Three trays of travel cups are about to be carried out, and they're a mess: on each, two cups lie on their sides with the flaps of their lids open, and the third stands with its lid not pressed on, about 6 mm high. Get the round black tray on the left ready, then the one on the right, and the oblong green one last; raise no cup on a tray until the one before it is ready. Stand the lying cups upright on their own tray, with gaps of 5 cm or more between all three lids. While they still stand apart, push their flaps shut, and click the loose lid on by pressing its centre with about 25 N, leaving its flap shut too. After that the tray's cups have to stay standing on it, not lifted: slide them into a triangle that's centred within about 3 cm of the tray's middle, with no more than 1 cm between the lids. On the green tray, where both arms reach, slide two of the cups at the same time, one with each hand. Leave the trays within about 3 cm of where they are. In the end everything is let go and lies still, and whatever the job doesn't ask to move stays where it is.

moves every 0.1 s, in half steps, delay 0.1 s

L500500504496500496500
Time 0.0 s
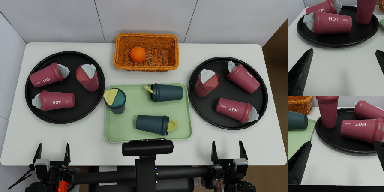C569 R580711285501506600600501499094 L416715283497512599600503502094

L499498508491498493500
L498496516486496484500
L496494520480492478500
L495496526475492475500
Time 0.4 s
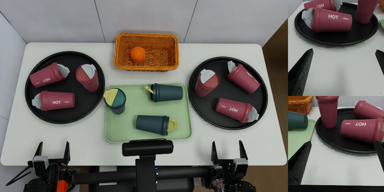C569 R580711285501506600600501499094 L416715285497518598600496504094

L495494530473490473500
L500496532473492473500
L496496534473488475500
L494498536473486475500
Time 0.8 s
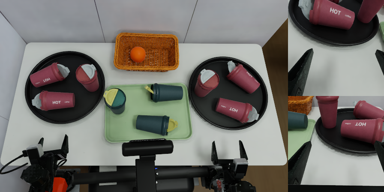C569 R580711285501506600600501499094 L415714290496534594597477512094

L494500538473486475500
L492504537473482475500
L490504537473480475500
L496502538472484477500
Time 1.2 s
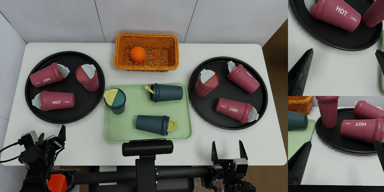C569 R580711285501506600600501499094 L414713297494549587589463528094

L492502537474480479500
L490502539474476479500
L492504537474476479500
L492504539474478481500
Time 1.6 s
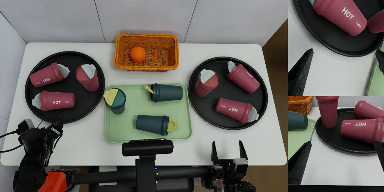C569 R580711285501506600600501499094 L413713303491562578578455544094

L490506539474478483500
L488506539476476483500
L486508537476474481500
L484508536476472481500
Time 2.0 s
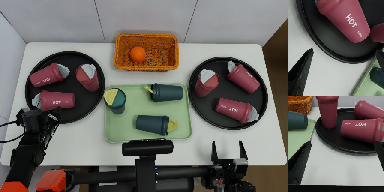C569 R580711285501506600600501499094 L411713310490576564561453564094

L482508536476472481500
L484508536476474481500
L484508536476474483500
L484510536476474483500
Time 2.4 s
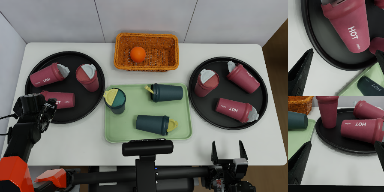C569 R580711285501506600600501499094 L409714317490586550540457581094

L484510536476474481500
L482512536476474481500
L484512534480474484500
L489510523485482488500
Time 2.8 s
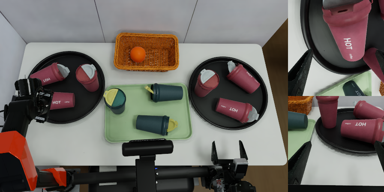C569 R580711285501506600600501499094 L406715323494593536520466592094

L490508519487486490500
L490506517487486490500
L490506519489486491500
L490508515489488493500
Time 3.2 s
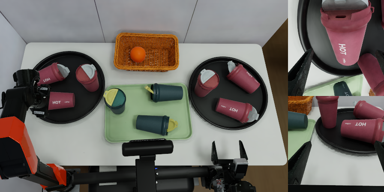C569 R580711285501506600600501499094 L405716326498596527508473596094

L490508515491488493500
L492506515491486491500
L490506515489486491500
L493506509492492495500
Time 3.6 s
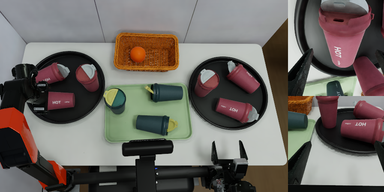C569 R580711285501506600600501499094 L404716329501598522499478598094

L495506506
hold
hold
hold
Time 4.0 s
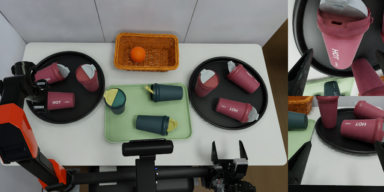C569 R580711285501506600600501499094 L404717330502598519497481598094

L500516502
L501532506
L501544506
L501544506
L502538504
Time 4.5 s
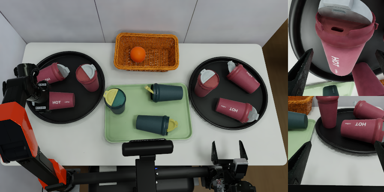C569 R580711285501506600600501499094 L403723331502598520495481598094

L502522502
L502518502
L502518504
L504520502
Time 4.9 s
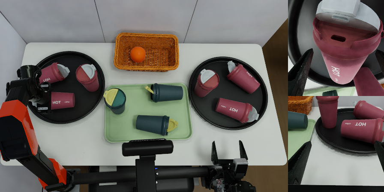C569 R580711285501506600600501499094 L403727331502598519495481598094

L504518502
L502518504
L502518504
L502516502
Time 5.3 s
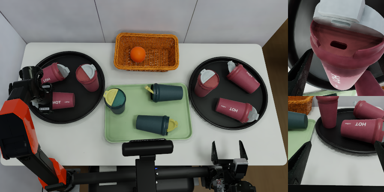C569 R580711285501506600600501499094 L403730332502598519495481598094

L502510502
L502504500
hold
hold
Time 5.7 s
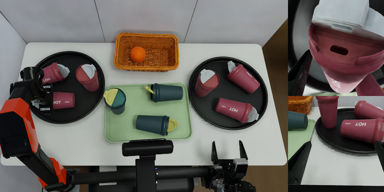C569 R580711285501506600600501499094 L404731332502598519495481598094

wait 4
L500500500500500500460
L500500500500500500460
L500500500500500500460
L500502500500500500460
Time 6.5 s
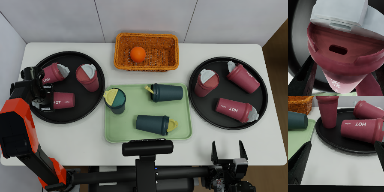C569 R580711285501506600600501499094 L404731332502598519495481598075

L500502500500500500460
L500500500500500500460
L498482498
L498462496
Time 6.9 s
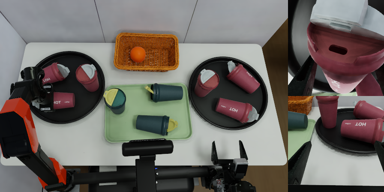C569 R580711285501506600600501499094 L404731332502598519495481598076

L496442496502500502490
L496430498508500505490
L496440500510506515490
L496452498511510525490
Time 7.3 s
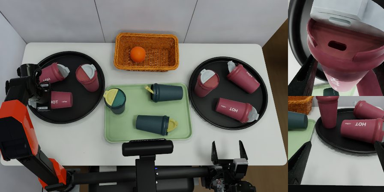C569 R580711285501506600600501499094 L404723330500598518496482598067

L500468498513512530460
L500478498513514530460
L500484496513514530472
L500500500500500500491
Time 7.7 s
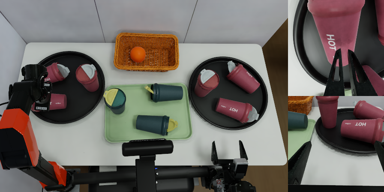C569 R580711285501506600600501499094 L403718330482595526508476597005

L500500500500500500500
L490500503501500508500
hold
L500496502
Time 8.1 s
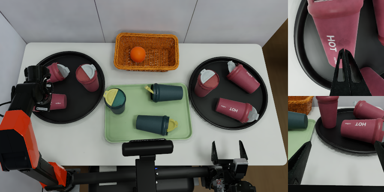C569 R580711285501506600600501499094 L403718330479594526509476597000

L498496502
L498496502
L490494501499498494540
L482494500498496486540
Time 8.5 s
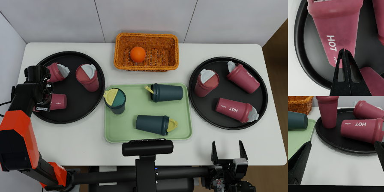C569 R580711285501506600600501499094 L403717330480594526510475596005

L472492497496492481540
L472494495494492481540
L474494497494494483540
L480496498495496487534
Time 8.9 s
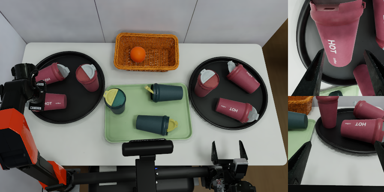C569 R580711285501506600600501499094 L399716330490597524505476597067

L482498498495494489518
L484498496495494487506
L484498496497496488500
L482498496497496488500
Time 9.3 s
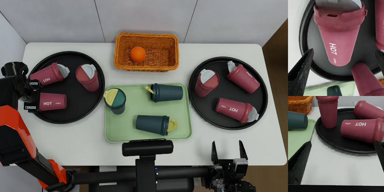C569 R580711285501506600600501499094 L396715329498598522501478598093

L486498496497496492500
L492500499
hold
hold
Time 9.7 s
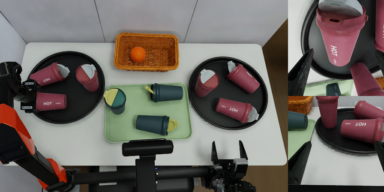C569 R580711285501506600600501499094 L394714329501598521498480598093

hold
L500522500
L502542502
L502552502
L502546502
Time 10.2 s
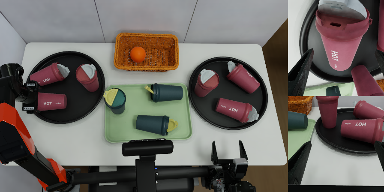C569 R580711285501506600600501499094 L394719329502598520498480598093

L502540504
L504524502
L504520502
L502520504
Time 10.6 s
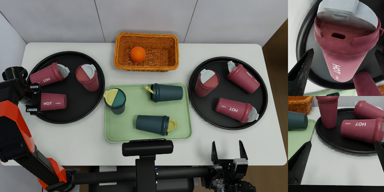C569 R580711285501506600600501499094 L394725330502598520498480598093

L504520502
L504520502
L504518502
L502518502
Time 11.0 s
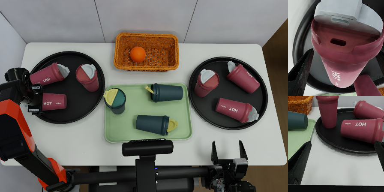C569 R580711285501506600600501499094 L394729330502598520498480598093

L502518502
L502512502
L504506500
hold
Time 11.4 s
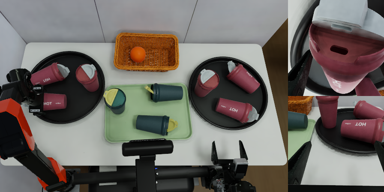C569 R580711285501506600600501499094 L394731331502598520498480598093

hold
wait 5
L500500500498500500460
L500500500498500500460
L500500502500500500460
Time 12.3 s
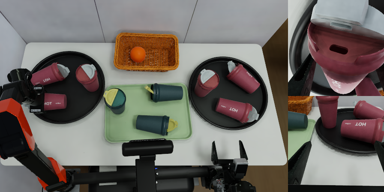C569 R580711285501506600600501499094 L394731331502598520498480598077

L500500500500500500460
L500500498500500500460
L500500500500500500460
L498482498
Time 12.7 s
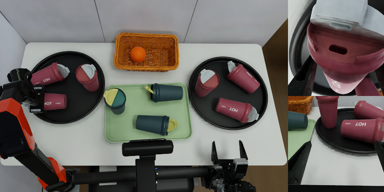C569 R580711285501506600600501499094 L394731331502598520498480598076

L498464496
L496446496
L494434497
L496442498509504513490
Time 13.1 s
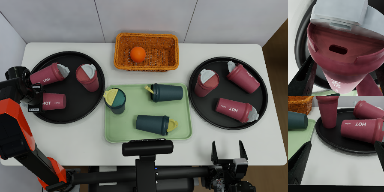C569 R580711285501506600600501499094 L395726330503598517498483598076

L498452498512508521490
L506466497511510525490
L508474501513512528490
L506484501508508517490
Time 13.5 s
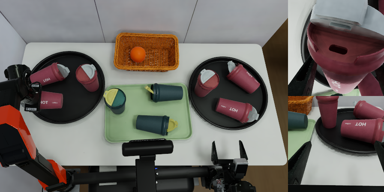C569 R580711285501506600600501499094 L395719329490597522505479598076

L504488500506504505490
L500492502
L498494504
L498494504
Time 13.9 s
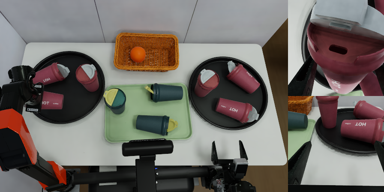C569 R580711285501506600600501499094 L396718328486596524508477597076

L498494504
L498494502
L498496502
hold
hold
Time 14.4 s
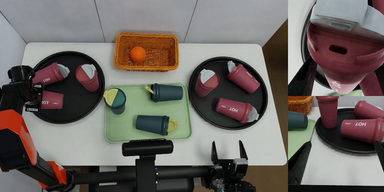C569 R580711285501506600600501499094 L395717329486596525509476597076

hold
L502498500501502506490
L502498500503504512490
L508498499506508521490
L510498499509510527490
L514498498511512529490
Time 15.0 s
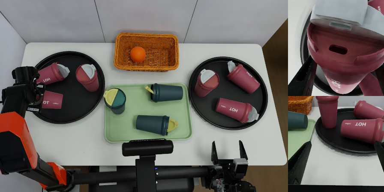C569 R580711285501506600600501499094 L395717329476593529514474596076

L512496497511514531490
L514496498510514533490
L514496498510514533490
L515496496510514533490
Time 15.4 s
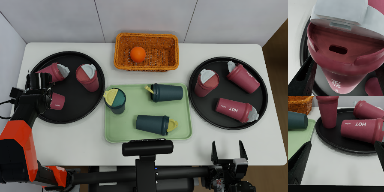C569 R580711285501506600600501499094 L397716330458582538529472592076

L515496496510514533490
L517496496510514533490
L517496496510512533490
L517496496510512533490
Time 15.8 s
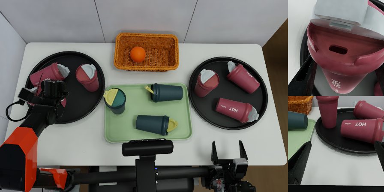C569 R580711285501506600600501499094 L399714330443567548544475586076

L519496496508512535490
L519496496508512535490
L521498496508512533490
L523498493510510533490
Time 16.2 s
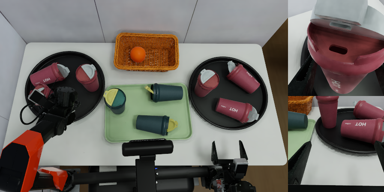C569 R580711285501506600600501499094 L402712330434550556555481581076

L527500493508510535490
L529504491506510535490
L531506489504508533490
L529514489503506527490
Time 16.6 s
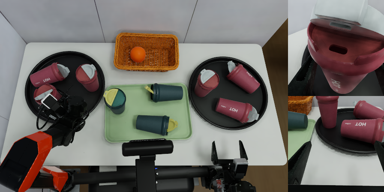C569 R580711285501506600600501499094 L407710329428525565565492576076

L527518491502504522490
L517530492498502514490
L509536495497502508490
L502532496497500506490
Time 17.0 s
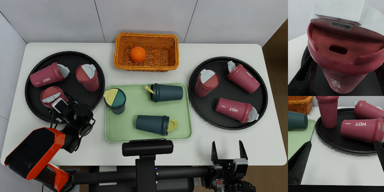C569 R580711285501506600600501499094 L411712327427515567568498574076

L500522496
L500518496
L500516498
L500520498
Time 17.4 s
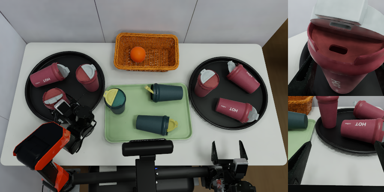C569 R580711285501506600600501499094 L412716327427514567568499574076

L498522498
L498518496
L498512496
L498506498
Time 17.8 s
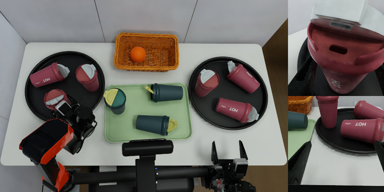C569 R580711285501506600600501499094 L412719327427514567568499574076

hold
hold
hold
hold
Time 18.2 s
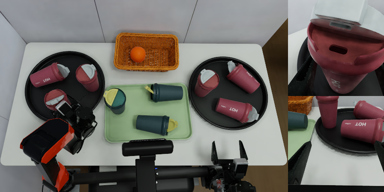C569 R580711285501506600600501499094 L412719327427514567568499574076

L500502498498500500519
L500502498498500500519
L500500500498500502516
hold
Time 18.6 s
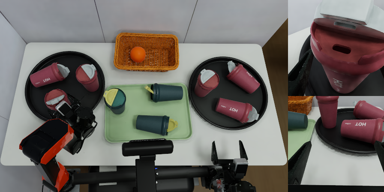C569 R580711285501506600600501499094 L411719327427514567567500574091

hold
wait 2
L502496498
L506494499
L506492497500500498500
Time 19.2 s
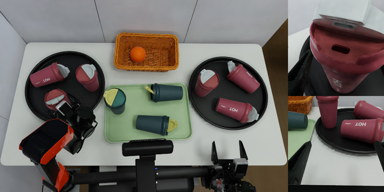C569 R580711285501506600600501499094 L412719327427514567567501574093

L504492496
L507490493498502496500
L511488491496500496500
L513484489496500496500
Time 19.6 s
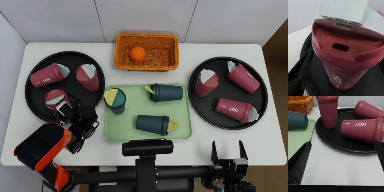C569 R580711285501506600600501499094 L413718326427517566567500574093

L515480490498502496500
L515480488496502496500
L515482488
L515482488496500496500
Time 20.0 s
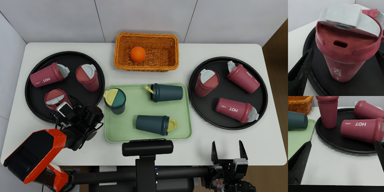C569 R580711285501506600600501499094 L416716323428521566568500574093

L515484488494500495500
L518476484488506499500
L520472480482512502500
L516466480475518503500
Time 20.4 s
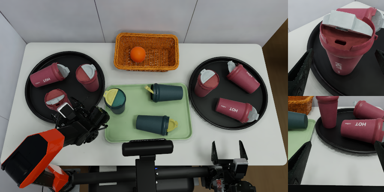C569 R580711285501506600600501499094 L418713321429525565568502573093

L512462481473522505500
L503458488473522503500
L498456496472520503500
L493452505473518503500
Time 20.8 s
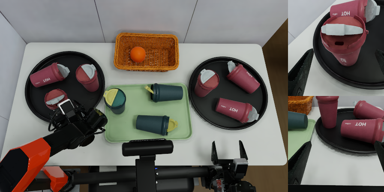C569 R580711285501506600600501499094 L421707317437536569577520560093

L490452513473518505500
L488456521475518505500
L487460527475518505500
L488470537475518505500
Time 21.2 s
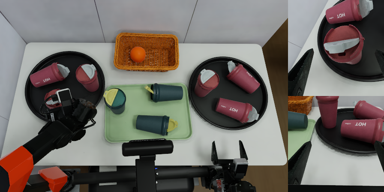C569 R580711285501506600600501499094 L420698320447549569585537538093

L487478543473520505500
L484488549473520507500
L484494551473520507500
L482500554473520507500
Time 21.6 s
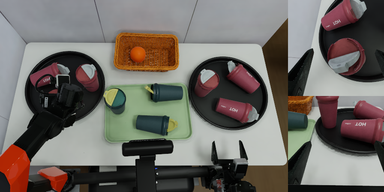C569 R580711285501506600600501499094 L419694329456560567587547515093

L480502556473520507500
L476506556473522509500
L476508556471522509500
L474514555471522507500
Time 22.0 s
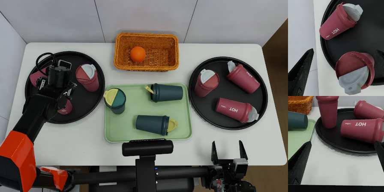C569 R580711285501506600600501499094 L416693339464570562584553490093

L471518557473524507500
L468522553473524507500
L468524553473524507500
L466528551473524507500
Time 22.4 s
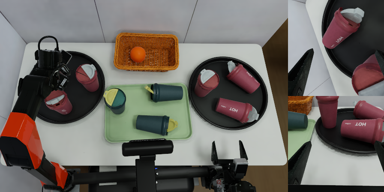C569 R580711285501506600600501499094 L411695349471579554576553464093

L467532547473524507500
L465538540475526507500
L466542534475526505500
L465548526473526505500
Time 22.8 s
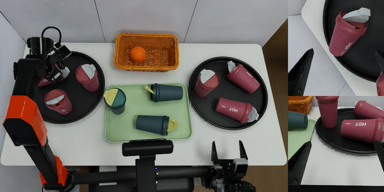C569 R580711285501506600600501499094 L405700357476586546563549440093

L467548522475524505500
L478536514483514504500
L481532508486512502500
L483528504486514502500
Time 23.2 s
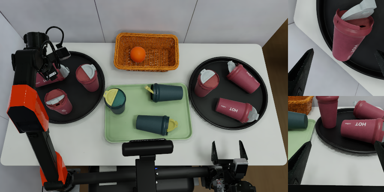C569 R580711285501506600600501499094 L401707361479591537551542425093

L479526504488512503500
L486526502490510503500
L490518501494504501500
L492512499494504499500
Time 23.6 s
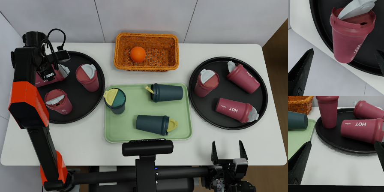C569 R580711285501506600600501499094 L398711362480593532543538418093

L490512499492506501500
L488516501492508501500
L488520501492508501500
L488518499494506501500
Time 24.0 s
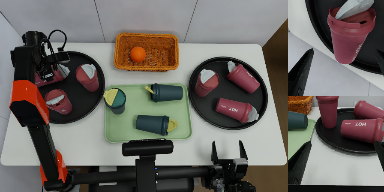C569 R580711285501506600600501499094 L397713362481594529538535414093

L492510499
L496504498
L496502500
L496502500
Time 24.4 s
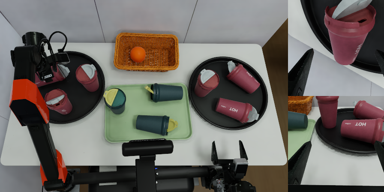C569 R580711285501506600600501499094 L396715361481594528536533413093

hold
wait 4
L498520502496500500500
L495540506490500497500
L495554506486498496500
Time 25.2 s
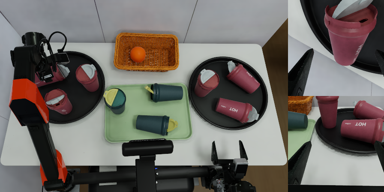C569 R580711285501506600600501499094 L396716362481595527536532412093

L493552505488498499500
L496542504490500499500
L498524502494500499500
L496518502494500499500
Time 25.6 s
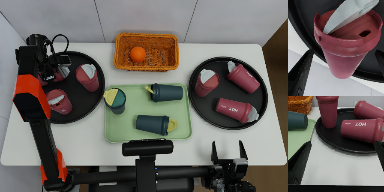C569 R580711285501506600600501499094 L395725363482597519537525411093

L498516502
L498518502494500499500
L498518500494500499500
L496518502
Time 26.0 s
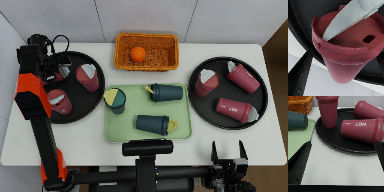C569 R580711285501506600600501499094 L394728363483597517537522410093

L496518502496500498500
L498516502494500497500
L498510502
L500506500
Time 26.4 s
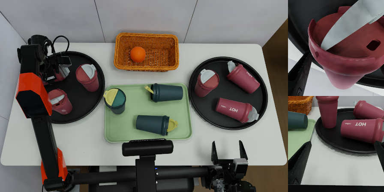C569 R580711285501506600600501499094 L394731364484598514537520409093

hold
hold
hold
hold
L500500500500500500460
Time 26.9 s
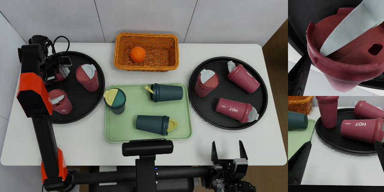C569 R580711285501506600600501499094 L394732364484598514537519409093

L500500500500500500460
L500500500500500500460
L500500500500500500460
L500500500500500500460
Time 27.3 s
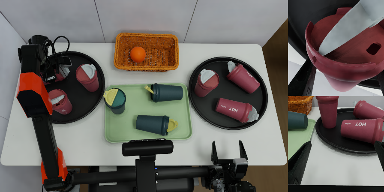C569 R580711285501506600600501499094 L394732364484598514537519409075

L500500500500500500460
L504478498506500503490
L506458497510500503490
L511434495516498500490
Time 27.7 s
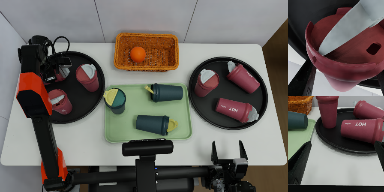C569 R580711285501506600600501499094 L394731363484598513537519409075

L510422499523498496490
L512434501526496487490
L513450506527494479490
L504470502515496488490
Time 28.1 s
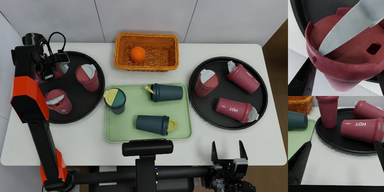C569 R580711285501506600600501499094 L397720363491596526540527413075

L496482500506498499490
L500490502
L500492502
L500492502
L500492504
L500494504
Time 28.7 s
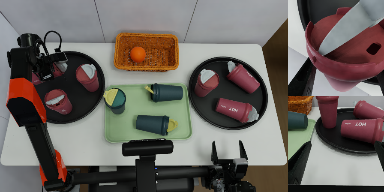C569 R580711285501506600600501499094 L397718363494595529543529414075

L500496502
hold
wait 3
L502498502505498494490
L504498502507498489490
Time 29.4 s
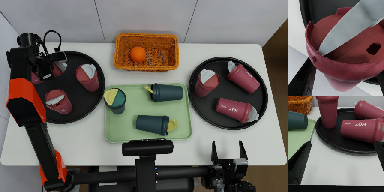C569 R580711285501506600600501499094 L397718363494595530543530415075

L506496503512496481490
L506494503515494476490
L508492501517494472490
L508490503517494470490
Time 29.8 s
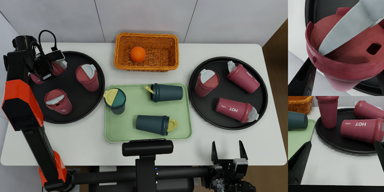C569 R580711285501506600600501499094 L399718364507592538550530419075

L508490503517494470490
L508490503520494468490
L508492501520494468490
L506492501517494470490
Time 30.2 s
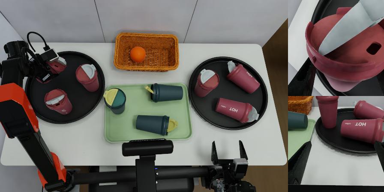C569 R580711285501506600600501499094 L402716366525582551560528425075

L506490503517494470490
L508490503517496470490
L506492501517496470490
L506492501520496468490
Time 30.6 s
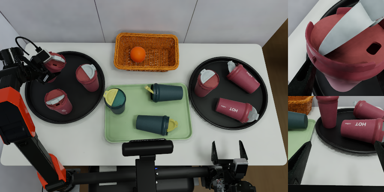C569 R580711285501506600600501499094 L404714367540568561568522431075

L506492501518496468490
L504492500518496468490
L504492500518498468490
L502496500517498470490
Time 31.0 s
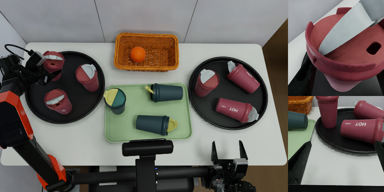C569 R580711285501506600600501499094 L405712367552549570575513435075

L502500498515500472490
L502504496515500472490
L501512494511500475490
L503520490508500481490
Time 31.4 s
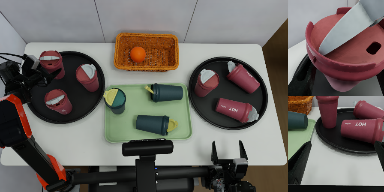C569 R580711285501506600600501499094 L406711367559529575578504437075

L503528494505500489490
L502532496
L500530498498502496490
L502522498
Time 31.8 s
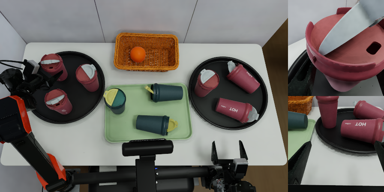C569 R580711285501506600600501499094 L406715367561522576578500438075

L500518498
L500518498
L500518500
L502518500
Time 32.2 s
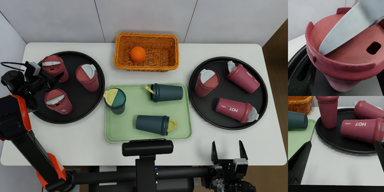C569 R580711285501506600600501499094 L406718366561522576578500438075

L502514500
L502508500
L500506500
L500506498
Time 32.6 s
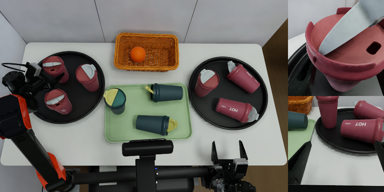C569 R580711285501506600600501499094 L406720367561521576578500438075

L500504498
L502504498
L502504500
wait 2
L500502498500500500519
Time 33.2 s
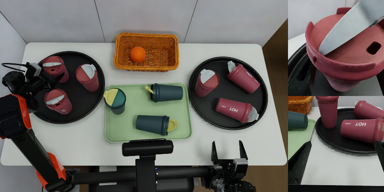C569 R580711285501506600600501499094 L406720367561521576578500437075

L500502500500500500519
L500500500500500500516
hold
hold
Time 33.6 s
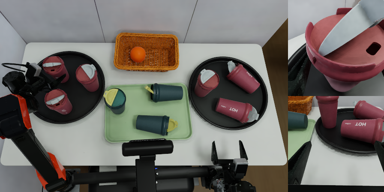C569 R580711285501506600600501499094 L407720366561521576578500437093

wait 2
L494494495
L489486491496500502500
L480478480493498505500
L475466475495498509500
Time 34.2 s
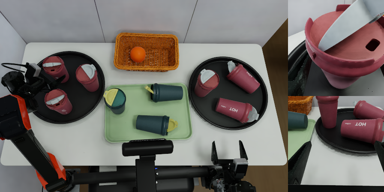C569 R580711285501506600600501499094 L406720365562524575578498437093

L473460471493500509500
L471460469493500509500
L459442467491490509500
L449426468489480509500
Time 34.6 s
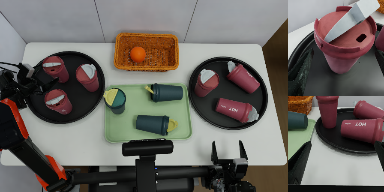C569 R580711285501506600600501499094 L401715360560531573577499437093

L466410466489474511500
L488408464489470511500
L518418452487470509500
L537430442487470509500
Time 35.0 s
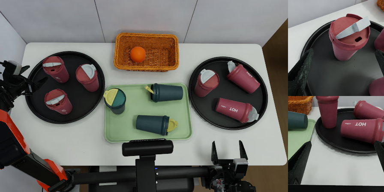C569 R580711285501506600600501499094 L394703353545543578587496452093

L549446437487474509500
L550458435489478507500
L538468446491484505500
L537476444491484505500
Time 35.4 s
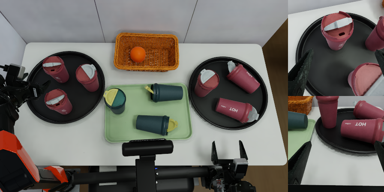C569 R580711285501506600600501499094 L401693341525554580596496473093

L537482438489480505500
L537484440491484505500
L535488440493486505500
L531496439491484505500
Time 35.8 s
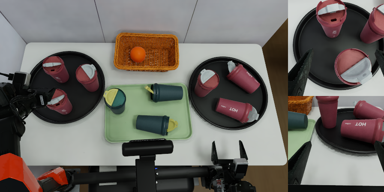C569 R580711285501506600600501499094 L407690332514560578599497485093

L529500443492486503500
L523496454494492503500
L516498464496494504500
L511498471496494502500
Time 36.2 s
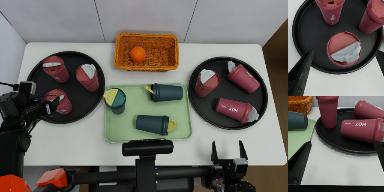C569 R580711285501506600600501499094 L411691321503566575600499497093

L511500475496496502500
L508500479498496502500
L508500483498496502500
L508500483
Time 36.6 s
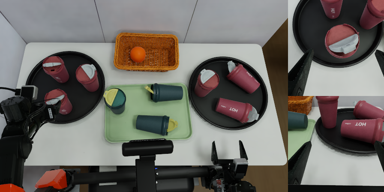C569 R580711285501506600600501499094 L413691317500568573600499501093

L508500483498498502500
L506500483498496502500
L505500489
L503500494
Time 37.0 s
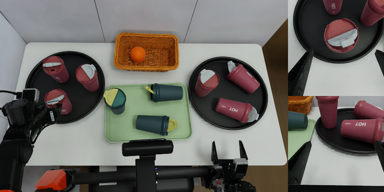C569 R580711285501506600600501499094 L414691314497569572600500504093

hold
hold
hold
L499500512494500499460
L497500526490500499460
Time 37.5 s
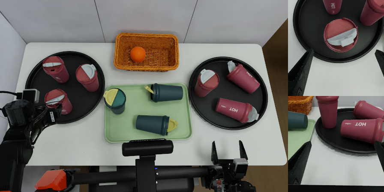C569 R580711285501506600600501499094 L414691314497570572600500504086

L496500538488500499460
L496506538484500500460
L496506538484500500460
L496508540484500500469
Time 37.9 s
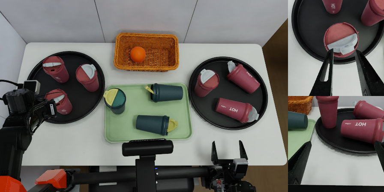C569 R580711285501506600600501499094 L414691319498575566600500504023

L494510540486500500485
L494514538486500500500
L498528520484500498500
L501540506482500500500
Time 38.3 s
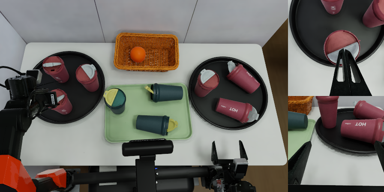C569 R580711285501506600600501499094 L413693326498581559600500504000

L508540485488500501500
L515538472
L513540477
L507540489
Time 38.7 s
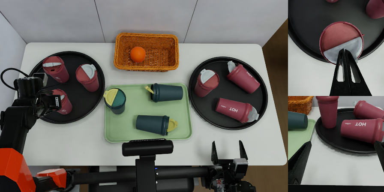C569 R580711285501506600600501499094 L414701323498585552600500504000

L503540488494500499500
L502534486490500499500
L501520490492500499500
L501518492492500499500
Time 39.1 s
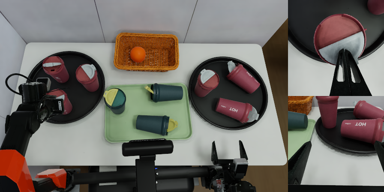C569 R580711285501506600600501499094 L415705322498585552600500504000

L498482498498500500500
L497448506504500500500
L492434533510498501500
L488438555510498501500
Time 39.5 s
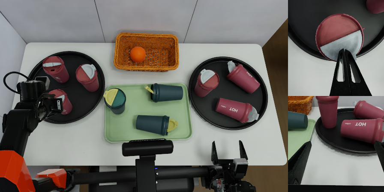C569 R580711285501506600600501499094 L415700322498585552600500504000

L480466568506496501500
L477486576506496501500
L480494574506496501500
L480494574508496501500
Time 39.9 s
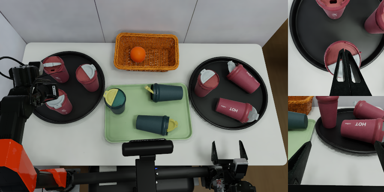C569 R580711285501506600600501499094 L412693334496582557600501506000

L480494570508496499500
L481498560506496499500
L482498548
L486500539504498500500
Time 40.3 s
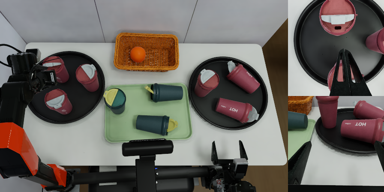C569 R580711285501506600600501499094 L409692346495579561600500508000

L488500533
L491500527
L491498523504498500500
L492498519
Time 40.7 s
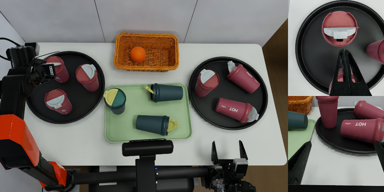C569 R580711285501506600600501499094 L408691352494578562600500509000

L492500517
L490500517
L490500517502498500500
L492500513
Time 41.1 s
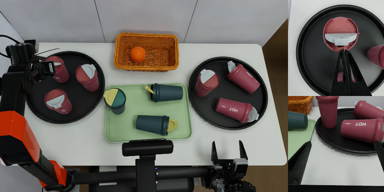C569 R580711285501506600600501499094 L407691355494577563600500510000

L495500506
L496498504
L496498504
L496498502
L496498502
hold
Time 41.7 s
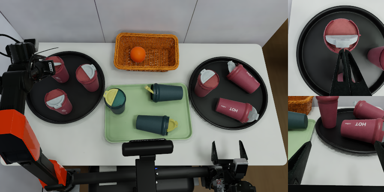C569 R580711285501506600600501499094 L406691355493577563599500510000

hold
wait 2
L498500516
L496502532
L497512546496500500500
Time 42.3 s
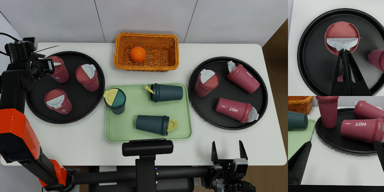C569 R580711285501506600600501499094 L406690357493576564599500510000

L496520552492500499500
L498534532492502499500
L501546508494502499500
L504548480
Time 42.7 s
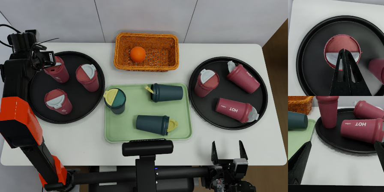C569 R580711285501506600600501499094 L405694365494578562599500510000

L506538466
L507536471
L506538481
L504544486494500499500
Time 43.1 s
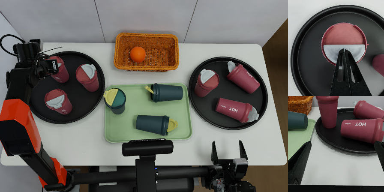C569 R580711285501506600600501499094 L405702361494578562599500510000

L504550484486500498500
L504534486488500501500
L503530488488500501500
L503486494496500500500
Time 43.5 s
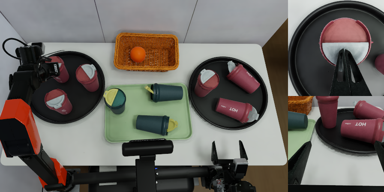C569 R580711285501506600600501499094 L405705361494579561599500510000

L500442500504500500500
L526434499502508500500
L555442498500514502500
L549474495498512502500
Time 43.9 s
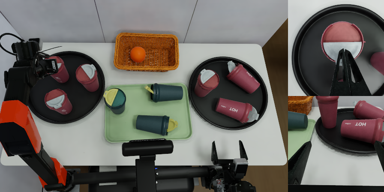C569 R580711285501506600600501499094 L407697360495579561600500508000

L553492494496514502500
L564500487492516501500
L578498487492520501500
L578502487492522501500
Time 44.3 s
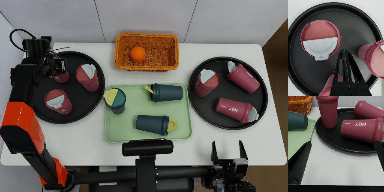C569 R580711285501506600600501499094 L419695358501581558600500498000

L570508486492520501500
L562512489492516501500
L547510489494512501500
L539508492494510501500
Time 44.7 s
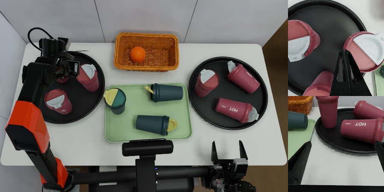C569 R580711285501506600600501499094 L431696356507584554599500486000

L531510491494510501500
L527510495496508502500
L523510495496506502500
L521508494496506502500
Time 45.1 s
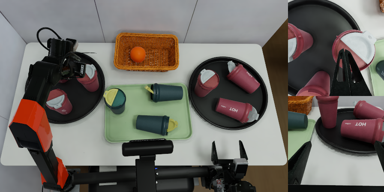C569 R580711285501506600600501499094 L437697356510585551598500481000

L519506494
L517506494498504500500
L517506494498506500500
L513506495
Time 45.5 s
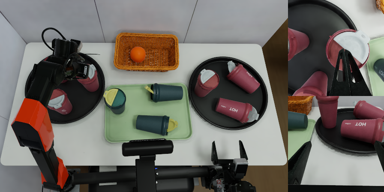C569 R580711285501506600600501499094 L439698355511586550598500479000

L508504497
L506504497
L504502496
L504502496
L504502496
L504502496
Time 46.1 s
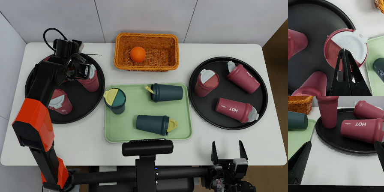C569 R580711285501506600600501499094 L440698355511586550598500478000

hold
hold
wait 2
L502508500
L504516500
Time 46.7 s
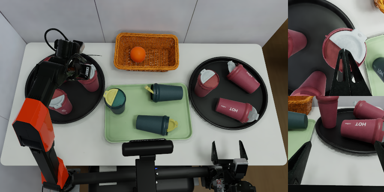C569 R580711285501506600600501499094 L441699354512586549597500477000

L502512500
L500510500
L500512500
L498510498
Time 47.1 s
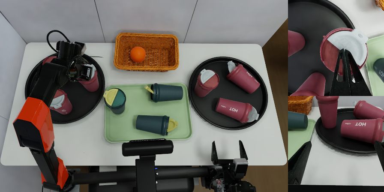C569 R580711285501506600600501499094 L441702355512587549597500477000

L498512498498500502500
L500514500498500502500
L500518500496500502500
L498512500
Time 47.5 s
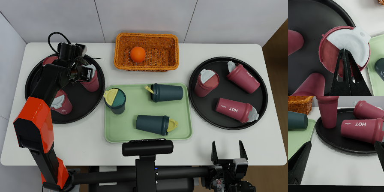C569 R580711285501506600600501499094 L441704354511587548597500477000

L498518496494500501500
L499526494492500501500
L497530492490500503500
L495536489487498505500
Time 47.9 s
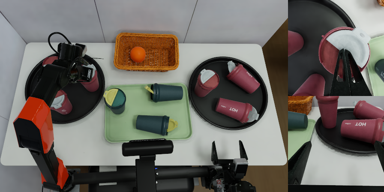C569 R580711285501506600600501499094 L441704354512587549597500477000

L495542487485498504500
L495544487483500504500
L496552483481500504500
L494558481477500505500
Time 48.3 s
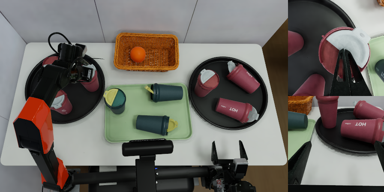C569 R580711285501506600600501499094 L441704354511586549597500477000

L494562481477500505500
L492568479475500507500
L493576477471500507500
L493578475471498507500
L491584473469498509500
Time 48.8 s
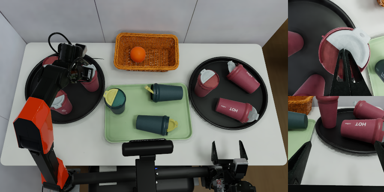C569 R580711285501506600600501499094 L442705355512586549597500477000

L491590471465500508500
L491592469463500508500
L490598467461500510500
L488604464458500511500
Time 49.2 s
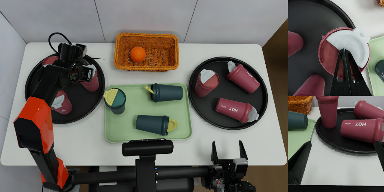C569 R580711285501506600600501499094 L442705355512586549597500477000

L488610460456498511500
L488614460456498511500
L500500500500500500500
hold
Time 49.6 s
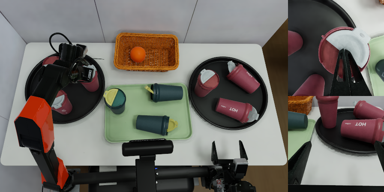C569 R580711285501506600600501499094 L442706355511587548597500477000

L498512496
L498512496
L498494498
L500474498
L502456504
L501446506
L501466506
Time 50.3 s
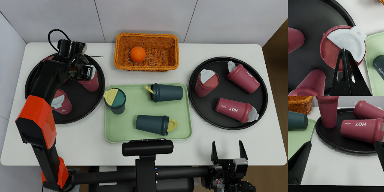C569 R580711285501506600600501499094 L441702354511589544597500477000

L499488506
hold
hold
hold
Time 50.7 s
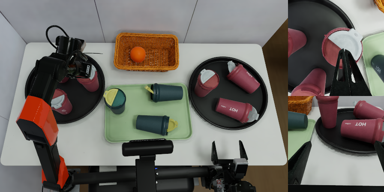C569 R580711285501506600600501499094 L442697354511588545597500477000

hold
L497500492498496500540
L496502481498494500540
L495504477496494502540
L497500475498494502540
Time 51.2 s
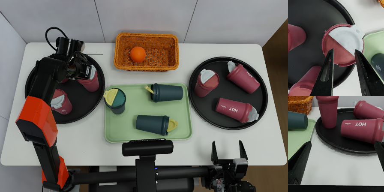C569 R580711285501506600600501499094 L441699352509590543598500479037

L498500478498494500540
L498502478498494500534
L498504482498494500518
L498508482498496502506
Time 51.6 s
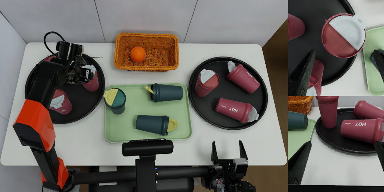C569 R580711285501506600600501499094 L440699348507591542599500484090

L499520488
L501532492
L500542498
L500546502
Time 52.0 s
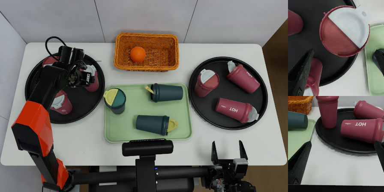C569 R580711285501506600600501499094 L440704346506591541599500485093

L501542510
L500534516
L502528518
L501520512
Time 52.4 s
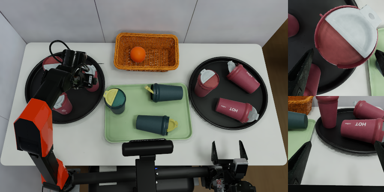C569 R580711285501506600600501499094 L441711349506591542599500485093

L501512512
L502506516
L502504518
L500504518
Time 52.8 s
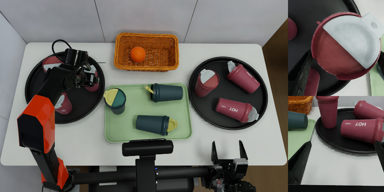C569 R580711285501506600600501499094 L441713350506591541599500485093

L500504518
L498504516
L499504510
L497502506
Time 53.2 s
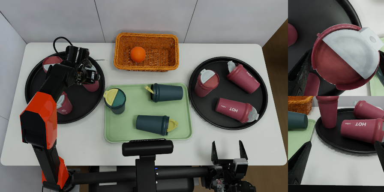C569 R580711285501506600600501499094 L442713354506591542599500485093

hold
hold
hold
hold
hold
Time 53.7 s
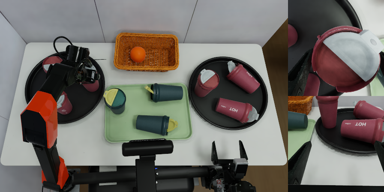C569 R580711285501506600600501499094 L442714355506591542599500485093

hold
hold
L500500500500500500460
L500500500500500500460
L500502500500500500460
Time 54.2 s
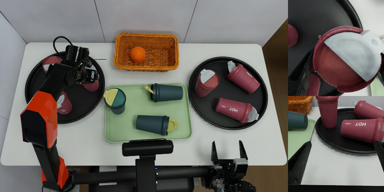C569 R580711285501506600600501499094 L441714355506591542599501485087

L500502500500500500460
L500500500500500500460
L490498497
L481496494
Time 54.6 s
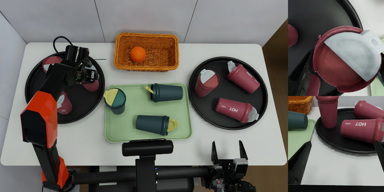C569 R580711285501506600600501499094 L441714355506591542599500485087

L469498492
L463500490
L459500489
L457498489
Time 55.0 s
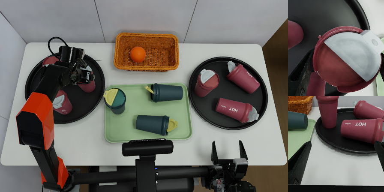C569 R580711285501506600600501499094 L436714354507591542599500484087

L455498489
L459498489
L471498491
L477500493
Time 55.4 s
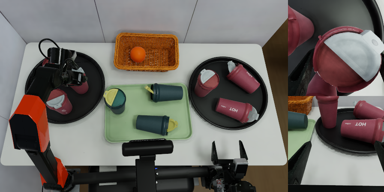C569 R580711285501506600600501499094 L429714352506591541599500485087

L479500494
L479500494
L481500494
L482500496
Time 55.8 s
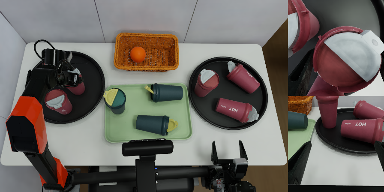C569 R580711285501506600600501499094 L425714351507591541599500485087

L482500496
L482500496
L486500496
L492500497
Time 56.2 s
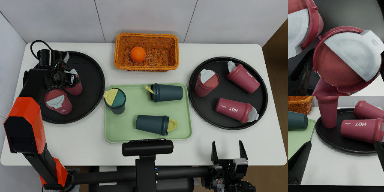C569 R580711285501506600600501499094 L422714350507591541599500485087

hold
hold
hold
L498500498500500502514
L500500500500500502507
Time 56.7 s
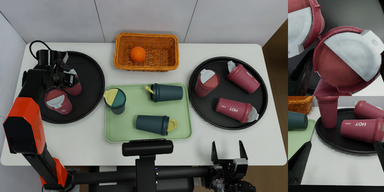C569 R580711285501506600600501499094 L422714350506591541599500485087

L500498500500500500506
hold
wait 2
L502480502
L502462502
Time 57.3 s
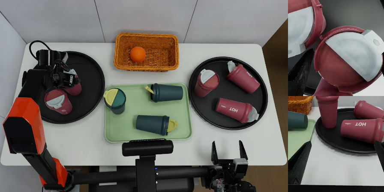C569 R580711285501506600600501499094 L421714350505591541599501485093

L499438492
L496424477502504500500
L487442456502508500500
L478462441504510498500
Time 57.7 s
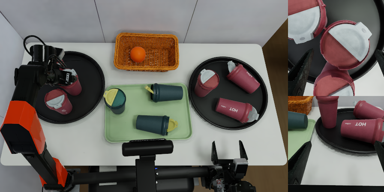C569 R580711285501506600600501499094 L421702347506591541598501483093

L474478427500508498500
L483486452
L485488452500506498500
L482494446500510498500
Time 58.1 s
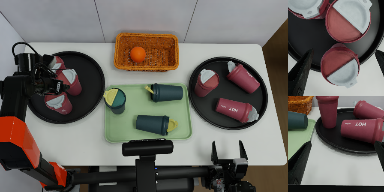C569 R580711285501506600600501499094 L417698336509591541597501477093

L478496441500506500500
L484492450502504500500
L493494471
L493502477500502500500
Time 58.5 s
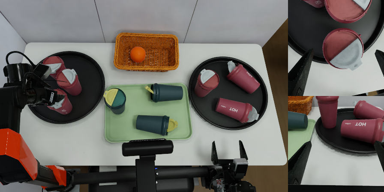C569 R580711285501506600600501499094 L413697327511590541596501472093

L493510477500504500500
L493512477498504498500
L494506481
L494504485500502500500
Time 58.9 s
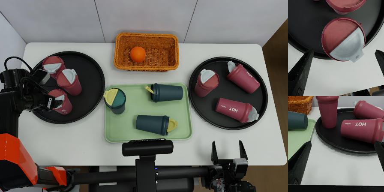C569 R580711285501506600600501499094 L412699323513591540595500470093

L495506487
L495506487502502500500
L496506485502504498500
L497502490
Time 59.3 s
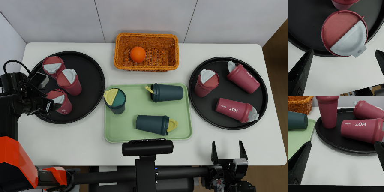C569 R580711285501506600600501499094 L411700320513591540595501468093

L498500496
hold
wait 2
L502516500
L502532500
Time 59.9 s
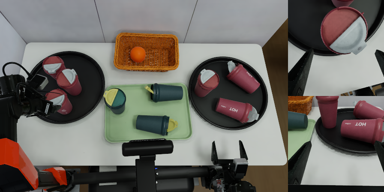C569 R580711285501506600600501499094 L410700319514591540594500467093

L504544500
L504548502
L507544511
L510534515
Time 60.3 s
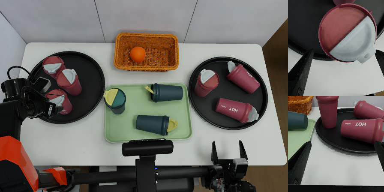C569 R580711285501506600600501499094 L410708320514590541595500467093

L510526517
L507518511
L507512511
L507506513
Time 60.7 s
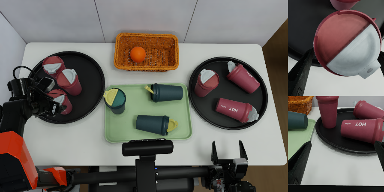C569 R580711285501506600600501499094 L412712323514590541594500467093

L506506515
L506504517
L506504519
L506504517
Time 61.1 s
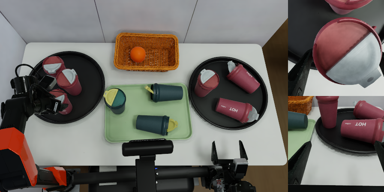C569 R580711285501506600600501499094 L413713325514590540594500467093

L505502513
L503500506
L502500504
hold
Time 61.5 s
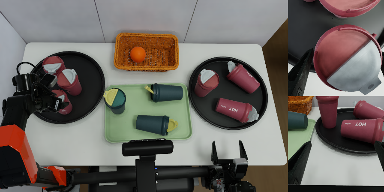C569 R580711285501506600600501499094 L413714327514590541594500467093

hold
hold
hold
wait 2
L502500500498500500460
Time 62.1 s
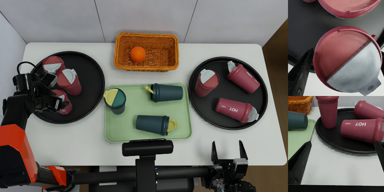C569 R580711285501506600600501499094 L413714327514590540594500467093

L502500500498500500460
L500500500500500500460
L500500498500500500460
L500500498500500500460
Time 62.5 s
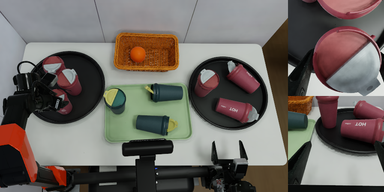C569 R580711285501506600600501499094 L413714327514591540594500467087

L490498501
L478498502
L463498506
L456498511504498500490
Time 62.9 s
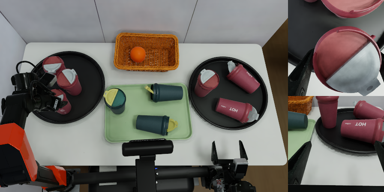C569 R580711285501506600600501499094 L411714328514591540594500466087

L452498515
L448498518504498500490
L449498526
L450500531504498498490
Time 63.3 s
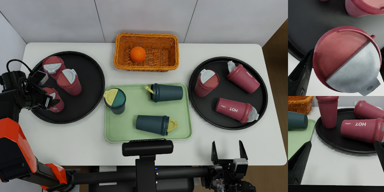C569 R580711285501506600600501499094 L403714330514590541594500466088

L467500541
L479500542
L490500533502498500490
L499500526
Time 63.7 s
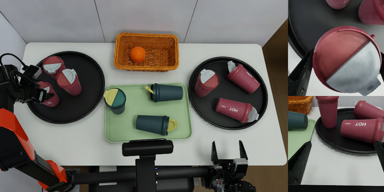C569 R580711285501506600600501499094 L397714337515589543594500467088

L507498525504500500490
L509496525
L508498521
L504498515
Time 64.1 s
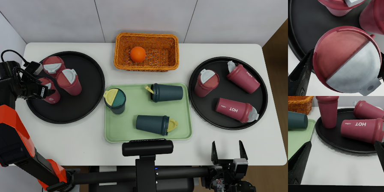C569 R580711285501506600600501499094 L398714340515589543595500468088

L505496513
L507496513
L510496515
L508498515
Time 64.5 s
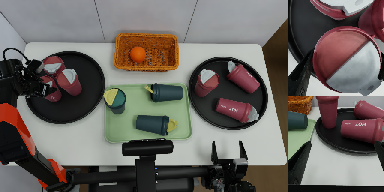C569 R580711285501506600600501499094 L399714342515589544595500468087

L505496511
L501496506
L500496504
L500498504
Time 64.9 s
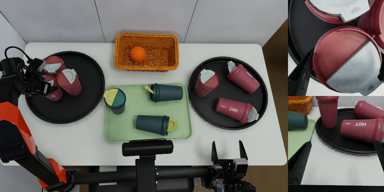C569 R580711285501506600600501499094 L400714344515589544595500467087

L500496504
L500496504
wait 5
R499498508494500497500 L500498500502500500514
R500496514489498495500 L500498500502500500507
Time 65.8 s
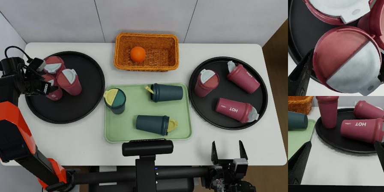C569 R580711285500506600600500500094 L400714344515589544595500467088

R501496528477498489500 L500480498500500500505
R498492538472494485500 L501464494
R501492548468498484500 L503442494504498498500
R496494552468494484500 L503432492510494497500
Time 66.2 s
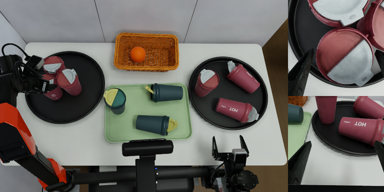C569 R580710290500520598600492501094 L401708344514588546595501468093

R502496538475498487500 L503446492508496499500
R503496545473496487500 L514452485516490498500
R504494557470496484500 L527454477527484495500
R508500569464498482500 L534450466533482494500
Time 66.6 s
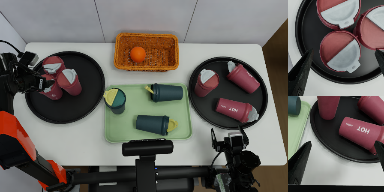C569 R580708299500537593598482507094 L402697343513583555597502474093

R502504571462492482500 L536446462535484494500
R510504574462492482500 L533452461535484496500
R516504574464492482500 L533456461535484496500
R524506573466492484500 L528464465529488495500
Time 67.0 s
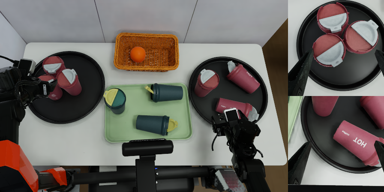C569 R582708312503558581594472517094 L408687338508566574599502488093

R530506574468490484500 L523468470525490495500
R524506553477496489500 L514482479514494498500
R526506551477496491500 L507496489
R532506554473490489500 L500504496
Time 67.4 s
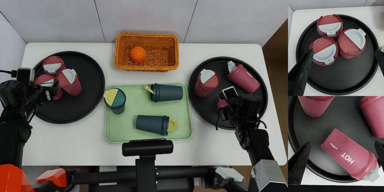C569 R586709324505572569590467529094 L412681334505554584600500494093

R530504554479494492500 L500508498
R532510552479494492500 L500508498
R538510557475490487500 L500508498
R534506552479494490500 L498506500
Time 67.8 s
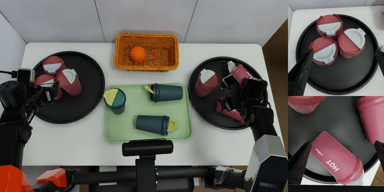C569 R591710332506581559586466539094 L412682333505554584600500494093

R536512552477494491500 L498504500
R542514557475490489500
R538512553481492490500
R537516550479492490500
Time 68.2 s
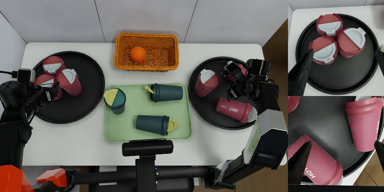C569 R599711344510589545579465551094 L412682333505555584600500494093

R537516546477490489500
R533512544485494492500
R528516533487496492500
R525514529487494492500
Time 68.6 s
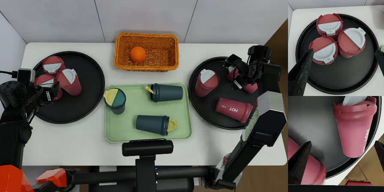C569 R605713351514593534574467559094 L412682333505555584600500494093

R521510527489494493500
R520512522491496495500
R514510516494498497500
R513508512496498498500
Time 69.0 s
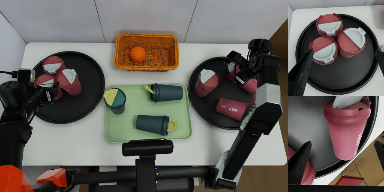C569 R609714356516594529570468564094 L412682333505555584600500494093

R513508510494496495500
R513508510494496495500
R513510512494498497500
R513510510494498497500
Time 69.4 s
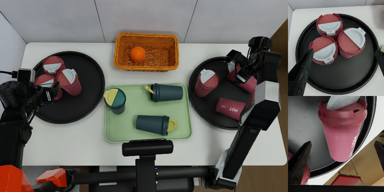C569 R611715358518595526568469567094 L412682333505555584600500494093

R509508505
R504504500
hold
hold
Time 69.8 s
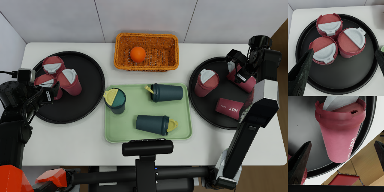C569 R612716359518595525567469568094 L412682333505555584600500494093

hold
hold
R506520505496502500500
R507536509492502501500
R507550511490500503500
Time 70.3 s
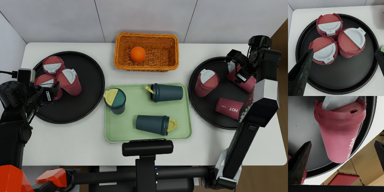C569 R612718359519595523567470568094 L412682333505555584600500494093

R505548509489500505500
R506538505492500503500
R504522504
R502516502496500502500
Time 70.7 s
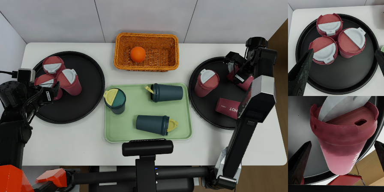C569 R614726360517597517567476570094 L412682333505555584600500494093

R502516502496500502500
R502520502496500502500
R502520502496500504500
R502516502496500504500
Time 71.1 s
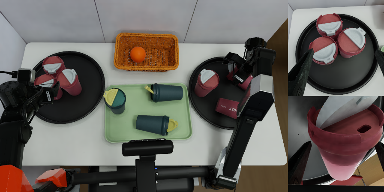C569 R614729361517598515568478570094 L412682333505555584600500494093

R504516502
R502516502496500502500
R500508502
R500506502
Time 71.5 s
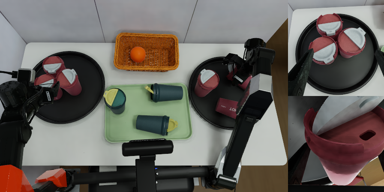C569 R615732361516598512568481571094 L412682333505555584600500494093

hold
hold
hold
R500498502502500500460
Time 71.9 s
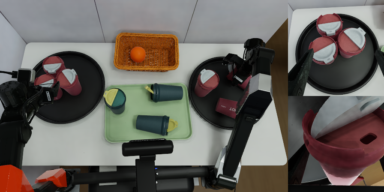C569 R615732361515598511568481571094 L412682333505555584600500494093

R500498502502500500460
R498498502500500500460
R498500500500500500460
R500500500500500500460
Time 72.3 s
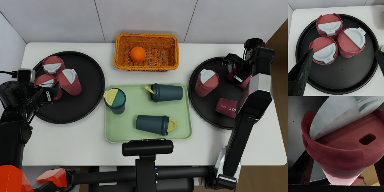C569 R615732361515598511568481571076 L412682333505555584600500494093

R500500502500500500460
R496480500504500498490
R494460497508500497490
R490440497514500498490
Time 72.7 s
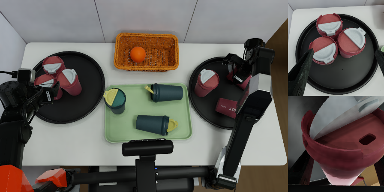C569 R615732361515598511568481571076 L412682333505555584600500494093

R490424499520500498490
R488432501525500509490
R488444501526498517490
R492460497524498521490
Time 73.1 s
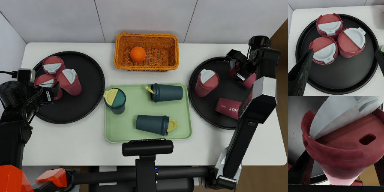C569 R612721361511596524568475569076 L412682333505555584600500494093

R496468498524498523490
R496480498515498514490
R502486496
R502490502
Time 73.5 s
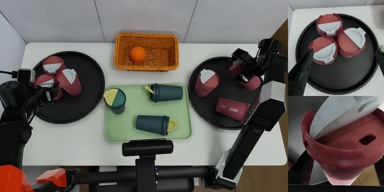C569 R610718361498594534571477567076 L412682333505555584600500494093

R502492502
R500492502
R500494500
R500494500
R500494500
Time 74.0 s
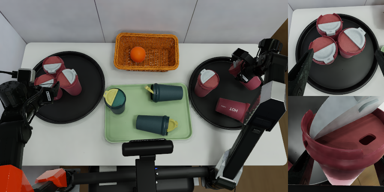C569 R610717361498594535571477567076 L412682333505555584600500494093

R500496500
hold
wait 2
R498498502503500506490
R496496504509500511490
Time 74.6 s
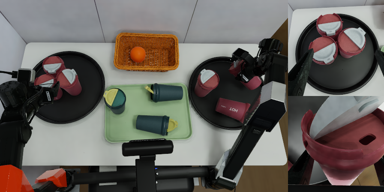C569 R610717361497593536571477567076 L412682333505555584600500494093

R496496502514498520490
R492494499519498526490
R492494497521498529490
R491494495521498531490
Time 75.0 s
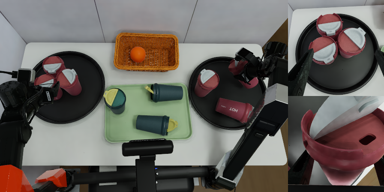C569 R608716362483587546572480566076 L412682333505555584600500494093

R491494495521496531490
R491494495521496531490
R491496495521498531490
R491496495520498532490
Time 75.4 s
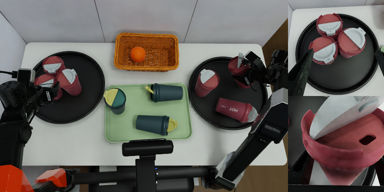C569 R606714362465575556573485566076 L412682333505555584600500494093

R491496493520496532490
R491496493522496533490
R493498493520496532490
R491498491521494531490
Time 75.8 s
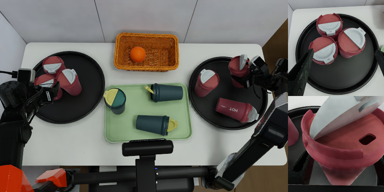C569 R603713361448555566574491566076 L412682333505555584600500494093

R495502491520494532490
R495506489519492532490
R499514490517490530490
R501520490515488530490
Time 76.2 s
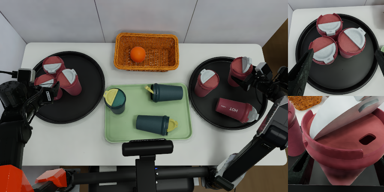C569 R601711360433528569571496570076 L412682333505555584600500494093

R505532491508492519490
R505540494501498508490
R502532496499498506490
R500522498499498506490
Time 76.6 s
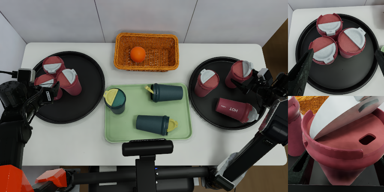C569 R602715359428516568569499573076 L412682333505555584600500494093

R500520498
R500520498
R500522498
R500522498
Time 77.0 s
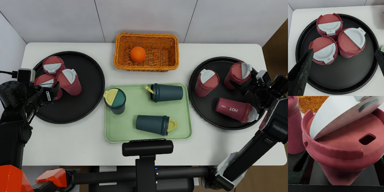C569 R602718359428515568568499573076 L412682333505555584600500494093

R500520498
R500514500
R500510500
R500510500
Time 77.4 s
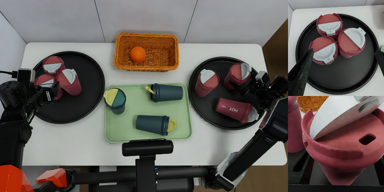C569 R602719359428515568568498573076 L412682333505555584600500494093

R500510500
R500508500
R500508500
R500508500
R500508500
R500508500
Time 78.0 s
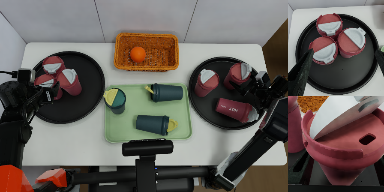C569 R602719359428514568568498573076 L412682333505555584600500494093

R500506500
R500506500
R500506500
R500506500
R500506500498500500519
R500504500498500500519
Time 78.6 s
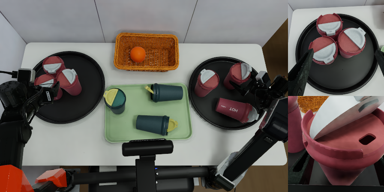C569 R602719359427514567568499573077 L412682333505555584600500494093

R500502498498500502515
R500490500
R500490500
R498492500
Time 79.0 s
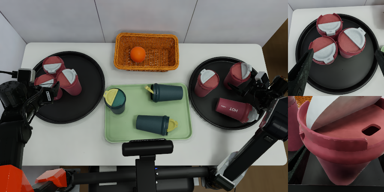C569 R602722359428515567568502573093 L412682333505555584600500494093

R500492500
R502490498
R504488496
R507488495500500498500
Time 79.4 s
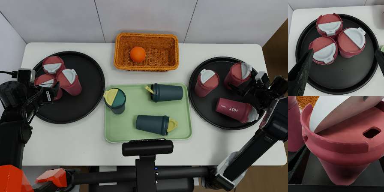C569 R602721358427515567568502573093 L412682333505555584600500494093

R511488495498500496500
R515486492496500496500
R517484488496502496500
R522482486494502495500
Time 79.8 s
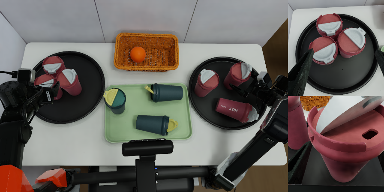C569 R603719356427518566567501574093 L412682333505555584600500494093

R524484485495502493500
R526482485493502493500
R526480483493502493500
R525476477482508502500
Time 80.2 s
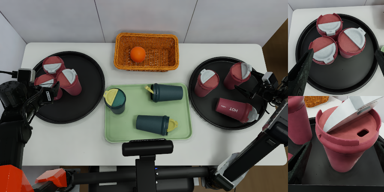C569 R607715353429524566568500574093 L412682333505555584600500494093

R525474473473516511500
R519476472470520513500
R515476476473522511500
R509478477475522511500
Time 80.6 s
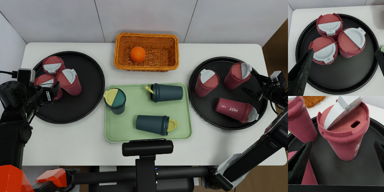C569 R611711348434532568575519564093 L412682333505555584600500494093

R509482477475522511500
R507482477474524513500
R506482479474524513500
R504484480477524511500
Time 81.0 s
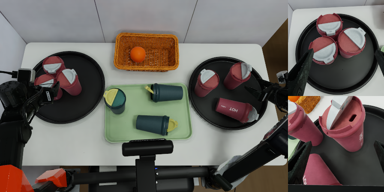C569 R613708344442539571581538545093 L412682333505555584600500494093

R504484482477524511500
R502486480477524511500
R502486482477526511500
R498488482477526511500
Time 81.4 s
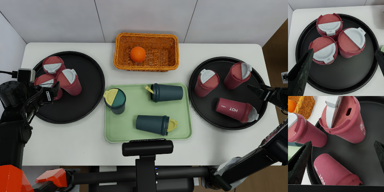C569 R614706340450548573582552522093 L412682333505555584600500494093

R496488483477524511500
R494488483477526511500
R494490483477526511500
R492490483479524512500
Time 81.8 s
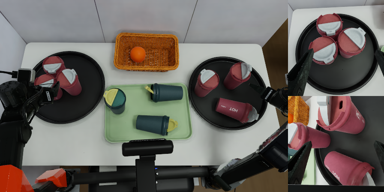C569 R614704337460556572578562495093 L412682333505555584600500494093

R492492483478526514500
R492492485479526512500
R490492485479526512500
R490494485479526512500
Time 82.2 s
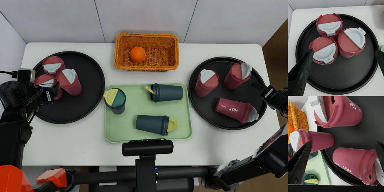C569 R613703334468565569569566470093 L412682333505555584600500494093

R490494485479526512500
R490494485481526512500
R490496485481528512500
R490500485479528512500
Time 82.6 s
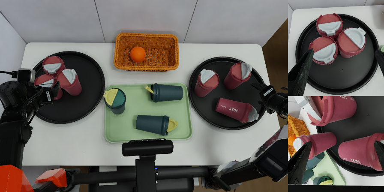C569 R611703330475573564553566446093 L412682333505555584600500494093

R488500485479526512500
R490502485481526512500
R490504485481528512500
R489506487479528512500
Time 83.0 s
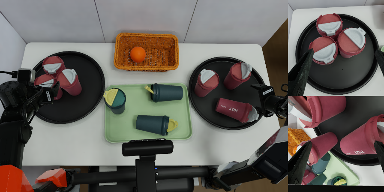C569 R610704327481580557533560427093 L412682333505555584600500494093

R489508487479526512500
R489512489481526512500
R491518489479528512500
R491522489479528512500
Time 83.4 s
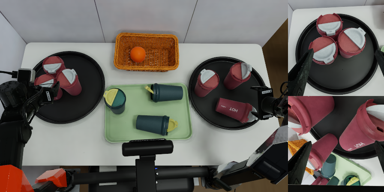C569 R608706324485586548512550414093 L412682333505555584600500494093

R489524487479528512500
R489528487476528513500
R489530489478524514500
R495524493485514508500
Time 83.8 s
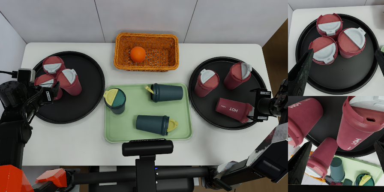C569 R606709322487591539489538408093 L412682333505555584600500494093

R495520493487512507500
R495518493487516507500
R493520493487514507500
R495518493489512507500
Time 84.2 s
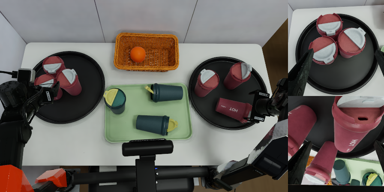C569 R606713321486593533477530407093 L412682333505555584600500494093

R495518493487512507500
R495518493487514507500
R494514497489510507500
R498510498494504503500
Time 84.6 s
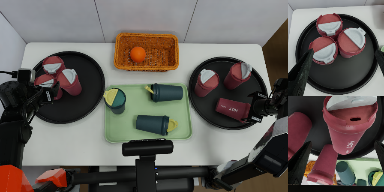C569 R605715320485595529468523408093 L412682333505555584600500494093

R500506500
hold
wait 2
R496520504
R493538505
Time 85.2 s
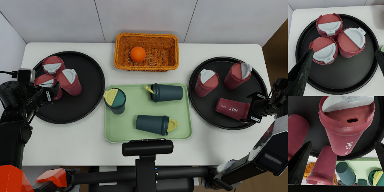C569 R605717319485595526466520408093 L412682333505555584600500494093

R489548505
R491544505
R491538505
R496522504
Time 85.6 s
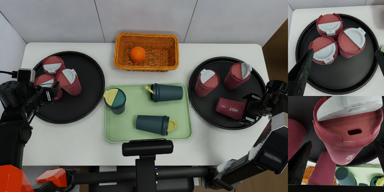C569 R603724321485595526466520408093 L412682333505555584600500494093

R496518502
R498518504
R496520504
R498518504
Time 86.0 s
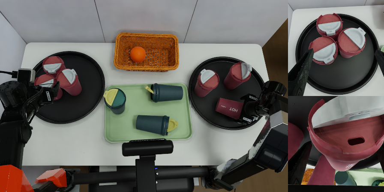C569 R602728322484595526466520408093 L412682333505555584600500494093

R498516504
R498516504
R498516504
R498510502
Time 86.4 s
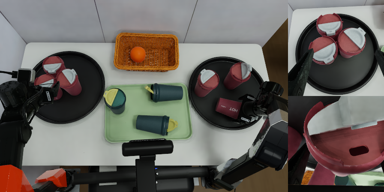C569 R602731322484595526466520408093 L412682333505555584600500494093

R500506500
hold
hold
hold
R500500500500502500460
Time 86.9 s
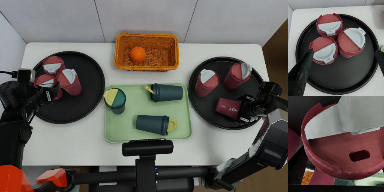C569 R602732322484595526466519408093 L412682333505555584600500494093

R500500500500502500460
R500500500500500500460
R500500500500500500460
R500500500500500500460
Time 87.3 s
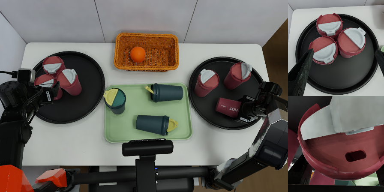C569 R602732322484595526465519408076 L412682333505555584600500494093

R500500500500500500460
R502482498
R504466496
R507450493
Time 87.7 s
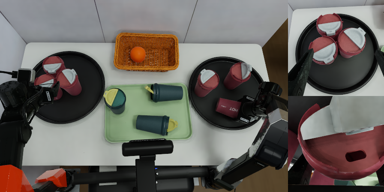C569 R602731321484596524465517408076 L412682333505555584600500494093

R511440493
R513442493507496489490
R513450495508490481490
R506468499508494487490
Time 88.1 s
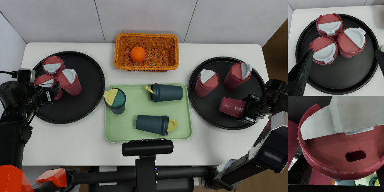C569 R604723320487596524468519407076 L412682333505555584600500494093

R500482502506498497490
R498492502
R498494502
R498494500
R500494502
R500494502
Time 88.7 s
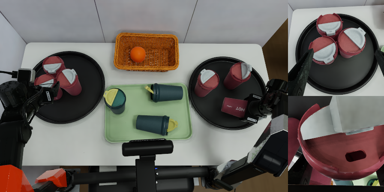C569 R604720319490596525470521407076 L412682333505555584600500494093

R500496502
R500496500
hold
hold
hold
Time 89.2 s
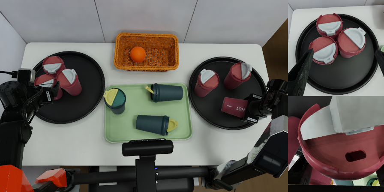C569 R604720319490596526470522407076 L412682333505555584600500494093

hold
R502500500501496494490
R506500501501492488490
R508500499504488478490
R510500499505486472490
R510496499506482468490
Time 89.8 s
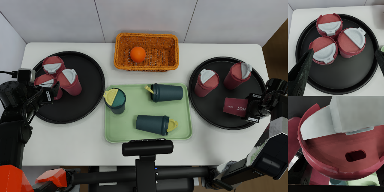C569 R606719320499596528479527406076 L412682333505555584600500494093

R512496499506480468490
R512496499508482467490
R512496499508482467490
R510494499506482466490
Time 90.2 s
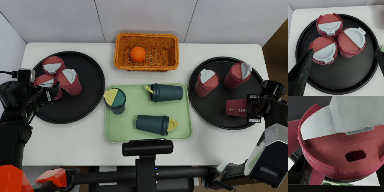C569 R609719320517593533499534406076 L412682333505555584600500494093

R512494501506482466490
R512492501506480466490
R512492501506482464490
R512492501508484465490
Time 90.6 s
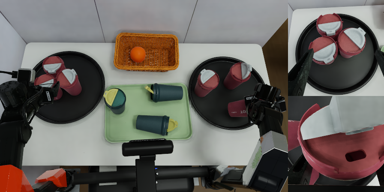C569 R612717321534585540521535409076 L412682333505555584600500494093

R510492501506482466490
R510492501506482466490
R510492503506482464490
R508492501506484464490
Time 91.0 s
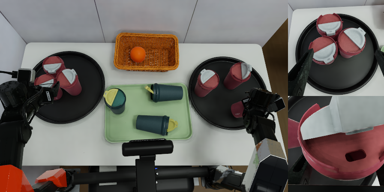C569 R615715321547573549542530414076 L412682333505555584600500494093

R508494501506484466490
R506494503506484466490
R506496503504484464490
R504500502504484464490
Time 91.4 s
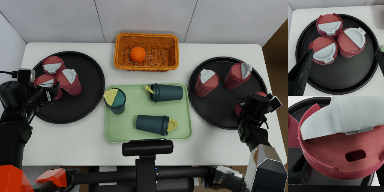C569 R616714322557558558559520422076 L412682333505555584600500494093

R504502502506486466490
R504508500504486466490
R506512499504486466490
R504526498500490480490
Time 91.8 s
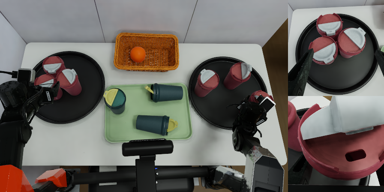C569 R617712323562540568572506431076 L412682333505555584600500494093

R502534496499496492490
R504530498
R502522498
R502516498
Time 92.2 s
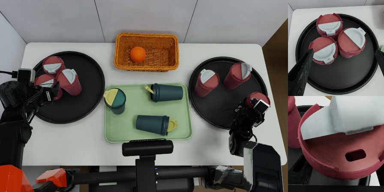C569 R617717324562535570575501434076 L412682333505555584600500494093

R502516498
R502518498
R502520498
R502518498
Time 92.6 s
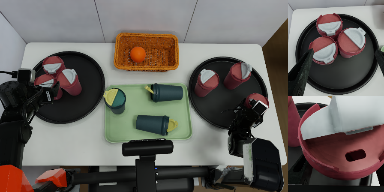C569 R617720324562535570575501434076 L412682333505555584600500494093

R502512498
R500508496
R500506496
R502506496
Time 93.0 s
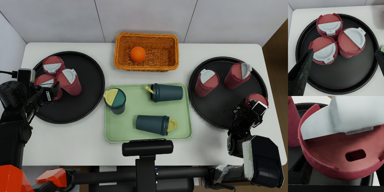C569 R617720324562534571575502434076 L412682333505555584600500494093

R502508496
R502508496
R500506496
R500506498
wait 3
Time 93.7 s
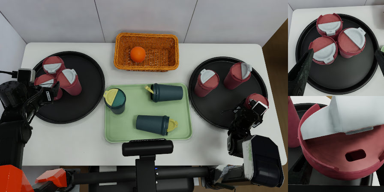C569 R618720324563534570574501433076 L412682333505555584600500494093

hold
R500502500498500498519
R500502500498500498519
R500502500500500500516
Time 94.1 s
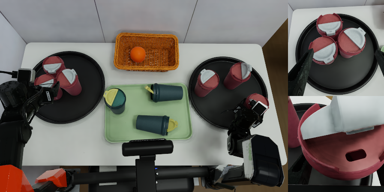C569 R618720324563534570574501433084 L412682333505555584600500494093

hold
hold
hold
hold
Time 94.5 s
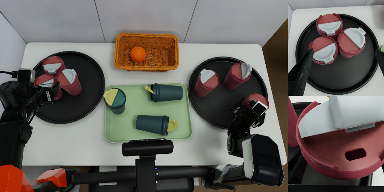C569 R618721323563534570574501433093 L412682333505555584600500494093

R496492498498500500500
R493486493498500502500
R485476486498500504500
R480468482497500506500
R475462475495498508500
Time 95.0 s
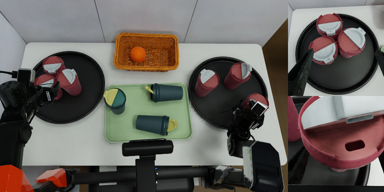C569 R616720321562540567574499433093 L412682333505555584600500494093

R471456471495500508500
R473452469495496509500
R473450469493490511500
R487436476491486511500
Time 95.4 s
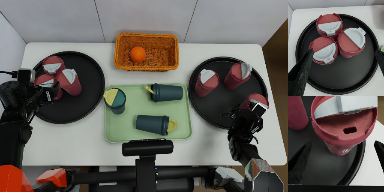C569 R610715315557550565576498435093 L412682333505555584600500494093

R496426483489482511500
R509414489487482513500
R513412493485482512500
R517418496487486511500
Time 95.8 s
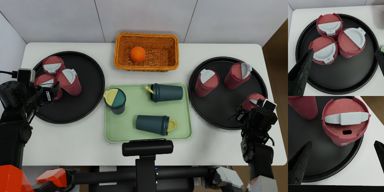C569 R608705312543562566584499446093 L412682333505555584600500494093

R515430496487486511500
R512460497491494507500
R510482501
hold
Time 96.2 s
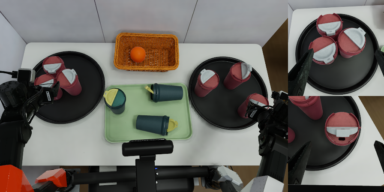C569 R610691311532569565589500455093 L412682333505555584600500494093

hold
hold
hold
hold
hold
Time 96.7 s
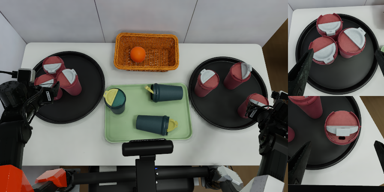C569 R610692311532570564589500455093 L412682333505555584600500494093

hold
R507500511496500502460
R511500523492500503460
R517502532489500505460
R517504532487498507460
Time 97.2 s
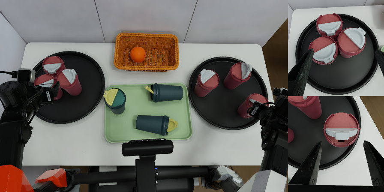C569 R611691313532572562589500454060 L412682333505555584600500494093

R517504532487498507460
R516504534487500507469
R516508534487500507486
R514512534487498507500
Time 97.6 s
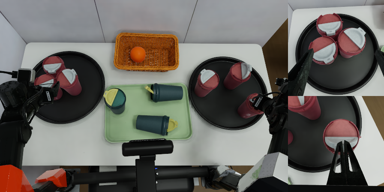C569 R615692319528579555589500455000 L412682333505555584600500494093

R508524517487500507500
R502536504487500507500
R490538483492500503500
R483536470
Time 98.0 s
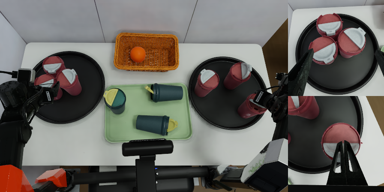C569 R616697322524584548589500454000 L412682333505555584600500494093

R485538476
R489538487
R491540489496498504500
R491536487491498505500
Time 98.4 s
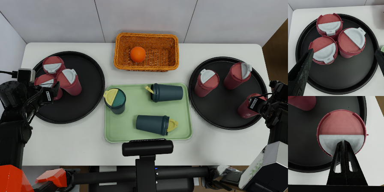C569 R615704318524584548589500454000 L412682333505555584600500494093

R493522491492500503500
R493520491491500505500
R496486496496498502500
R500452502502498500500
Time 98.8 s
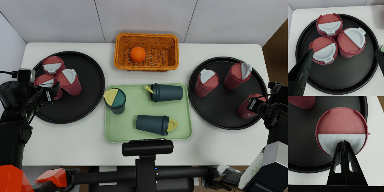C569 R614706318524585547589500454000 L412682333505555584600500494093

R493438527506494497500
R489440547511492495500
R477466562508488497500
R476480570508486497500
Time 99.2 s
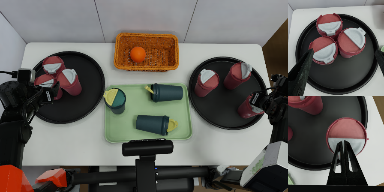C569 R612696323523583550591500458000 L412682333505555584600500494093

R474488568506484497500
R477490566506486497500
R477492562508488499500
R480492554508490499500
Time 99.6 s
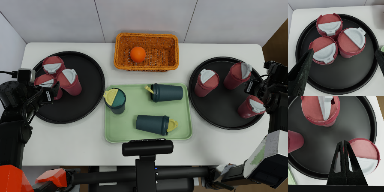C569 R608693335519581556594500467000 L412682333505555584600500494093

R483494544506490499500
R484494536504492498500
R487496529504494498500
R487496525504494498500
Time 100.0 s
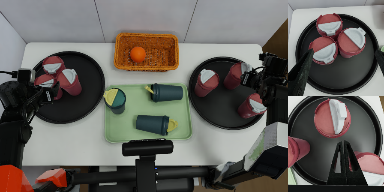C569 R605693343517579559596501472000 L412682333505555584600500494093

R490496519
R490496519502496498500
R492496519
R492498517504496498500
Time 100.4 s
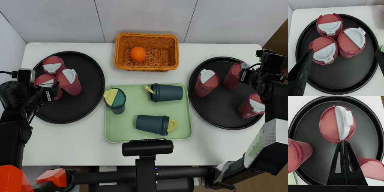C569 R604692346516578561597500474000 L412682333505555584600500494093

R492498515
R493496509
R493500505
R496500504
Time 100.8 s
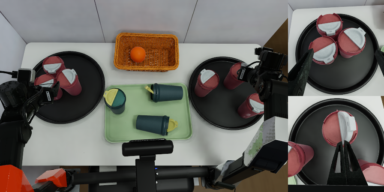C569 R603692348516577562597500475000 L412682333505555584600500494093

R498498502
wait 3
R499500512498498502500
R500500522494498501500
R502508536488498503500
R503512547483500504500
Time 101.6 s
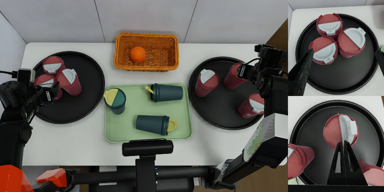C569 R603691351515578560597500476000 L412682333505555584600500494093

R510530539483500504500
R513546528485500504500
R525548507490500503500
R536540498
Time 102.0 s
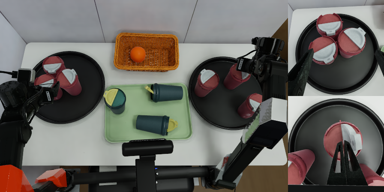C569 R603696357513584553597500476000 L412682333505555584600500494093

R529540493
R515542494
R503544488494500501500
R502544482488500503500
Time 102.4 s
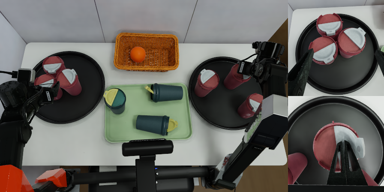C569 R608705358512585552597500476000 L412682333505555584600500494093

R502530486490500503500
R502528486488500503500
R503492492494500501500
R504454498502500500500
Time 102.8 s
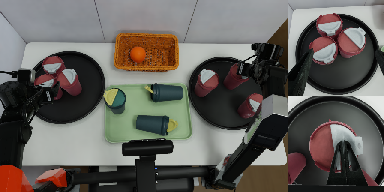C569 R608706357512584552597500476000 L412682333505555584600500494093

R490440501504496498500
R474440497502492498500
R447462488496488500500
R431480486494482499500
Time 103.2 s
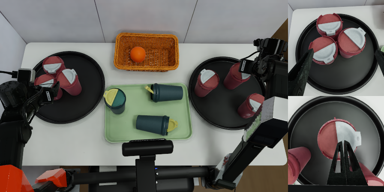C569 R605696356511585551598500479000 L412682333505555584600500494093

R433492484494482501500
R436494483494484501500
R430496480496482500500
R434498482496484500500
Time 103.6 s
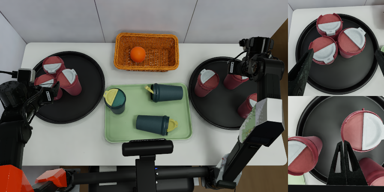C569 R591696354504588547600500491000 L412682333505555584600500494093

R438502481494484499500
R443508484494486499500
R447508484494486501500
R459506487496490502500
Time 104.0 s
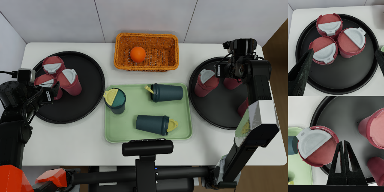C569 R580697351500589545600499501000 L412682333505555584600500494093

R469506490496492500500
R475506491496492500500
R479508492498494500500
R483508494498496500500
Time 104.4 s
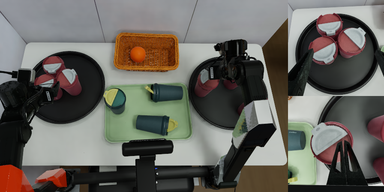C569 R573698350497591542600500508000 L412682333505555584600500494093

R485504494498496500500
R486502496498496500500
R486504496
R489506495498496500500
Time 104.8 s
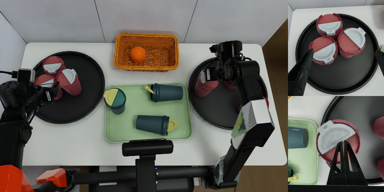C569 R570699349496591541599500510000 L412682333505555584600500494093

R492502495
R498502498
hold
hold
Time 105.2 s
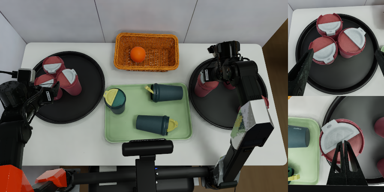C569 R569700348496591541599500511000 L412682333505555584600500494093

hold
R498506498
R498512498
R498516498
R498516498
R498510498
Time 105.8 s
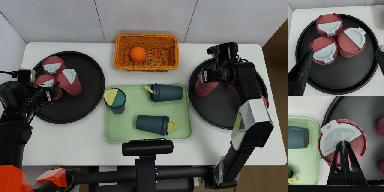C569 R568703349496591540599500512000 L412682333505555584600500494093

R498510496498500502500
R500512496
R500514496496500500500
R501520492492500499500
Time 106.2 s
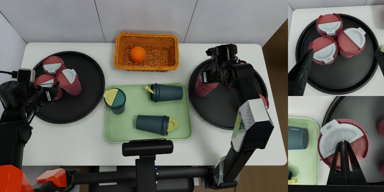C569 R568704348495591541599500512000 L412682333505555584600500494093

R501524490490500499500
R501526490490500499500
R503532488488500499500
R502538486484500498500
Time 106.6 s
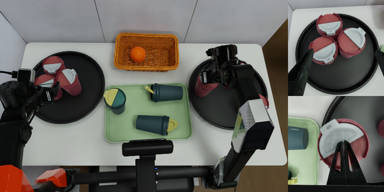C569 R568704348495591541599500512000 L412682333505555584600500494093

R502538486484500498500
R502544484480500498500
R504552480478500498500
R504552480478500498500
R502558478476500497500
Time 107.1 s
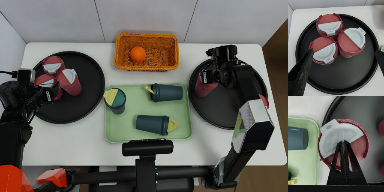C569 R568704348495591542599500512000 L412682333505555584600500494093

R503566476472500497500
R505564476472500497500
R505568474470500497500
R505574472466500496500
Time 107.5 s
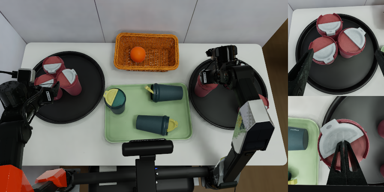C569 R568705349495591542599500512000 L412682333505555584600500494093

R503578470464500496500
R504582468464500496500
R506586466462502496500
R506590464460502496500
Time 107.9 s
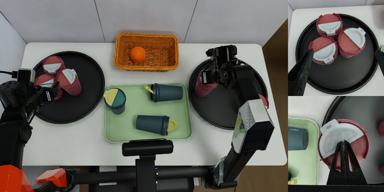C569 R568705348495591541599500512000 L412682333505555584600500494093

R506588466460500496500
R500500500500500500500
hold
R500510496
R500510496
R500490498
R500470498
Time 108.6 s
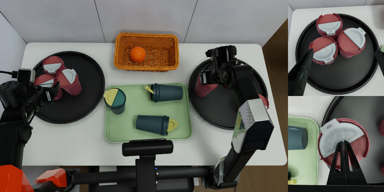C569 R568706348495592539599500512000 L412682333505555584600500494093

R500454502
R499442506
R499462506
R501486506
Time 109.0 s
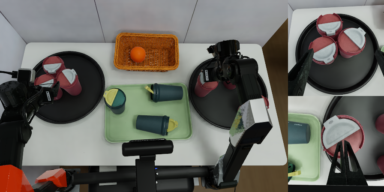C569 R568698347495592538599500512000 L412682333505555584600500494093

hold
hold
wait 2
R501500492502502500540
R500500482502506500540
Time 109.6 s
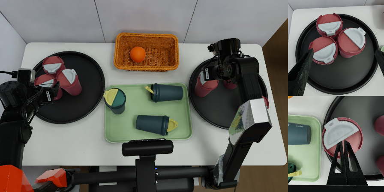C569 R568698348495592538599500512006 L412682333505555584600500494093

R501500476504508500540
R501496476506506501540
R501498476506506501540
R500502478506506501534
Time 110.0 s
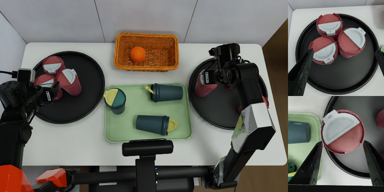C569 R569699344497592539600500507068 L412682333505555584600500494093

R500504478506504501518
R500506480504504500506
R502518486
R499530492
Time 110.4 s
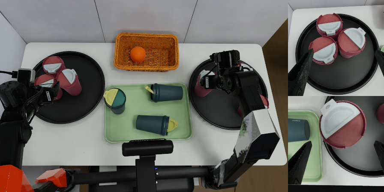C569 R569701341498591541600501504093 L412682333505555584600500494093

R500540498
R500544502
R499540510
R500532516
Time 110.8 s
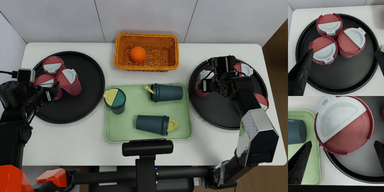C569 R569709341498591542600501504093 L412682333505555584600500494093

R500524518
R501518512
R500512514
R500504518
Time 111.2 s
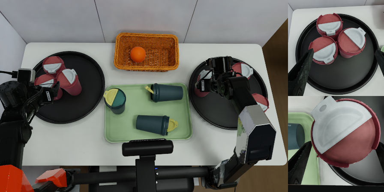C569 R568712343498591542600501504093 L412682333505555584600500494093

R500504518
R502502518
R502502518
R502502518
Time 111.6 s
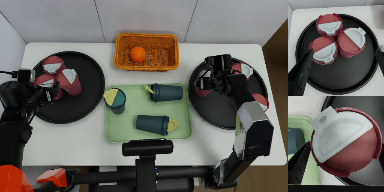C569 R568714346498591542600500504093 L412682333505555584600500494093

R500500514
R501500506
R502500502
hold
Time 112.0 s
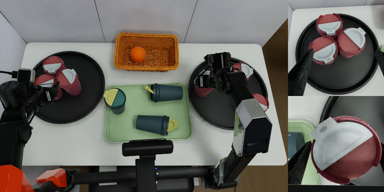C569 R568714348498591542600500504093 L412682333505555584600500494093

R502498502
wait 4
R502500500500502500460
R502500500500502500460
R500500500500500500460
R500500500500500500460
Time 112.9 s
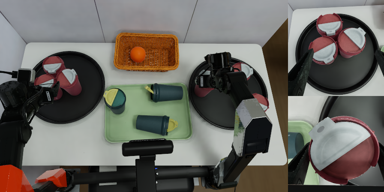C569 R569714348498591542600500503087 L412682333505555584600500494093

R500500500500500500460
R510498497
R521496494
R533496494
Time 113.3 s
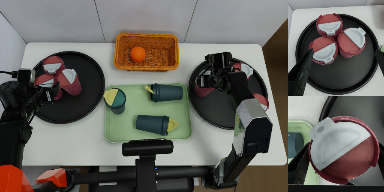C569 R569714348498591542600501504087 L412682333505555584600500494093

R539496492
R545496491
R541496491
R529496491
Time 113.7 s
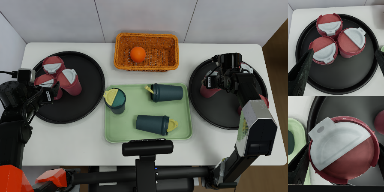C569 R576714347498591541600501504087 L412682333505555584600500494093

R523496493
R523496495
R523496496
R519496496
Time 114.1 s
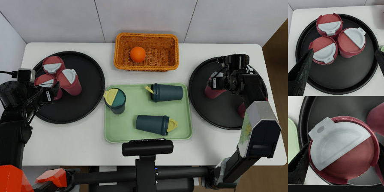C569 R581714346498591541600501504087 L412682333505555584600500494093

R510496497
R512496497
R514496498
R519496496
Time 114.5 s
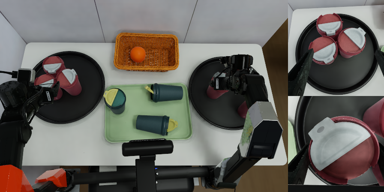C569 R583714346498591541600501504087 L412682333505555584600500494093

R515496496
R506496497
R502496498
R502496498
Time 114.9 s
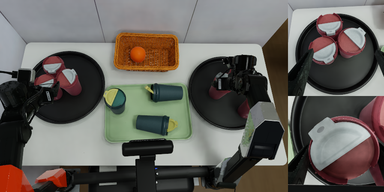C569 R586714345498591541600501503087 L412682333505555584600500494093

R502496498
R500496500
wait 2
R500498500500500498514
R500498500500500498507
R500498500500500500506
hold
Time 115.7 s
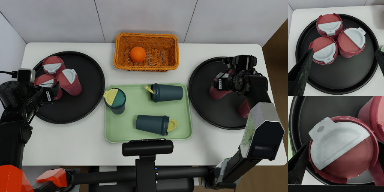C569 R586714345499591542600500503093 L412682333505555584600500494093

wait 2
R500482502
R500462502
R505438494
R512424485502498500500
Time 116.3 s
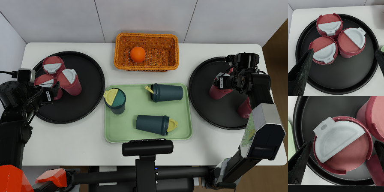C569 R586708344499591541600500503093 L412682333505555584600500494093

R532442469502496500500
R549464459
R556480448498500500500
R534486466
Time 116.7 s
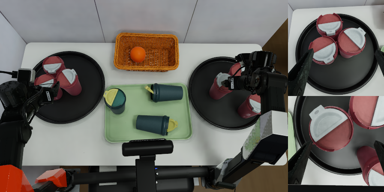C569 R592699339498591542600500507093 L412682333505555584600500494093

R534492466500500500500
R543496457500496500500
R560494446500500500500
R536494466
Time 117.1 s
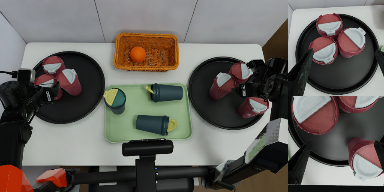C569 R601697331497591542600499510093 L412682333505555584600500494093

R534500464500500500500
R539504458
R545502455498502500500
R536500464500500500500
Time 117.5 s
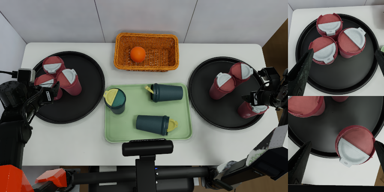C569 R609697324497591542599498511093 L412682333505555584600500494093

R518502480
R514508481500500502500
R512512481
R516512480498500502500
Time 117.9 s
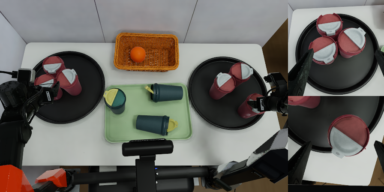C569 R613697319496591542599499513093 L412682333505555584600500494093

R512508485
R509508489
R509510489500498502500
R509508489
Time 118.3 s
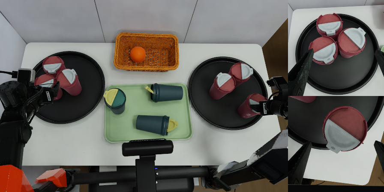C569 R615699317495591542599499514093 L412682333505555584600500494093

R511508489
R507506491
R505504494
hold
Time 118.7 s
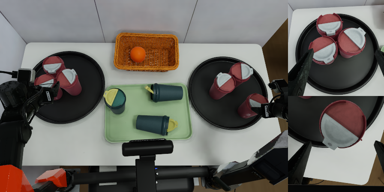C569 R617700315494591541599500515093 L412682333505555584600500494093

hold
hold
R500516498
R500530498
R498542500
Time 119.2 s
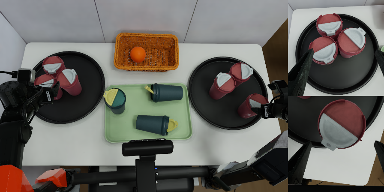C569 R617702315494591542599499514093 L412682333505555584600500494093

R498548504
R495544511
R492534517
R494528517
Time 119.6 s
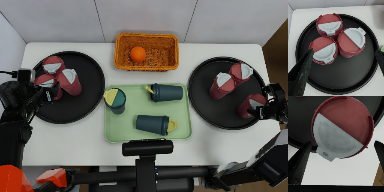C569 R617710316495590543599499514093 L412682333505555584600500494093

R497518512
R497512512
R496508516
R498508518
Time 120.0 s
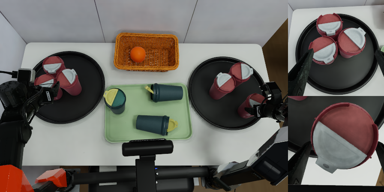C569 R616712319495590543599499514093 L412682333505555584600500494093

R498508518
R498506518
R498504518
R501504512
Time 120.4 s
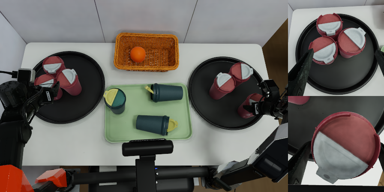C569 R616713321494590542599500514093 L412682333505555584600500494093

R501504506
R500502504
hold
hold
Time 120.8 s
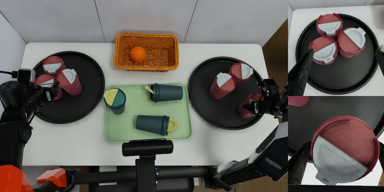C569 R616714322494590542599500515093 L412682333505555584600500494093

hold
hold
hold
hold
R500500500500500502460
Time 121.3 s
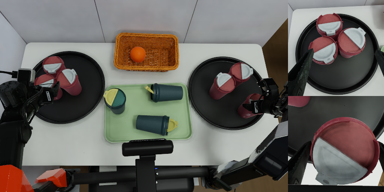C569 R616714323494591542599500514093 L412682333505555584600500494093

R500500500500500502460
R500500500500500502460
R500500498500500500460
R500500500500500500460
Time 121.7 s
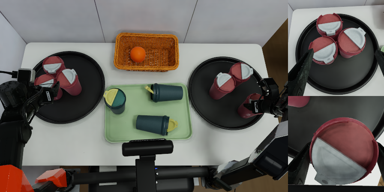C569 R616714323494591542599500514086 L412682333505555584600500494093

R493498507
R488496515502500502490
R479496524504498500490
R475498527506498501490
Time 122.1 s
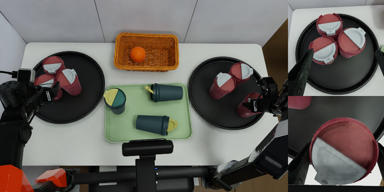C569 R614714324493591542599501514086 L412682333505555584600500494093

R474498531508498501490
R477498530506500501490
R483498522
R486498519504498498490
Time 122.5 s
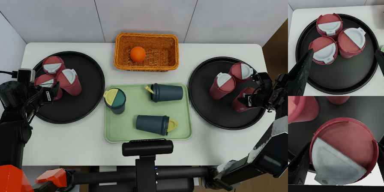C569 R610713330493589545599501514086 L412682333505555584600500494093

R486498517
R486498517
R490498515504498500490
R490500515
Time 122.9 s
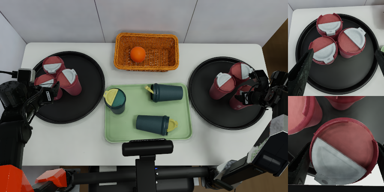C569 R607713332493588546599501514086 L412682333505555584600500494093

R490498515
R488498515504500500490
R490498513
R495498508
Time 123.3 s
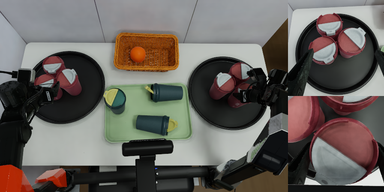C569 R606713335492588548599501514086 L412682333505555584600500494093

hold
hold
hold
R500498502500500500514
R500498502500500500509
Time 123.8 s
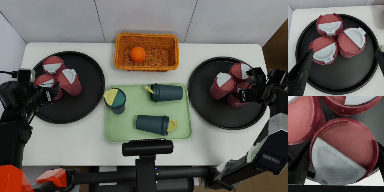C569 R605713335492587548599501514086 L412682333505555584600500494093

R500500500500500500507
hold
hold
hold
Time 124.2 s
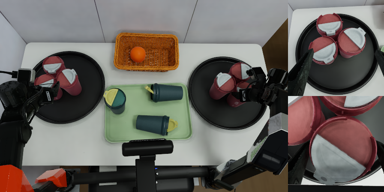C569 R606713336492587548599501515093 L412682333505555584600500494093

R500482500
R500464500
R502438500504500498500
R504426496508500501500
R505424491520500502500
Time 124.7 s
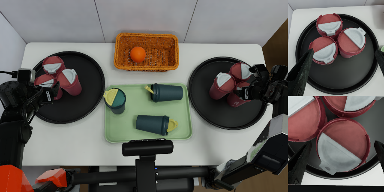C569 R605707335492587548599501515093 L412682333505555584600500494093

R508430483532502504500
R507432475536502502500
R507434471536502502500
R505438472534500504500
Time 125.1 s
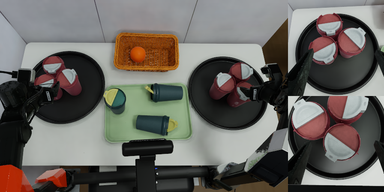C569 R606692333488575565599503515093 L412682333505555584600500494093

R507442473534502502500
R506466483520502500500
R503488490506502499500
R500498496
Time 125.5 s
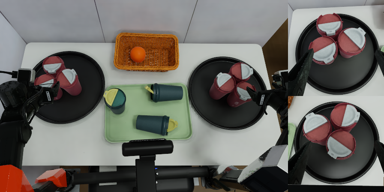C569 R606682329487561578599502516093 L412682333505555584600500494093

hold
hold
R488506501498496496500
R475510503497490492500
R453516509493480487500
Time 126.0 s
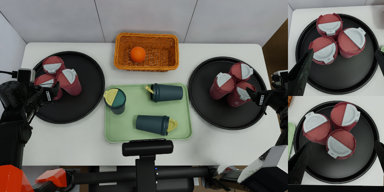C569 R605684330487563577599501517093 L412682333505555584600500494093

R439516509492474481500
R428518512490470479500
R426520514490468481500
R451514509493478489500
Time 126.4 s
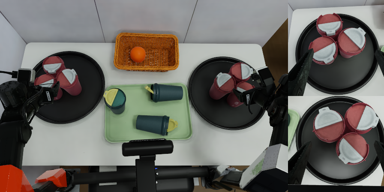C569 R594687332483569570594489534093 L412682333505555584600500494093

R453516507493480487500
R443520510490476481500
R451516509493478487500
R451516509493478487500
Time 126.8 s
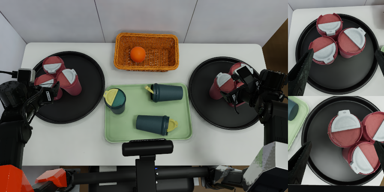C569 R583690333480574564586482548093 L412682333505555584600500494093

R443522510492476483500
R449516508493480489500
R453518507493480487500
R443522508492474481500
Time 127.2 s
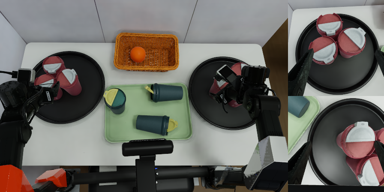C569 R574694335479579558577477560093 L412682333505555584600500494093

R449518506493478487500
R451520507491480487500
R443524508492476481500
R447520506493478487500
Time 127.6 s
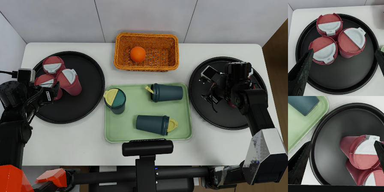C569 R565697336480584551564472571093 L412682333505555584600500494093

R449522506493478487500
R443524508492476481500
R447520504494478485500
R449526504494478485500
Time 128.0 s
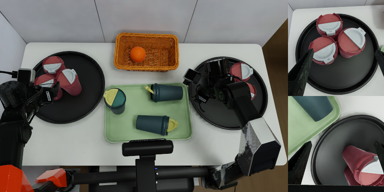C569 R555701337482587545551469580093 L412682333505555584600500494093

R443528506494476481500
R447520504495480487500
R447526504494480485500
R443528506494474481500
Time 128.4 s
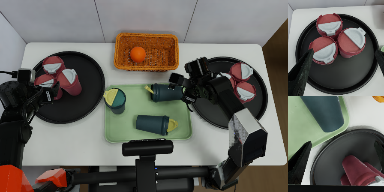C569 R544706338485591539534468588093 L412682333505555584600500494093

R445524504496478485500
R453526503493482487500
R458522501495482487500
R456520501497482488500
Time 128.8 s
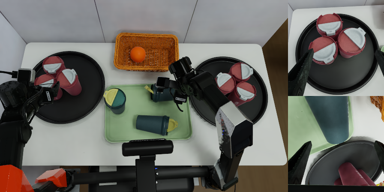C569 R535710338490593534518468593093 L412682333505555584600500494093

R464520500497486488500
R480512500499492494500
R484510500498492496500
R484508500498492496500
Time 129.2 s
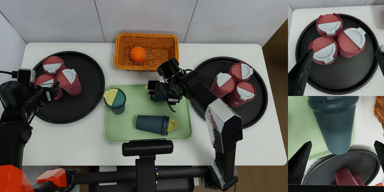C569 R529713338492594532510469594093 L412682333505555584600500494093

R482510500499492494500
R484510500499492494500
R484510500498494496500
R484508500498494496500
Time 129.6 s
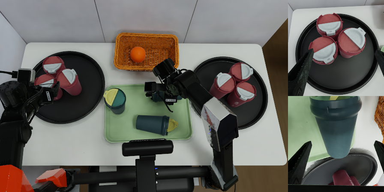C569 R526714339494595531504469595093 L412682333505555584600500494093

R484508498499492494500
R490506499500494496500
R494504499
hold
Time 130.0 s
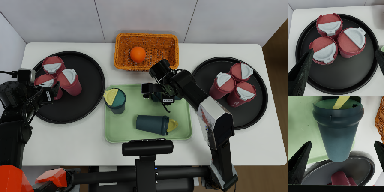C569 R524716339495595531500469595093 L412682333505555584600500494093

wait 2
R500518502496500498500
R499538506492500495500
R499552508489500493500
R501550508489500493500
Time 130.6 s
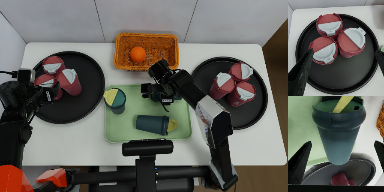C569 R524719339497596529499471596093 L412682333505555584600500494093

R501540508491500495500
R504522504
R504518504496500498500
R504518504496500498500
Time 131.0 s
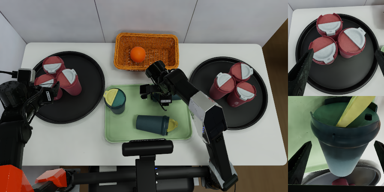C569 R524726340500597523498477597093 L412682333505555584600500494093

R502518504496500498500
R502520504494502497500
R504518504
R504518504496500498500
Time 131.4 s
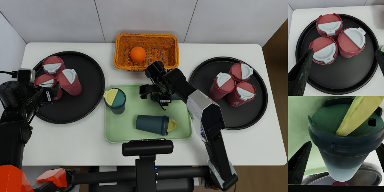C569 R524729341501598521498479598093 L412682333505555584600500494093

R504516502496500498500
R502510502
R502506502
hold
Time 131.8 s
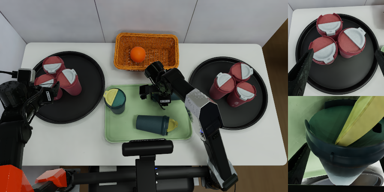C569 R524731341503598520497480598093 L412682333505555584600500494093

hold
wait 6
R500500500500500500460
R500500500500500500460
R502500500500500500460
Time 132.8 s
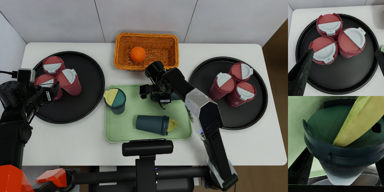C569 R524732341503598520497480598080 L412682333505555584600500494093

R502500498500500500460
R500500498500500500460
R500498500500500500460
R500482498502500502490
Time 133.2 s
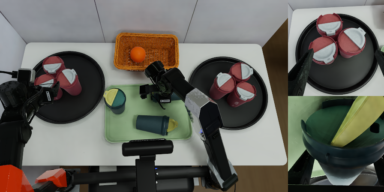C569 R524732341502598520497480598076 L412682333505555584600500494093

R499464494506500505490
R497448492509500507490
R495430493515500512490
R491434493514502520490
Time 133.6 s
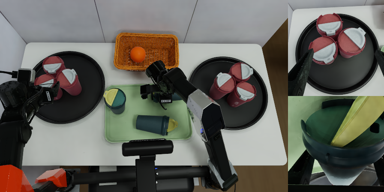C569 R525727340501598521498479598076 L412682333505555584600500494093

R485444494511500527490
R492466497508500517490
R500482500506502505490
R500490502
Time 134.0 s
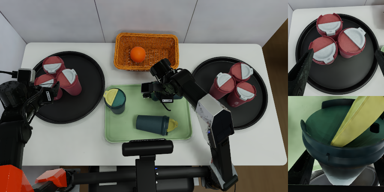C569 R523720339489596525501475597076 L412682333505555584600500494093

R498492502
R498492502
R498492502
R498494502
R500494502
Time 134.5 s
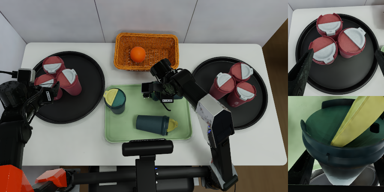C569 R523719339489596526501474597076 L412682333505555584600500494093

R500496500
hold
hold
hold
hold
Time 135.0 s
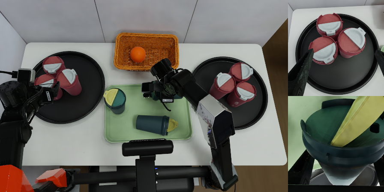C569 R523719339489596527501473596076 L412682333505555584600500494093

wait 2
R496498500499498506490
R492498499498498514490
R488494499497498524490
R490494499497500528490
R488492499498500532490
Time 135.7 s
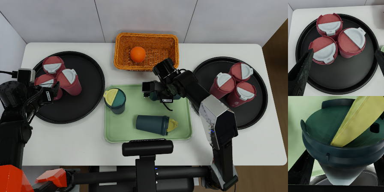C569 R520719338477594525503475597076 L412682333505555584600500494093

R484492496498498536490
R485492494498498538490
R486492496498500536490
R486492496496500536490
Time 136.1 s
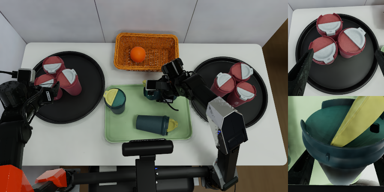C569 R516717338454586523508479597076 L412682333505555584600500494093

R486490496496498538490
R488492497498498536490
R488492497498498536490
R487490494496498538490
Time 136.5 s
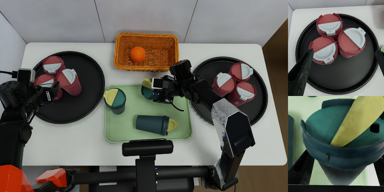C569 R513715337432571520512484598076 L412682333505555584600500494093

R488490497496498536490
R488492499498496536490
R488494499496496536490
R490496497496496536490
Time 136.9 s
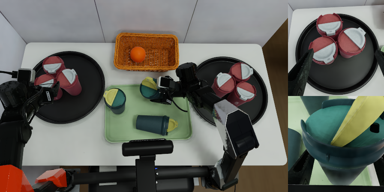C569 R510713336417554517514489598076 L412682333505555584600500494093

R492498499496494536490
R494504499494492534490
R494508501494494532490
R496516502495494526490
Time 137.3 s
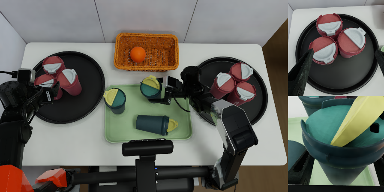C569 R507710336405528512512497599076 L412682333505555584600500494093

R496522498496494522490
R500532500497496512490
R500536500
R502530500498498502490
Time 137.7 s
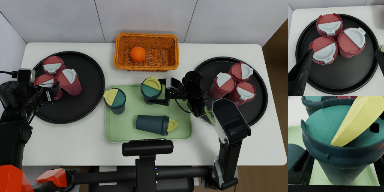C569 R506714336402516509509500600076 L412682333505555584600500494093

R502520500
R502518500
R500518500
R500520500
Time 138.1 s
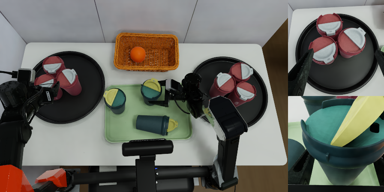C569 R506717336402515509509500600076 L412682333505555584600500494093

R500520500
R500518500
R500510500
R500508500
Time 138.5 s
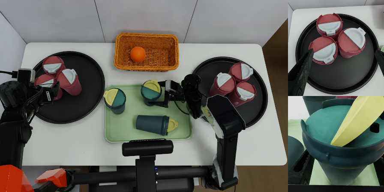C569 R506719336402515509509500600076 L412682333505555584600500494093

R500508500
R502508500
R502508498
R502504500
R500502500
R500502500500500500519 L512500497498504502500
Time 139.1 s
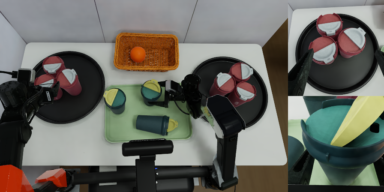C569 R506719336401515508508500600076 L412682333505555584600500494093

R500504500500500500519 L525500495496510504500
R508496501500500498516 L547504491493520507500
R514488500498500496500 L559506491491528511500
R524478499499502492500 L572508486488532513500
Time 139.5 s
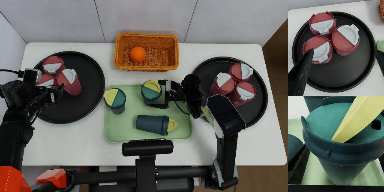C569 R507720336402516508508501600093 L418683332510558581599504485093

R532466498503500490500 L574508486487532513500
R522472498 L549504491491522507500
R526472501501502494500 L547504491493522509500
R535472496499502490500 L560508485488528513500
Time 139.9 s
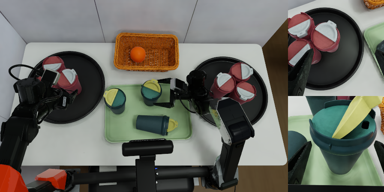C569 R512716335403522508508500600093 L430684330520565574594509467093

R528474499499502492500 L547506489491522507500
R536466498501510494500 L541506493493518507500
R555468496497520492500 L548508487491522509500
R559468497497522492500 L552506488491524507500
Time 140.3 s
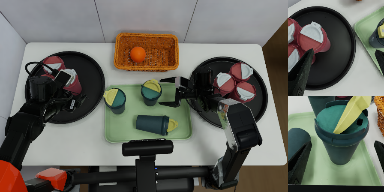C569 R517713335404527510510502599093 L438685327525570567588512455093

R559466493497524492500 L554508488491524509500
R563468493495528491500 L560510485490528513500
R551472494497524494500 L550508487493522509500
R551472494499524494500 L552510488491522509500
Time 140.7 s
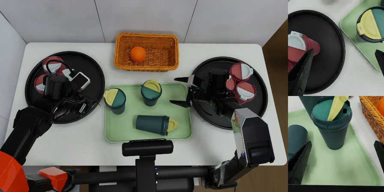C569 R531706335410534527530504595093 L450687324532576557577515438093

R561472491495530493500 L560512483489528511500
R549476493496524496500 L550510487491524509500
R549474491498524496500 L552512488491522509500
R559476491495532493500 L562514483490528513500
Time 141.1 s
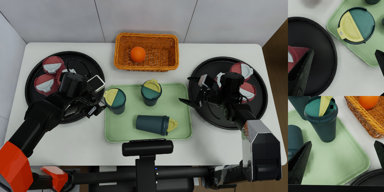C569 R541702334417538541546504589093 L459688321535581547565515426093

R547482493496524496500 L550510487493522509500
R543472491500522496500 L552516488491522509500
R557474492496530496500 L561518481490528513500
R545478495496524496500 L550514484493522509500
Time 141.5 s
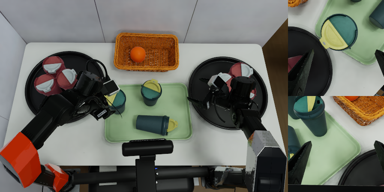C569 R552699333427542554562506578093 L470690318536586536551514415093

R543472493500524496500 L550520485493522509500
R555474492496530496500 L561524481490528513500
R545478491498524496500 L552518484493522509500
R543476491500524496500 L552528488491522509500
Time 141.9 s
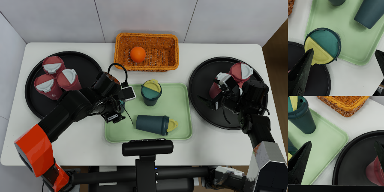C569 R562695332439546565575506566093 L480693314535590526535513407093

R553478490496530496500 L556532482490526513500
R545480491498524498500 L552526484493522509500
R541478493500522496500 L552536484493522509500
R549480491496528496500 L556540482493526511500
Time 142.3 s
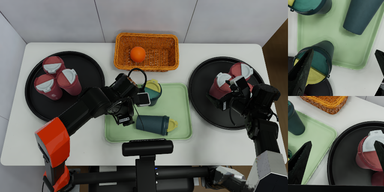C569 R571692331452549573585505552093 L489698311532593517520511403093

R545478491498524496500 L554536482495524509500
R543478491500522496500 L554546486495522511500
R546480489498526496500 L556550486497524512500
R546480489498526498500 L558550486497524512500
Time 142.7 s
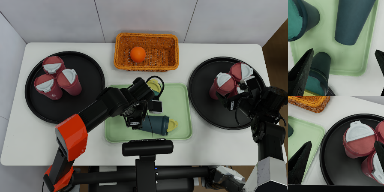C569 R579689330465551579592504539093 L498704309529595510505509401093

R527484493500514498500 L535536490497514508500
R529486493498516498500 L531534495499510506500
R535486492498520496500 L528530497504512504500
R535484492498520496500 L532528498504512504500
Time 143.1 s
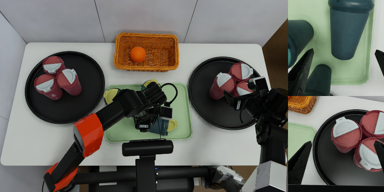C569 R587686329478553582597503524093 L506711307525597506492508401093

R529486491498516498500 L527526497502510504500
R517490494500510500500 L518518500502506502500
R515492496500510500500 L506510499
R515492494500510498500
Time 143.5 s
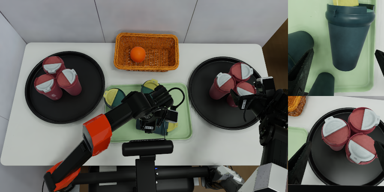C569 R592684328486554583599502515093 L511715307523597506487509401093

R515492494500508498500
R513492493500508498500
R515492496498510498500
R515492496498508500500
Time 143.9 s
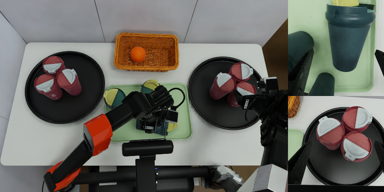C569 R595683327492554584600501509093 L511716307523597506487509401093

R510494497500506500500
R506498497
hold
hold
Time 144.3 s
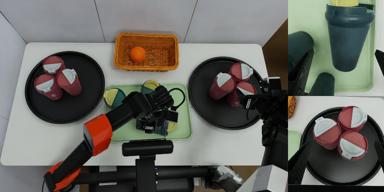C569 R597682327495555584600501506093 L511716307523597506487509401093

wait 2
L500520496498500504500
L501538494495502508500
L501548494493502509500
L502546496493502509500
L502540498495500508500
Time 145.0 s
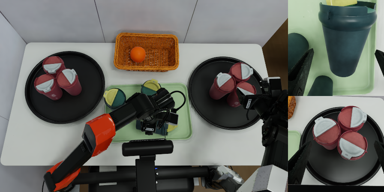C569 R597682327495555584600500505093 L511722306518598503485506401093

L502526500497500506500
L502522498497500506500
L504520498498500504500
L502522498496500504500
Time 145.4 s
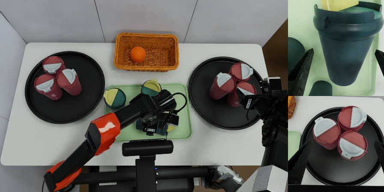C569 R597682327495555584600500505093 L511726306515599501484504401093

L502520500496500504500
L502520500497498506500
L502520502
L502518500498500504500
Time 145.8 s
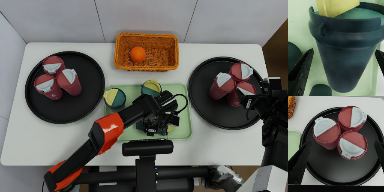C569 R597682327495555584600500505093 L511730305512599499484501401093

L500510500
L502506500
hold
hold
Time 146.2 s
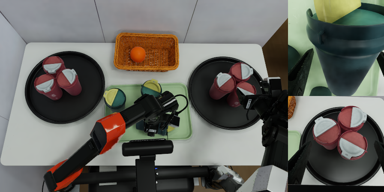C569 R597682327495555584600500505093 L512731305511599499484501401093

hold
hold
L500500500498500500460
L500500500498500500460
L500500502500498500460
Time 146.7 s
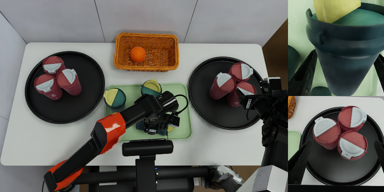C569 R597682327495555584600500505093 L512731305511599499484500401076

L500502502500498500460
L500500500500500500460
L498500500500500500460
L498484502500500496490
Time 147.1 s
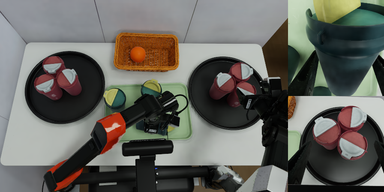C569 R597682327495555584600500505093 L512731305511599499484500401073

L496466502503500494490
L498448502505500491490
L500434504508500485490
L502436502502498478490
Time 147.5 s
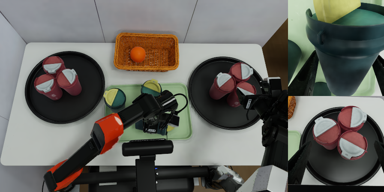C569 R597682327495555584600500505093 L511727305513599500484502401073

L502440498497500473490
L504448498495498471490
L508454499493496469490
L504468500498498480490
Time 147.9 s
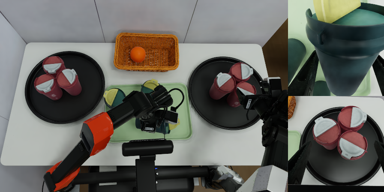C569 R597682327495555584600500505093 L512718304528596496485500401073

L498480504501498492490
L500488502
L502492502
L502492502
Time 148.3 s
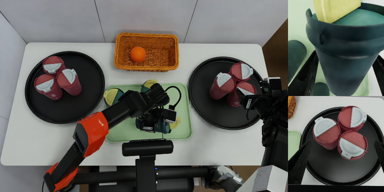C569 R597682327495555584600500505093 L512716304533594495485500401073

L502492502
L502492504
L500494502
hold
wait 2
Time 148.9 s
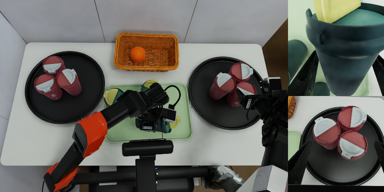C569 R597682327495555584600500505093 L512715304534594495486500401073

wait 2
L508498501501498494490
L514496502502496486490
L520492500500494478490
L522488498501492472490
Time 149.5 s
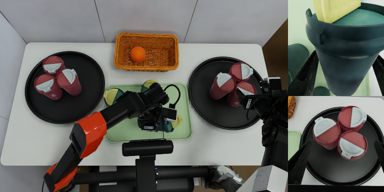C569 R597682327495555584600500505093 L515715305541591496488501401073

L524486501502492466490
L524486499502492464490
L524486501502490464490
L524488499502490466490
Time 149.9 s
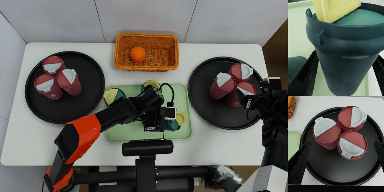C569 R597682327495555584600500505093 L521714305561579500495503400073

L524490499502490466490
L525490497502492464490
L525492497504492464490
L522494498504492464490
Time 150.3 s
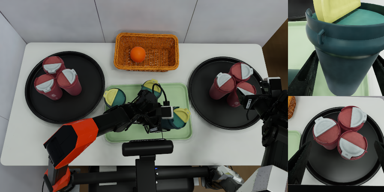C569 R597682327495555584600500505093 L527712306579562506504504400073

L524498499502494466490
L525502495502494466490
L523506496502494466490
L520510498501494470490
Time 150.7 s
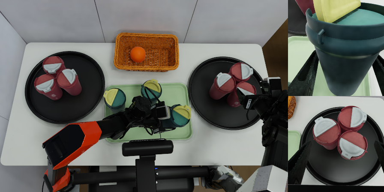C569 R597682327495555584600500505093 L531710306591539512511504401073

L520514500501494470490
L520516500501494470490
L516526500501494474490
L514534500501494476490
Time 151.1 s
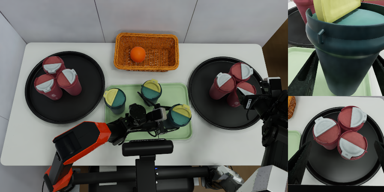C569 R597682327495555584600500505093 L534711307597520516516502401073

L510538497500496484490
L506542497
L504532498
L504520498500500496490
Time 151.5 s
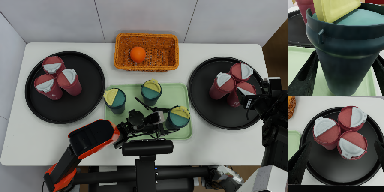C569 R597682327495555584600500505093 L536717307598509518518500402073

L504514498
L502516498
L502518500
L500514500
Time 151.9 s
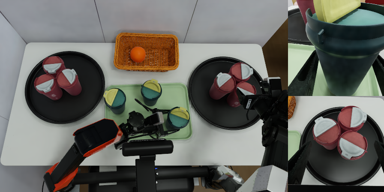C569 R597682327495555584600500505093 L536720307598508518519499402073

L500512500
L500506500
L502506500
L502506500
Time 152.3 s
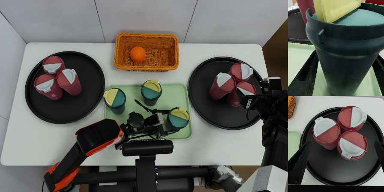C569 R597682327495555584600500505093 L536721307598507519519500402073

L502506500
L500506500
L502506500
L500504500
hold
L500502500500500502521
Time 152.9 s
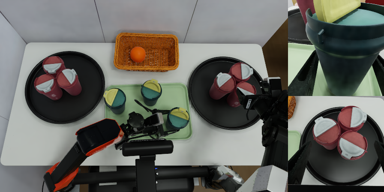C569 R597682327495555584600500505093 L536721307598507519519500402073

L500502500500500502521
L500502500500500500517
hold
hold
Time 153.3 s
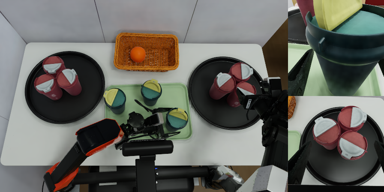C569 R597682327495555584600500505093 L536721307598506519519500402093

hold
hold
L484488496499500506500
L468476494499500512500
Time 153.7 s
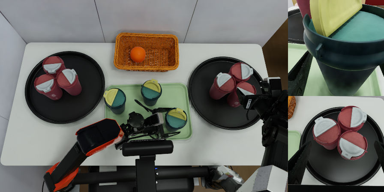C569 R597682327495555584600500505093 L536721307598506519519500402093

L455458491499498512500
L447448492499498512500
L451452490496496518500
L457450491496494520500
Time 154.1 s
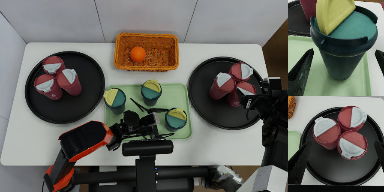C569 R597682327495555584600500505093 L528718305596520518519499402093

L467446492496492520500
L477444493496490520500
L487442494496490520500
L497442494496492520500
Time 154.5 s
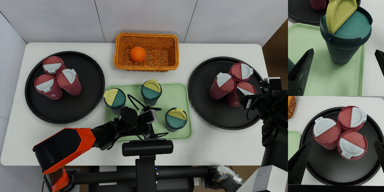C569 R597682327495555584600500505093 L521711304590537523526497404093

L502442496496490518500
L505444494494490519500
L507448493494490519500
L509450495494490519500
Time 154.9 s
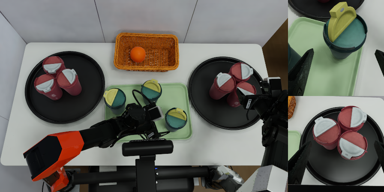C569 R597682327495555584600500505093 L521703303580553528534498406093

L509452493494490519500
L507454493494488521500
L505462489494490519500
L508468487496492516500
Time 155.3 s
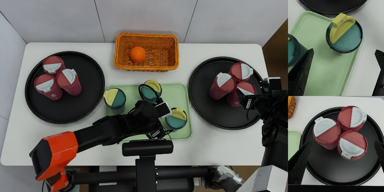C569 R597682327495555584600500505093 L521694302569565531542499409093

L507484491499496508500
L507494495
hold
hold
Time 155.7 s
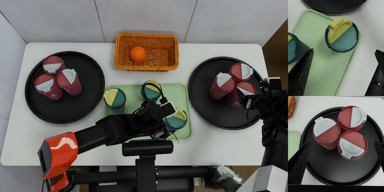C569 R597682327495555584600500505093 L522691301565569532545500410093

hold
hold
L512502503498500502460
L523502509498500502460
L531504510500500502460
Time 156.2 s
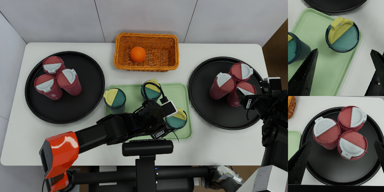C569 R597682327495555584600500505093 L523690302564569532545500411070

L531508510500502502460
L531508508498502502460
L531510508498502502469
L531514510500500502486
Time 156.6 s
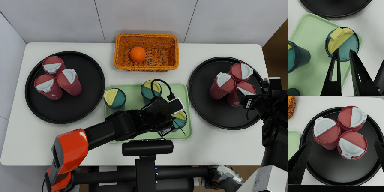C569 R597682327495555584600500505093 L528691304563570533545500411007

L529518509498500504500
L519530510
L513540513
L507546523
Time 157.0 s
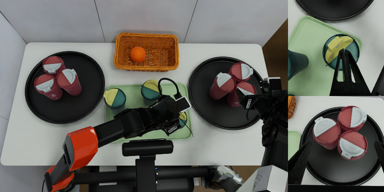C569 R597682327495555584600500505093 L533694306563571532545500411000

L508542533
L505540529
L500542514
L494552503497502508500
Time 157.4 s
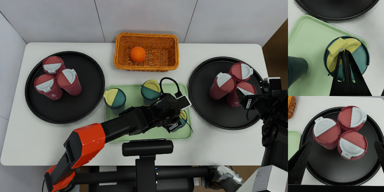C569 R597682327495555584600500505093 L535702310563571531545500411000

L488560499494502515500
L490546501494500513500
L490542501495500511500
L494494501498500504500
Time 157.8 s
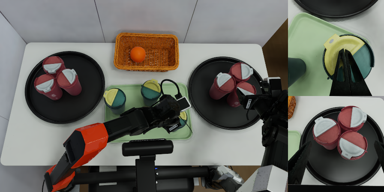C569 R597682327495555584600500505093 L535705310562572531544500410000

L500446504500498498500
L485440528500496496500
L474446551501492492500
L471476543498492498500
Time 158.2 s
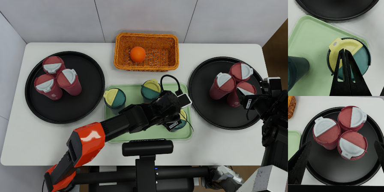C569 R597682327495555584600500505093 L533698312562572531545499411000

L460482532500490500500
L447482526500488500500
L430474532502484500500
L449476524502488498500
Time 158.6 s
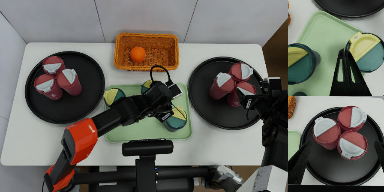C569 R597682327495555584600500505093 L525696318559573534551499414000

L453478523502486498500
L445482526500484498500
L440486530500484500500
L449482524502488498500
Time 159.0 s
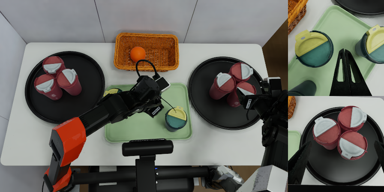C569 R597682327495555584600500505093 L515693323555573540559499419000

L462488520502490498500
L468494519502492498500
L474496517502492498500
L478496514500494500500
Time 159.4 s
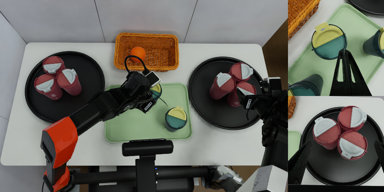C569 R597682327495555584600500505093 L508692326553572544564500423000

L481496512500494500500
L483498512
L483496510502496498500
L483498510500496500500
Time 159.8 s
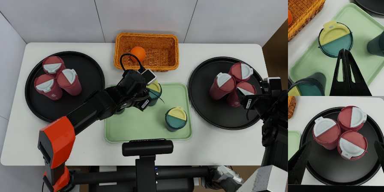C569 R597682327495555584600500505093 L505691328552572546566500425000

L485496508500496500500
L491498507
L496498504
L496498504
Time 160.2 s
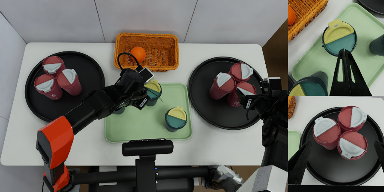C569 R597682327495555584600500505093 L503691329551572547567500426000

L496498504
L496498504
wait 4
L513500512
L526504523
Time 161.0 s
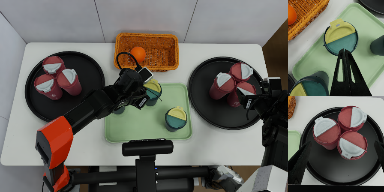C569 R597682327495555584600500505093 L503691330551572547568500427000

L533514530
L533530530
L525540527
L517546524
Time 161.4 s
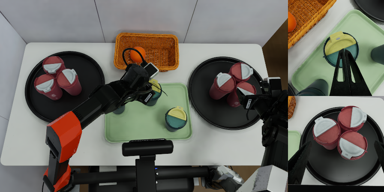C569 R597682327495555584600500505093 L508693335551572548568500427000

L511544525
L511544523
L508542517
L503542506
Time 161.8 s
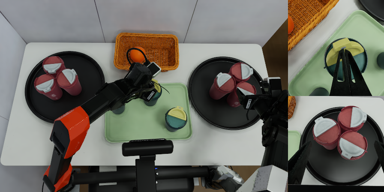C569 R597682327495555584600500505093 L510699339551572548569500427000

L496550498495500506500
L493558493491500511500
L495544493491502509500
L495540493491502509500
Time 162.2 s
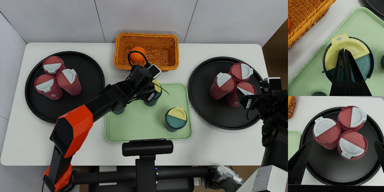C569 R597682327495555584600500505093 L511705340551572548568500427000

L498496496498500504500
L504450500502500498500
L490436497500498498500
L476434495498496500500
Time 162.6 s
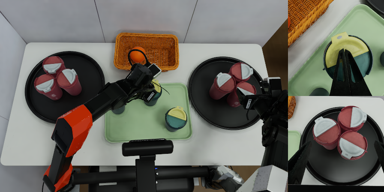C569 R597682327495555584600500505093 L510702339549574546568500427000

L449460484493494507500
L436480483491492509500
L438492479489492509500
L436494479489490509500
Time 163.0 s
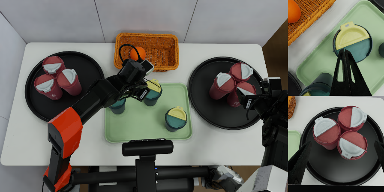C569 R597682327495555584600500505093 L501695337544578544571500430000

L432496476489490511500
L436498477489492509500
L440502479489492509500
L444506480489492509500
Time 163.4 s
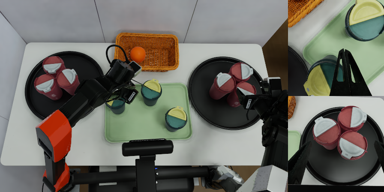C569 R597682327495555584600500505093 L488695333536584541575500434000

L452506482491492509500
L459504485493494507500
L469506488493494505500
L475508489494496503500
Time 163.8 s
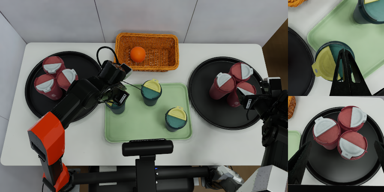C569 R597682327495555584600500505093 L480696330530588537578500437000

L481506492496496504500
L483506494496498504500
L485504494496498504500
L485506494496498504500
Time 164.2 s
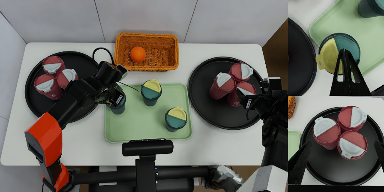C569 R597682327495555584600500505093 L476698328527590535580500439000

L487506494496498504500
L487504494
L492502497
hold
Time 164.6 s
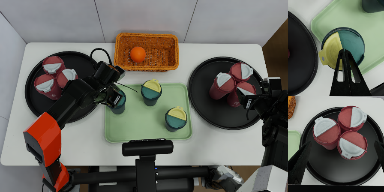C569 R597682327495555584600500505093 L473699327524591533581500441000

hold
hold
L502508498
L504516498
L504514498
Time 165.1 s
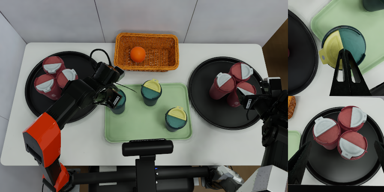C569 R597682327495555584600500505093 L473700327524591533581500441000

L502514498
L502514498
L500518496500500502500
L500520496498500502500
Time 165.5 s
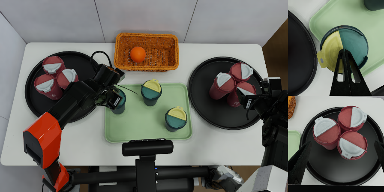C569 R597682327495555584600500505093 L473702327524592533581500441000

L500516498
L498518496496500504500
L499524494493500505500
L499524494493500505500
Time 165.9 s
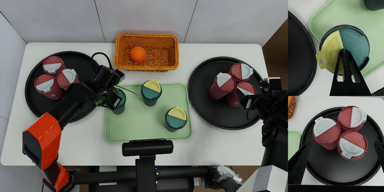C569 R597682327495555584600500505093 L472704327524591533581500441000

L497530492489500507500
L495538489487500509500
L497538490489500509500
L495544487487500511500
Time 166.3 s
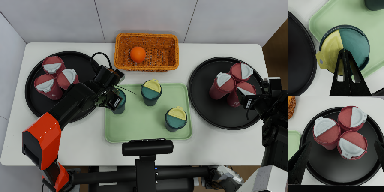C569 R597682327495555584600500505093 L472704327524591533581500441000

L494550485483502512500
L492550485483502512500
L490556485480500516500
L490564481478500518500
L490568479478500518500
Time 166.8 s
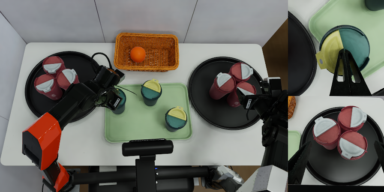C569 R597682327495555584600500505093 L473704327524591533581500441000

L489572477476502517500
L487576476474502519500
L485580474473502521500
L485584472471500523500
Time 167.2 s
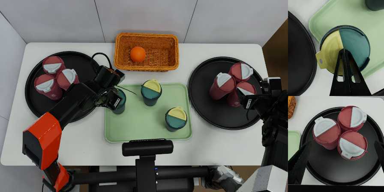C569 R597682327495555584600500505093 L472705327524591533581500441000

L483588472469500523500
L500500500500500500500
L500500500500500500500
L500502500
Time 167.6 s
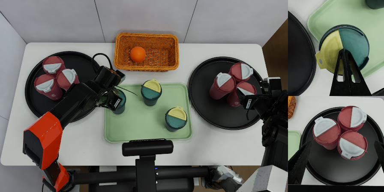C569 R597682327495555584600500505093 L473705327524592532581500441000

hold
hold
L500504500
L500504500
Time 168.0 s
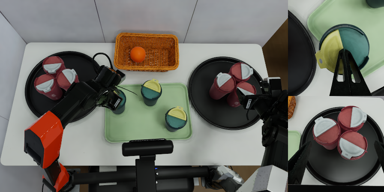C569 R597682327495555584600500505093 L472705327523592531581500441000

L502492502
L504482502500500500500
L508470505504500496500
L508462503504500496500
L506472501
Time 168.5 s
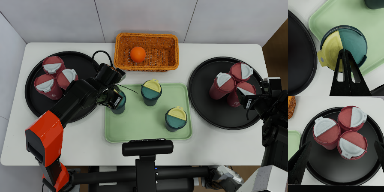C569 R597682327495555584600500505093 L473702327523592531581500441000

L504488502
hold
hold
hold
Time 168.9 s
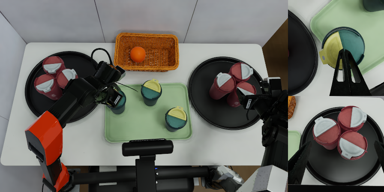C569 R597682327495555584600500505093 L473700328523592532581500441000

hold
R479506494498496500500 L498496500502508496540
R457510487496494500500 L496492500503514494540
R436512479494488499500 L492490501503518492540
R427514472494486497500 L492488503505522491540
R432512474494486499500 L492492503503520490540
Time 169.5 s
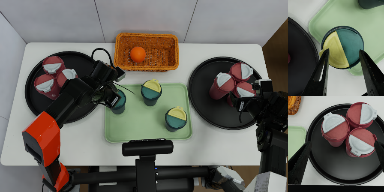C569 R589684324493557582600499509093 L473699327529591529573498432051

R433512472494484499500 L490494501503518490534
R433516472494486499500 L490494503505520491518
R427516470494484499500 L490492501505522491506
R425516467494482499500 L490492501505520491500
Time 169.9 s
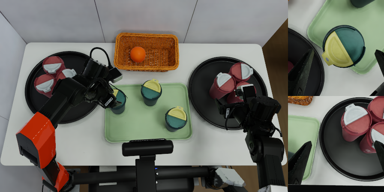C569 R576687319487560579599499517093 L471698327540588526561495421093

R425516467492482499500 L490496501505520491500
R427518466492482499500 L490496501505522491500
R427518468494480499500 L488496501505522491500
R429520466494480499500 L488498501505520491500
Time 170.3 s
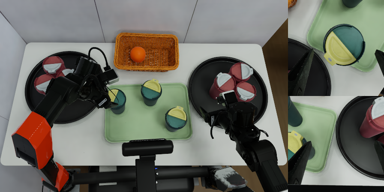C569 R562689313479564574596500527093 L470698327549585521547494412093

R429522466492482499500 L490500501505520491500
R429524466492482497500 L490502501505522489500
R433526468492482497500 L490504501505520491500
R441528473492484497500 L490504501503516492500
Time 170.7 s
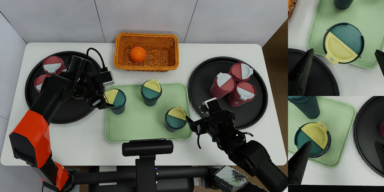C569 R549692307472566570593501537093 L468698326558580515531495405093

R456522479494488497500 L494504499503512494500
R464520484496490498500 L494506501503510494500
R469518488496492498500 L496504500503512494500
R473520489496494496500 L494504499503510494500
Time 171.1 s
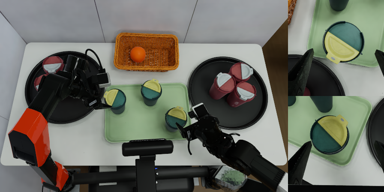C569 R541696303467568565590501544093 L467698326563577511521497402093

R479516492496496496500 L496504500503510494500
R481514492 L496504502500508496500
R485512494498496500500 L498504502500506496500
R485512494 L498502502500506496500
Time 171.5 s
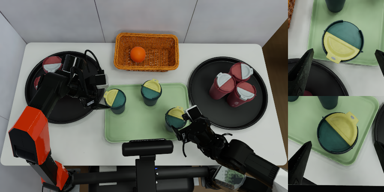C569 R538698301467570564589501545093 L467699326566575508515498401093

R488510497
R492506497 L496506502503510494500
R496504500 L496508502507520491500
R496504500 L494508501503512494500
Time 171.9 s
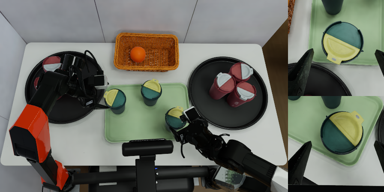C569 R536699300466570563588501547093 L467699326569572505507500400093

R496504500 L496506502
R498504500
hold
hold
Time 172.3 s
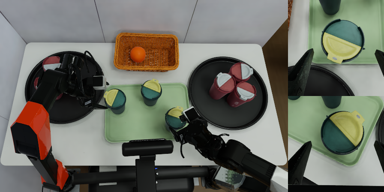C569 R536700300466570563588501547093 L466700326570571503504500400093

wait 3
R500514498 L500514500
R500528498500498498500 L500528500
R502544500 L502540500
R500548504 L506544499
R500534504 L506528497
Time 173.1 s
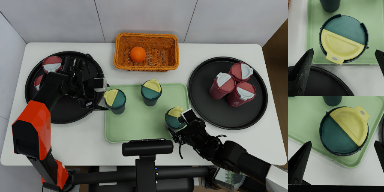C569 R535705301466570563588501547093 L466706326570571503504500400093

R497526510 L512522497
R494520515 L522522500
R496524518 L522524498
R499516512 L514516498
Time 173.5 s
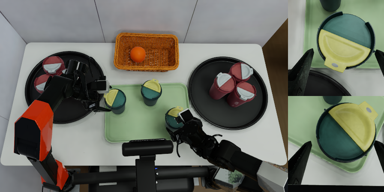C569 R534710303466570563588501548093 L468710326571570503504500400093

R497508512 L514510500
R494504513 L516508500
R492502515 L518506500
R492502515 L518506500
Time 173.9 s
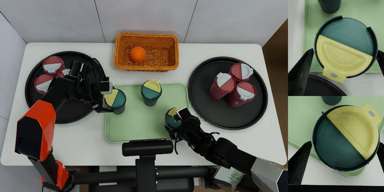C569 R533713305466571562588500547093 L471712326571570503504500400093

R494502515 L518506500
R494500515 L518506500
R497498512 L512506499
R497498506 L506504499
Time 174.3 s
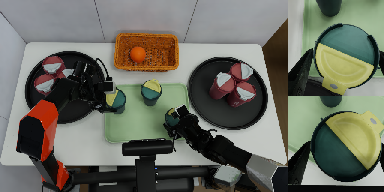C569 R532714307467571562588500547093 L473712326571570503504500400093

R500496504 L502504498
R500496502 L504504500
L504502500
hold
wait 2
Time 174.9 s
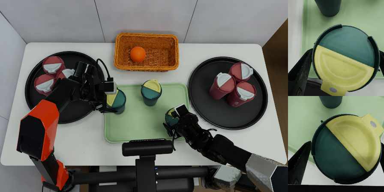C569 R532713307466571562588500547093 L474713326571571503504500400093

hold
hold
R500500502500500500460 L500500500500500500460
R500500500500500500460 L500500500500500500460
R500500500500500500460 L500500500500500500460
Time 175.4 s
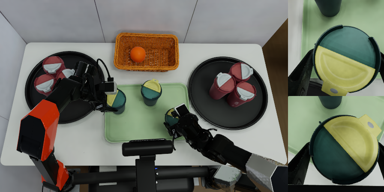C569 R532713308467571562588500547088 L474713326571571503504500400087

R500500500500500500460 L500500500500500500460
R500500500500500500460 L500500500500500500460
R492500503 L509496495
R483498508 L519492492500500498490
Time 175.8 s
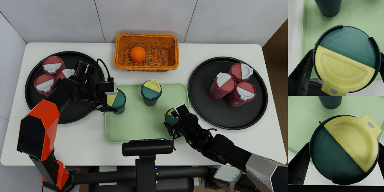C569 R532713308467571562588500547088 L474713326571571503504500400087

R472498513502500502490 L534492488501500494490
R468500515 L538496486501500494490
R462500516504500504490 L542496483503502494490
R460498518506500505490 L546496483503502494490
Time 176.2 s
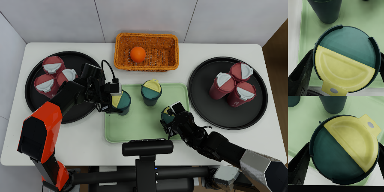C569 R528713310466570563588500547088 L480713325572570503506499400087

R460498518506498505490 L546496483501502494490
R462498516 L542496485501504494490
R473498511 L529496489
R477498509504500502490 L525498493
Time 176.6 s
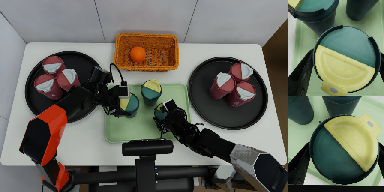C569 R522713313465568565588500548088 L488713322574568503505499400087

R479498508 L523498493502500496490
R479498508 L523498493
R481498506502500504490 L517498494
R487498505 L511498495
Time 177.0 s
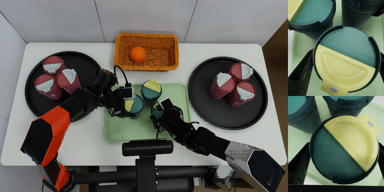C569 R518713315465567566588500548088 L492713321575566503505500400087

R490498503 L510498497500500496490
R487498505 L515498496
R483498506 L517498494
R485498504502500502490 L515498494
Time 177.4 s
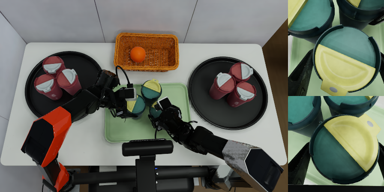C569 R516713316464566566588500548088 L495713320576565504505499400087

R490498501 L506498497
R494498499
R496498500
R496498500
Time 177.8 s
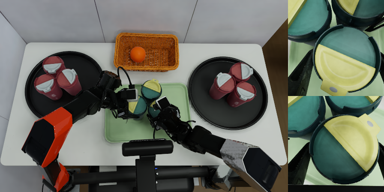C569 R515713316464566566588500548088 L496713320576565503505499400087

R496498500
R496498500
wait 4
R500498500502500500514 L502500500500500498514
R500500500500500500507 L500500500500500500508
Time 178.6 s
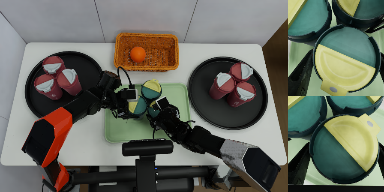C569 R515713316464565566588500548088 L496713320576565503505500400087

R500500500500500500505 L500500500500500500506
R504504500
R504504500
R502502500
R502482498 L500478500
R502462498 L500458500
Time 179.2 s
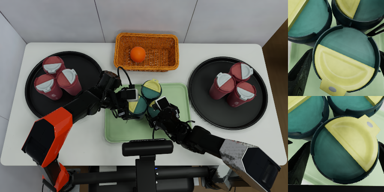C569 R514712316464565566588500548093 L496712320576565503505500400093

R504438500502498502500 L496434504502498498500
R508422501504494504500 L490424501502494496500
R524426499505480507500 L470426497503482490500
R540436499507472511500 L453432489506472487500
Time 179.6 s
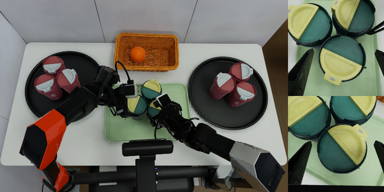C569 R515702316460565564585501552093 L495701319577563505507499400093

R552446500509472511500 L440442483508468485500
R555456496511472509500 L440442479510468483500
R553464496511474509500 L442450477510468483500
R549468495509478509500 L448456478508472485500
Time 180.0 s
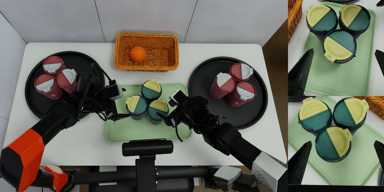C569 R523692315441558556570503571093 L485691316580555524529500404093

R536478498505486507500 L462468484505480491500
R530482497506486505500 L471474491505486492500
R527482495506484505500 L475482493505486492500
R528482497506488505500 L477486493505486494500
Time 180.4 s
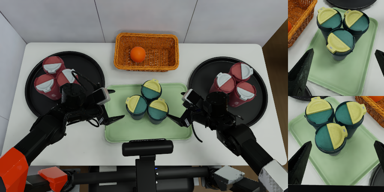C569 R529688314431553549559503581093 L479685313580549535541500409093

R522482498506490505500 L481488494503490494500
R516488500504494502500 L488490497502494496500
R512492499504496502500 L492498501
R512492497504494504500 L496500502
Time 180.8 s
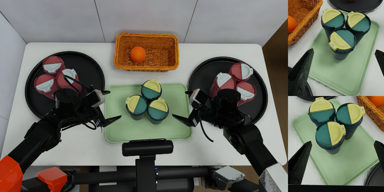C569 R533685313426550545553502585093 L476683312579546540545500411093

R516492498504492504500 L498502502
R516492498504492502500
R514492500504494502500
R508496501
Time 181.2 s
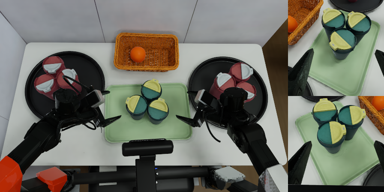C569 R535684312422546542548501588093 L476683312579546541546500411093

R504500502
hold
hold
hold
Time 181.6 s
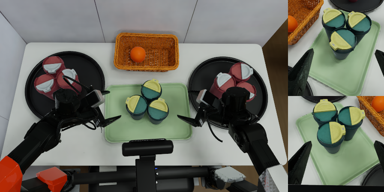C569 R536683312421546541547501588093 L476683312579546541546500411093

hold
hold
hold
hold
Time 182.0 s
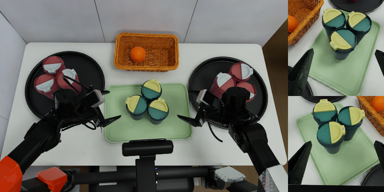C569 R536683312421546542547501588093 L476683312579546541546500411093

hold
hold
hold
hold
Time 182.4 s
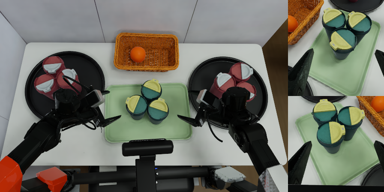C569 R536683312421546542547501588093 L476683312579546541546500411093

hold
hold
hold
hold
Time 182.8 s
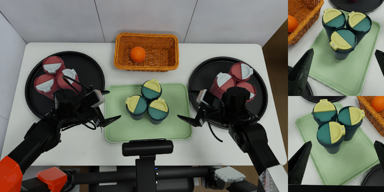C569 R536683312421546542547501588093 L476683312579546541546500411093

done
